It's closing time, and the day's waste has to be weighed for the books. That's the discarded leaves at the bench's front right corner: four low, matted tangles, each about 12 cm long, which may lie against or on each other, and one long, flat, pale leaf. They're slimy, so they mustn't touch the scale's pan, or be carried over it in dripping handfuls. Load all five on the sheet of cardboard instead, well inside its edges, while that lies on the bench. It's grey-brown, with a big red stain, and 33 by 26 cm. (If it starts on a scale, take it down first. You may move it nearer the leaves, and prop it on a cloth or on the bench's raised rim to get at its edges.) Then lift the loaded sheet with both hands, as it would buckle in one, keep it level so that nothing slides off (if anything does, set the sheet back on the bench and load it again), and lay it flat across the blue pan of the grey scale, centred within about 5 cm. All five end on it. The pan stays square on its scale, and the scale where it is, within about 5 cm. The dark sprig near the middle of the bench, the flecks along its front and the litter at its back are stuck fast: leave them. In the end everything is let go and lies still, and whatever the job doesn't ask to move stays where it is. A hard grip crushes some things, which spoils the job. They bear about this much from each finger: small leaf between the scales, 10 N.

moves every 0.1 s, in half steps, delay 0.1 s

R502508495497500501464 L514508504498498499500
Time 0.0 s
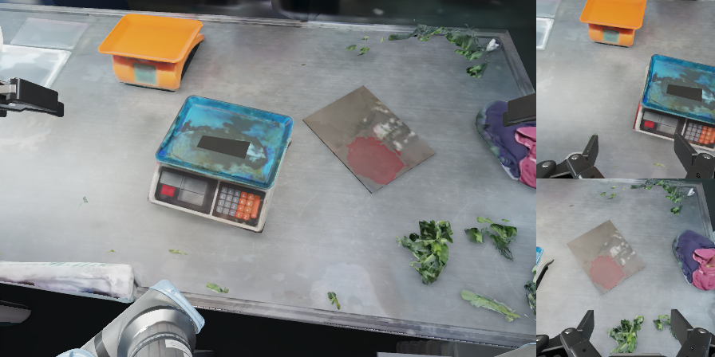C561 R593587319503588548600499495088 L409587327502588547600500496087

R507514490496500500464 L528516506495494498500
R514532478491500500464 L563536515490486493500
R519548467487500501490 L591556521485480489500
R527568453479500502474 L625574529480474487500
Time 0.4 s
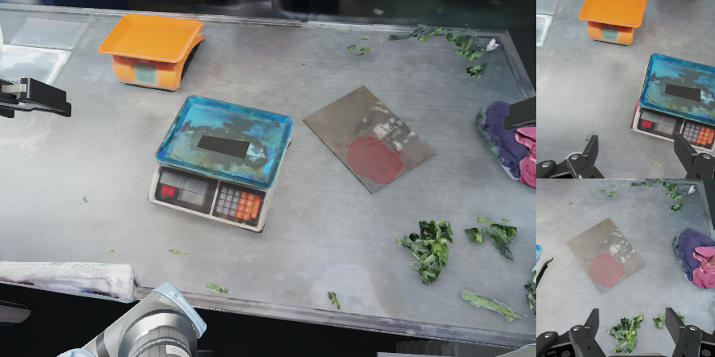C561 R594589317503589546600499495062 L413590329502590544600498499087

R535586441475500502490 L649588535477470483500
R541600431471502502500 L665598538475466482500
R545610424466502503500 L675604540473464482500
R547616418463502504500 L679606540473462482500
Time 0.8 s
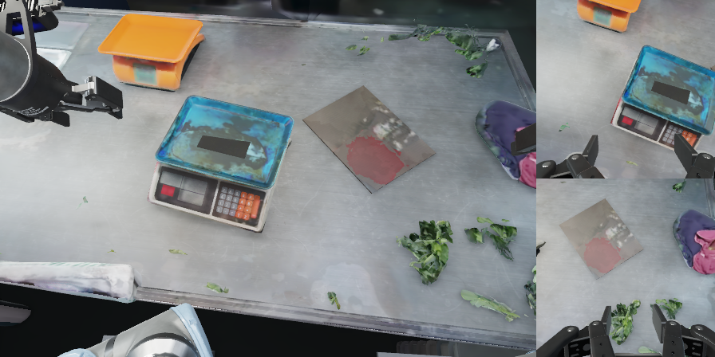C561 R599601309503594535600499495052 L433602334504594535599491514087

R548618416463502504500 L682608539473462482500
R548620416463502504500 L684608540473462482500
R548620416463500504500 L684608538471462481500
R548618416463500504500 L684606540471464483500
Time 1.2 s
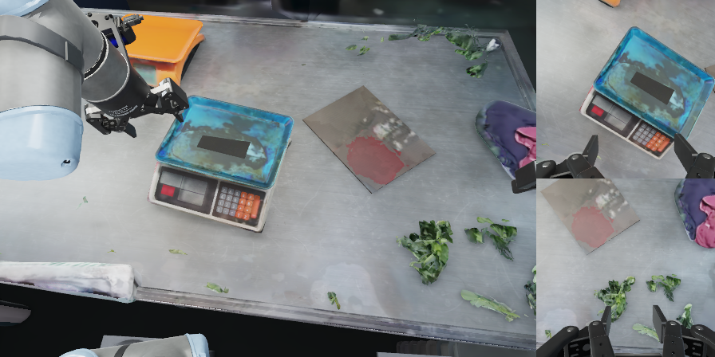C561 R604613300502598522600499495052 L452613338507596526595486529087

R547616418463500504500 L684604540471464483500
R542606425468500503500 L676600538472464483500
R538596434471502502500 L666594536474466484500
R530576448477502503500 L638578530480472487500
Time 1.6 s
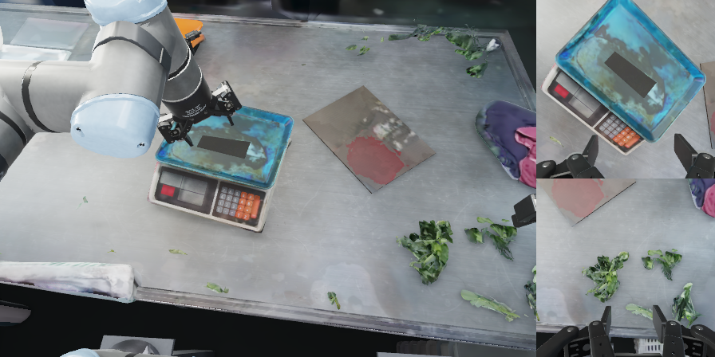C561 R610627291501600508600500495052 L473625343511598515588484544087

R523560458481502503500 L612564523483478488500
R515540472488500501500 L576542516490484493500
R508524482493500501500 L548526510493490495500
R505514489 L525514507497494497500
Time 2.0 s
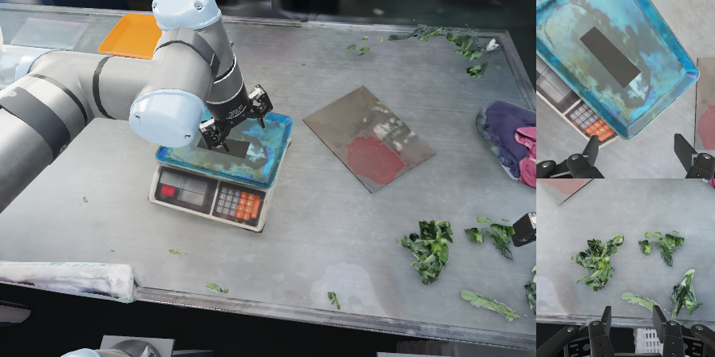C561 R612633286500600501600500494052 L486633345514599510583483553087

R502508495 L514506504
R502504496 L507502503
L504500502
hold
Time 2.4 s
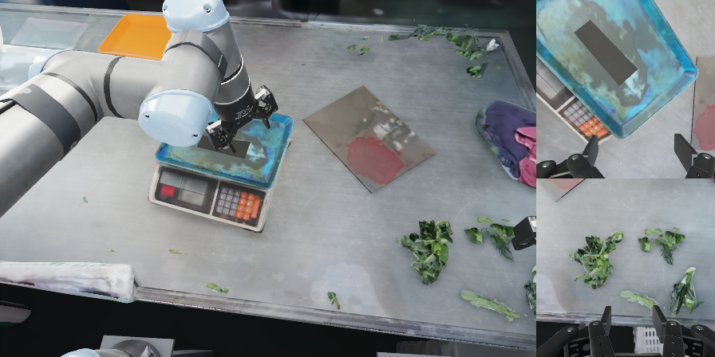C561 R612634286500600500600500494052 L487633346514599510582483554087

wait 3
R502508496500492500500
R503516493500484500500
R510536483500464500500
R514552473500448500500
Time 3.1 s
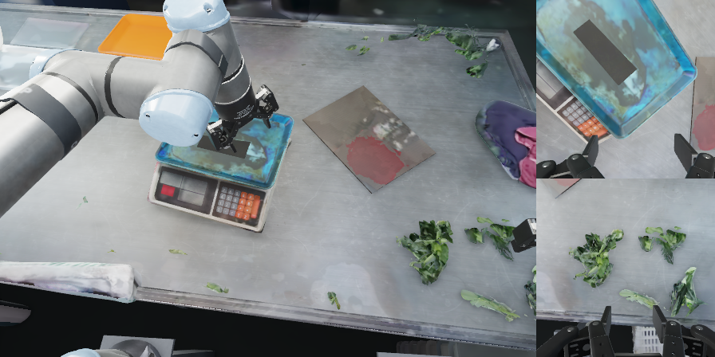C561 R613636285499600500600501501052 L488633346515598510582483554087

R519574462500428500500
R523588453500414500500
R527600449502402501500
R529606445502396501500
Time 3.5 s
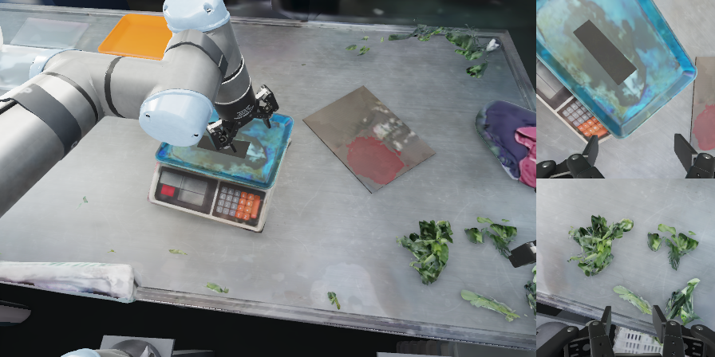C561 R615645280499600499596501528052 L488633346515598510582483554087

R530608443502394501500
R530610443502392501500
R526602446501398498500
R524596450501404498500
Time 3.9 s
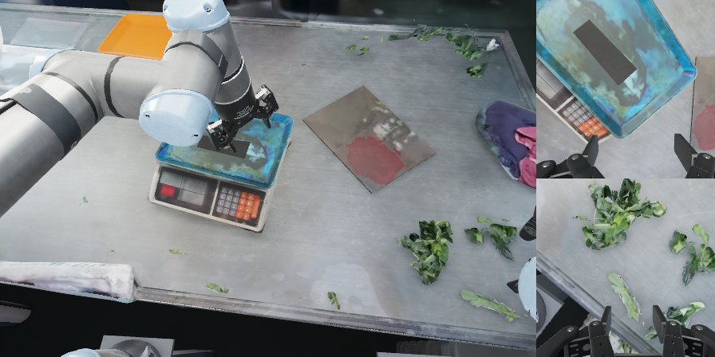C561 R619658274499600499574501567052 L487633346515598510582483554087

R520580459501422498500
R517564466500438500500
R512542479500458500500
R507526488500474500500
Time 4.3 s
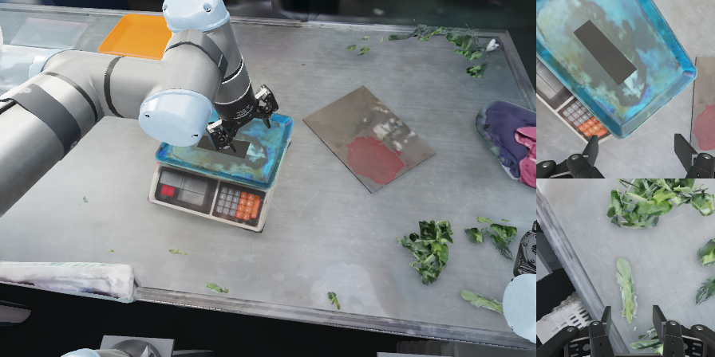C561 R621667269500600499550501587052 L487633346515598510582483554087

R505512493500486500500
R503506499500494500500
hold
hold
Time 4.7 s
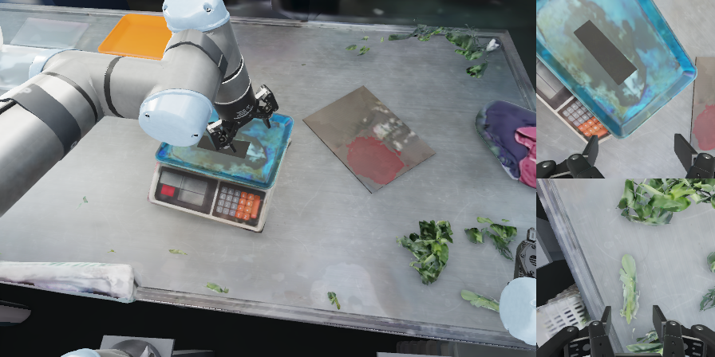C561 R621669268500600499545501589052 L487633346514598510582483554087

hold
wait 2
R498514499
R499528497
R497560497
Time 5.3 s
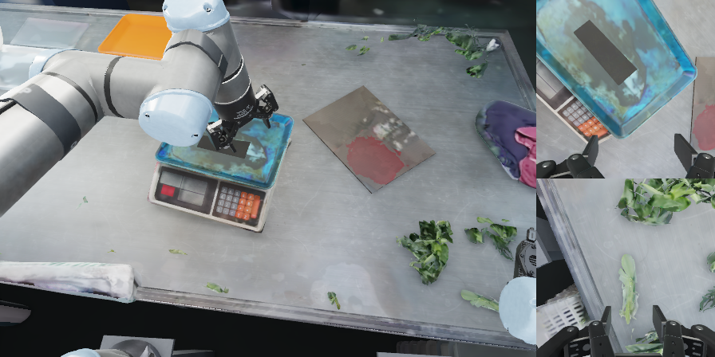C561 R622670268500600499545501590052 L487633346515598510582483554087

R495588496
R495598496
R497598497
R497584497
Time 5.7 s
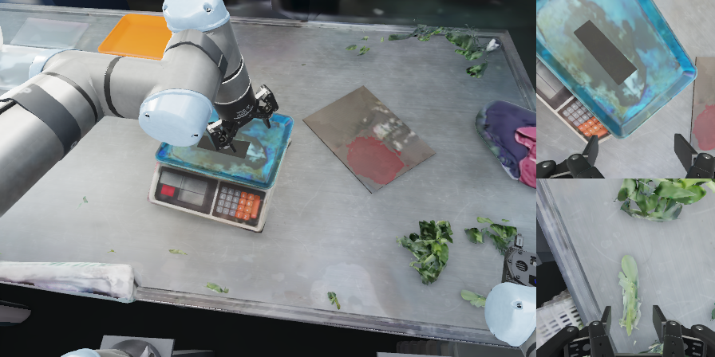C561 R621681268500600499545501589052 L487633346515598510582483554087

R499570497
R498548499
R498530499
R498516499
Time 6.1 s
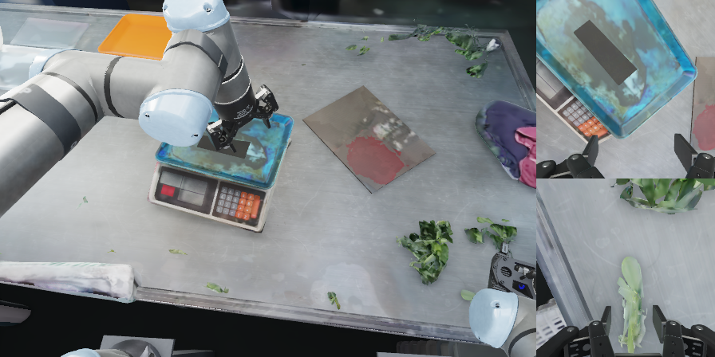C561 R621688268500600499545501589052 L487633346514598510582483554087

R498508499
hold
hold
hold
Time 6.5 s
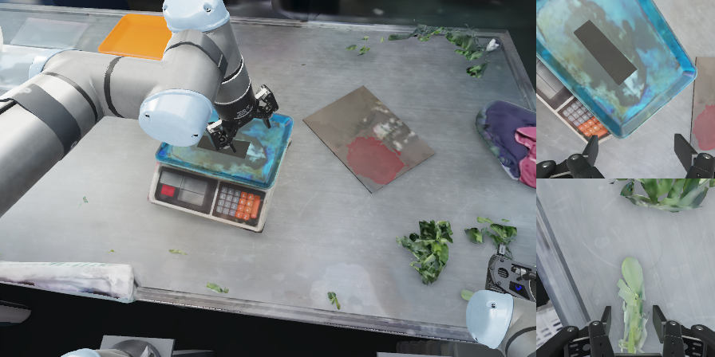C561 R621688267500600499545501589052 L487633346515598510582483554087

hold
hold
R500498500500500500483
R500498500500500500483
R500498500500500500483
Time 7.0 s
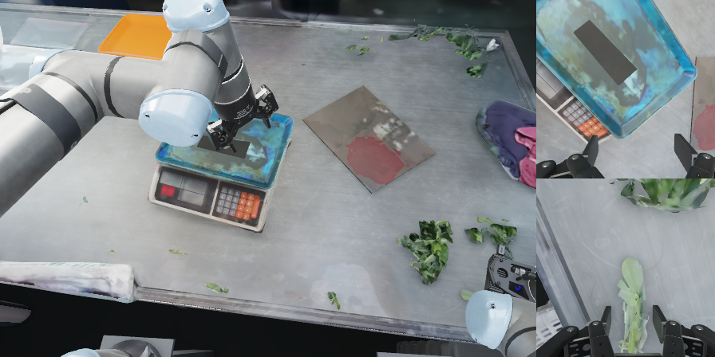C561 R621688267500600499545501589048 L487633346514598510582483554087

hold
R502482501502500501491
R501466503
R501424503
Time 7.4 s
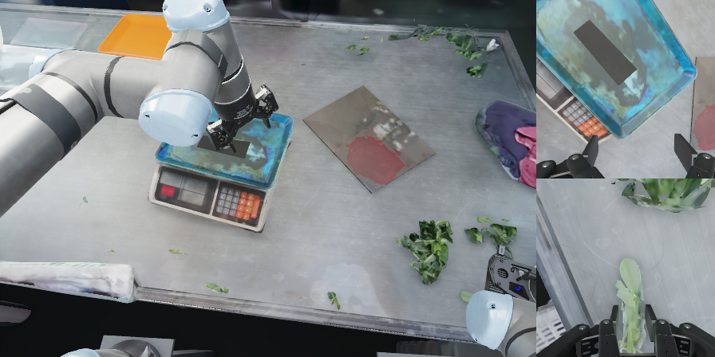C561 R621687267500600499545501589035 L487633346514598510582483554087

R501388503
R486372537500504500500
R471366570500508500500
R454396615500514500500
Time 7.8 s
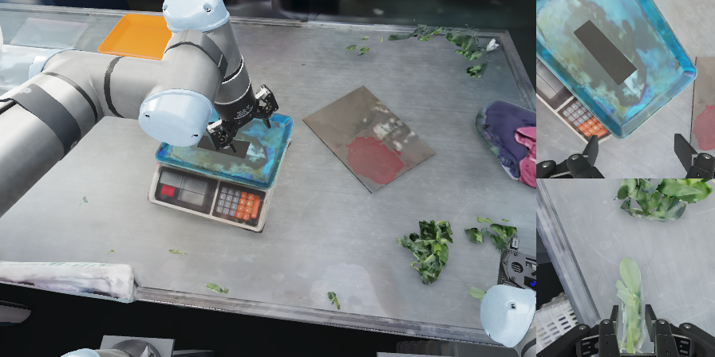C561 R620673271499600500546501589035 L487633346514598510582483554087

R438430650500518500500
R429458674500522500500
R423480689500524500500
R419490698500524500500
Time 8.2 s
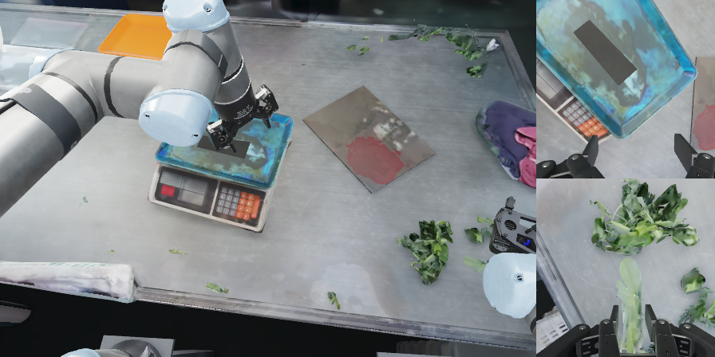C561 R613666287499600499552501585035 L487633346514598510582483554087

R417496702500524500500
R417498702500524500500
R417500704500524500500
R417500704500524500500
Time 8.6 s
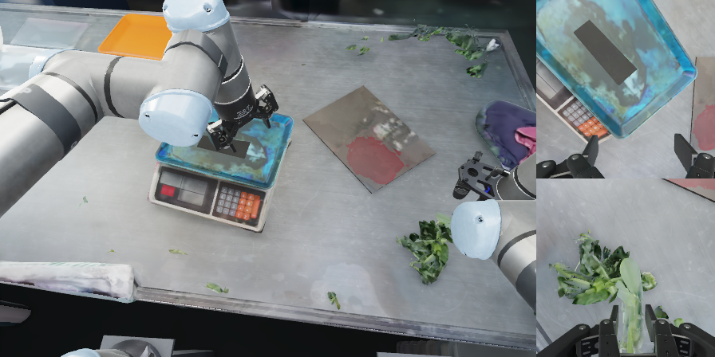C561 R604665311500600499560501580035 L487633346514598510582483554087

R417502704500524500500
R417502704500526500500
R417502704500526500500
R419502703500526500500
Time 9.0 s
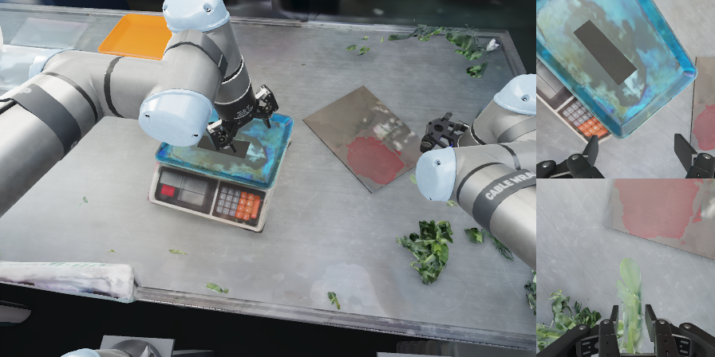C561 R594665336500600499568501573035 L487633346514598510582483554087

R419502703500524500500
R419502703500524500500
R417502702500524500500
R417506702500524500500
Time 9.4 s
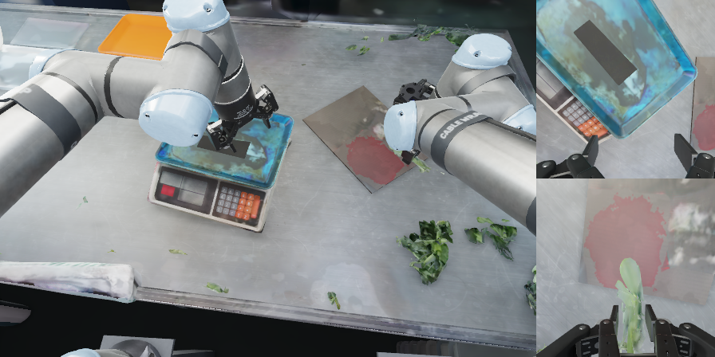C561 R585665360500600500576501565035 L487633346514598510582483554087

R418508700500526500500
R430550673500522500500
R442590645500518500500
R461618599500512500500
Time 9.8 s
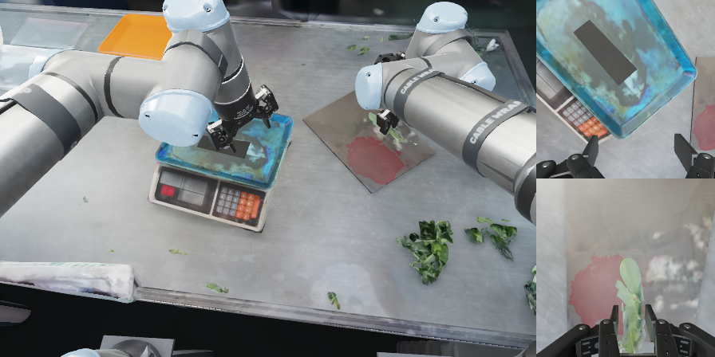C561 R575667382500600500582501558035 L487633346514598510582483554087

R475632561500508500500
R485616533
R493596516
R497566507
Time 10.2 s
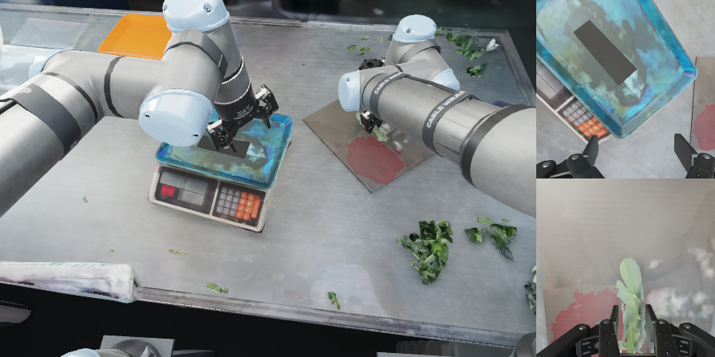C561 R572681390499600500583501555035 L487633346514598510582483554087

R499544502
R500526500
R500516500
R500510500
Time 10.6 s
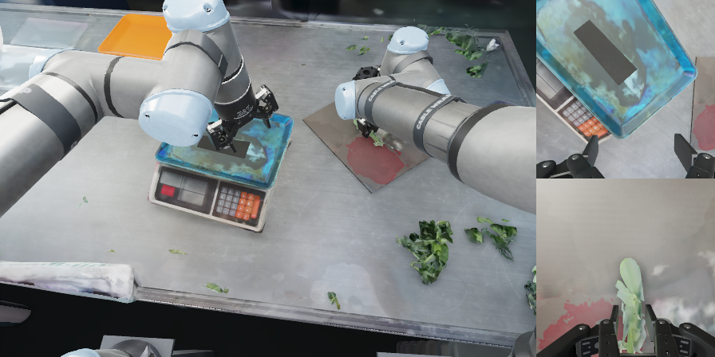C561 R572687390499600500584501555035 L487633346514598510582483554087

hold
hold
hold
R501496498
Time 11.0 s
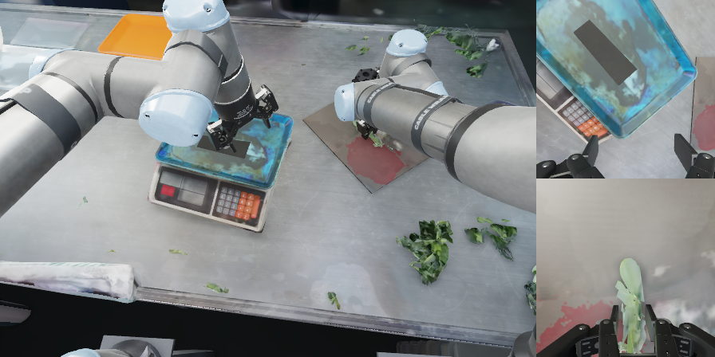C561 R572687390500600499584501555035 L487633346514598510582483554087

R501496498
R501496498
R500496500
R500494500
R499496502
R499496502
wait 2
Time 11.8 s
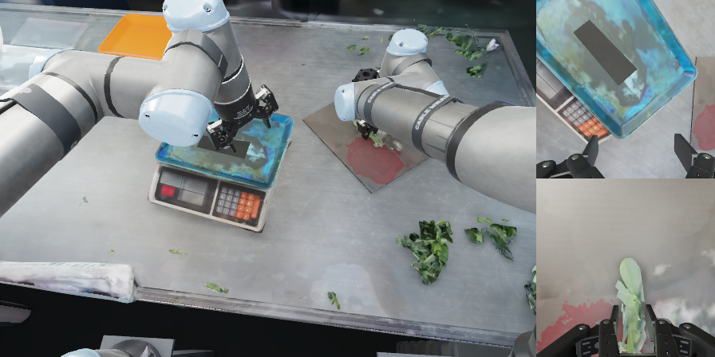C561 R572687390500600499584501555035 L487633346514598510582483554087

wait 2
R499500502500500500540
R499500502500500500540
R500500500500500500540
R500502500500500500540
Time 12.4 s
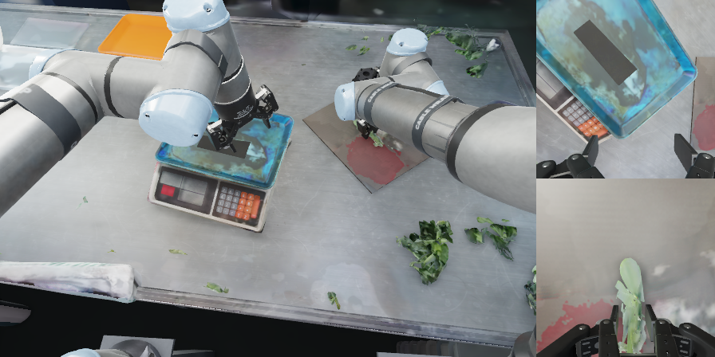C561 R572687390500600500584501555044 L487633346514598510582483554087

R501502498500500500540
R501502498500500500528
R501502498500500500513
R501502498500500500513
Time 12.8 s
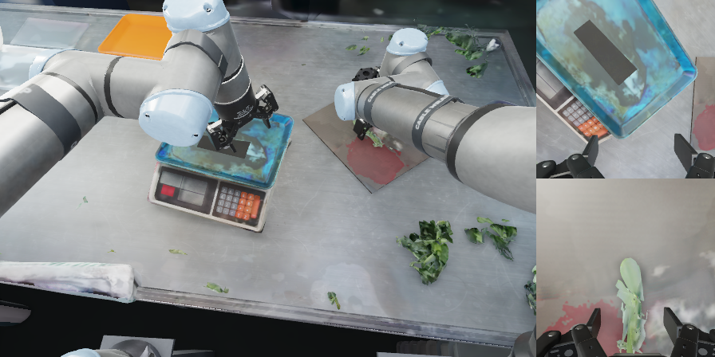C561 R572687390499600500584501555080 L487633346514598510582483554087

R501502498500500500508
hold
hold
hold
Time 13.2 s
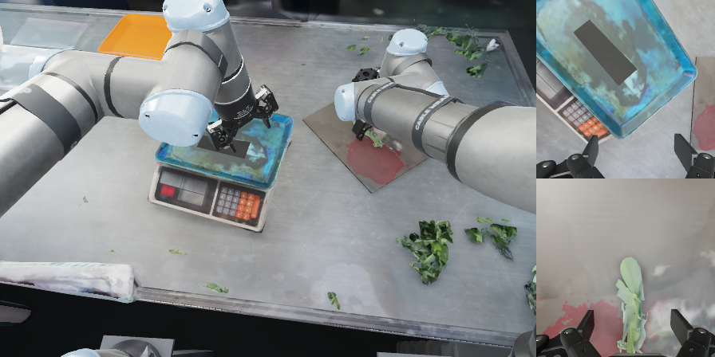C561 R572687390499600500584501555088 L487633346514598510582483554087

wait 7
R500482500
R500466500
R502428496
R505394493
R528380462500508500500
R551378429500514500500
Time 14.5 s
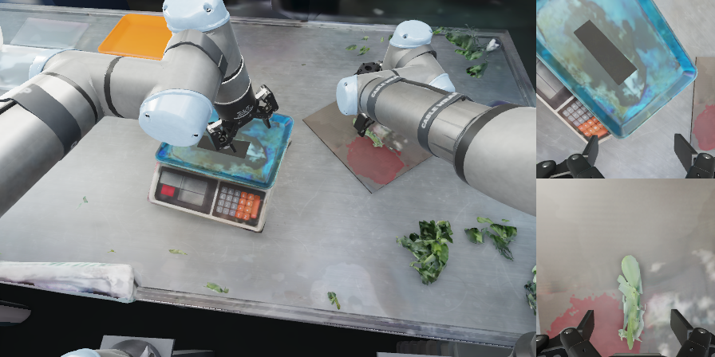C561 R573678389499600500584501555088 L487633346514598510582483554087

R578408392500524500500
R598440362498530499500
R613468344498532499500
R619486334500534500500
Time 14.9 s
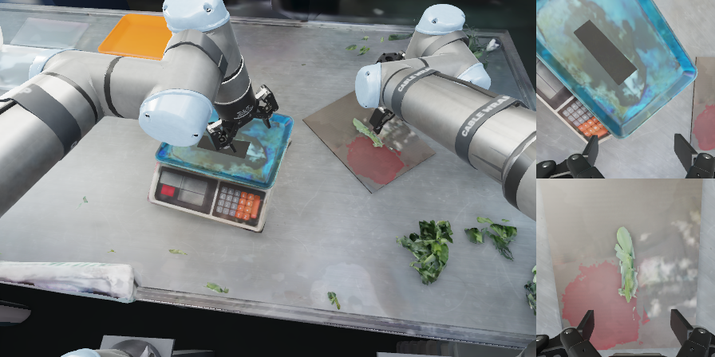C561 R582667377500600500589501546088 L487633346514598510582483554087

R621494330500536500500
R622500329500536500500
R623502327500536500500
R623502327500536500500
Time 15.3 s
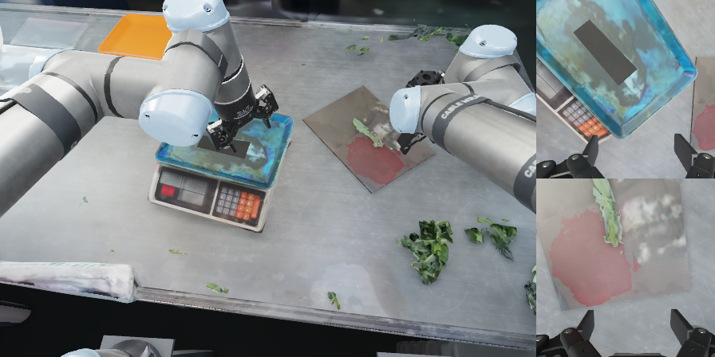C561 R599666354499600500595501531088 L487633346514598510582483554087

R623502327500536500500
R623502327500538500500
R623502327500538500500
R623502327500538500500
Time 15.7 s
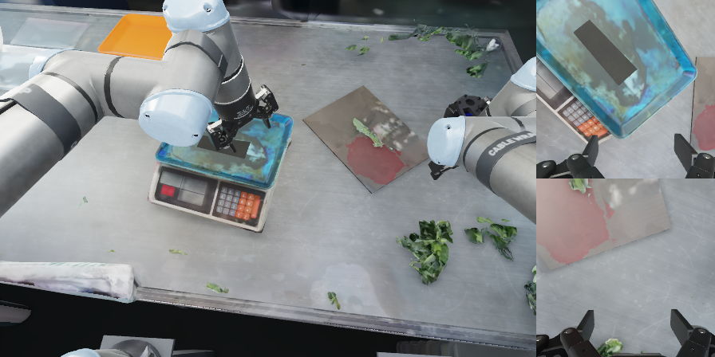C561 R614666333499600500599500516088 L487633346514598510582483554087

R623502327500536500500
R623502327500536500500
R621502326500536500500
R621502326500536500500
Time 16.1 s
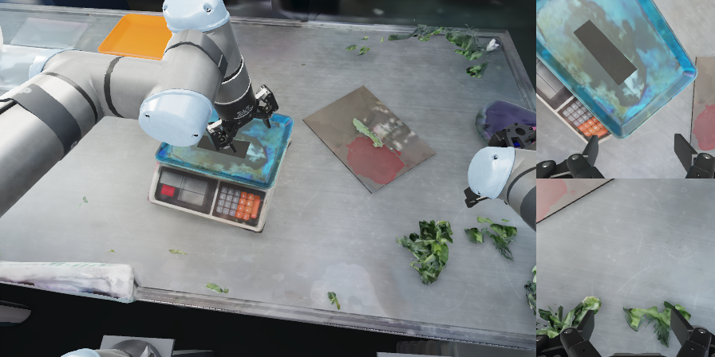C561 R627666316500600500600500503088 L487633346514598510582483554087

R621502326500536500500
R622502324500536500500
R615502334500534500500
R607502342500534500500
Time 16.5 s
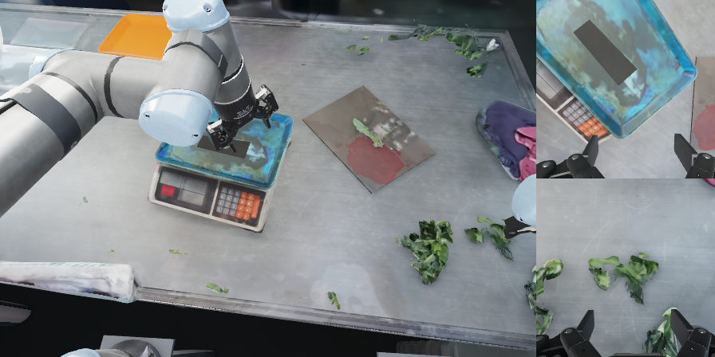C561 R643666293500600501599500486088 L487633346514598510582483554087

R589502369498528499500
R571502394497522501500
R546502426497514501500
R527502455499508502500
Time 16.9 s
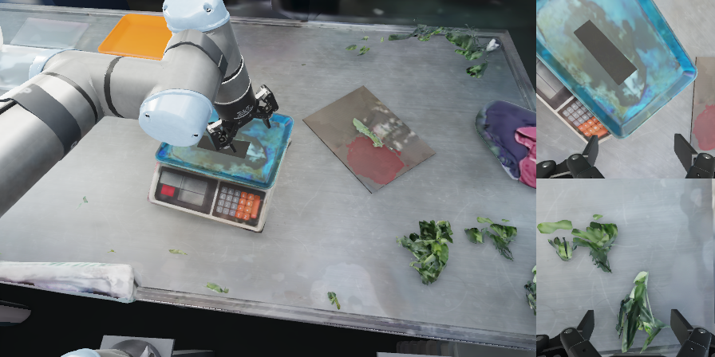C561 R653666279500600500597500477088 L487633346514598510582483554087

R515502476
R507502488
R502502495
hold
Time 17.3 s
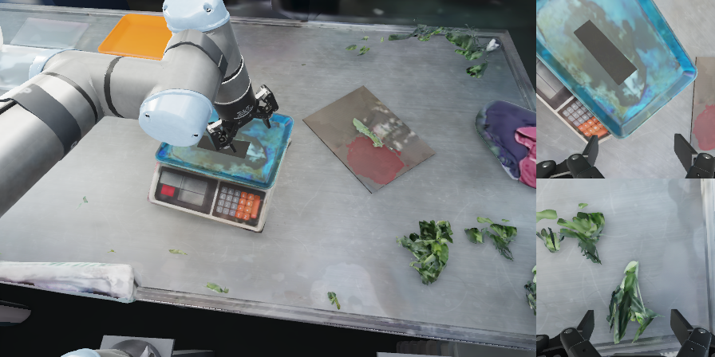C561 R654666277499600500597501475088 L487633346514598510582483554087

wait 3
R500516500500502500500
R499532497
R500564496500506500500
R501592494500508500500
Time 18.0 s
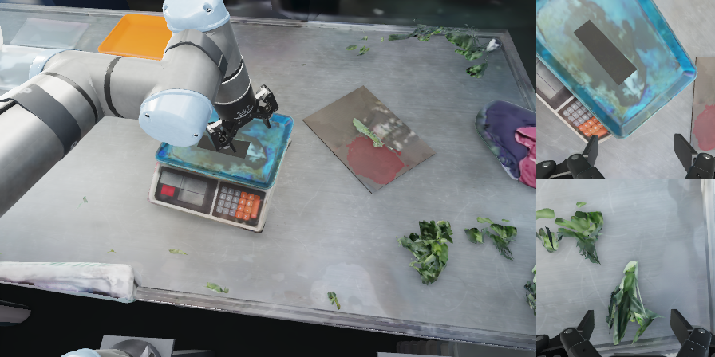C561 R654670277499600500597501474088 L487633346514598510582483554087

R500602496500508500500
R500604496
R499590497
R499574497
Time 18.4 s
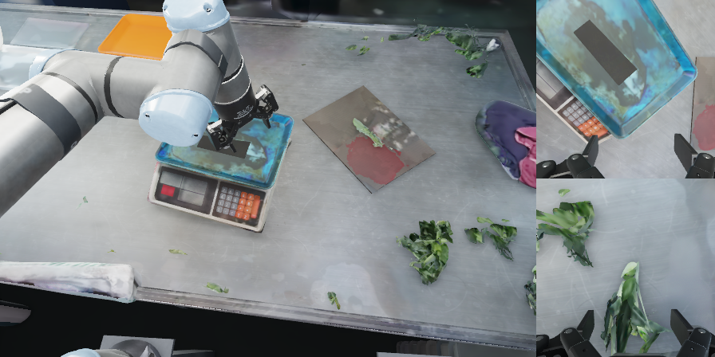C561 R654681276499600500596501472088 L487633346514598510582483554087

R498550499
R498532499
R498516499
R500508500
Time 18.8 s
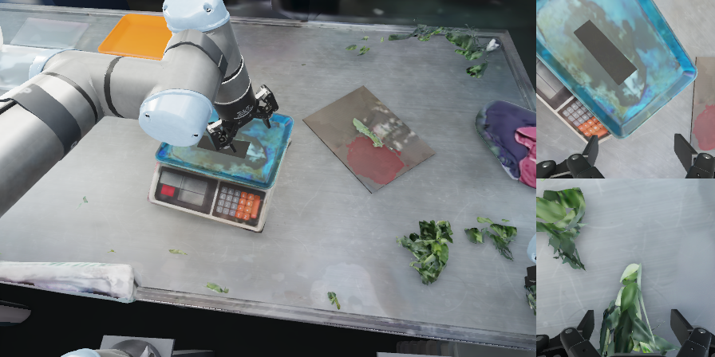C561 R654687276499600500596501472088 L487633346514598510582483554087

hold
hold
hold
hold
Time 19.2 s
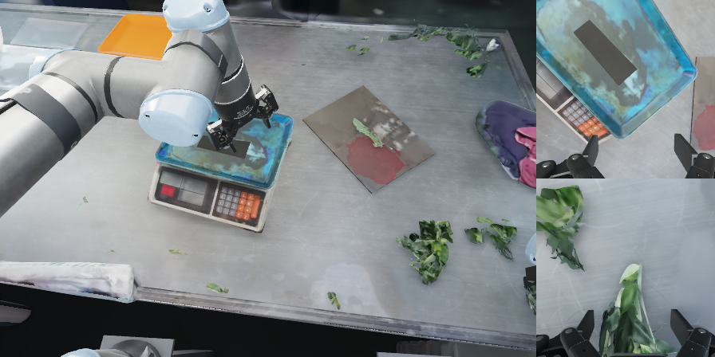C561 R654687276499600500596501471088 L487633346514598510582483554087

hold
R500500500498500499460
R500500500498500499460
R500500500498500499460
hold
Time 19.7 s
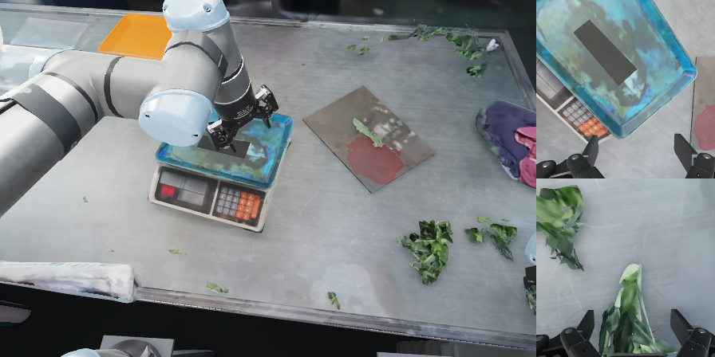C561 R654687276499600500596501471078 L487633346514598510582483554087

R500498500500500500460
R500498500500500500460
R499498502502500501460
R499498502502500501460
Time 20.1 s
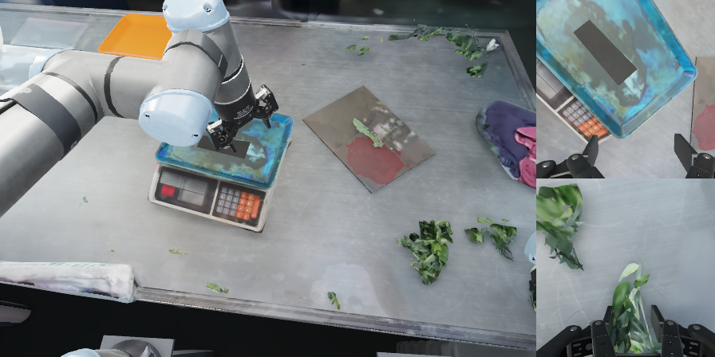C561 R654687276499600500596500471042 L487633346514598510582483554087

R499498502502500501460
R500498500500500500460
R500500500501500498460
R502500501501500498460
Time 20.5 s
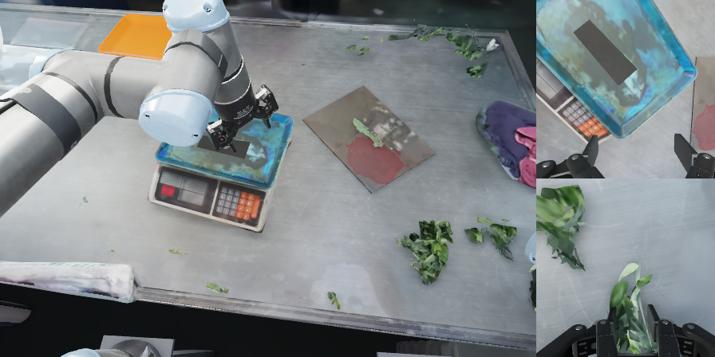C561 R654687276499600500596501471040 L487633346514598510582483554087

R500500500500500500460
hold
hold
hold
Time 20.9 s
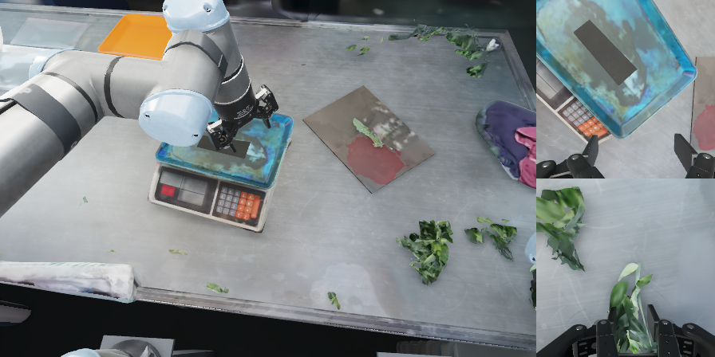C561 R654687276499600500596501471040 L487633346514598510582483554087

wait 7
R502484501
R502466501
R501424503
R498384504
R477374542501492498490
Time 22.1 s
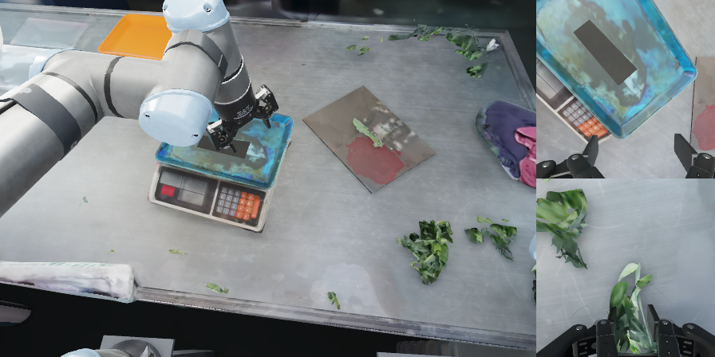C561 R654682276499600500596501471039 L487633346514598510582483554087

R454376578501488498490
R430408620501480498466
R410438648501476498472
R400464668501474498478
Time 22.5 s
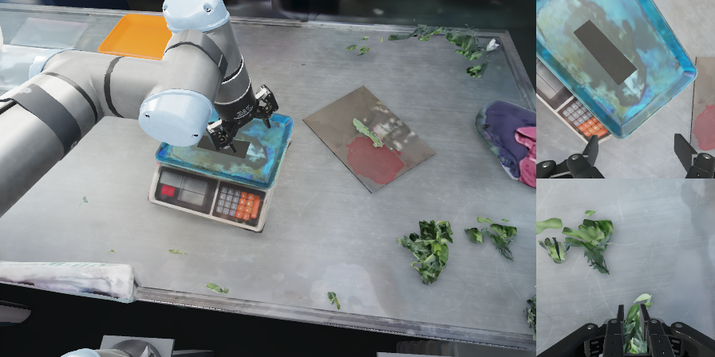C561 R648669286499600500597501477016 L487633346514598510582483554087

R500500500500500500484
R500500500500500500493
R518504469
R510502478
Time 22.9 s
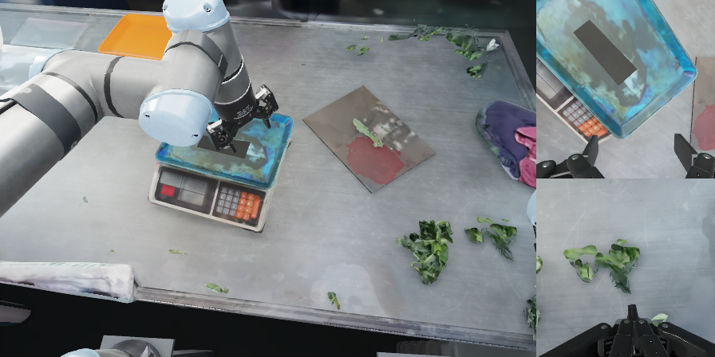C561 R645667292499600500598501480000 L487633346514598510582483554087

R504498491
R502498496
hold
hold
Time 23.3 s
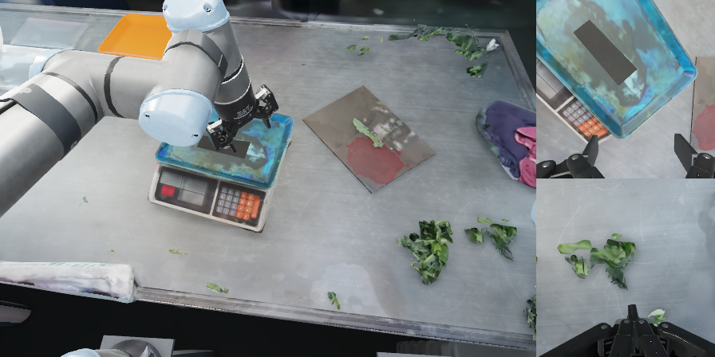C561 R645667292499600500598501480000 L487633346514598510582483554087

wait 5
R505500485500502500540
R507500468500502500540
R518498429500506500540
R525498395500508500540
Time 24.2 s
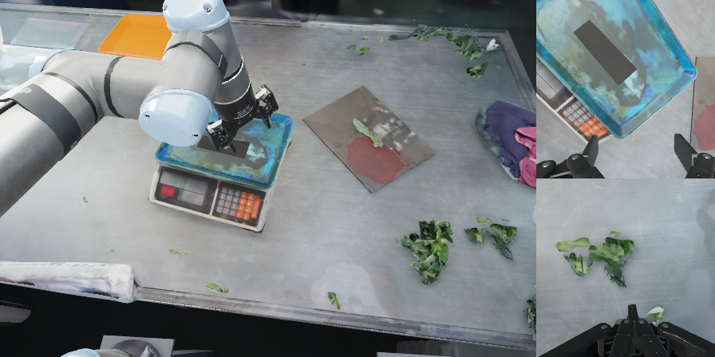C561 R646667289499600500598501479010 L487633346514598510582483554087

R532496368500510500540
R535496351500512500540
R530496367500512500540
R526496387500510500540
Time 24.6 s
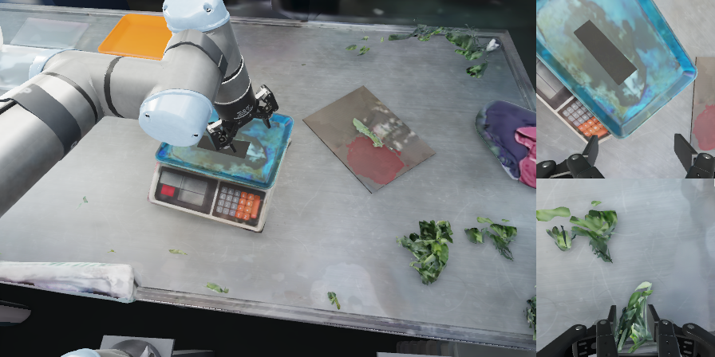C561 R650667272499600500597501474051 L487633346514598510582483554087

R517498422500508500540
R510498452500504500530
R505500474500502500515
R503500488500500500508
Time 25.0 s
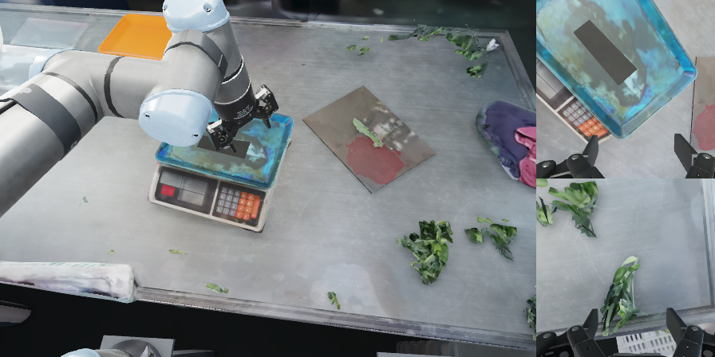C561 R652666265499600500596501472083 L487633346514598510582483554087

R501500494500500500505
hold
hold
hold
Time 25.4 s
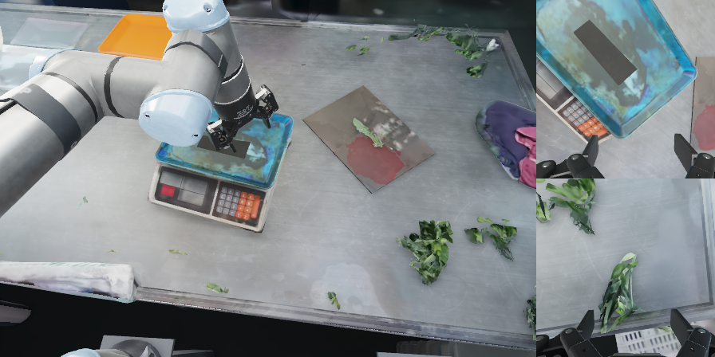C561 R652666264499600500596501472087 L487633346514598510582483554087

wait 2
R493516501500508500500
R486530498500516500500
R473564497500530500500
R461594494500544500500
R466606494500538500500
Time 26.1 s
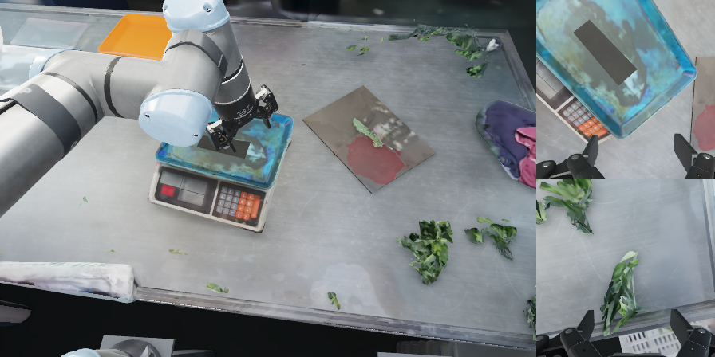C561 R650671263499600500593501464087 L487633346514598510582483554087

R474610495500530500500
R484594497500518500500
R490578498500510500500
R494554499
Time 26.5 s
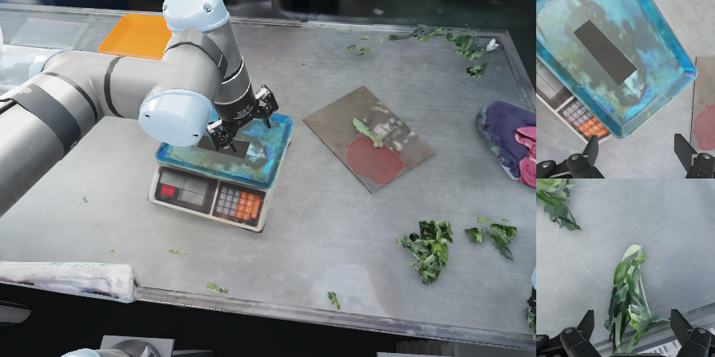C561 R647683263499600500588501453087 L487633346514598510582483554087

R497534501
R497518501
R499510502
R499504502
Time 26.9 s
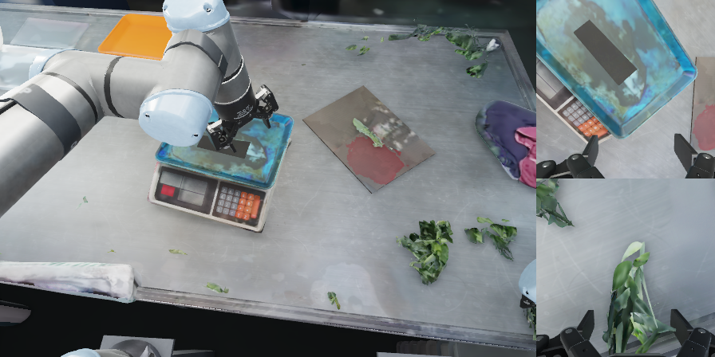C561 R646687262499600500588501452087 L487633346514598510582483554087

hold
hold
hold
hold
R500500500500500500460
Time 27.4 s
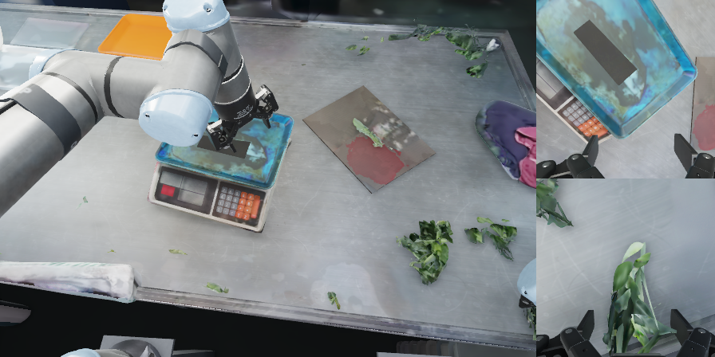C561 R646688263499600500588501452087 L487633346514598510582483554087

R500500500500500500460
R500500500500500500460
hold
R500500500500500500460
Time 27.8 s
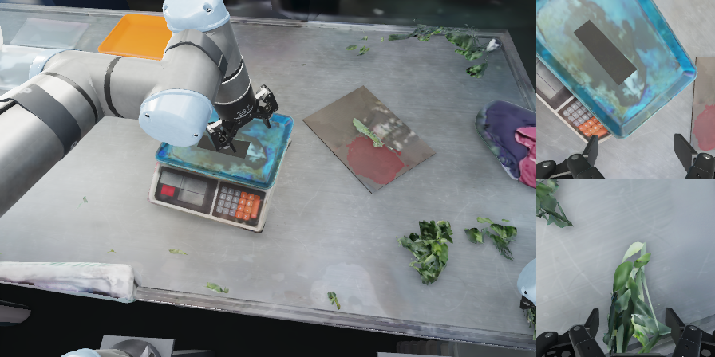C561 R646688263500600500588500452059 L487633346514598510582483554087

R500500500500500500460
R500500500500500500460
R500500500500500500460
R500500500500500500460
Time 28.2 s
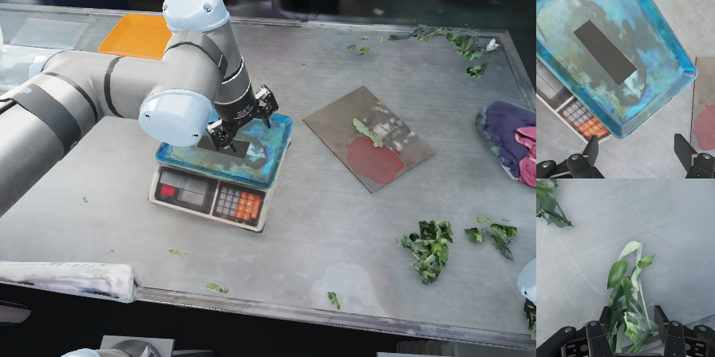C561 R646688263500600500588500452055 L487633346514598510582483554087

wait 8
R500484500
R500468500
R500428500
R500392504
R484376537500492500490
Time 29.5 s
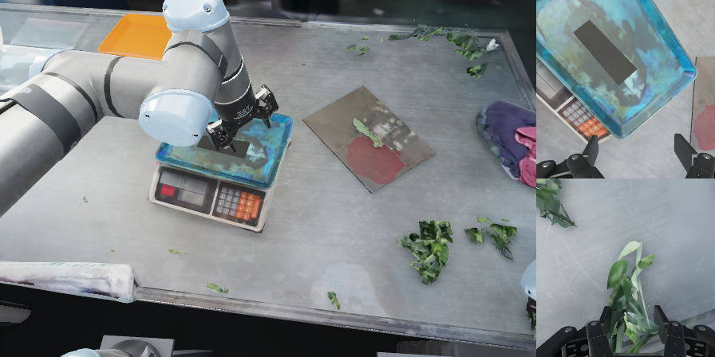C561 R646681263499600500588501452055 L487633346514598510582483554087

R469370570500486500490
R448400613500476500490
R433430646500470500490
R422458667501466498490
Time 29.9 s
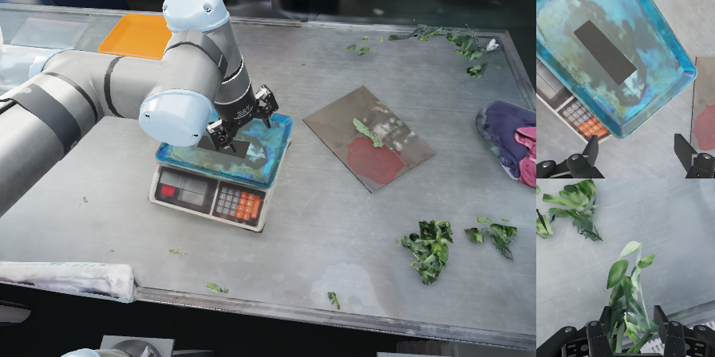C561 R641669274499600500592501460055 L487633346514598510582483554087

R416476679501464498490
R411488686500462500490
R410492688500462500490
R411494692500460500490
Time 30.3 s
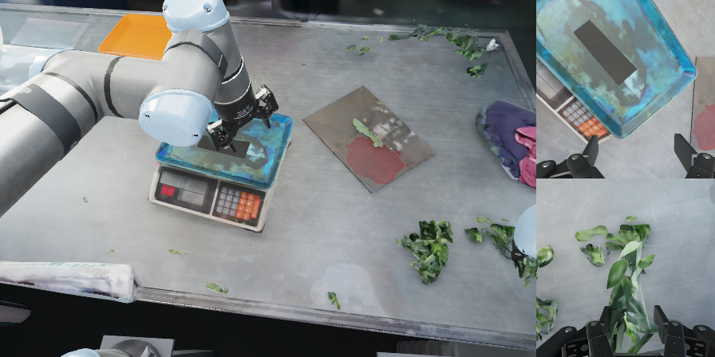C561 R632667293499600500596500472055 L487633346514598510582483554087

R411496692500460500490
R410496694500460500490
R408496693502460501490
R408496693502460501490
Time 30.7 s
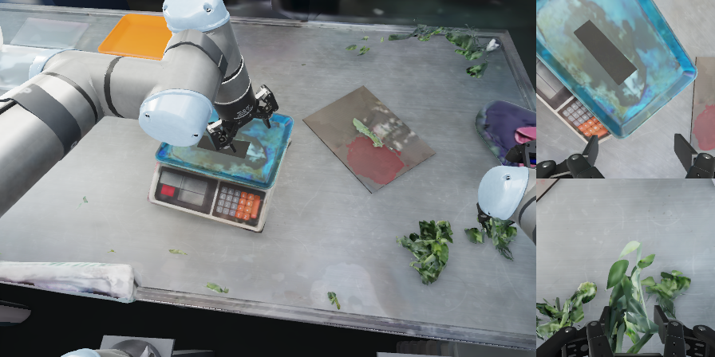C561 R622666316499600499599501489055 L487633346514598510582483554087

R408496693502462501490
R408498693501462498490
R410498694501462498490
R411498692501460498490
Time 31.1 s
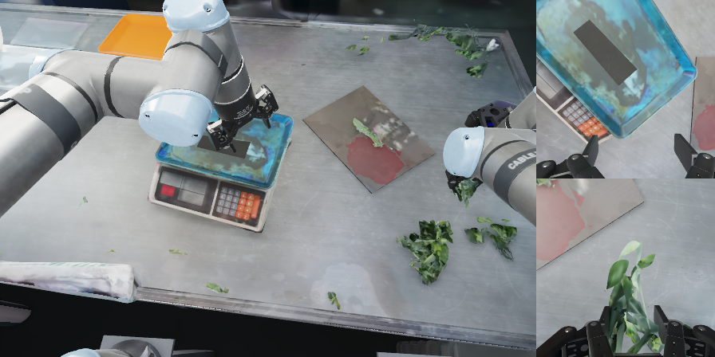C561 R611666339499600500600501505055 L487633346514598510582483554087

R411498692500460500490
R411500692500460500490
R411502692500460500490
R422540667500466500490
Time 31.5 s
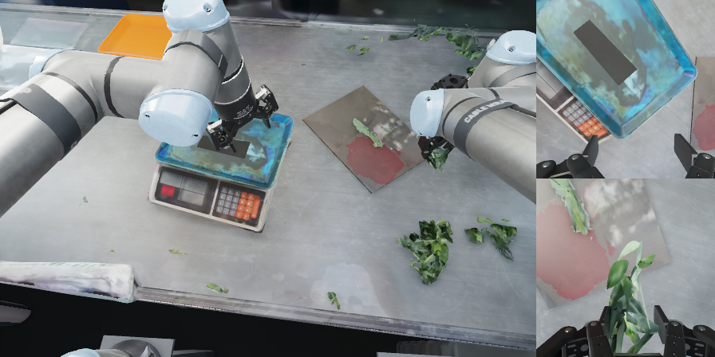C561 R601666362500600500598501521055 L487633346514598510582483554087

R432578643500470500490
R453604597500480500490
R470618563500488500490
R483604534500494500490
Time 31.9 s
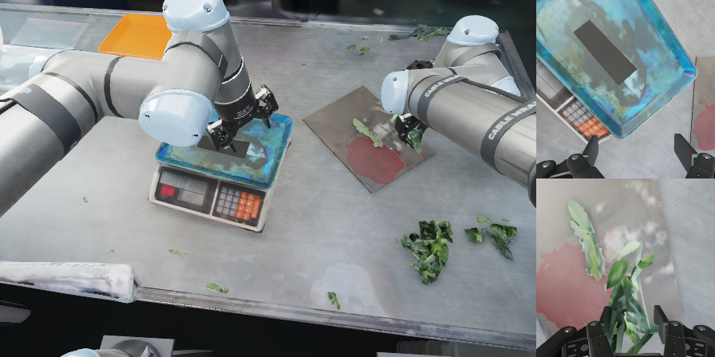C561 R593675378500600499595501532055 L487633346514598510582483554087

R492586518
R497558507
R499536502
R500520500
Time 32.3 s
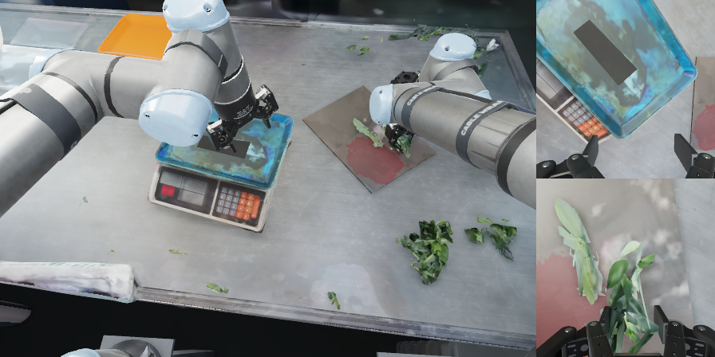C561 R592684380500600499594501533055 L487633346514598510582483554087

R500510500
R500506500
hold
hold
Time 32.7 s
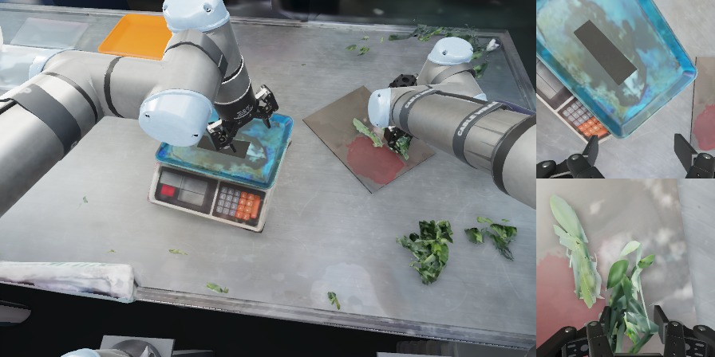C561 R592686380500600499594501533055 L487633346514598510582483554087

hold
hold
hold
R500498500500500500533
R500498500500500500533
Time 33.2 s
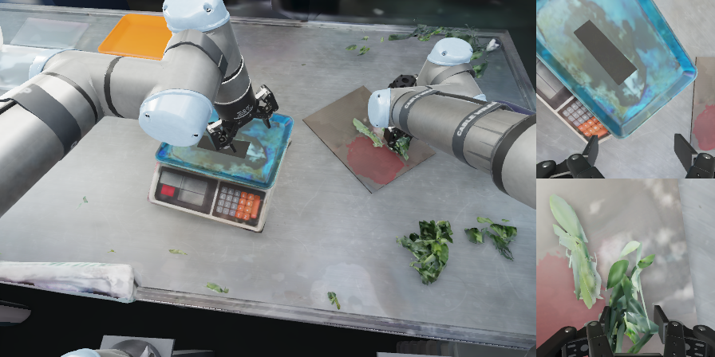C561 R592686380500600499594501533055 L487633346514598510582483554087

R500498500500500500533
R500498500500500500533
R500498500500500500532
R500498500502500501515
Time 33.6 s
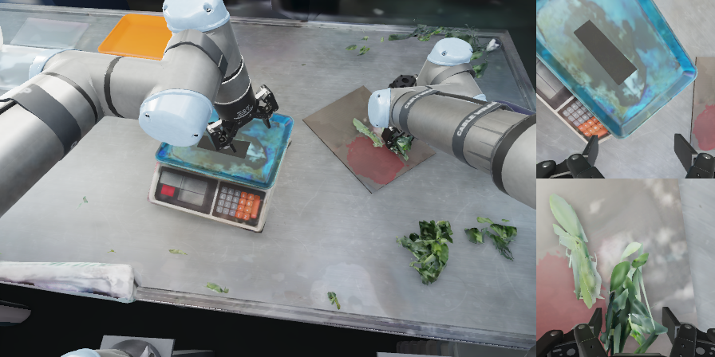C561 R592686380500600499594501533087 L487633346514598510582483554087

hold
hold
hold
hold
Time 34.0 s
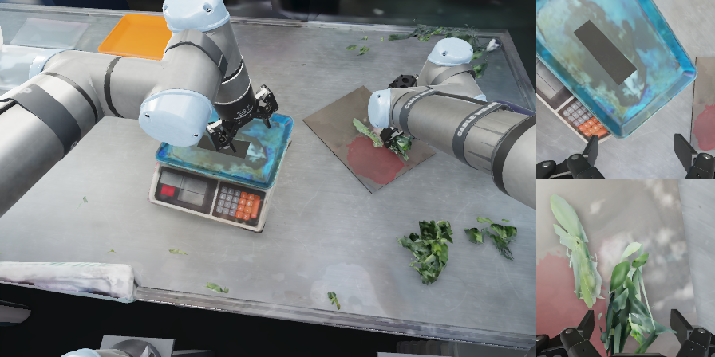C561 R592685380499600500594501533087 L487633346514598510582483554087

hold
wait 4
R500486500
R500470500
R503434497498498499500
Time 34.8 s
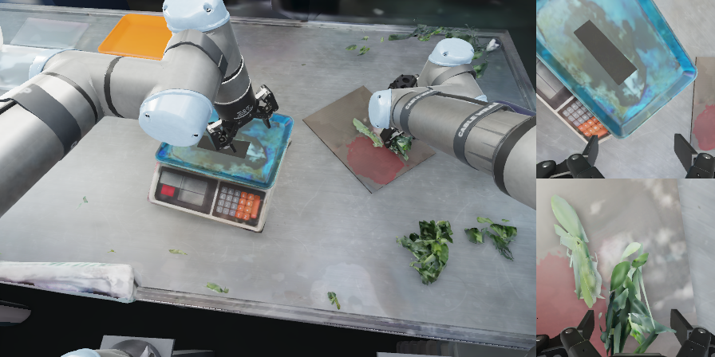C561 R592685379499600500594501533087 L487633346514598510582483554087

R505400493
R527388459500488500500
R548386427500478500500
R571414389500468500500
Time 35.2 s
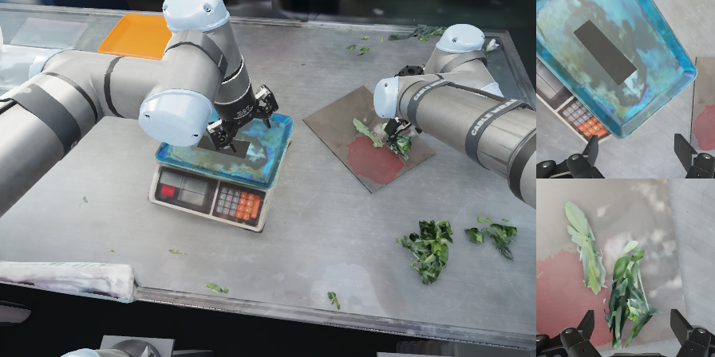C561 R595672376499600500593501537087 L487633346514598510582483554087

R588444360500460500500
R598470342500456500500
R602486333500454500500
R606494330500452500500
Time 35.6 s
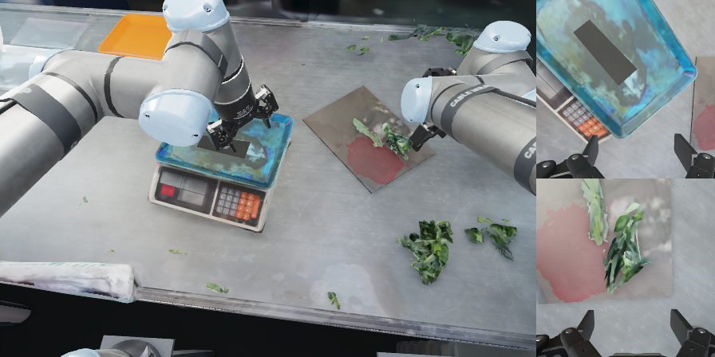C561 R606667358499600499585501553087 L487633346514598510582483554087

R606498328500452500500
R607500327500450500500
R607500327500450500500
R605500326501450498500
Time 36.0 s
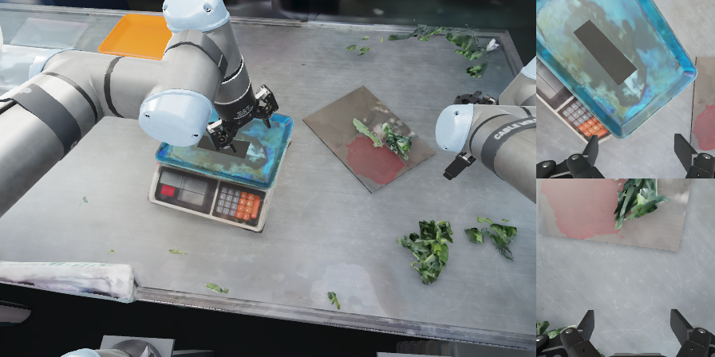C561 R617666340499600499574501567087 L487633346514598510582483554087

R605500326501450498500
R601502337500454500500
R595502345500456500500
R578502373500464500500
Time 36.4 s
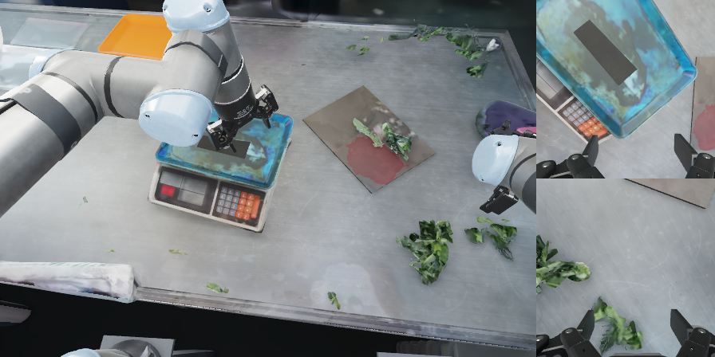C561 R630666320500600499559501580087 L487633346514598510582483554087

R562502399500472500500
R541500433500482500500
R525500459500488500500
R512500477
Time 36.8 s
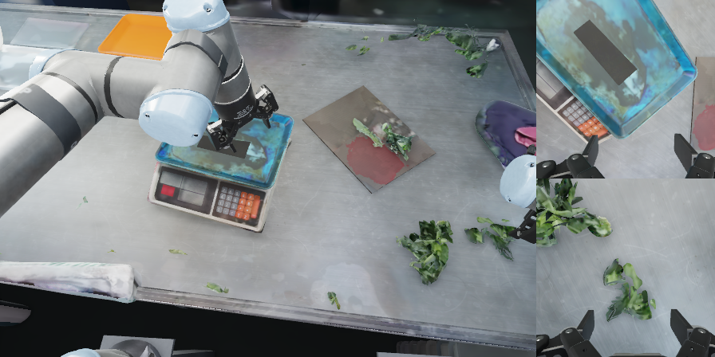C561 R637666309500600499550501587087 L487633346514598510582483554087

R505500489
R502500495
hold
hold
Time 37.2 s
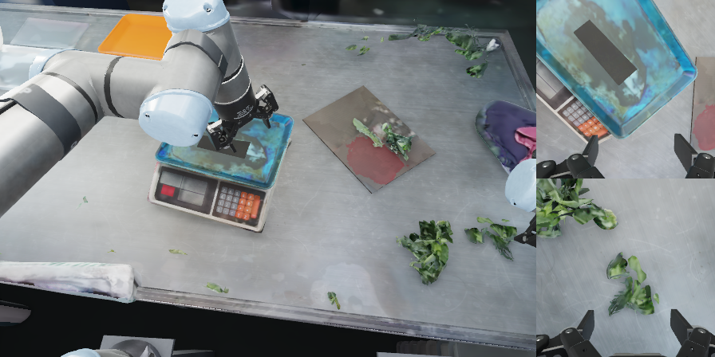C561 R638666307500600500549501587087 L487633346514598510582483554087

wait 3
R501516503500504500500
R505532504500506500500
R508566508500512500500
R511596509500516500500
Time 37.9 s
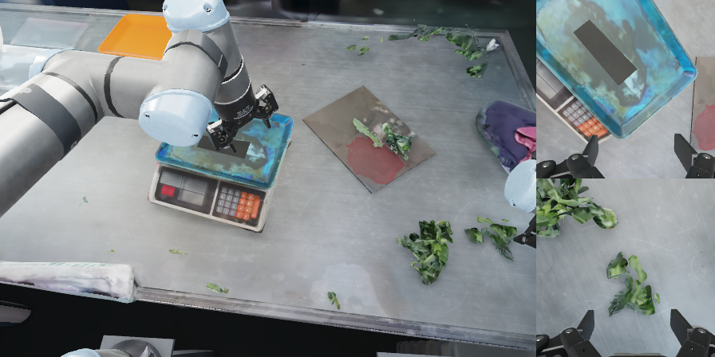C561 R638668307500600499550501587087 L487633346514598510582483554087

R509606509500514500500
R508608506500510500500
R505592502500506500500
R502578501
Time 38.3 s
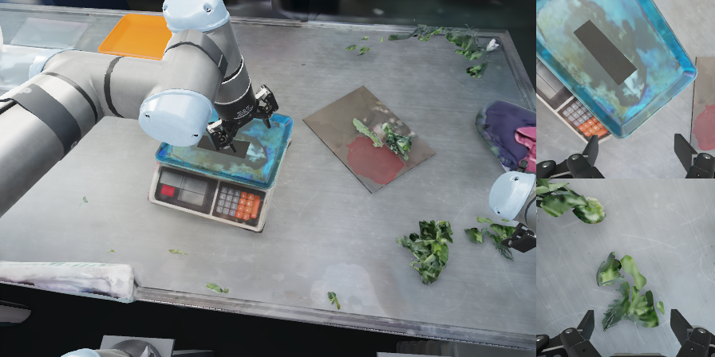C561 R639682308500600499554501584087 L487633346514598510582483554087

R500554500
R500534500
R500520500
R500510500
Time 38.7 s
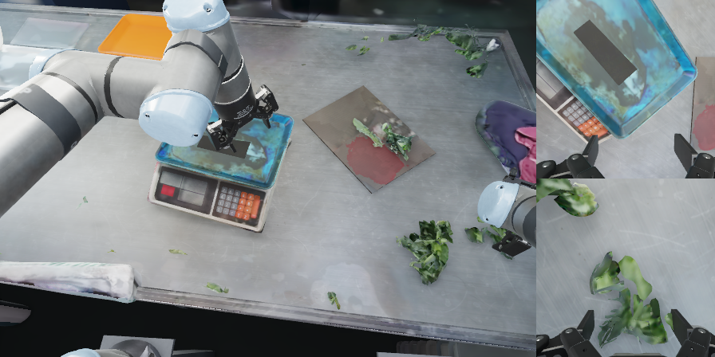C561 R639687308500600499555501584087 L487633346514598510582483554087

R500506500
hold
hold
hold
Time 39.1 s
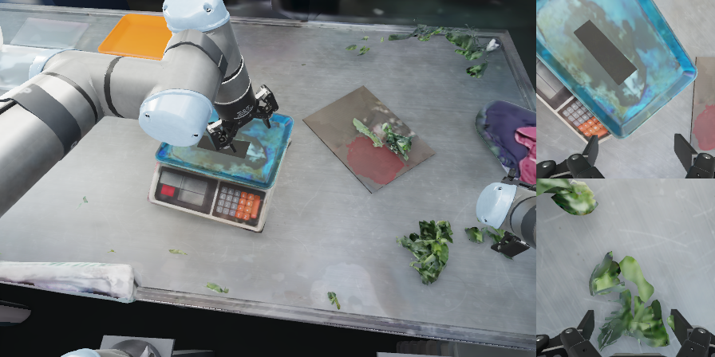C561 R639688308500600499555501584087 L487633346514598510582483554087

hold
hold
R500498500500500500460
R500498500500500500460
R500498500500500500460
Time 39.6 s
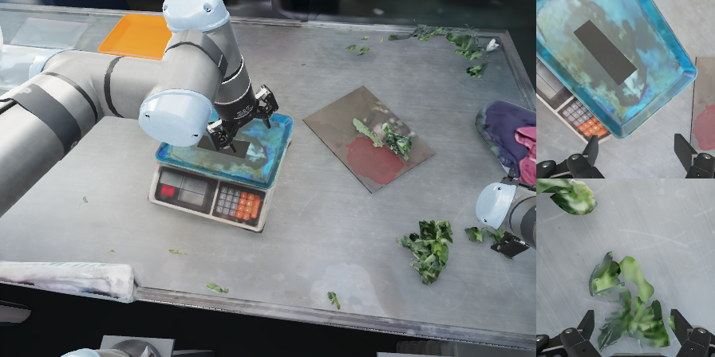C561 R639688308500600499555501584083 L487633346514598510582483554087

hold
R500498500500500500460
R500498500500500500460
R500500500500500500460
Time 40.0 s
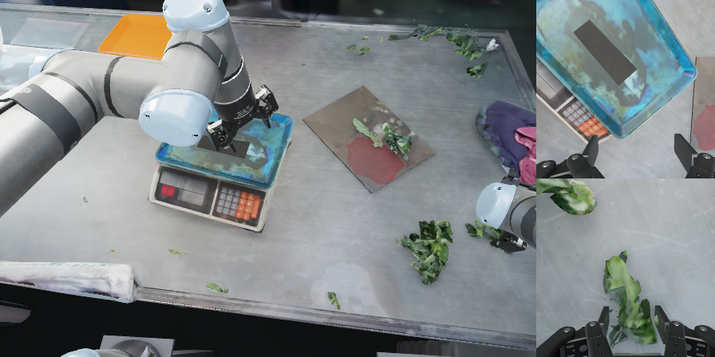C561 R639687308500600499555501584056 L487633346514598510582483554087

R500500500500500500460
R500500500500500500460
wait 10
R500482500
R500464500
R498422504
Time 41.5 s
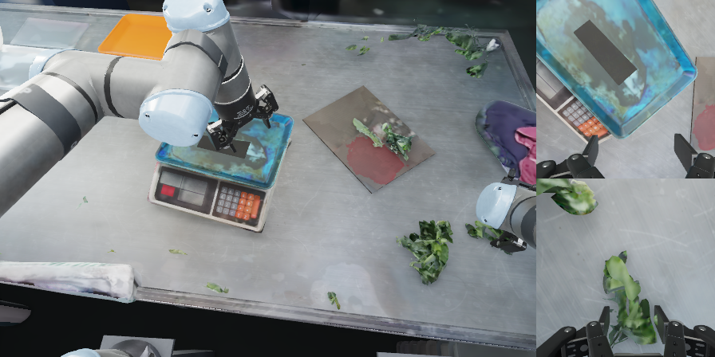C561 R639687308500600499555501584055 L487633346514598510582483554087

R497384507
R463374534500508500490
R429376561500516500490
R391408589500526500490
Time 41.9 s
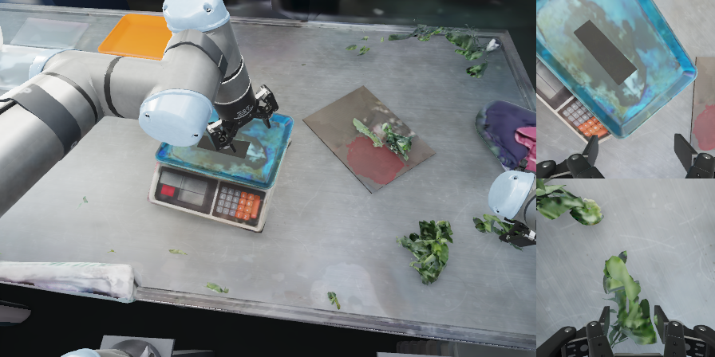C561 R636672311500600499557501582055 L487633346514598510582483554087

R363438612500532500490
R346462626501536498490
R335478635501538498490
R329488639500540500490
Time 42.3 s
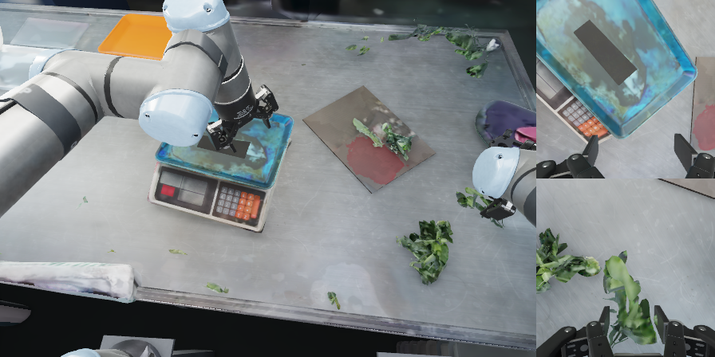C561 R621667323500600499567501574055 L487633346514598510582483554087

R328494641500540500490
R327496640500540500490
R326498642500540500490
R324498641500540500490
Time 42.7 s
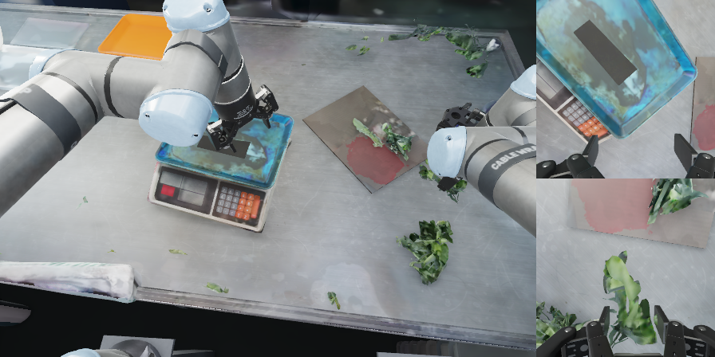C561 R601666340500600499579501562055 L487633346514598510582483554087

R324498641500542500490
R341534627500538500490
R358568614500534500490
R396600581500524500490
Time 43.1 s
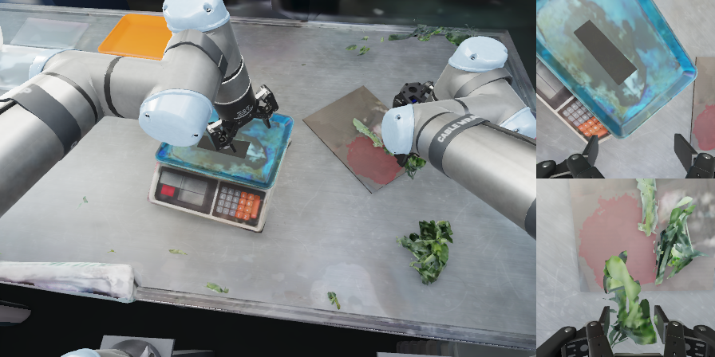C561 R582667356500600499588501548055 L487633346514598510582483554087

R433618553502514501490
R460608531502508501490
R480592515
R489566504
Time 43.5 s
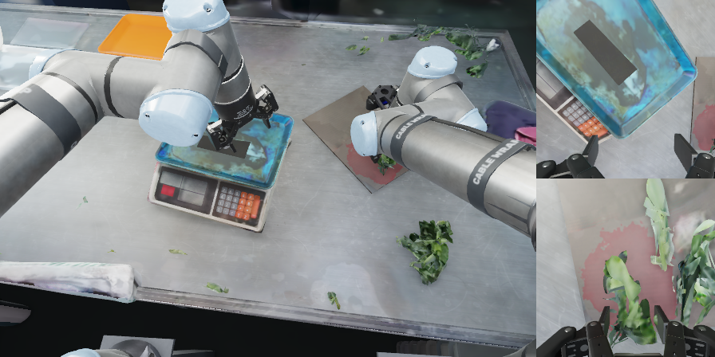C561 R574680363500600500591500542055 L487633346514598510582483554087

R495542502
R496524500
R498514499
R498508499
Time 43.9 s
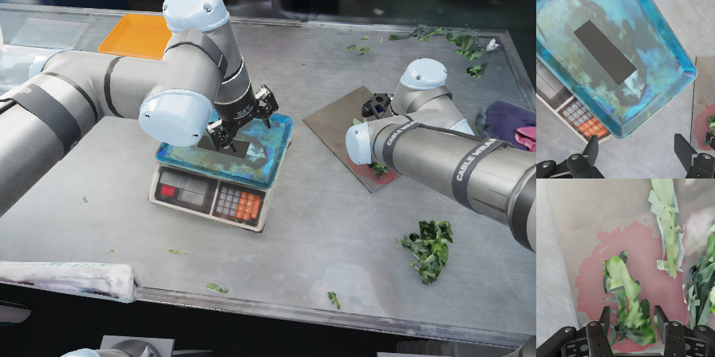C561 R573684363499600500591500542055 L487633346514598510582483554087

R498506499
hold
hold
hold
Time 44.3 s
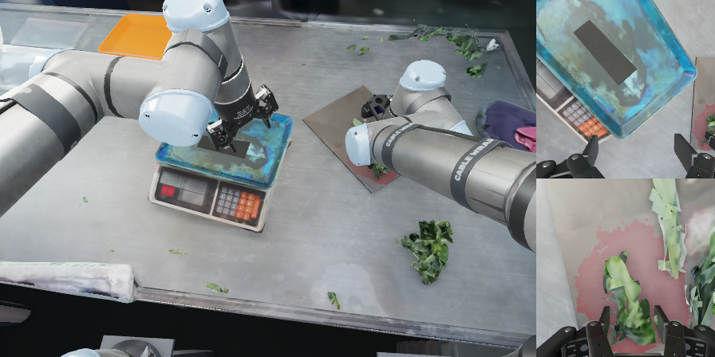C561 R573685363499600500591501542055 L487633346514598510582483554087

hold
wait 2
R500498500500500500532
R500498500500500500532
R500498500500500500532
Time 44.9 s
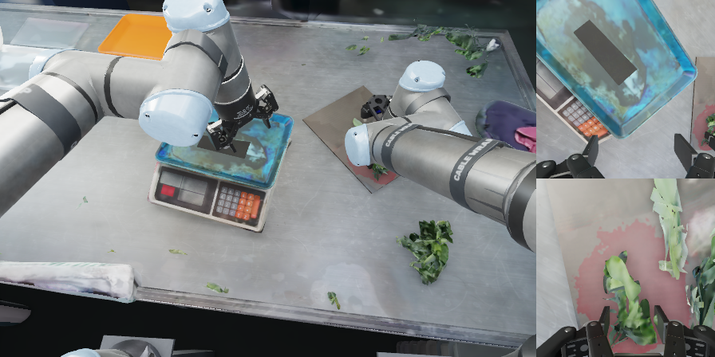C561 R573685363499600500591501542056 L487633346514598510582483554087

R500498500500500500532
R500498500500500500532
R500498500500500500515
hold
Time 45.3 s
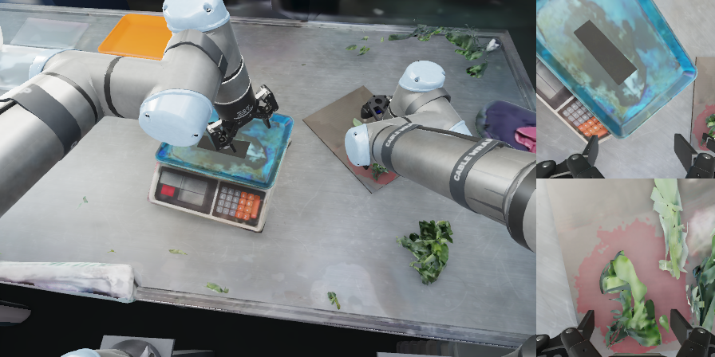C561 R573685363499600500591501542087 L487633346514598510582483554087

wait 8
R500484500
R500468500
R501430498
R501396498500498500500
R516376470500474500500
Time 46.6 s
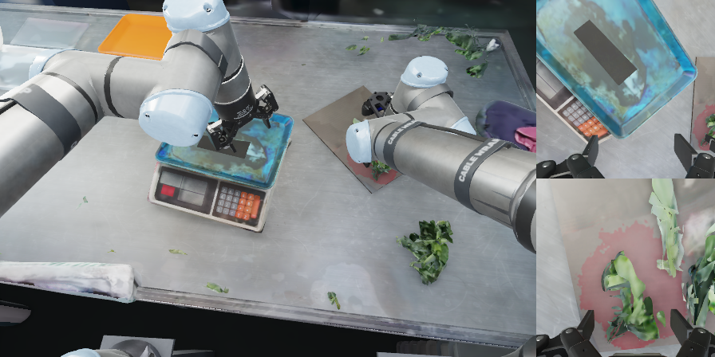C561 R573680363499600500591501542087 L487633346514598510582483554087

R527366444500452500500
R543394412500426500500
R554426388500408500500
R561460372498396499500
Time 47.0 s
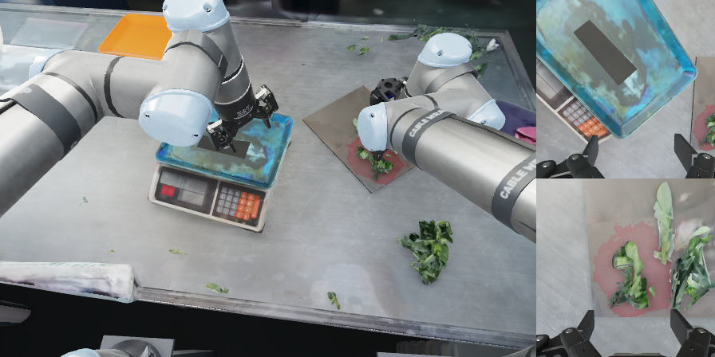C561 R576665356499600500580501560087 L487633346514598510582483554087

R564482364498390499500
R566492361498388499500
R567498359500386500500
R568502357500386500500
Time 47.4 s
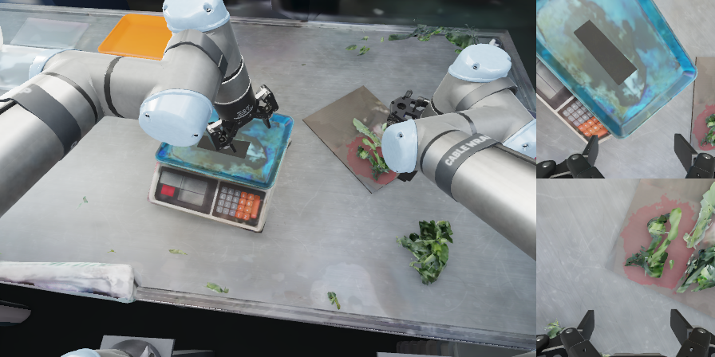C561 R584662340500600499545501590087 L487633346514598510582483554087

R568502357500384500500
R568504357500384500500
R568504357500384500500
R564504364500390500500
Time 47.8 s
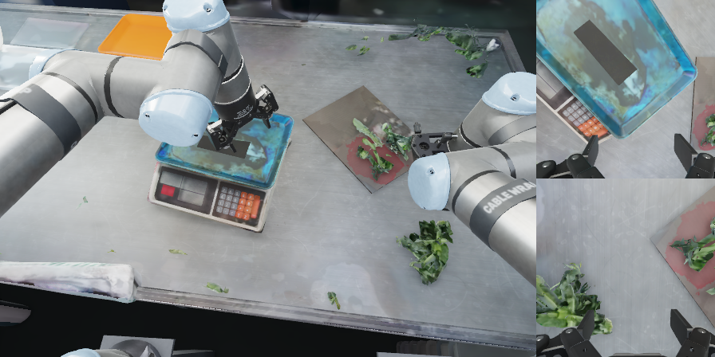C561 R593662322500600500492500600087 L487633346514598510582483554087

R561504372500396500500
R551504394500414500500
R540504415498432499500
R528504442498454499500
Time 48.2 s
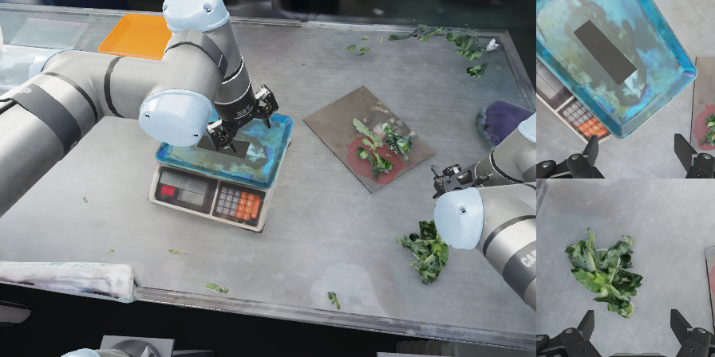C561 R599662309500600500456500590087 L487633346514598510582483554087

R516504463498472499500
R510502478498486499500
R506502487500494500500
R503502493
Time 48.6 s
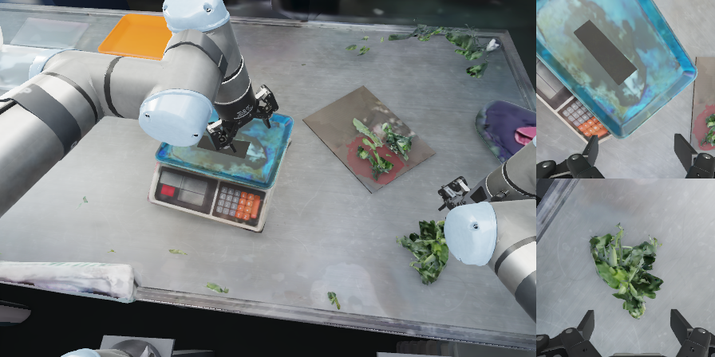C561 R600662306500600500448500585087 L487633346514598510582483554087

R502502495
R502502496
hold
hold
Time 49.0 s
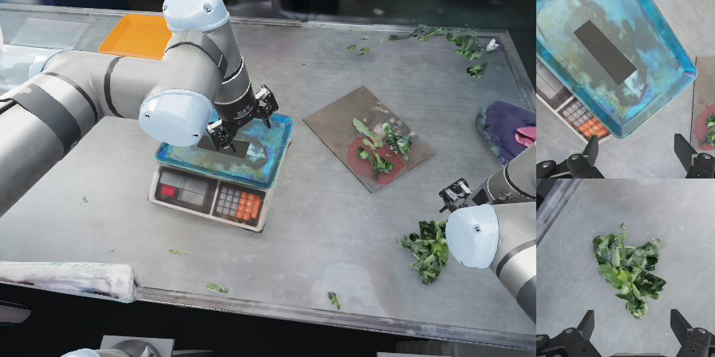C561 R600663305500600500448500585087 L487633346514598510582483554087

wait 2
R503516508500494500500
R506530516500488500500
R515564531500476500500
R521592542498466499500
R519604537498470499500
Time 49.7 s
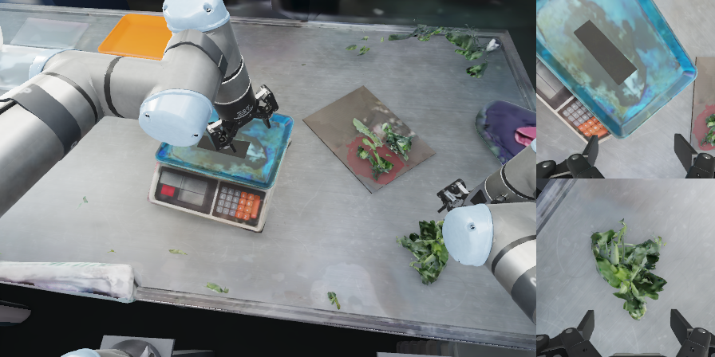C561 R601667307500600500443500582087 L487633346514598510582483554087

R515608526498478499500
R509594515500486500500
R506580507500492500500
R504556502
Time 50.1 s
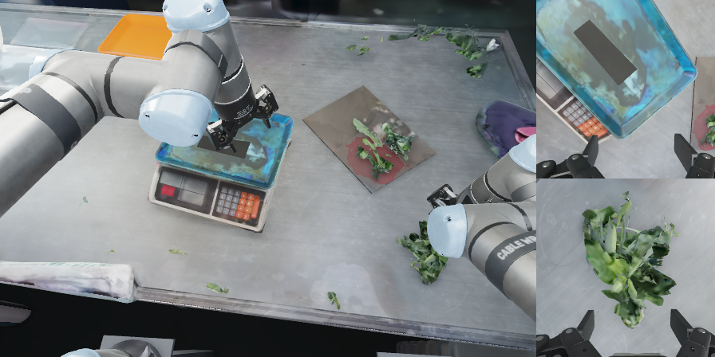C561 R603679311500600500435500576087 L487633346514598510582483554087

R502536501
R500520500
R500510500
R500504500
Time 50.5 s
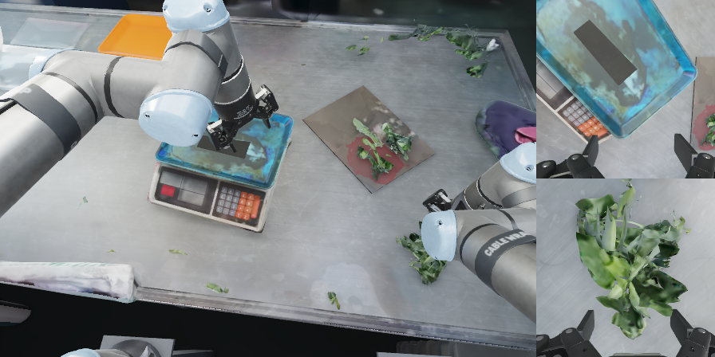C561 R603683311500600500435500576087 L487633346514598510582483554087

hold
hold
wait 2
R500500500500500500460
R500500500500502500460
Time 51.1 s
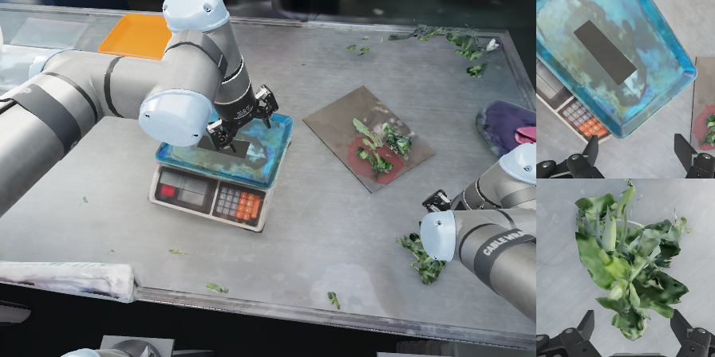C561 R603684311500600500435500576087 L487633346514598510582483554087

R500500500500502500460
hold
R500500500500500500460
R500500500500500500460
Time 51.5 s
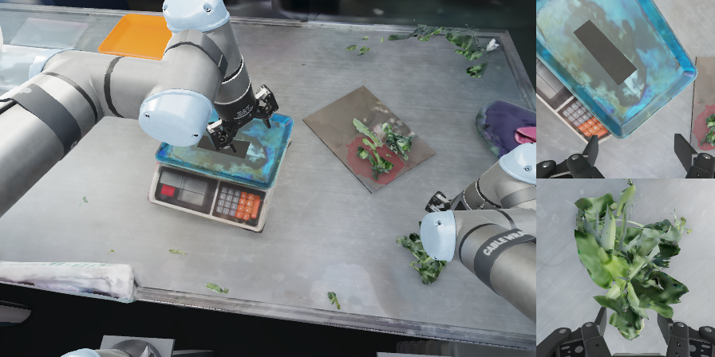C561 R603684311500600500435500576047 L487633346514598510582483554087

R500500500500500500460
R500500500500500500460
R500500500500500500460
R500500500500500500465
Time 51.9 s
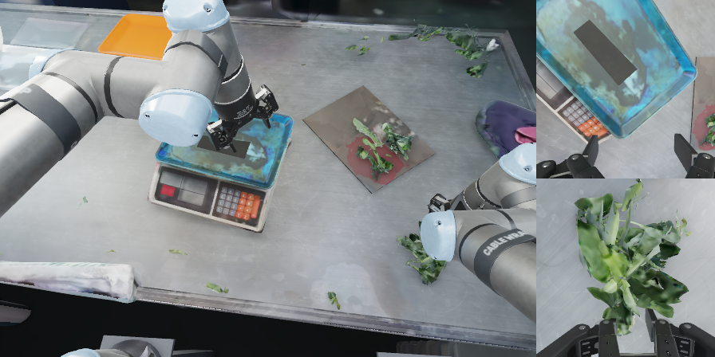C561 R603684311500600500435500576017 L487633346514598510582483554087

R500500500500500500473
R500500500500500500492
R500500500500500500495
hold
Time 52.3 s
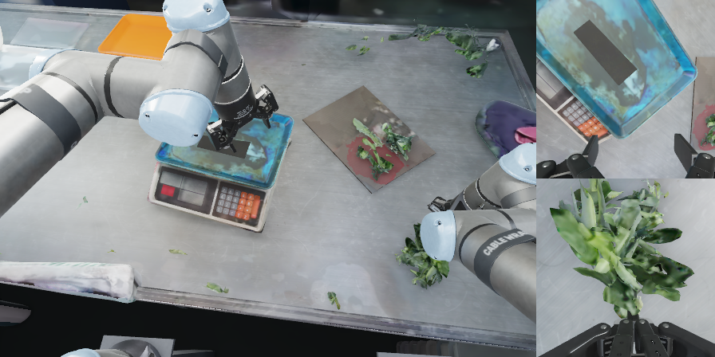C561 R603684311500600500435500576000 L487633346514598510582483554087

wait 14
R500488500
R500478500
R500456500
R499438502
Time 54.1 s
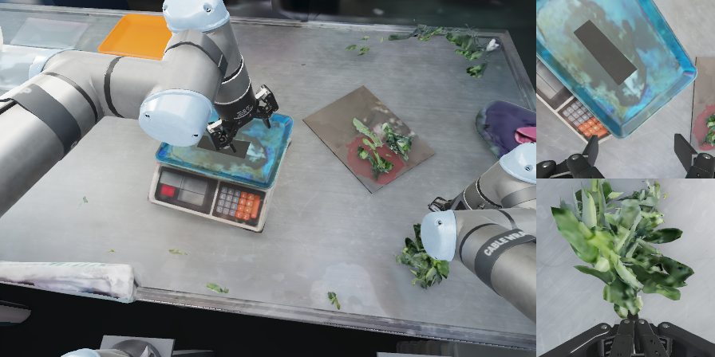C561 R603682310500600499435501576000 L487633346514598510582483554087

R499426502
R499418502
R499424502
R499432502
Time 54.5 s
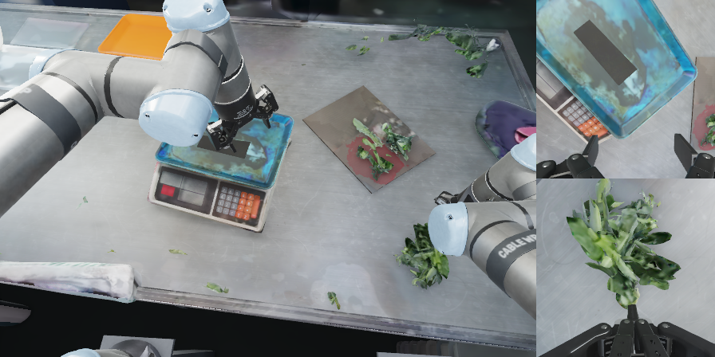C561 R603673310500600499435501576000 L487633346514598510582483554087

R499450502
R499468502
R499480502
R499490502
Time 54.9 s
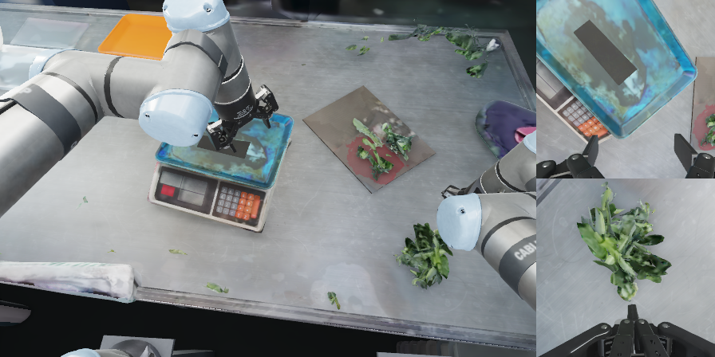C561 R603668310500600499435501576000 L487633346514598510582483554087

R499494502
R499496502
hold
hold
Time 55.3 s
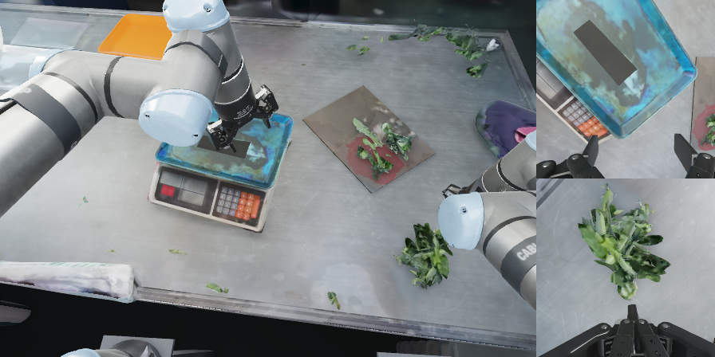C561 R603668311500600500435500576000 L487633346514598510582483554087

hold
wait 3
R495500491500494500540
R490502483500488500540
R477502463500472500540
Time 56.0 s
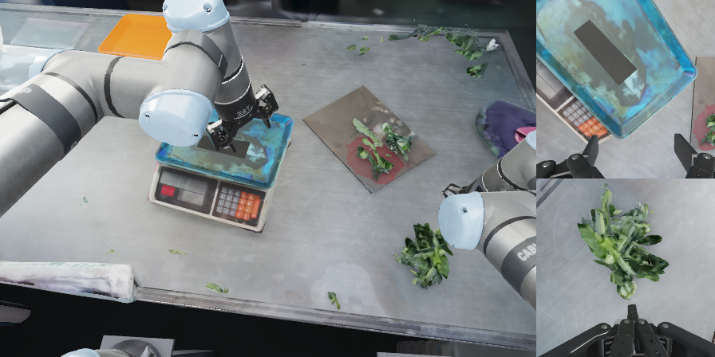C561 R603667311500600500434500575000 L487633346514598510582483554087

R466504443500460500540
R455504430500450500540
R450504421498444499540
R455506430498450499525
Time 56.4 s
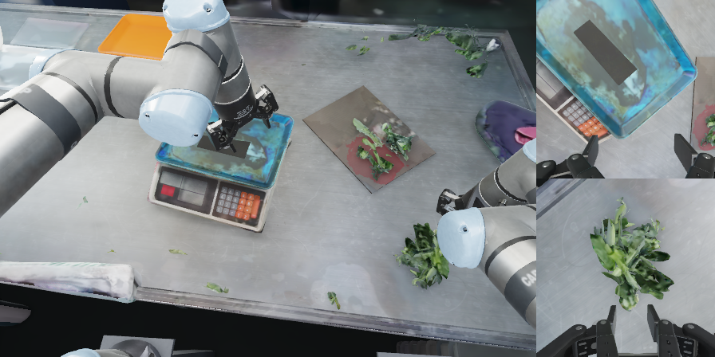C561 R598668304500600500423500563040 L487633346514598510582483554087

R461506439498456499525
R475506458500470500519
R484504471500480500507
R492504483500490500500
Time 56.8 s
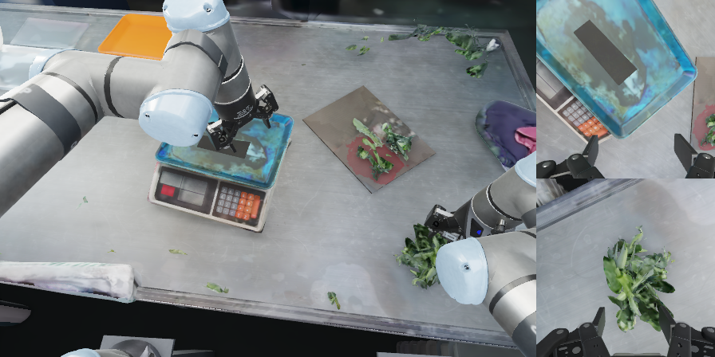C561 R594668297500600500413500549065 L487633346514598510582483554087

R496502489
R498502495
R500502496
hold
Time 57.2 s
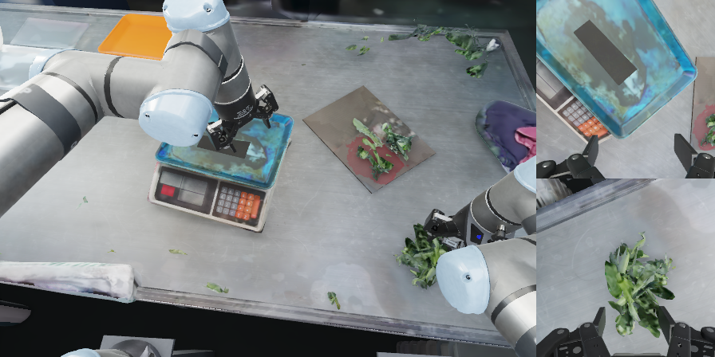C561 R593668297500600500412500548065 L487633346514598510582483554087

hold
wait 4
R501512503500496500500
R503524503500494500500
R505548504500490500500
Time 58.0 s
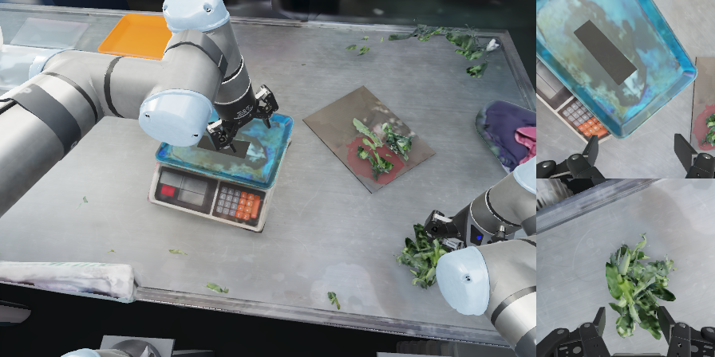C561 R594669296500600500412500547065 L487633346514598510582483554087

R505568504500490500500
R505572502500492500500
R504572502
R502560501
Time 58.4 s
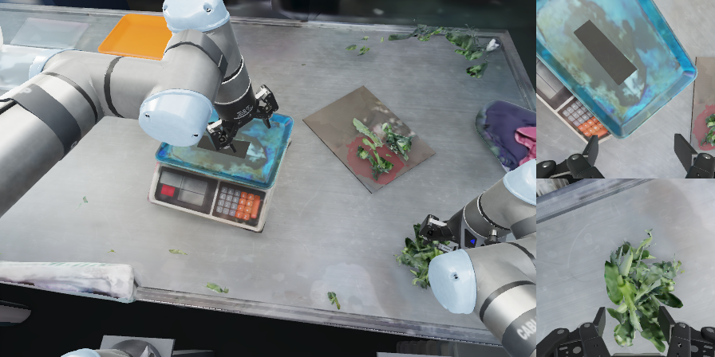C561 R594677297500600500410500543065 L487633346514598510582483554087

R502552501
R501536498
R501524498
R501514498
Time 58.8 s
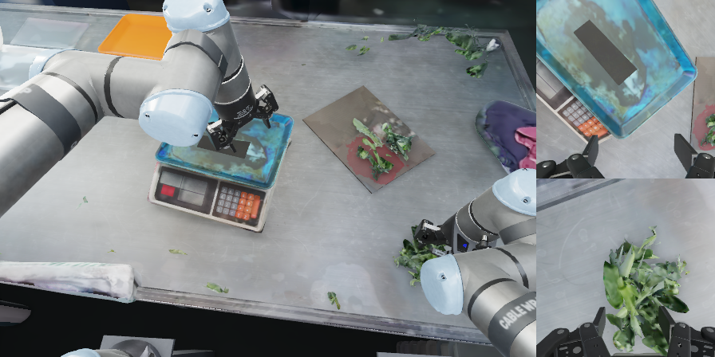C561 R594682297500600500410500543065 L487633346514598510582483554087

R501508498
R501504498
R501504498
R501502498
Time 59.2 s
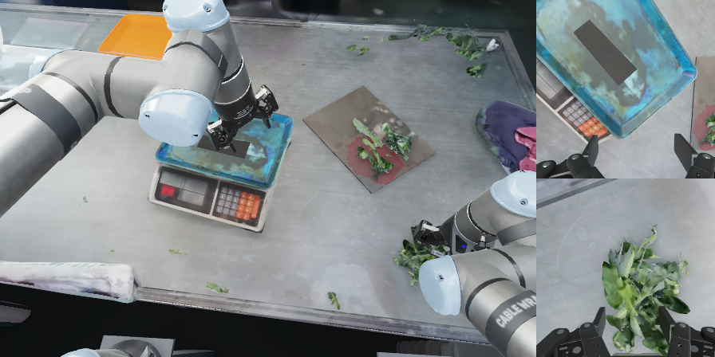C561 R594682297500600500410500543065 L487633346514598510582483554087

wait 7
R502502496498500499460
R501502498498500499460
R501502498498500499460
hold
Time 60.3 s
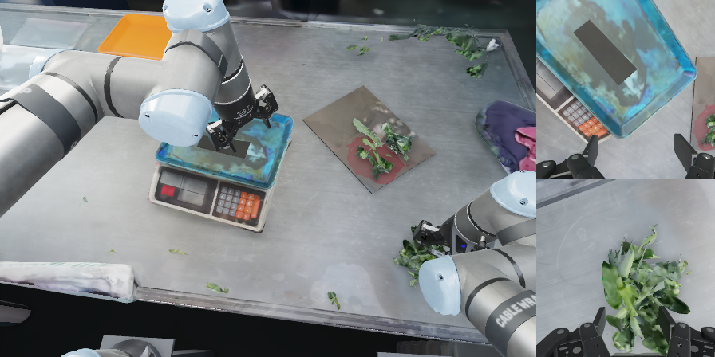C561 R594682297500600500410500543057 L487633346514598510582483554087

R500498496498500499460
R497494497498500499460
R497496497498500499460
R499496497498500499460
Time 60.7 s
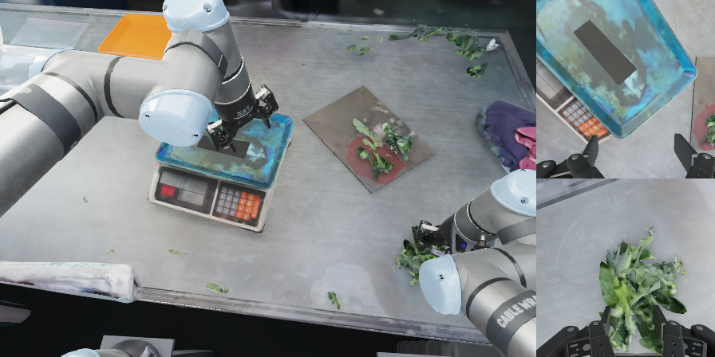C561 R594682297500600500410500543051 L487633346514598510582483554087

R499498497500500500460
hold
hold
hold
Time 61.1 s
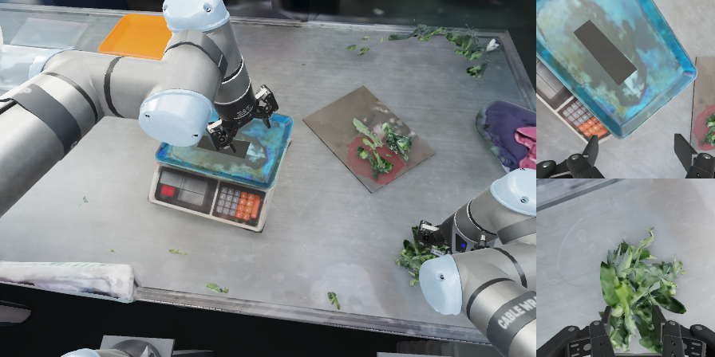C561 R594681297500600500410500543049 L487633346514598510582483554087

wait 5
R499498497
R499494497
R499492497
R501490498
R500488500498500499460
R500488500500500500460
R500490500500500500460
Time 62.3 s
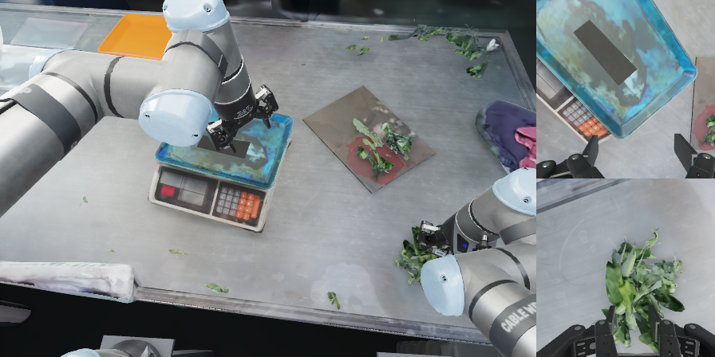C561 R594680297500600500410500543037 L487633346514598510582483554087

R498492499500500500461
R497496501500500500465
R497498501500500500468
R499498502500500500472
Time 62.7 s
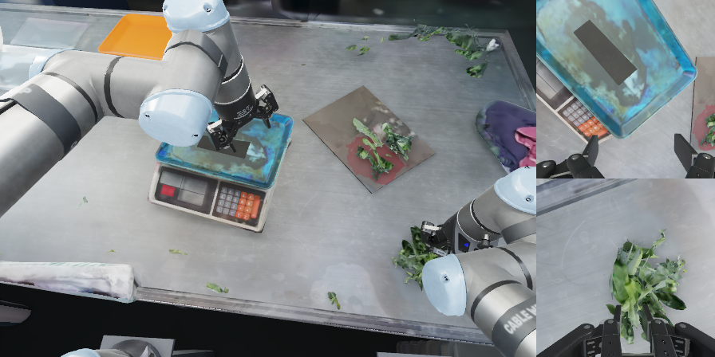C561 R594679297500600500410500543024 L487633346514598510582483554087

R499498502500500500476
R499500502500500500479
R498500499500500500484
R498500499500500500490
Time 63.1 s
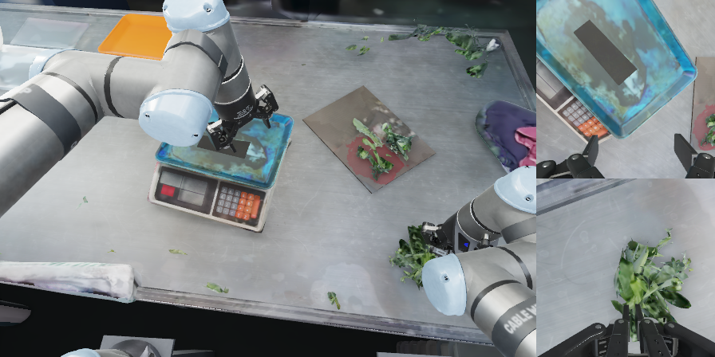C561 R594679297500600500410500543000 L487633346514598510582483554087

hold
hold
hold
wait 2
R500484500500500500540
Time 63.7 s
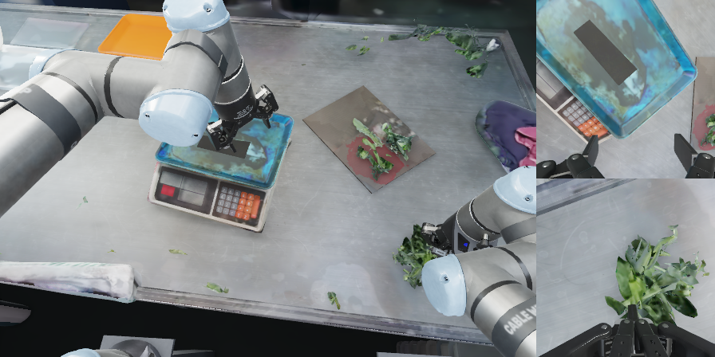C561 R593679297500600500410500543000 L487633346514598510582483554087

R502468501500500500540
R507442518500508500540
R513418539500516500540
R519428552500524500540
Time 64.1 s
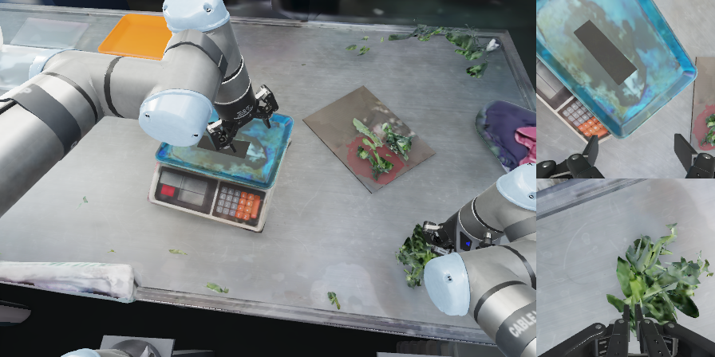C561 R594675298500600499410501544025 L487633346514598510582483554087

R523444561500528500535
R518466547500524500520
R513482534500516500520
R508490521500510500515
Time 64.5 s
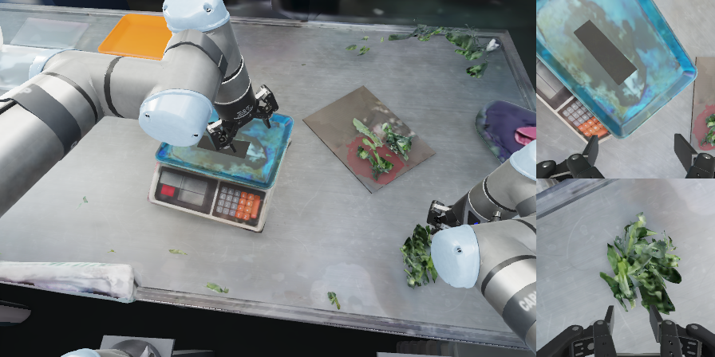C561 R596669304500600499415501553055 L487633346514598510582483554087

R506494511
R504496506
R503498503
hold
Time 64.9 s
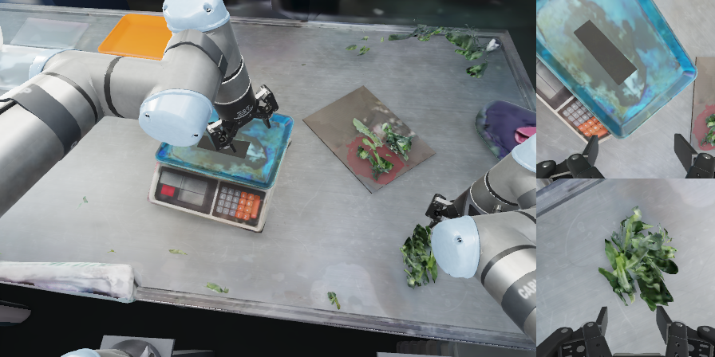C561 R597668305500600499416501555060 L487633346514598510582483554087

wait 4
R508512501500498500500
R518524504500496500500
R529552504500494500500
R536578503500492500500
R530588502500494500500
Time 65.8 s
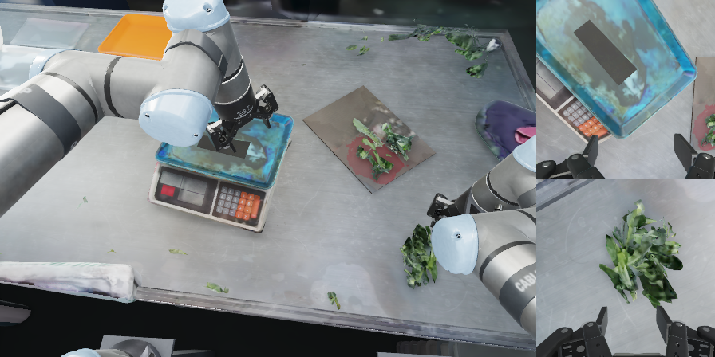C561 R600673306500600500416501554060 L487633346514598510582483554087

R522592501
R513586495
R506580492
R501562478
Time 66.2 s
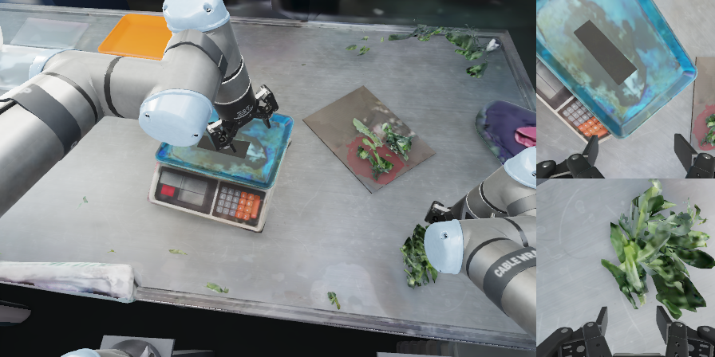C561 R601682306500600500415500552060 L487633346514598510582483554087

R499546467
R498530455
R496518450
R497510448
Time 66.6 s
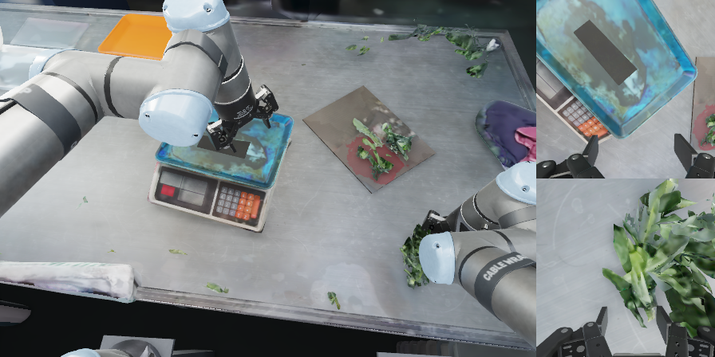C561 R602687302500600500415501552060 L487633346514598510582483554087

R496504450
R497502462
R497502472
R498502484
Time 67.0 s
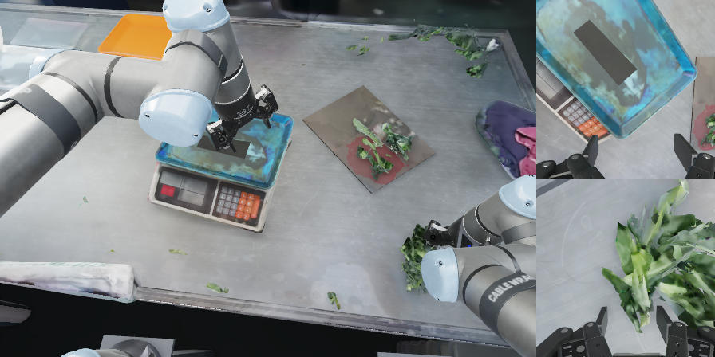C561 R601688297500600500415500552060 L487633346514598510582483554087

R498502490
R498502495
R500500496
hold
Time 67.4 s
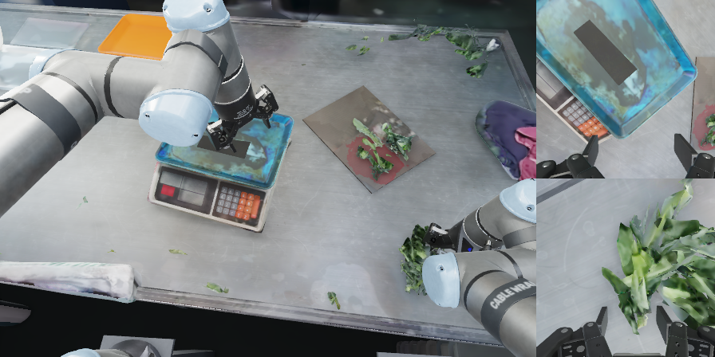C561 R601688296500600500415501552060 L487633346514598510582483554087

hold
hold
hold
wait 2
R489500504500500500528
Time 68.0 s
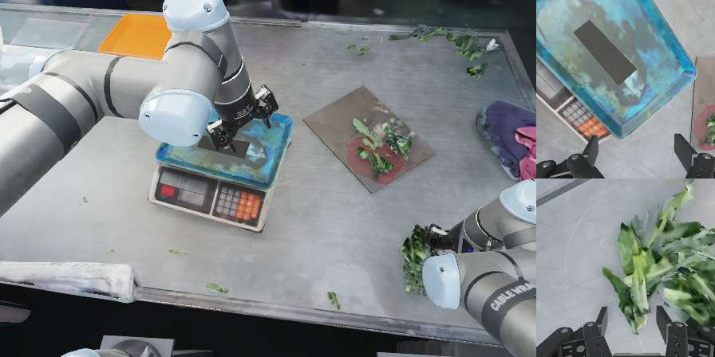C561 R601688296500600499415501552060 L487633346514598510582483554087

R481500509500500500528
R470500513500500500528
R464500517500500500528
R464500506500500500518
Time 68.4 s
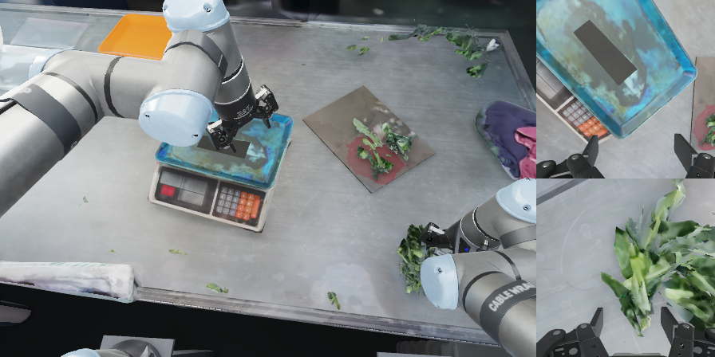C561 R598688297500600499415501552086 L487633346514598510582483554087

R469500495
R479500478
R490500463
R497500457
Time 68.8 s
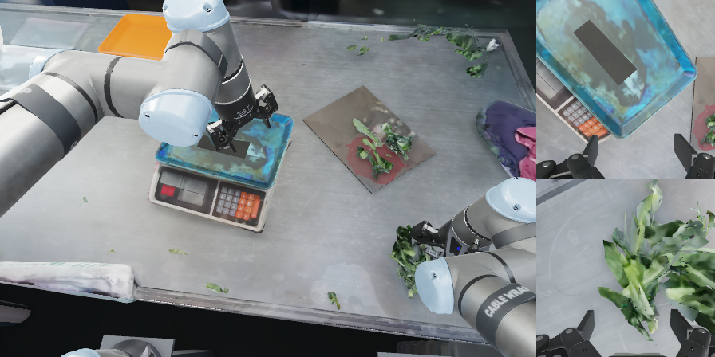C561 R595688296500600499415501552087 L487633346514598510582483554087

R501500452
R503500464
R502500475
R502502486
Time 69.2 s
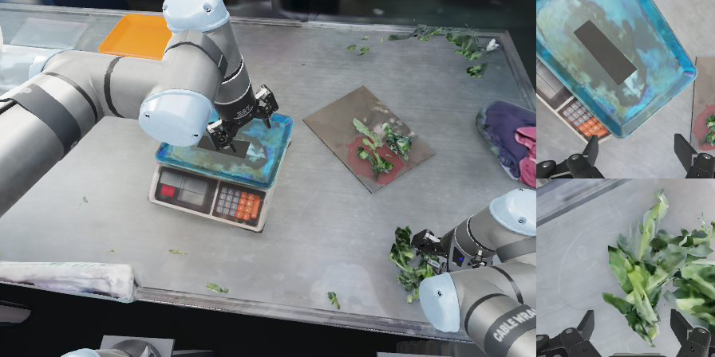C561 R596688291500600499415501552087 L487633346514598510582483554087

R501502494
hold
hold
hold
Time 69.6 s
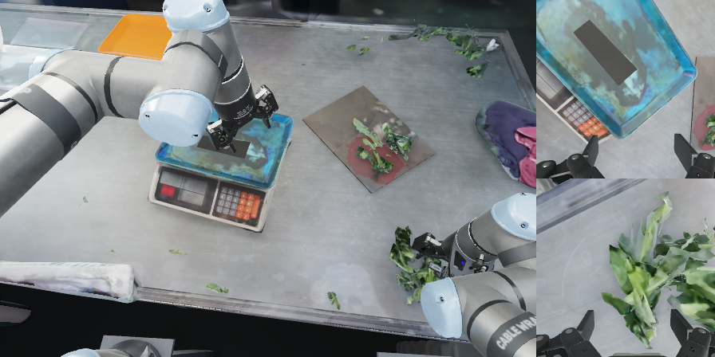C561 R596688290500600499415501552087 L487633346514598510582483554087

hold
hold
R499498502500500500476
R500498500500500500476
R500498500500500500476
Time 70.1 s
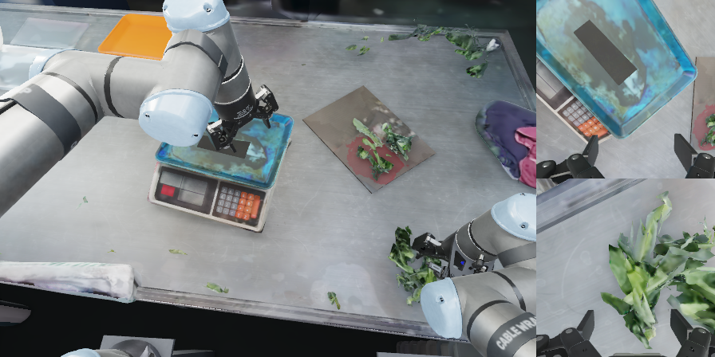C561 R596688290500600500415501552087 L487633346514598510582483554087

hold
R500500500500500500486
hold
hold
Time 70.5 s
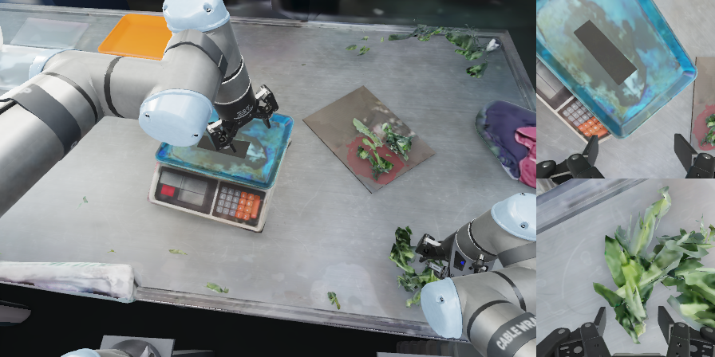C561 R596688290500600499415501552063 L487633346514598510582483554087

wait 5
R492500494500498500500
R483500488500496500500
R477498483500494500500
R472498479500492500500
R478500481500494500500
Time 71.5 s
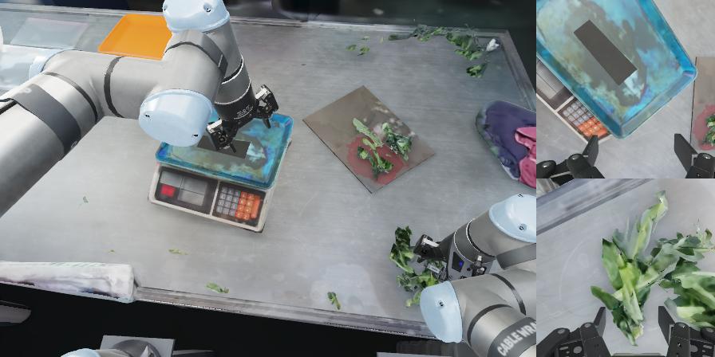C561 R593688289500600500414500551064 L487633346514598510582483554087

R484500486
R491500490
R496500494
R500500496
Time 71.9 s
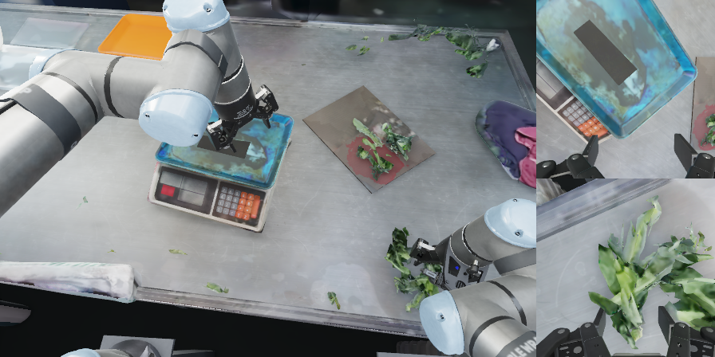C561 R592688288500600500413500549064 L487633346514598510582483554087

hold
hold
hold
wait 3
R500500500500500500460
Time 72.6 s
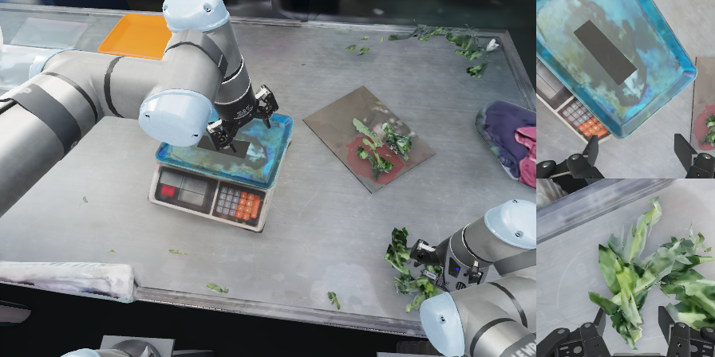C561 R592688287500600500413500549064 L487633346514598510582483554087

R500500500500500500460
R500500500500500500460
hold
R500500500500500500460
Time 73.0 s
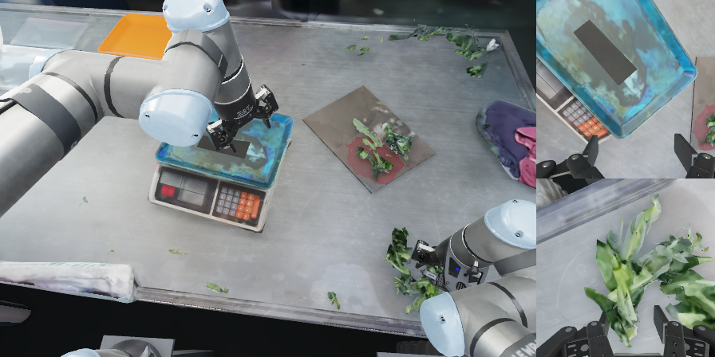C561 R592688287500600500413500549043 L487633346514598510582483554087

R499500502500500500460
R499500502500500500462
R499500502500500500463
R499500502500500500463
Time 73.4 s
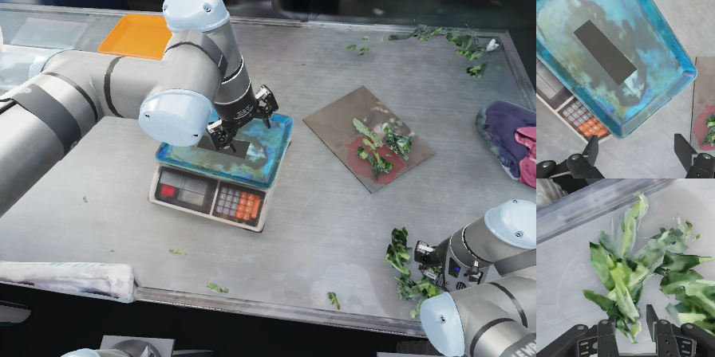C561 R592688287500600500413500549038 L487633346514598510582483554087

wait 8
R501492498
R501482498
R501474498
R501468498
R500474500
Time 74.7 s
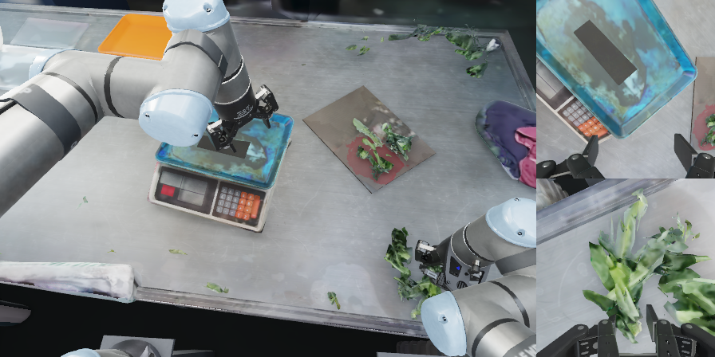C561 R592685287500600500413500549037 L487633346514598510582483554087

R500482500
R500490500
R501494498
hold
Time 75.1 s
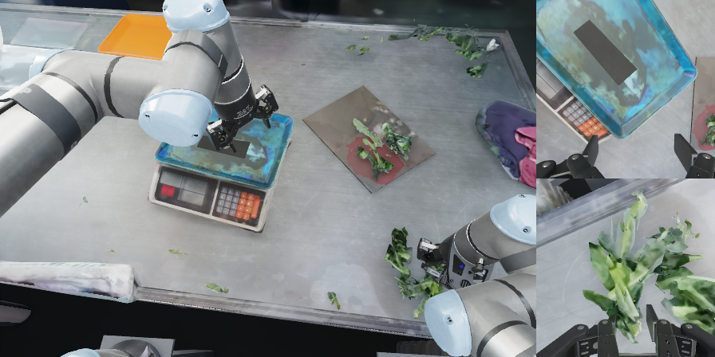C561 R592683287500600500413500549037 L487633346514598510582483554087

hold
hold
hold
hold
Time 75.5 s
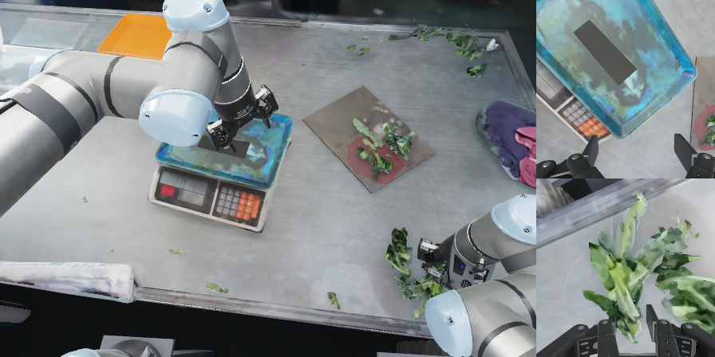C561 R592683287500600500413500549037 L487633346514598510582483554087

hold
R500484500
R500466500
R497426512500506500490
R493390521500510500490
R478394569500538500490
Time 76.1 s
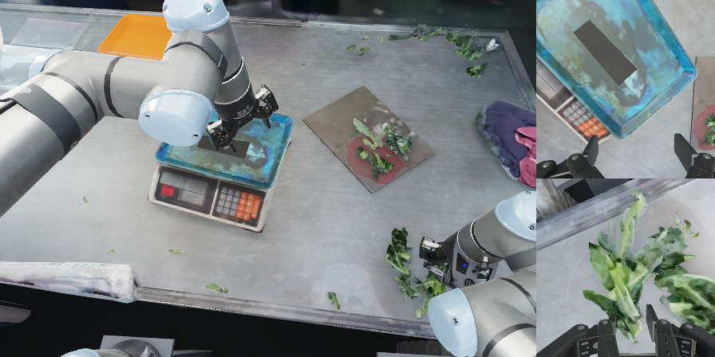C561 R591676288500600500414500551037 L487633346514598510582483554087

R466406612500562500490
R452436654500584500490
R444462681500600500490
R439482698500608500490
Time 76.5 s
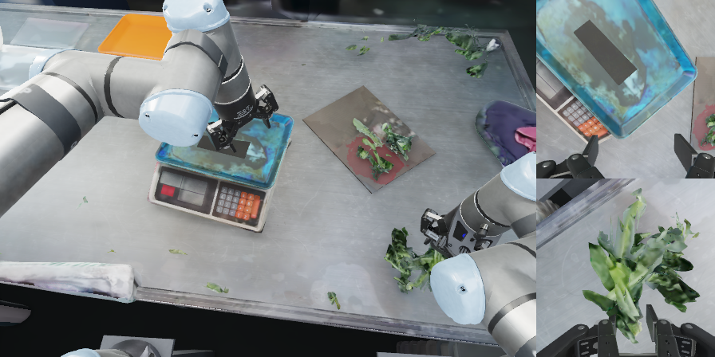C561 R587667301500600500429500571037 L487633346514598510582483554087

R435492707500612500490
R433498711500614500490
R433502711500616500490
R432502713500616500490
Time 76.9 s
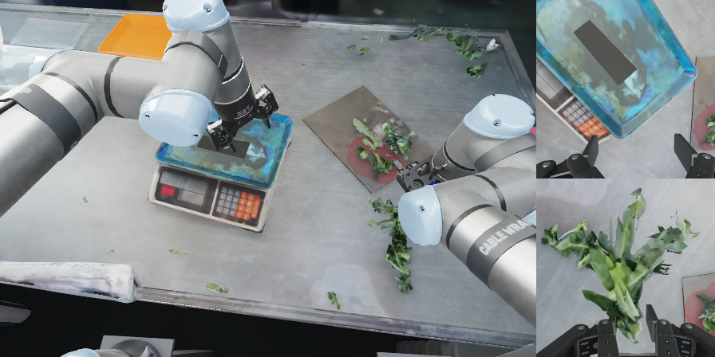C561 R580665326500600500469500595037 L487633346514598510582483554087

R432502713500616500490
R432502713500616500490
R433504711500616500490
R433504711500616500490
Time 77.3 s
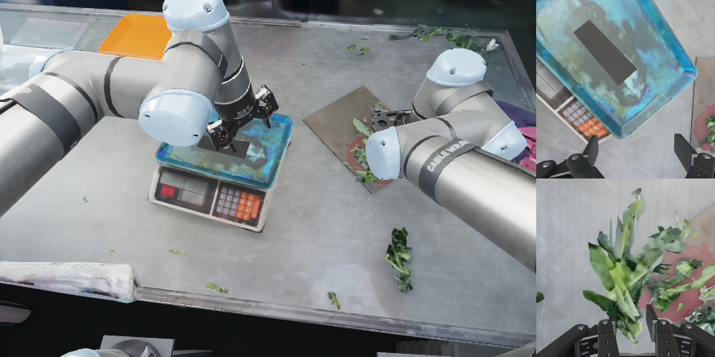C561 R572665352500600500517500599037 L487633346514598510582483554087

R433506711500616500490
R441542688500604500490
R447580665500592500490
R462608615500564500490
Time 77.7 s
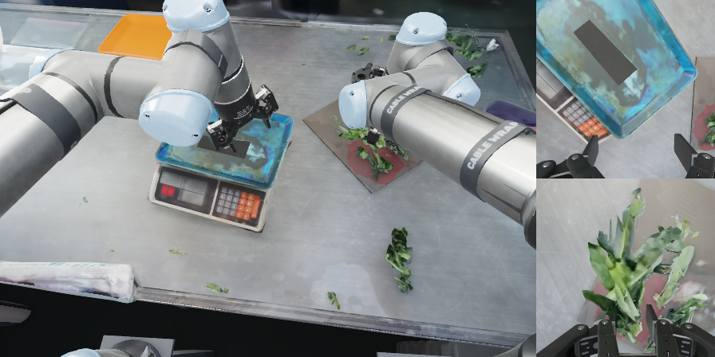C561 R565667376500600500559500581037 L487633346514598510582483554087

R477626573500540500490
R487614540500522500490
R492596518500510500490
R496568509
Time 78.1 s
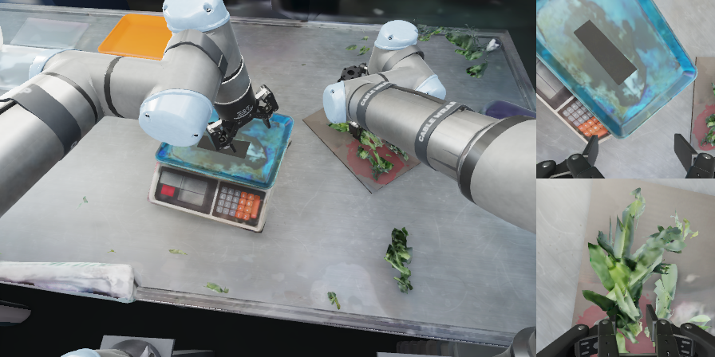C561 R562681385500600500572500569037 L487633346514598510582483554087

R497544501
R498526499
R498516499
R499510497
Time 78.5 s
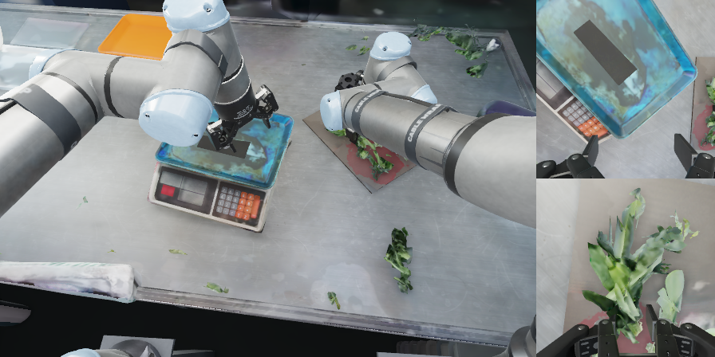C561 R562685385500600500572500569037 L487633346514598510582483554087

R499508497
R499506497
R498504499
hold
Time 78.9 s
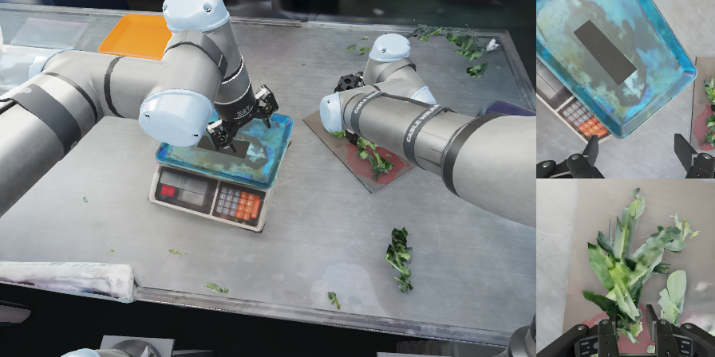C561 R562686385500600500572500569037 L487633346514598510582483554087

hold
hold
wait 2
R502498501500500500525
R502498501500500500526
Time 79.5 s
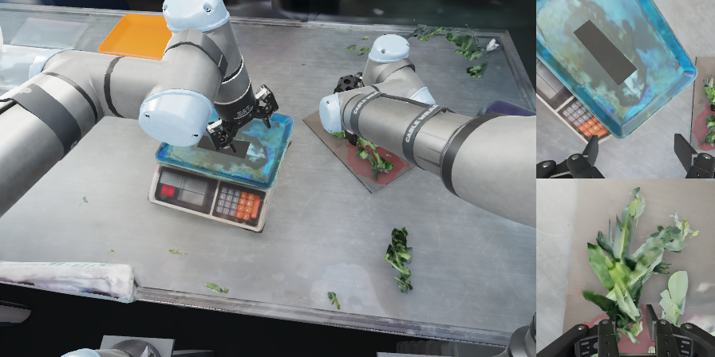C561 R561686385500600500572500569037 L487633346514598510582483554087

R502498501500500500526
R502498501500500500526
R500498500500500500525
R500498500500500500510
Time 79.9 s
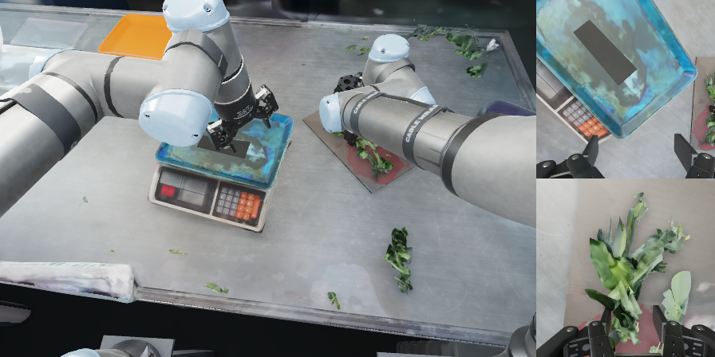C561 R561686385500600500572500569062 L487633346514598510582483554087

hold
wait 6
R500484500
R500468500
R502428496500498500500
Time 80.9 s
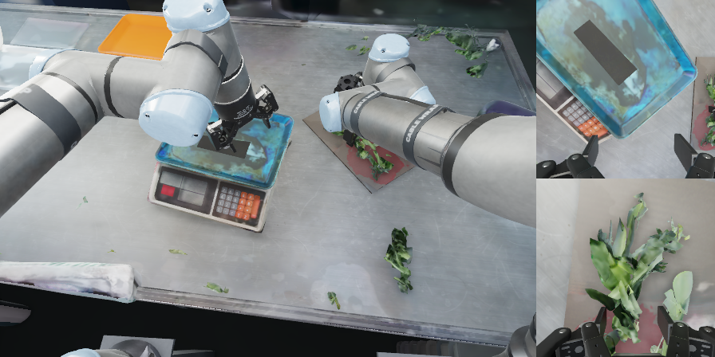C561 R561684385500600500572500569062 L487633346514598510582483554087

R501394492500494500500
R506382461500468500500
R511382431500442500500
R513410401500416500500
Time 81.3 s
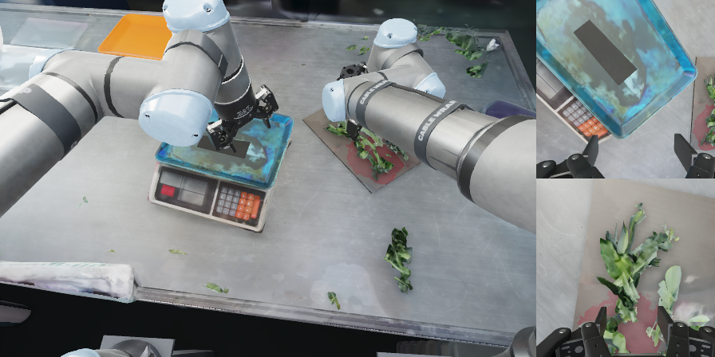C561 R562673383500600500568500574062 L487633346514598510582483554087

R516442380500400500500
R517468368498390499500
R517486363498386499500
R518494361500384500500
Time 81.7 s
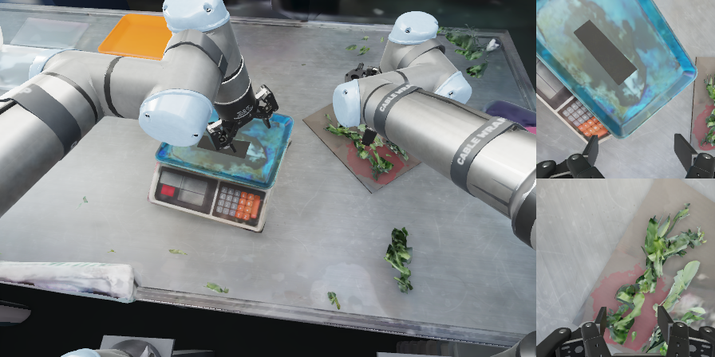C561 R564665368500600500532500595062 L487633346514598510582483554087

R518500361500384500500
R518502359500382500500
R518502359500382500500
R518504359500382500500
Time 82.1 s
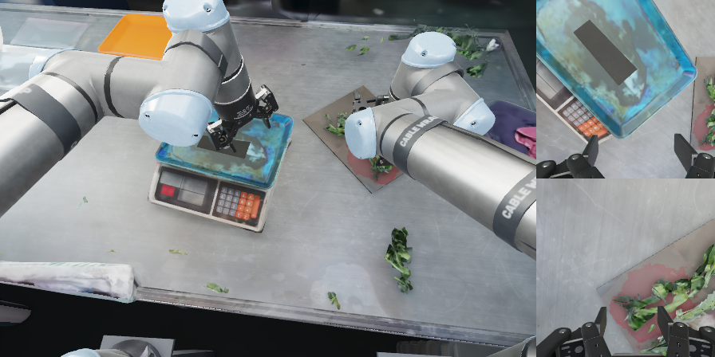C561 R566665352500600500484500599062 L487633346514598510582483554087

R518504359500382500500
R518504359500382500500
R518504359500382500500
R518504359498382499500
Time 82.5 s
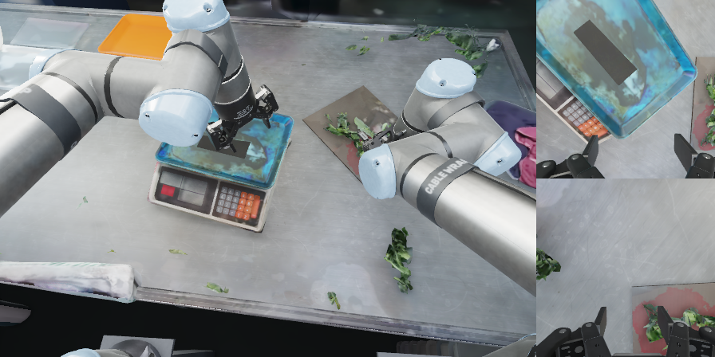C561 R568665335500600500439500579062 L487633346514598510582483554087

R518504359498382499500
R518504359498382499500
R518504359498382499500
R518504366500388500500
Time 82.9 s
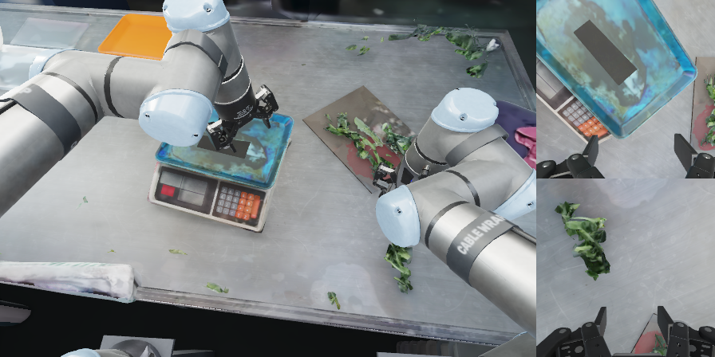C561 R571665319500600500409500541062 L487633346514598510582483554087

R517504372500394500500
R514504395500412500500
R511504415500430500500
R508504442498454499500
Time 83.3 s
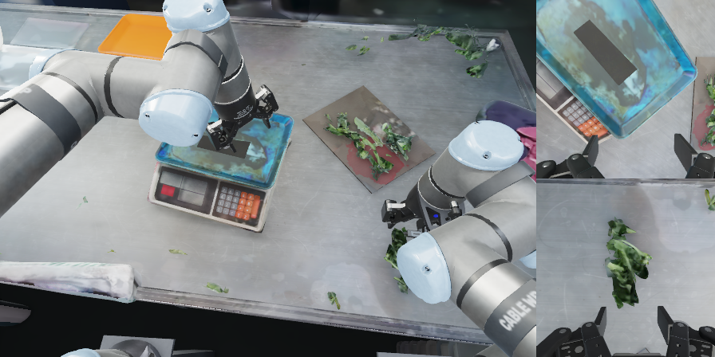C561 R572665304500600500400500501062 L487633346514598510582483554087

R505504465498472499500
R503504479498484499500
R502504490500492500500
R501504494
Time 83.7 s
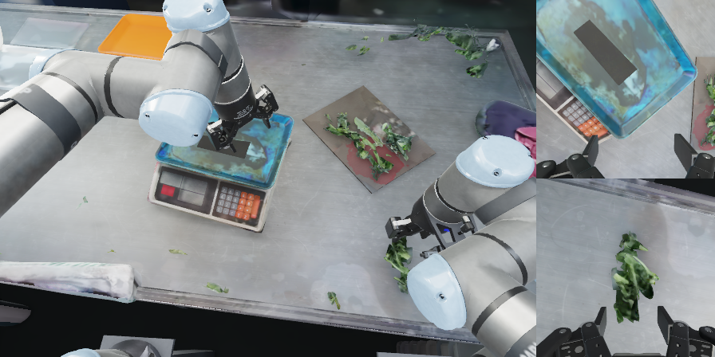C561 R573665300500600500401500489062 L487633346514598510582483554087

R500504496
R499502497
hold
hold
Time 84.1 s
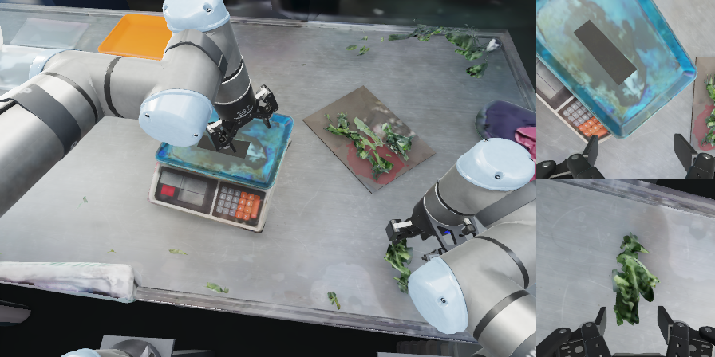C561 R573665300500600500401500488062 L487633346514598510582483554087

hold
hold
R497516503500510500525
R494532504500518500525
R489564504498526499525
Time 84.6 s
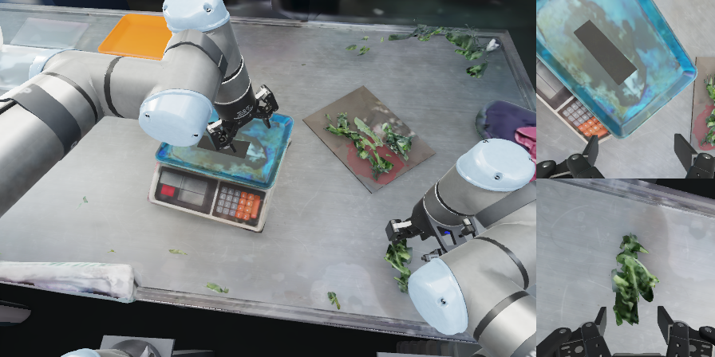C561 R573666300500600501400500490062 L487633346514598510582483554087

R488590503498532499525
R490598502498526499516
R493596501500520500500
R497584501500512500500
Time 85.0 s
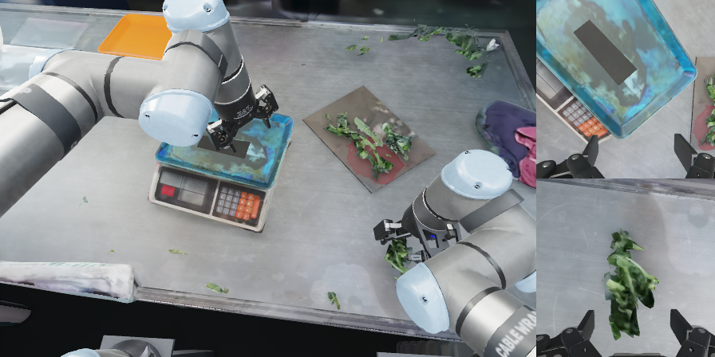C561 R571677300500600500400500502087 L487633346514598510582483554087

R498572499
R500562500
R501556498
R501542498
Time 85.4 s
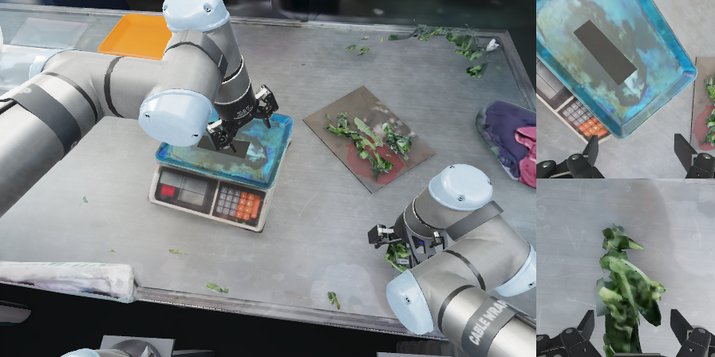C561 R571684301500600500400500504087 L487633346514598510582483554087

R501528498
R501516498
R500508500
R500504500
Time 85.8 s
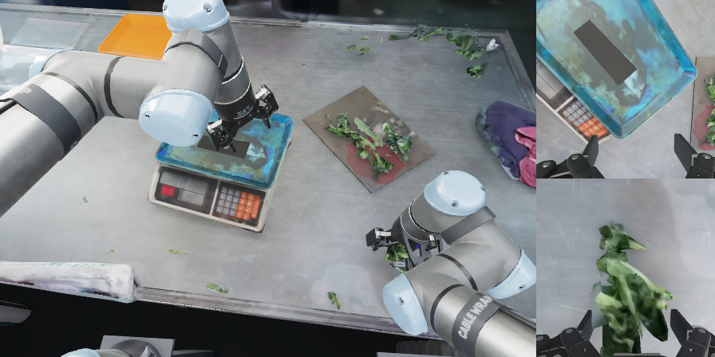C561 R571688300500600500400500505087 L487633346514598510582483554087

hold
hold
hold
hold
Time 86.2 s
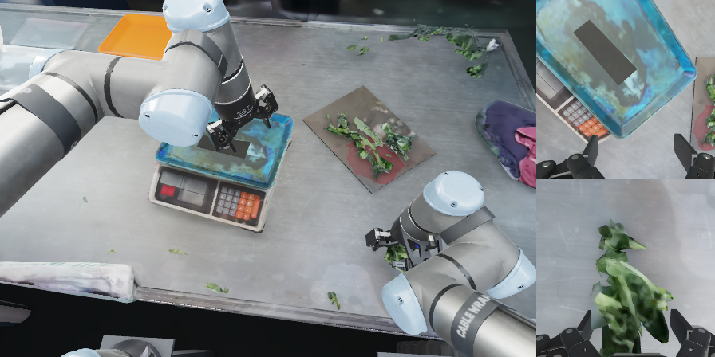C561 R571688300500600500400500505087 L487633346514598510582483554087

hold
R500500500500500500460
R500500500500500500460
R500500500500500500460
hold
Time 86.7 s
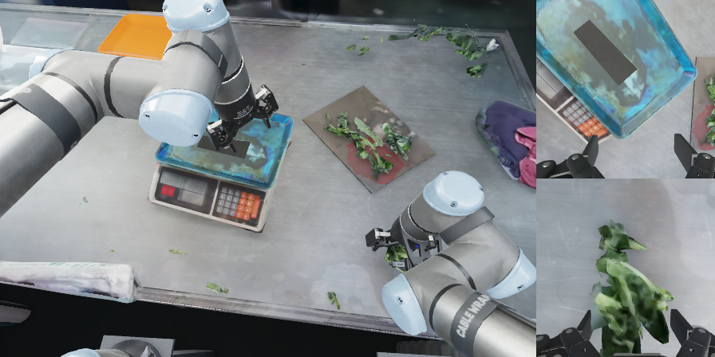C561 R571688300500600500400500505078 L487633346514598510582483554087

R500500500500500500460
R500500500500500500460
R503500499500500500460
R503500499500500500460
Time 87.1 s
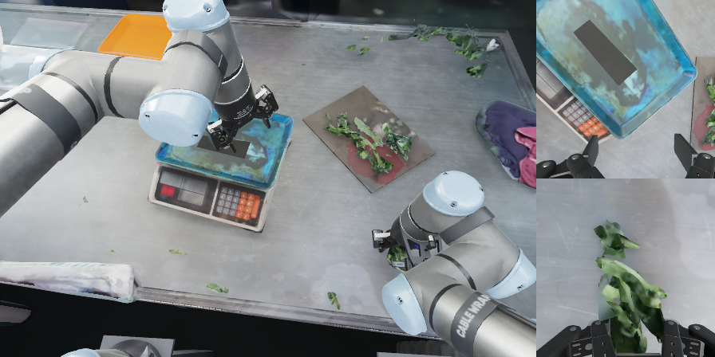C561 R571688301500600500400500505047 L487633346514598510582483554087

R503500499500500500460
R501500498500500500460
hold
hold
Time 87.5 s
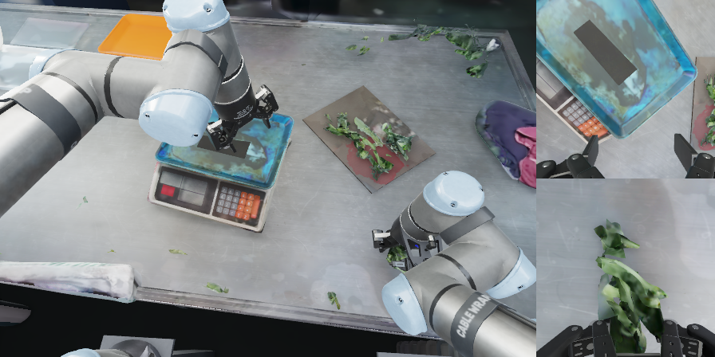C561 R571688301500600500400500505046 L487633346514598510582483554087

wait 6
R501484498
R501466498
R502424501
R500386504
R502372540500524500460
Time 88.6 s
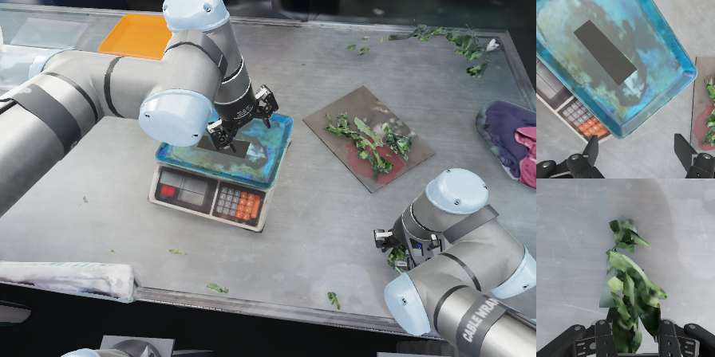C561 R571681301500600500400501505035 L487633346514598510582483554087

R505368572500548500461
R509400609500576500468
R510430636500596500484
R511460654500608500485
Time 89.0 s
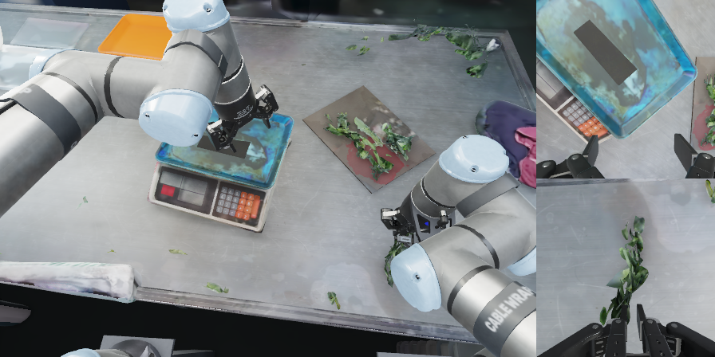C561 R572668312501600500405501531014 L487633346514598510582483554087

R512480665500614500486
R513490670500618500486
R514494672500620500490
R513498674500620500490
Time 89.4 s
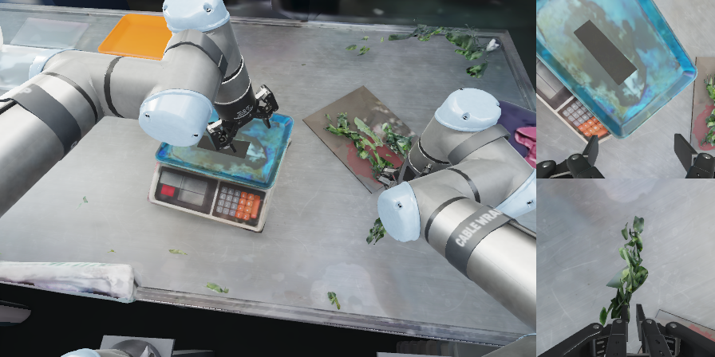C561 R573666331500600499430501572013 L487633346514598510582483554087

R513498674500620500490
R513500674500620500490
R514500672500620500490
R514500672500620500490
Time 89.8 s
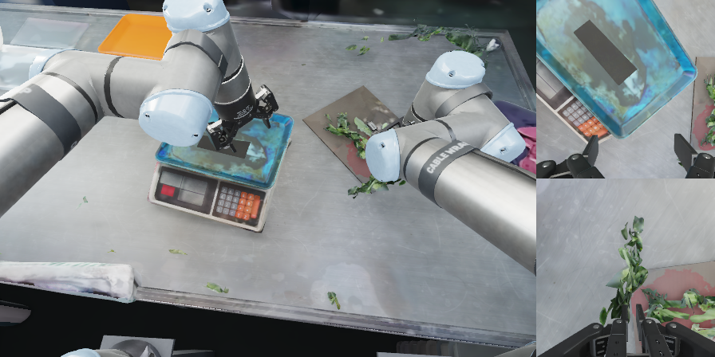C561 R574666349500600499467501595013 L487633346514598510582483554087

R514498672500620500490
R514498672500620500490
R514498672501620498490
R514500672501620498490
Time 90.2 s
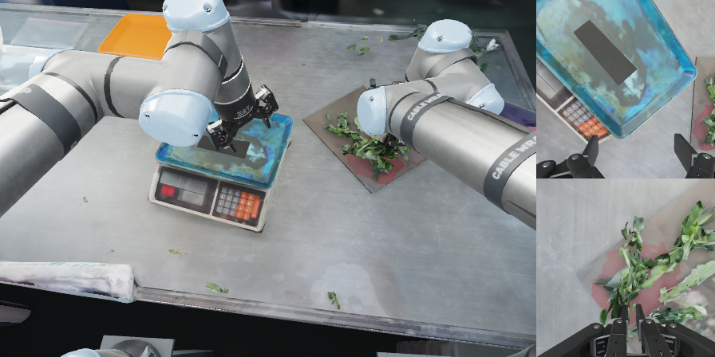C561 R576666372500600499523501597013 L487633346514598510582483554087

R514500672501620498490
R515502673500620500490
R514504670500620500490
R515540655500608500490
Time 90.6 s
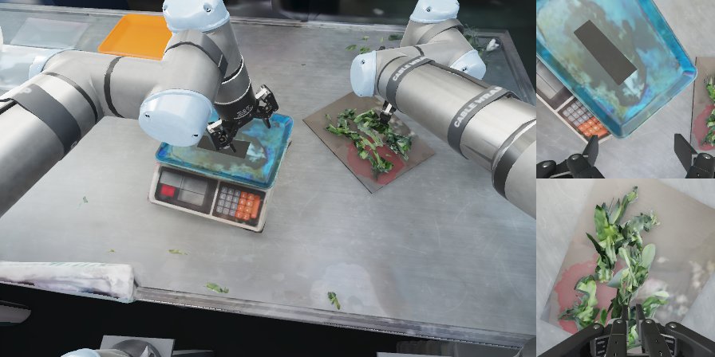C561 R577666391500600499562501578013 L487633346514598510582483554087

R512578636500596500490
R509606598500568500490
R507622562500544500490
R504608535500524500490
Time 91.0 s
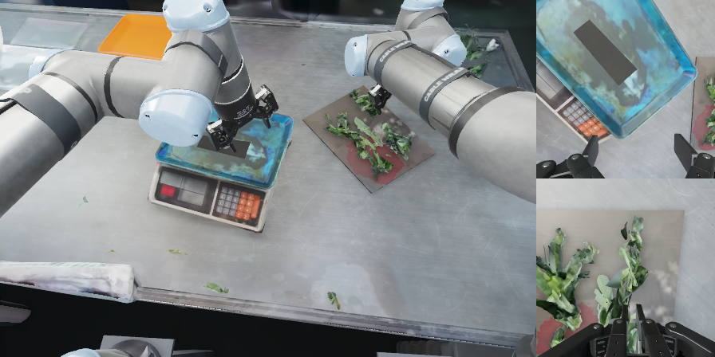C561 R578675405500600499586501551013 L487633346514598510582483554087

R503592517500512500490
R501566507500506500490
R500500500500500500490
R500500500
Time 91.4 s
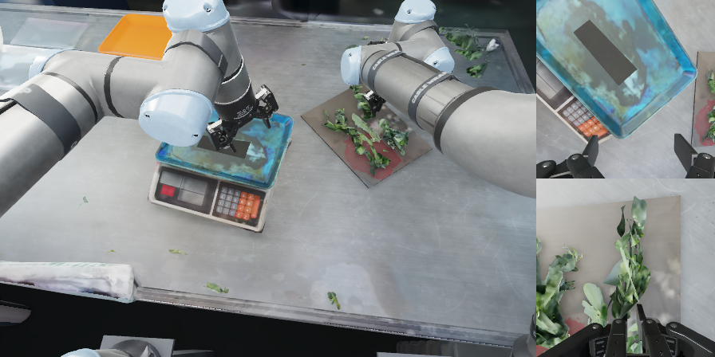C561 R578680408499600500588500547013 L487633346514598510582483554087

R500490500
R500490500
R500492500
R502492501
R501492503
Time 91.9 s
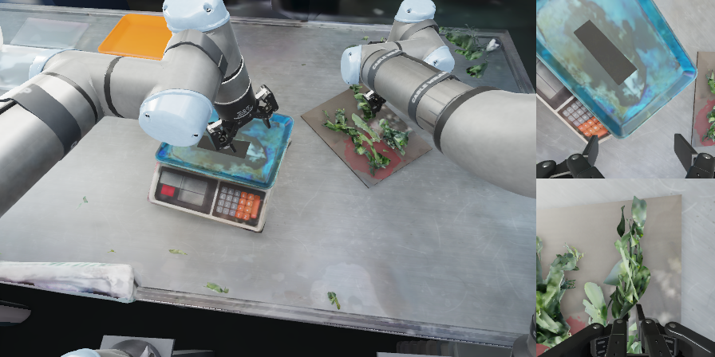C561 R578680408500600500588501547012 L487633346514598510582483554087

R501494503
R501494503
R501494503
R501496503
R500496500
hold
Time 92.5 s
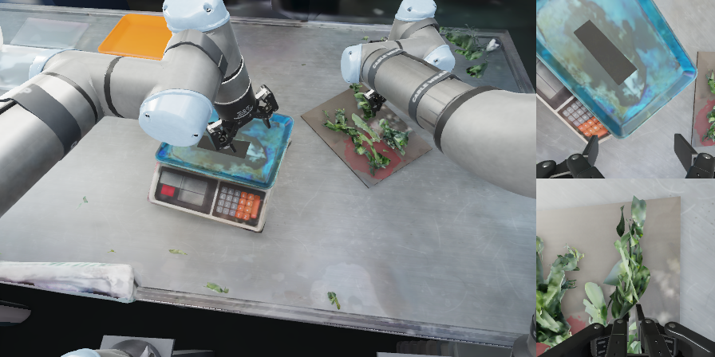C561 R578679408500600500588500547012 L487633346514598510582483554087

hold
hold
hold
hold
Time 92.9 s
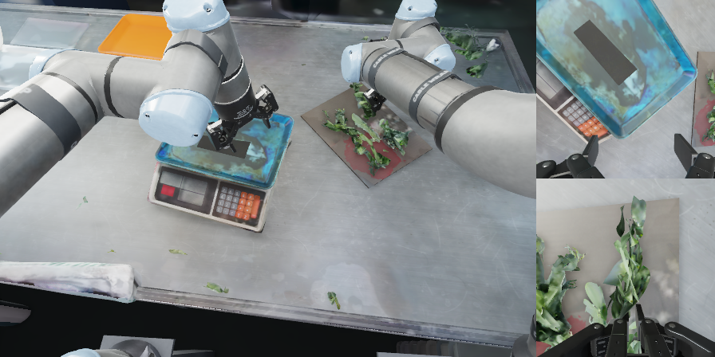C561 R578679408499600500588501547012 L487633346514598510582483554087

hold
R500504496497500507490
R500504496491500516490
R501506492484500530490
R501506492477500542490
R501508487473500551490
R502508486469500556490
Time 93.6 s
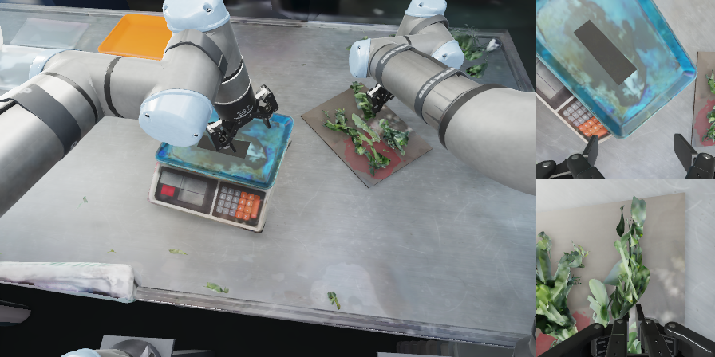C561 R578679407487599493587515547012 L487633346514598510582483554087

R500506485468500558490
R501508483467500560490
R501510483466500562490
R502512481466500562490
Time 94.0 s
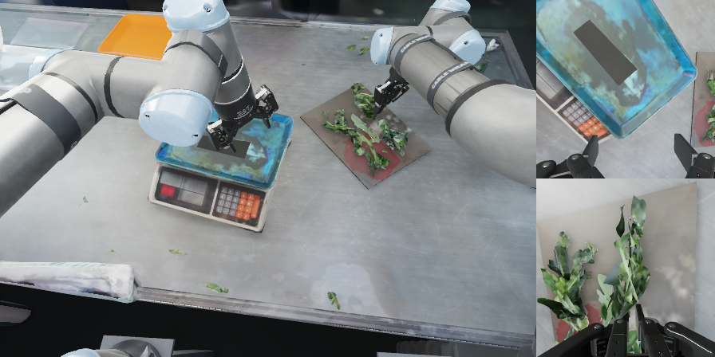C561 R578679405463591481580541543012 L487633346514598510582483554087

R501512483469500554490
R500512485473500547490
R500510489481502533490
R501508494487502520490
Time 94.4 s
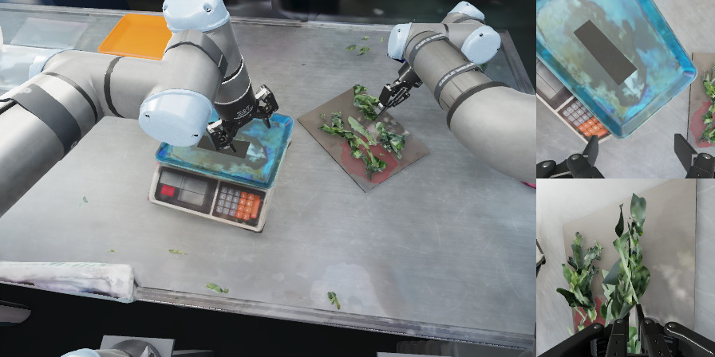C561 R578679403444577470568564537012 L487633346514598510582483554087

R502508496493500512490
R501508498495500507490
R501508498
R501508498
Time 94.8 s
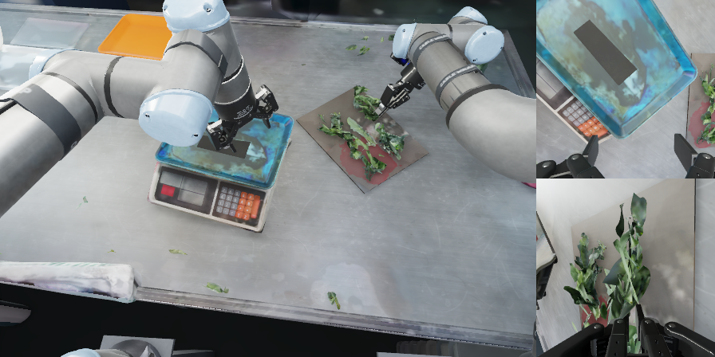C561 R578679403441574469565567535012 L487633346514598510582483554087

R500508500
R500508500
R500506500
R500506500
R500506500
R500506500
R500506500
R499498497
R495490496499498502490
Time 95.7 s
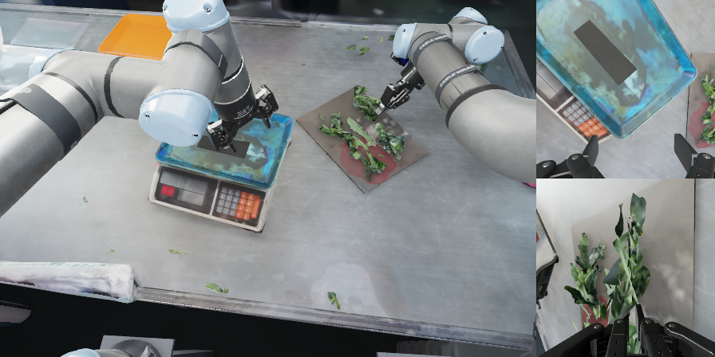C561 R578679403440574468565567535012 L487633346514598510582483554087

R486490487496492505490
R477490479493488510490
R472496479493486510490
R472508479493486510490
R480510487496490509490
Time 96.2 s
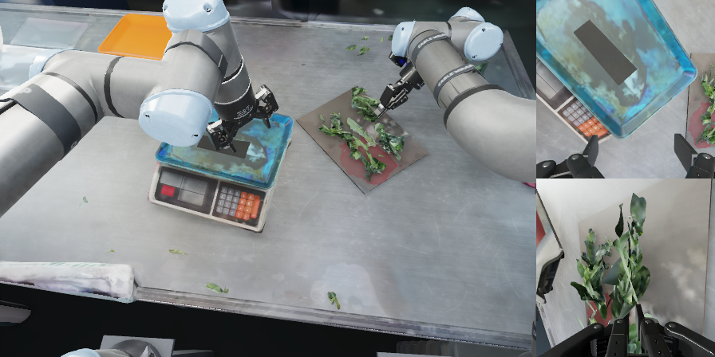C561 R576679400440571463561571536011 L487633346514598510582483554087

R486510492498494505490
R491506496
R495506498
R496504498
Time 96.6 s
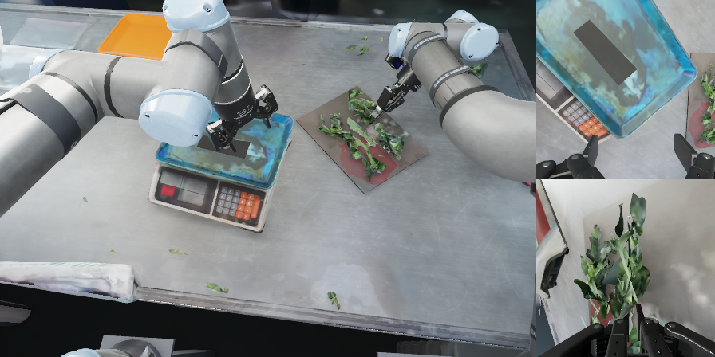C561 R575679399439569462559572537011 L487633346514598510582483554087

R496504498
R498504499
hold
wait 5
R500500500500500500532 L500500500500500500460
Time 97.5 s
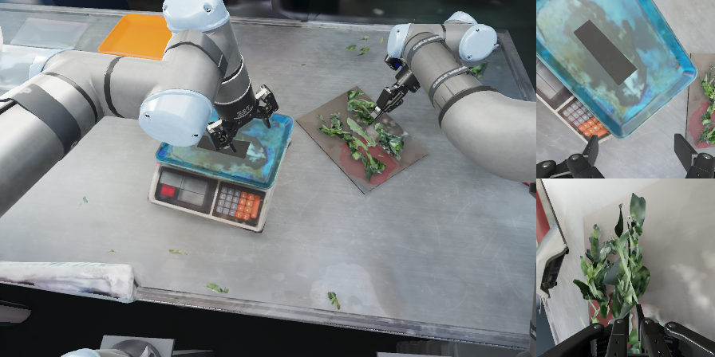C561 R574680399439569461558572537011 L487633346514598510582483554087

R500500500500500500532 L500500500500500500460
R500498500500500500532 L500500500500500500460
R500498500500500500532
R500490500500500500527 L515510505500500500460
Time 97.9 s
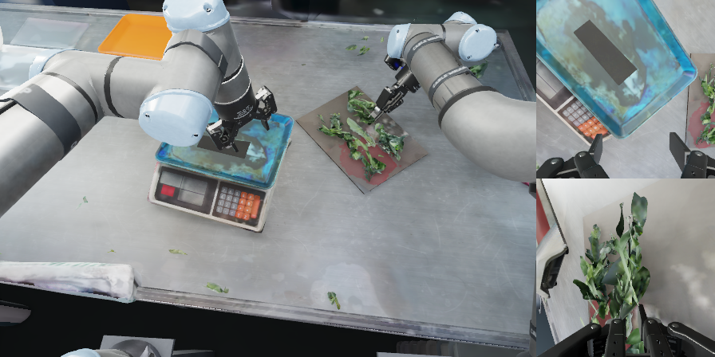C561 R574680399439569461558572537033 L487633346514598510582483554063

R502480501500500500511 L531518509500500500473
R504460500501500498500 L568540519500500500488
R500500500500500500500 L500500500500500500490
R500500500 L500500500500500500493
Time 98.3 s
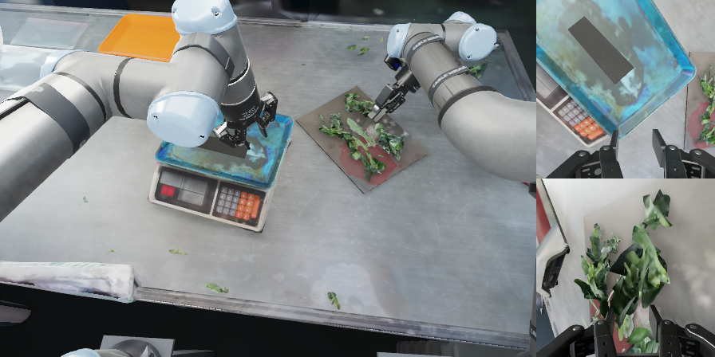C561 R574679399439569461558573536044 L491635347515598509582483554037

R500506500 L485492495
R500506500 L486494496
L493498497
L496498498
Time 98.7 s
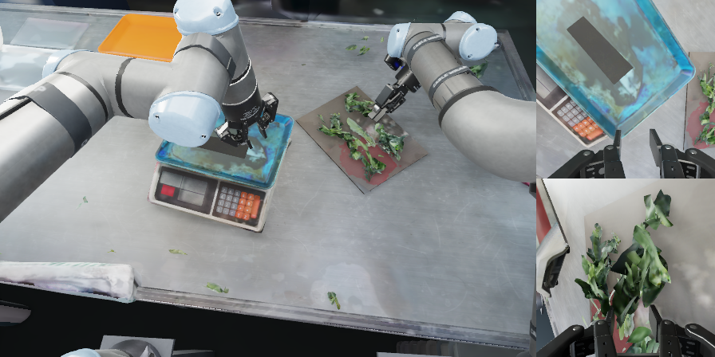C561 R574679399439569461558573536044 L490635346514598510582483554036

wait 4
R506496501502500496500 L515510505
R511494500503500493500 L529518508
R524490500508500486500 L566538518
R533482499513500480500 L597556528
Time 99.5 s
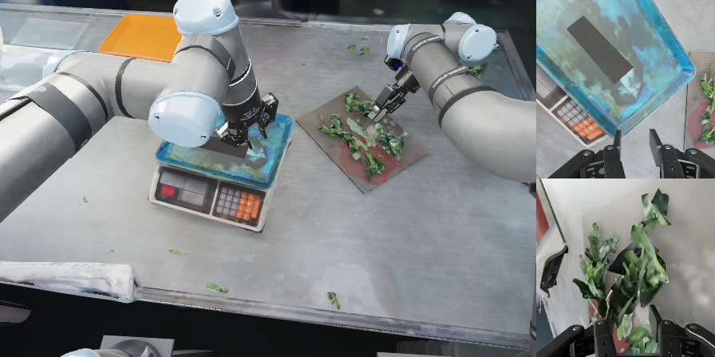C561 R575680399440570461559572537044 L491636347515598509582483554036

R548472500520498470500 L630574538
R562466499526498461500 L653588546
R575460498532498453500 L671598549
R586456499536498448500 L678602552
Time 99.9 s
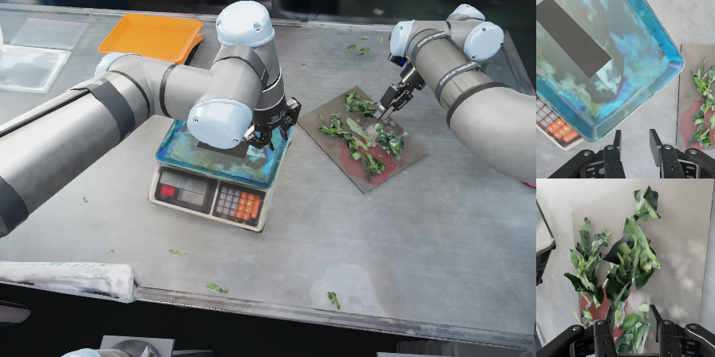C561 R581677398450580467568560543044 L507645351515598509582483554036

R589454498537498446500 L684606553
R588454499537498446500 L685608551
R579458500533498451500 L679604551
R570462500530498456500 L671600547
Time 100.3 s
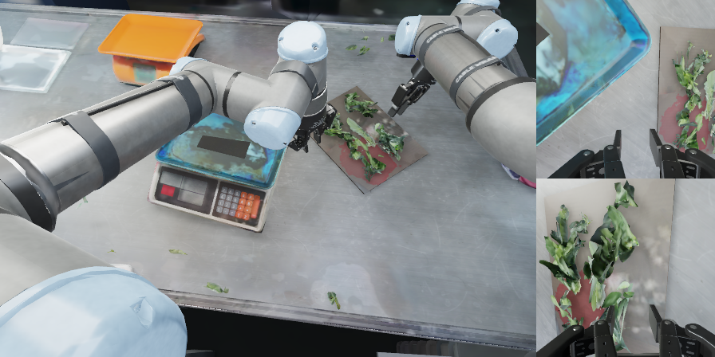C561 R591673398470593479578537551044 L528657358515599509582483554036

R555468500523498467500 L642584539
R544474500518498473500 L615568531
R529480500512500483500 L579546520
R518486499507500490500 L549528513
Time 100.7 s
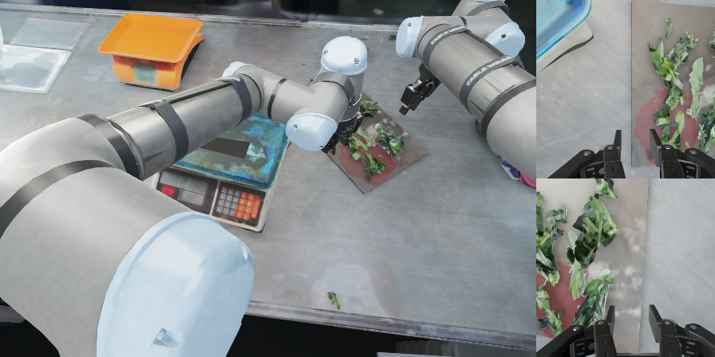C561 R598670398483598488581521554044 L544666362515599509582483554036

R509490500504500495500 L528516506
R504492500 L515508505
R502492501 L508504501
R500494500
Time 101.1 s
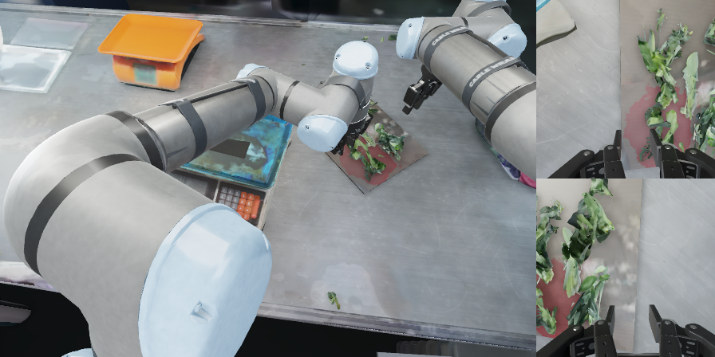C561 R599669398485598489582519555044 L548669363515598509582483554036

R500494500
R500496500 L496498498
L494498499
L494498499
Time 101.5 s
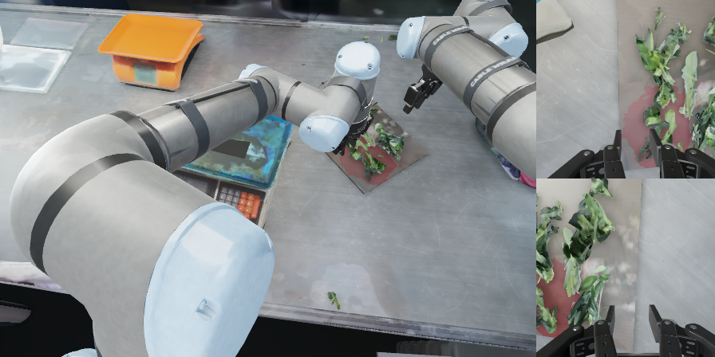C561 R599668398485598490582518555044 L548669363514598509582483554036

L495498498
L496496500
hold
hold
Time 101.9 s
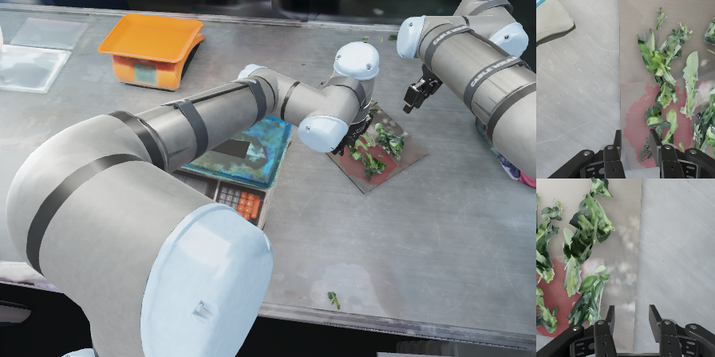C561 R599668398485598490582518555044 L548668363514598510582483554036

hold
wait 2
R495510507500500500493 L499510508
R488518512500500500493 L495520515
R474540528500500500493 L485542533
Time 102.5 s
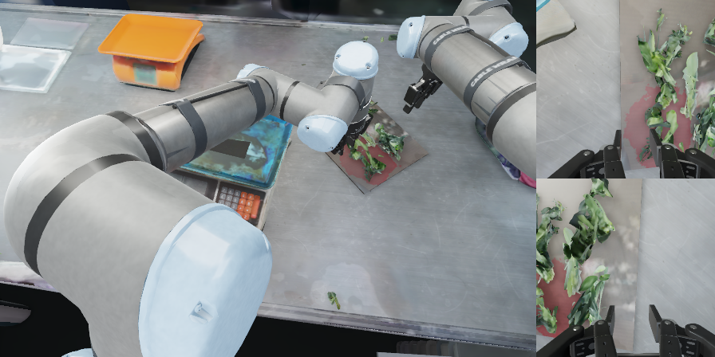C561 R599669398485598490582518555044 L547669363514598509582483554036

R462558542 L478562549
R455578548 L474582559
R453592551 L473596562
R463588538 L479592548
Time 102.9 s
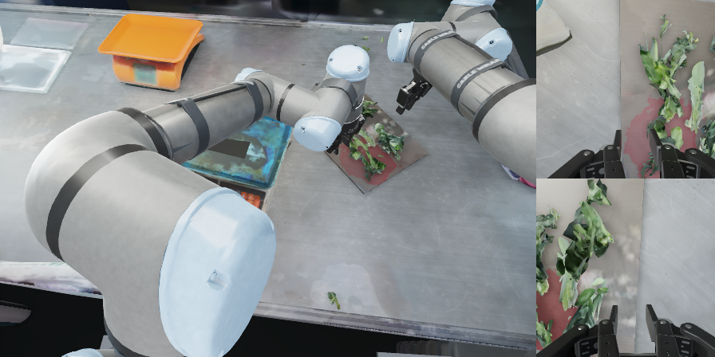C561 R594676403485598490582518555036 L545676369514598509582483554036

R474582528 L485584533
R484564517 L491566520
R491550509 L495552511
R496534505 L498538504
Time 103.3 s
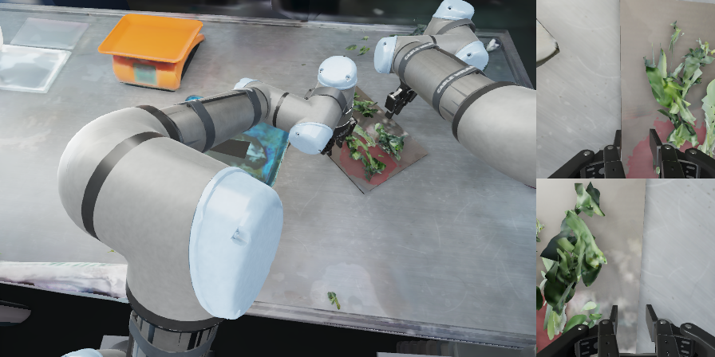C561 R591685406485598490582518555036 L543685373515598510582482554036

R497522501 L499526502
R500514500 L500516500
R500510500 L500510500
R501506498 L498508499
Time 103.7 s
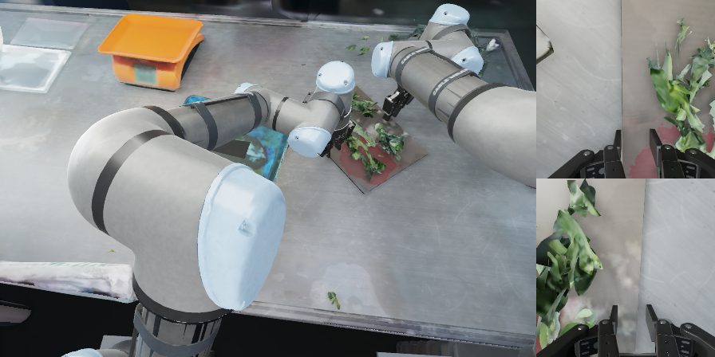C561 R591687407485598490582518555036 L543687373515598510582482554036

L498506499
L498504499
hold
hold
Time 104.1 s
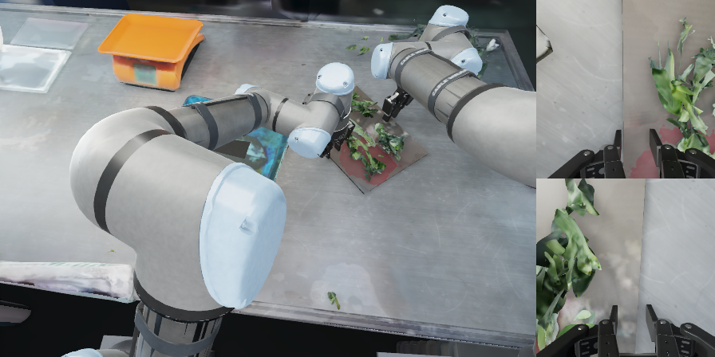C561 R591688406485598490582518555036 L543688373514598509582483554036

hold
hold
R501500498500502500488 L500498500500500500488
R501500498500502500488 L502498501500500500488
R501500498500502500488 L502498501500500500488
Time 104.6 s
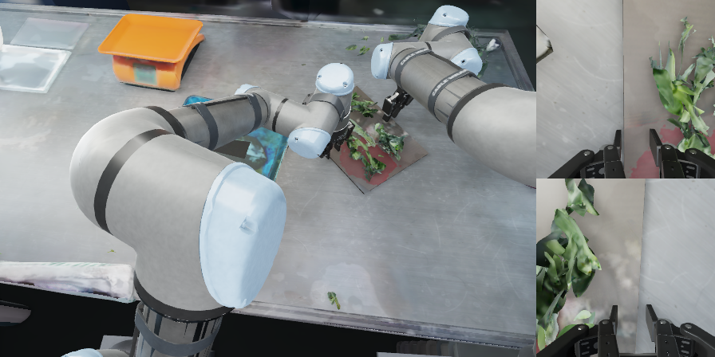C561 R591688407485598490582518555036 L543688373514598509582483554036

hold
R499498497498500499495 L502498501500500500494
R497498497 L500494500
R497498497 L500494500
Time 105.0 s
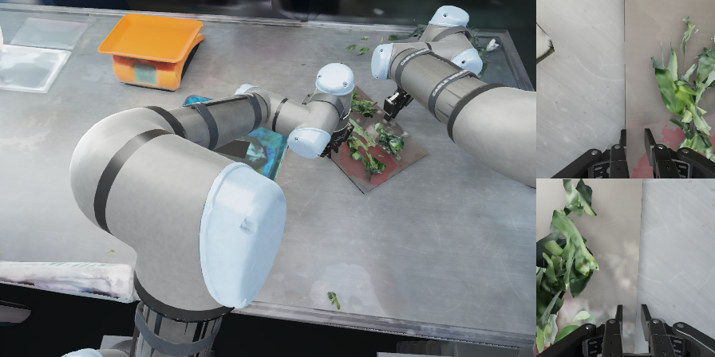C561 R591688407485598491582518554025 L543688373514599509582483554024

L500494500
L500494500
L502494501
L502496501
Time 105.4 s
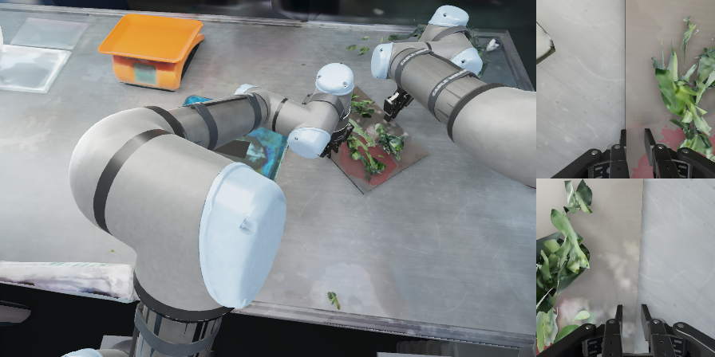C561 R591688406485598490582518554025 L542688373514599509582483554024

L502496501
L504496502
R496498498 L504498502
R496498498 L504498502
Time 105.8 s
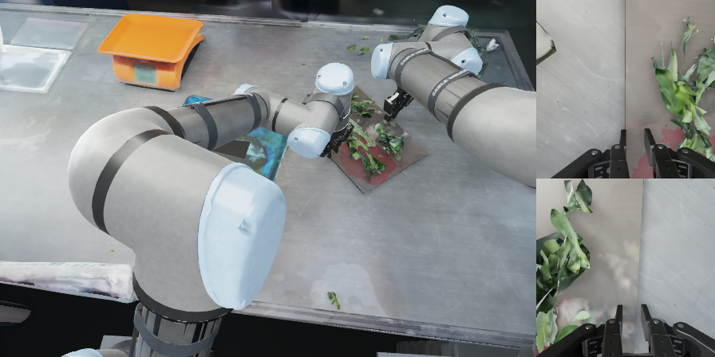C561 R591688406485598490582518554025 L542688373514599509582483554024

R496498498 L504498502
R496498498
R496498498
R496498498
R496498498
R496498498
R496498498
R496498498
R496498498
R496498498
R496498498
R496498498
R495498498 L503498503
R493496497 L505498504
R493492497501500498500 L505494504499502502500
R493488497 L505488504
R491476496504500495500 L507478505498502505500
R491464496505500493500 L507468505497502507500
R491452496505500493500 L507460503497500507500
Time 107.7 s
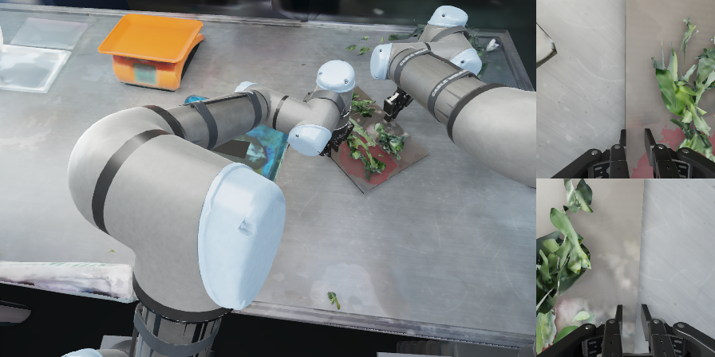C561 R591687406487599491583516554025 L542687373513599508583485554025

R490448498 L507452503
R490458498 L507460503
R491468496 L507468503
R491478496 L507480503
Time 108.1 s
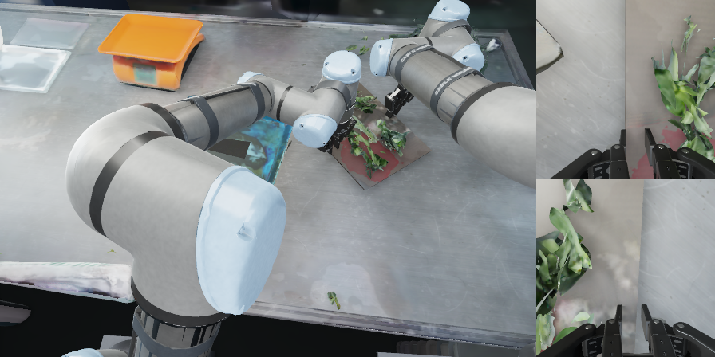C561 R591682406489599493583513554025 L542682373510599506583488555025

R490484498 L507486503
R490488498 L507490503
R490490498 L507492503
R490492498 L507492503
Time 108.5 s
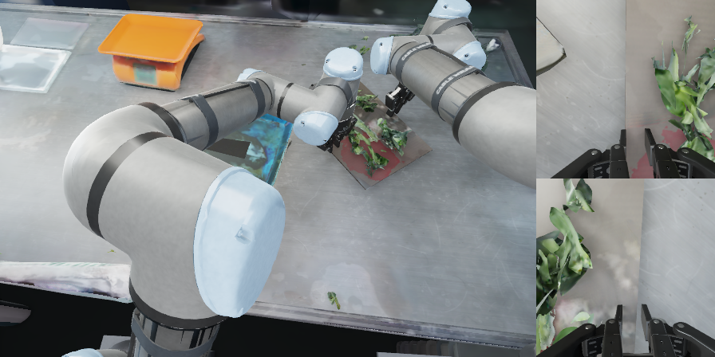C561 R591681406490599493583512554025 L542681373510599506583488555025

R492492499 L509494504
R492492499 L509494504
R492492499 L509494504
R490492498 L507494503
R490492498 L507494503
R490492498 L507494503
R490492498 L507494503
R490492498 L507494503
R489474500 L508478501
R489458500499496502500 L508460501
R488424501 L511426500501498498500
R488394503499494502500 L511398500
R488372503499492502500 L512376499501494498500
R486358502499492502500 L512362499503494499500
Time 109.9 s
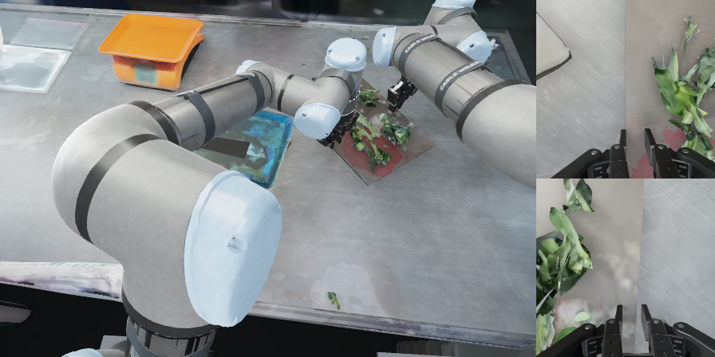C561 R591673406490599492583513555025 L543673373510599506582488555025

R469356501499490502500 L495360491503492497500
R451358498499488502500 L480364487503490497500
R416388493502486501500 L448392479503488499500
R387414489502484501500 L421420472503484499500
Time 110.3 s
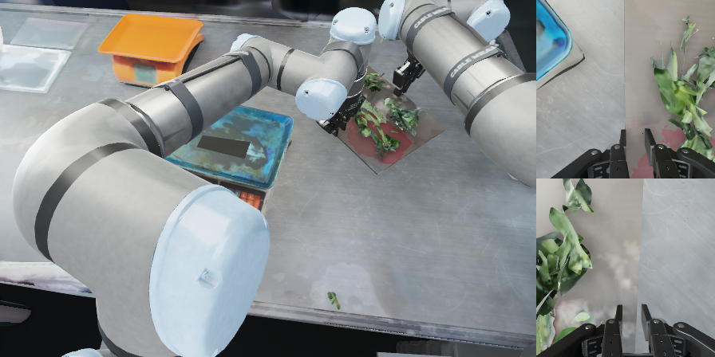C561 R587656407490599492580513559026 L540655371510599508580488559025

R362444485502482501500 L399452466501482498500
R346466482500480500500 L385474462501482498500
R341480480500480500500 L379488462501482498500
R337488478500480500500 L375496462503482499500
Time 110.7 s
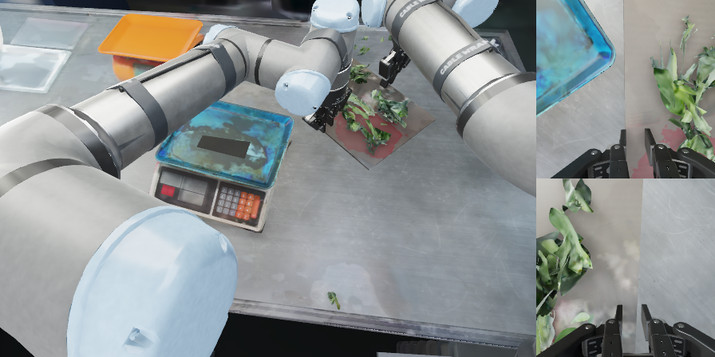C561 R573651406491599492576512564026 L529651367510599508576488564025

R334490479499480502500 L375500462503482499500
R334492479499480502500 L375500462503482499500
R332492478499482502500 L372500463503482499500
R333492477499482502500 L372502463503482499500
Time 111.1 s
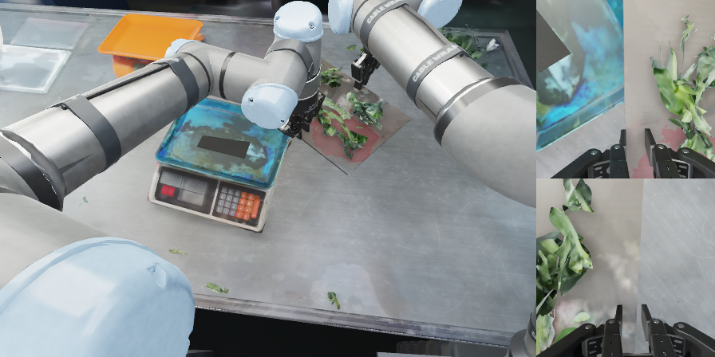C561 R555651405492599491571512570026 L513651362509599509571487569025

R333492477502482501500 L372502463503482499500
R333494477502480501500 L374502464503482499500
R331494476502480501500 L374502464503482499500
R331494476500480500500 L374502464503482499500
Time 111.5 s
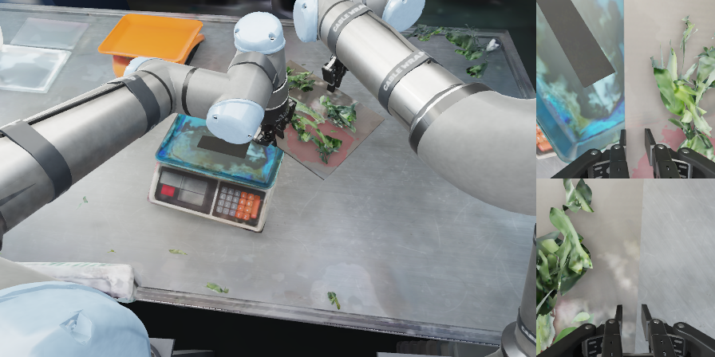C561 R533651402492599492565511575026 L496652357508599511565487575025

R331496476499480502500 L374502464501482498500
R331496476499480502500 L374502464501482498500
R332498474499482502500 L376502465501482498500
R332498474499482502500 L376502465503482499500
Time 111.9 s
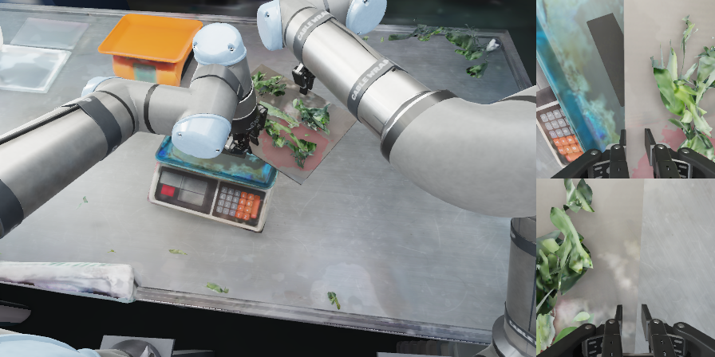C561 R517651401493599491559511580026 L482652353508599511560486579025

R332498474500482500500 L376502465503482499500
R332496474500480500500 L375502467503482499500
R337502474498480499500 L379506468503482499500
R341508473498482499500 L382512470503482499500
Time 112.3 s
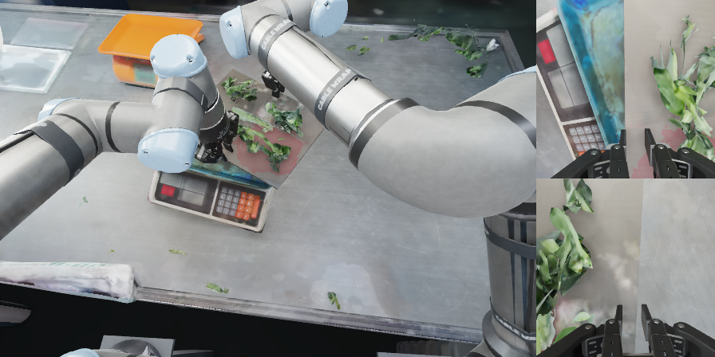C561 R498651399494599491553511584026 L467652348507599512554486583025

R373524476498486499500 L408528477503486499500
R401540480497488501500 L431542483501490498500
R435542484499492502500 L458544490501494498500
R459540489 L477542497
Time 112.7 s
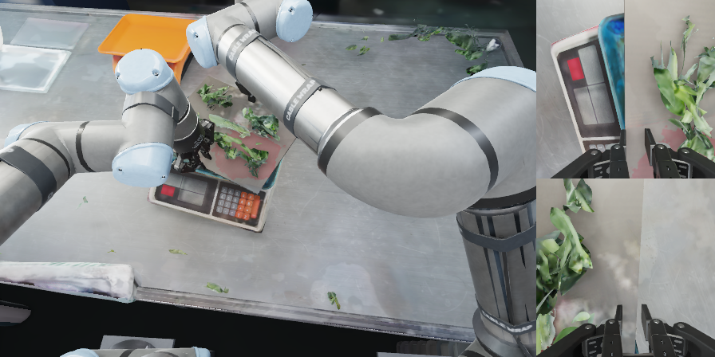C561 R484654397495599491549511587026 L456656345507599513549486586025

R474528489 L489530500
R485520489 L497522503
R489510491 L500512504
R491504491 L500506504
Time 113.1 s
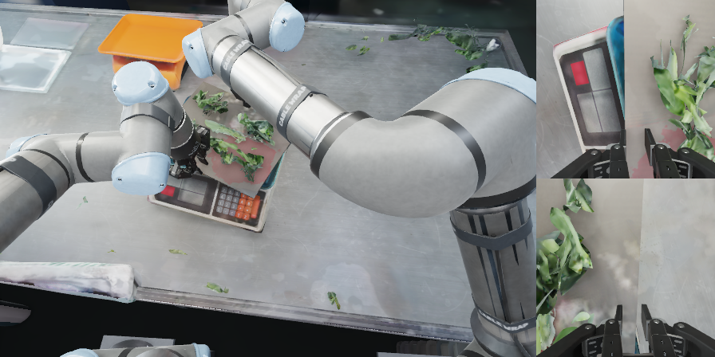C561 R482658397494599491548510587026 L454659345507599513548485586025

R491502491 L502502505
R491500491 L502502505
R491500491 L502500505
R491498491 L502500505
R491498491 L502500505
R491498491 L502500505
R491498491 L502500505
R491498491 L502500505
R491498491 L502500505
R491498491 L502500505
R491500491 L502502505
R491502491 L502504505
R491504491 L502504505
R491506490 L502506505
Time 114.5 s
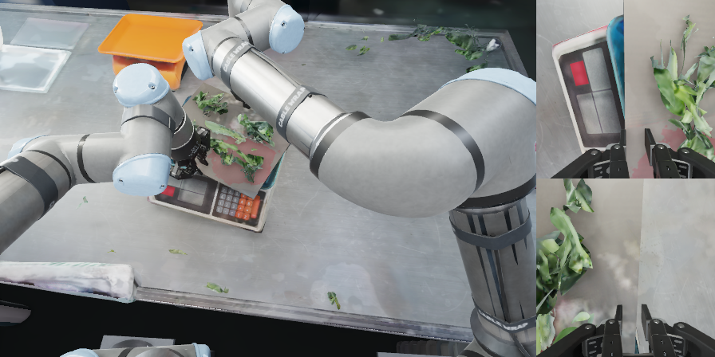C561 R482659397494599491548510587026 L454660345507599513548485586025

R491504490 L502504505
R491502490 L502502505
R491500490 L502502505
R491500491 L502500505
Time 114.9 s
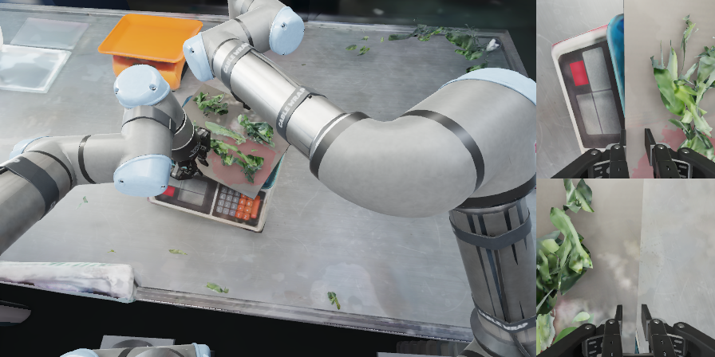C561 R482659397494599491548510587026 L454661345507599513548486586025

R491498491 L502500505
R491498491 L502500505
R491498491 L502500505
R491498491 L502500505
R491498491 L502500505
R491498491 L502500505
R491498491 L502500505
R491496491 L502500505
R491496491 L502498505
R493496495497500501535 L500498500503500499535
R496494500497500501535 L497496497503500499535
R498482505497500501535 L495484491503500499535
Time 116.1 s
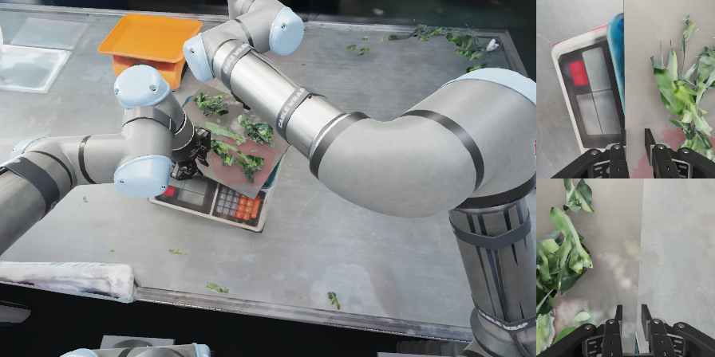C561 R482660396494599491548511587030 L454660345507599514548485586029

R502470510498500499535 L492474488500500500535
R511440525500500500526 L485450474497500501527
R520416535500500500509 L480426465497500501511
R523382541 L478392460
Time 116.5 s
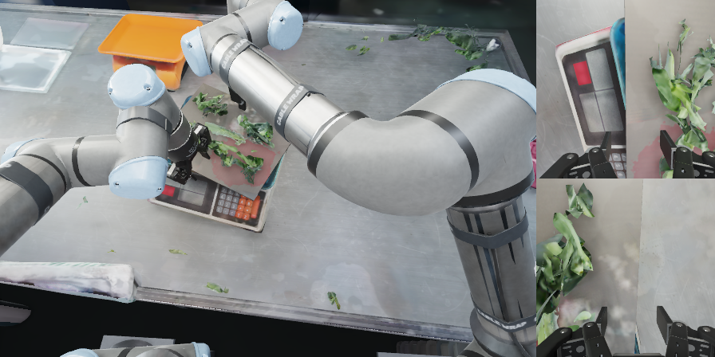C561 R482656398494599490548512587060 L453656343507599514548484586060

R526356544 L476366456
R522348538 L479358462
R519348530 L483358469
R515372520 L488380477
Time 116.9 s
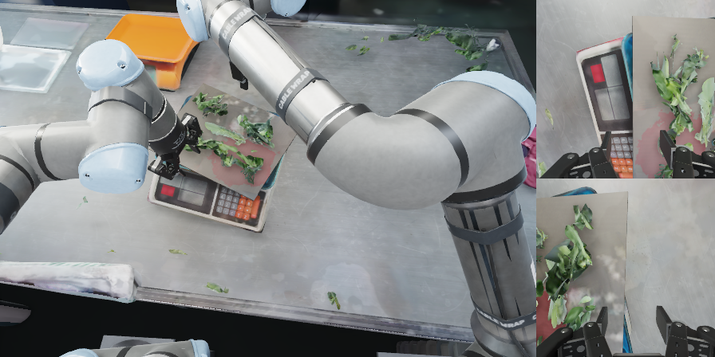C561 R484639403494599490548512587060 L451641338507599514548484586059

R510396511 L493402486
R508430506 L495434491
R505456502 L498460495
R504474500 L499480497
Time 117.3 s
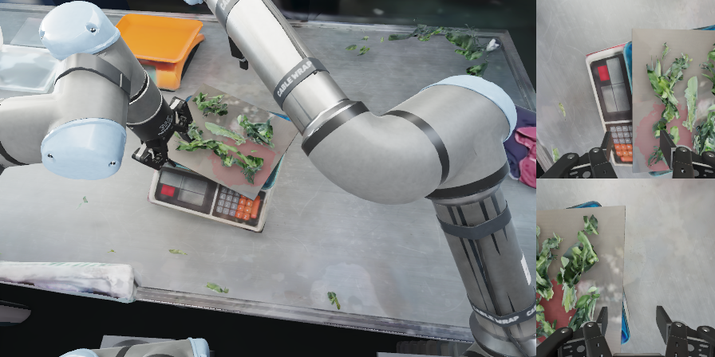C561 R485628404494599490548512587060 L450630337507599514548484586059

R504484500 L498490499
R504492500 L498496499
R502496501
hold
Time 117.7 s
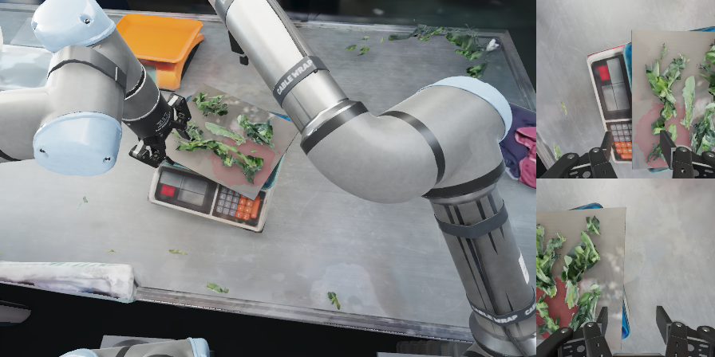C561 R485626404494599490548512587060 L450628337507599514548485586059

hold
R500504500
R500504500
R500504500
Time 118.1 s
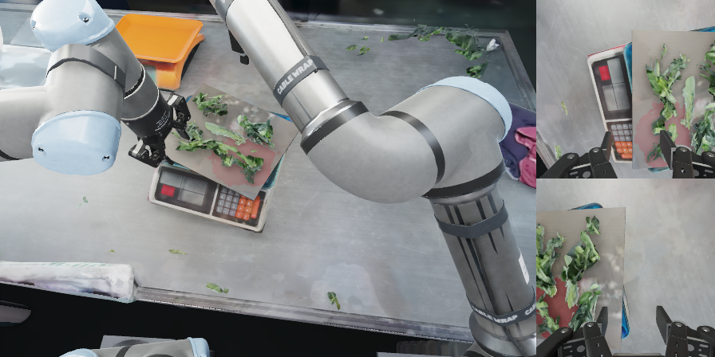C561 R485626405494599490548512587060 L450628336507599513548485586059

hold
hold
hold
R500494500
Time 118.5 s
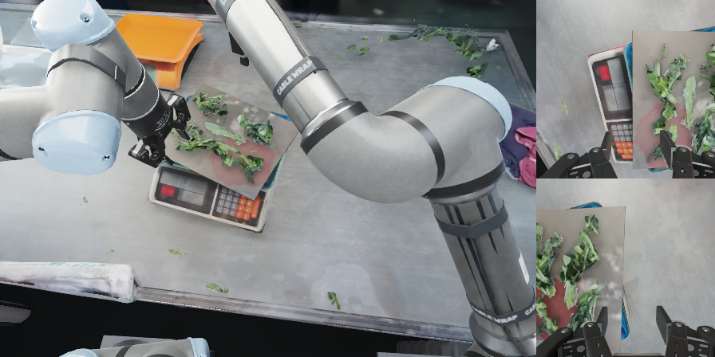C561 R485627405494599490548512587060 L450628336507599513548485586059

R500494500
hold
hold
hold
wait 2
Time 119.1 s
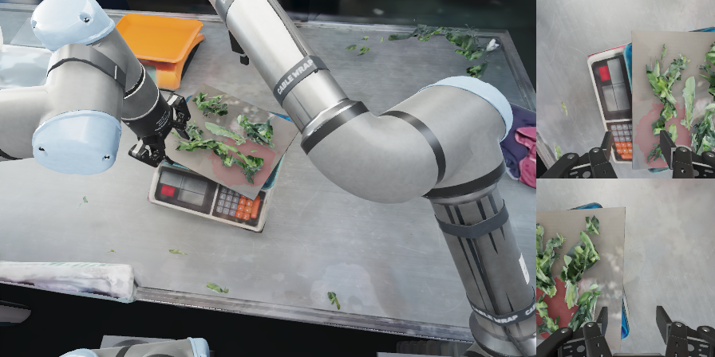C561 R485626405494599490548512587060 L450628337507599514548485586059

hold
hold
hold
hold
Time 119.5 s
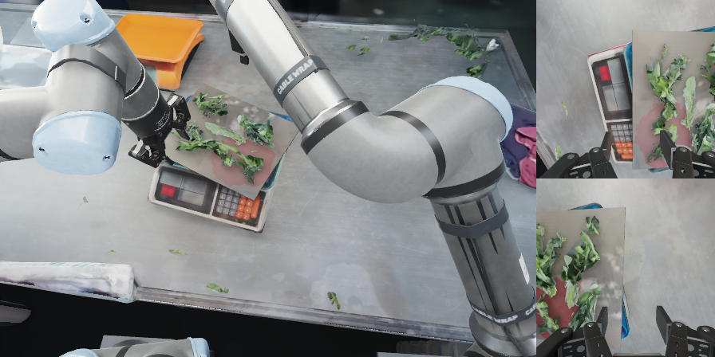C561 R485626405494599490548512587060 L450628337507599513548485586059

hold
hold
hold
hold
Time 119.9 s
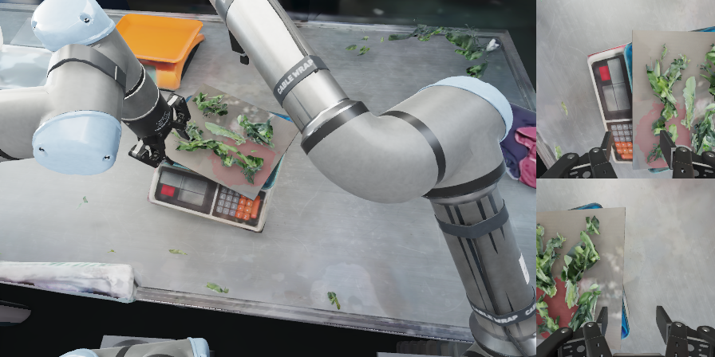C561 R485626405494599490548512587060 L450628336507599513548485586059

hold
hold
hold
hold
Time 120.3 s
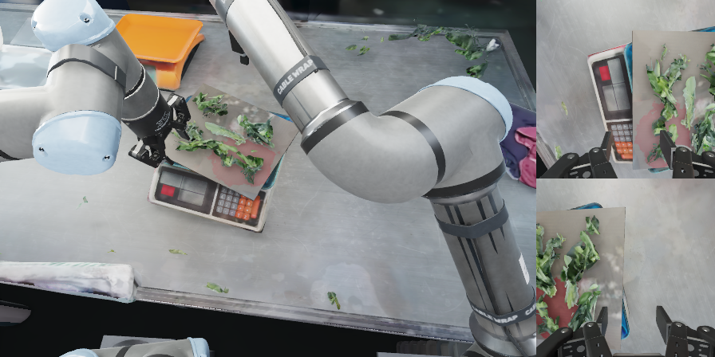C561 R485626405494599490548512587060 L450628336507599513548485586059

done
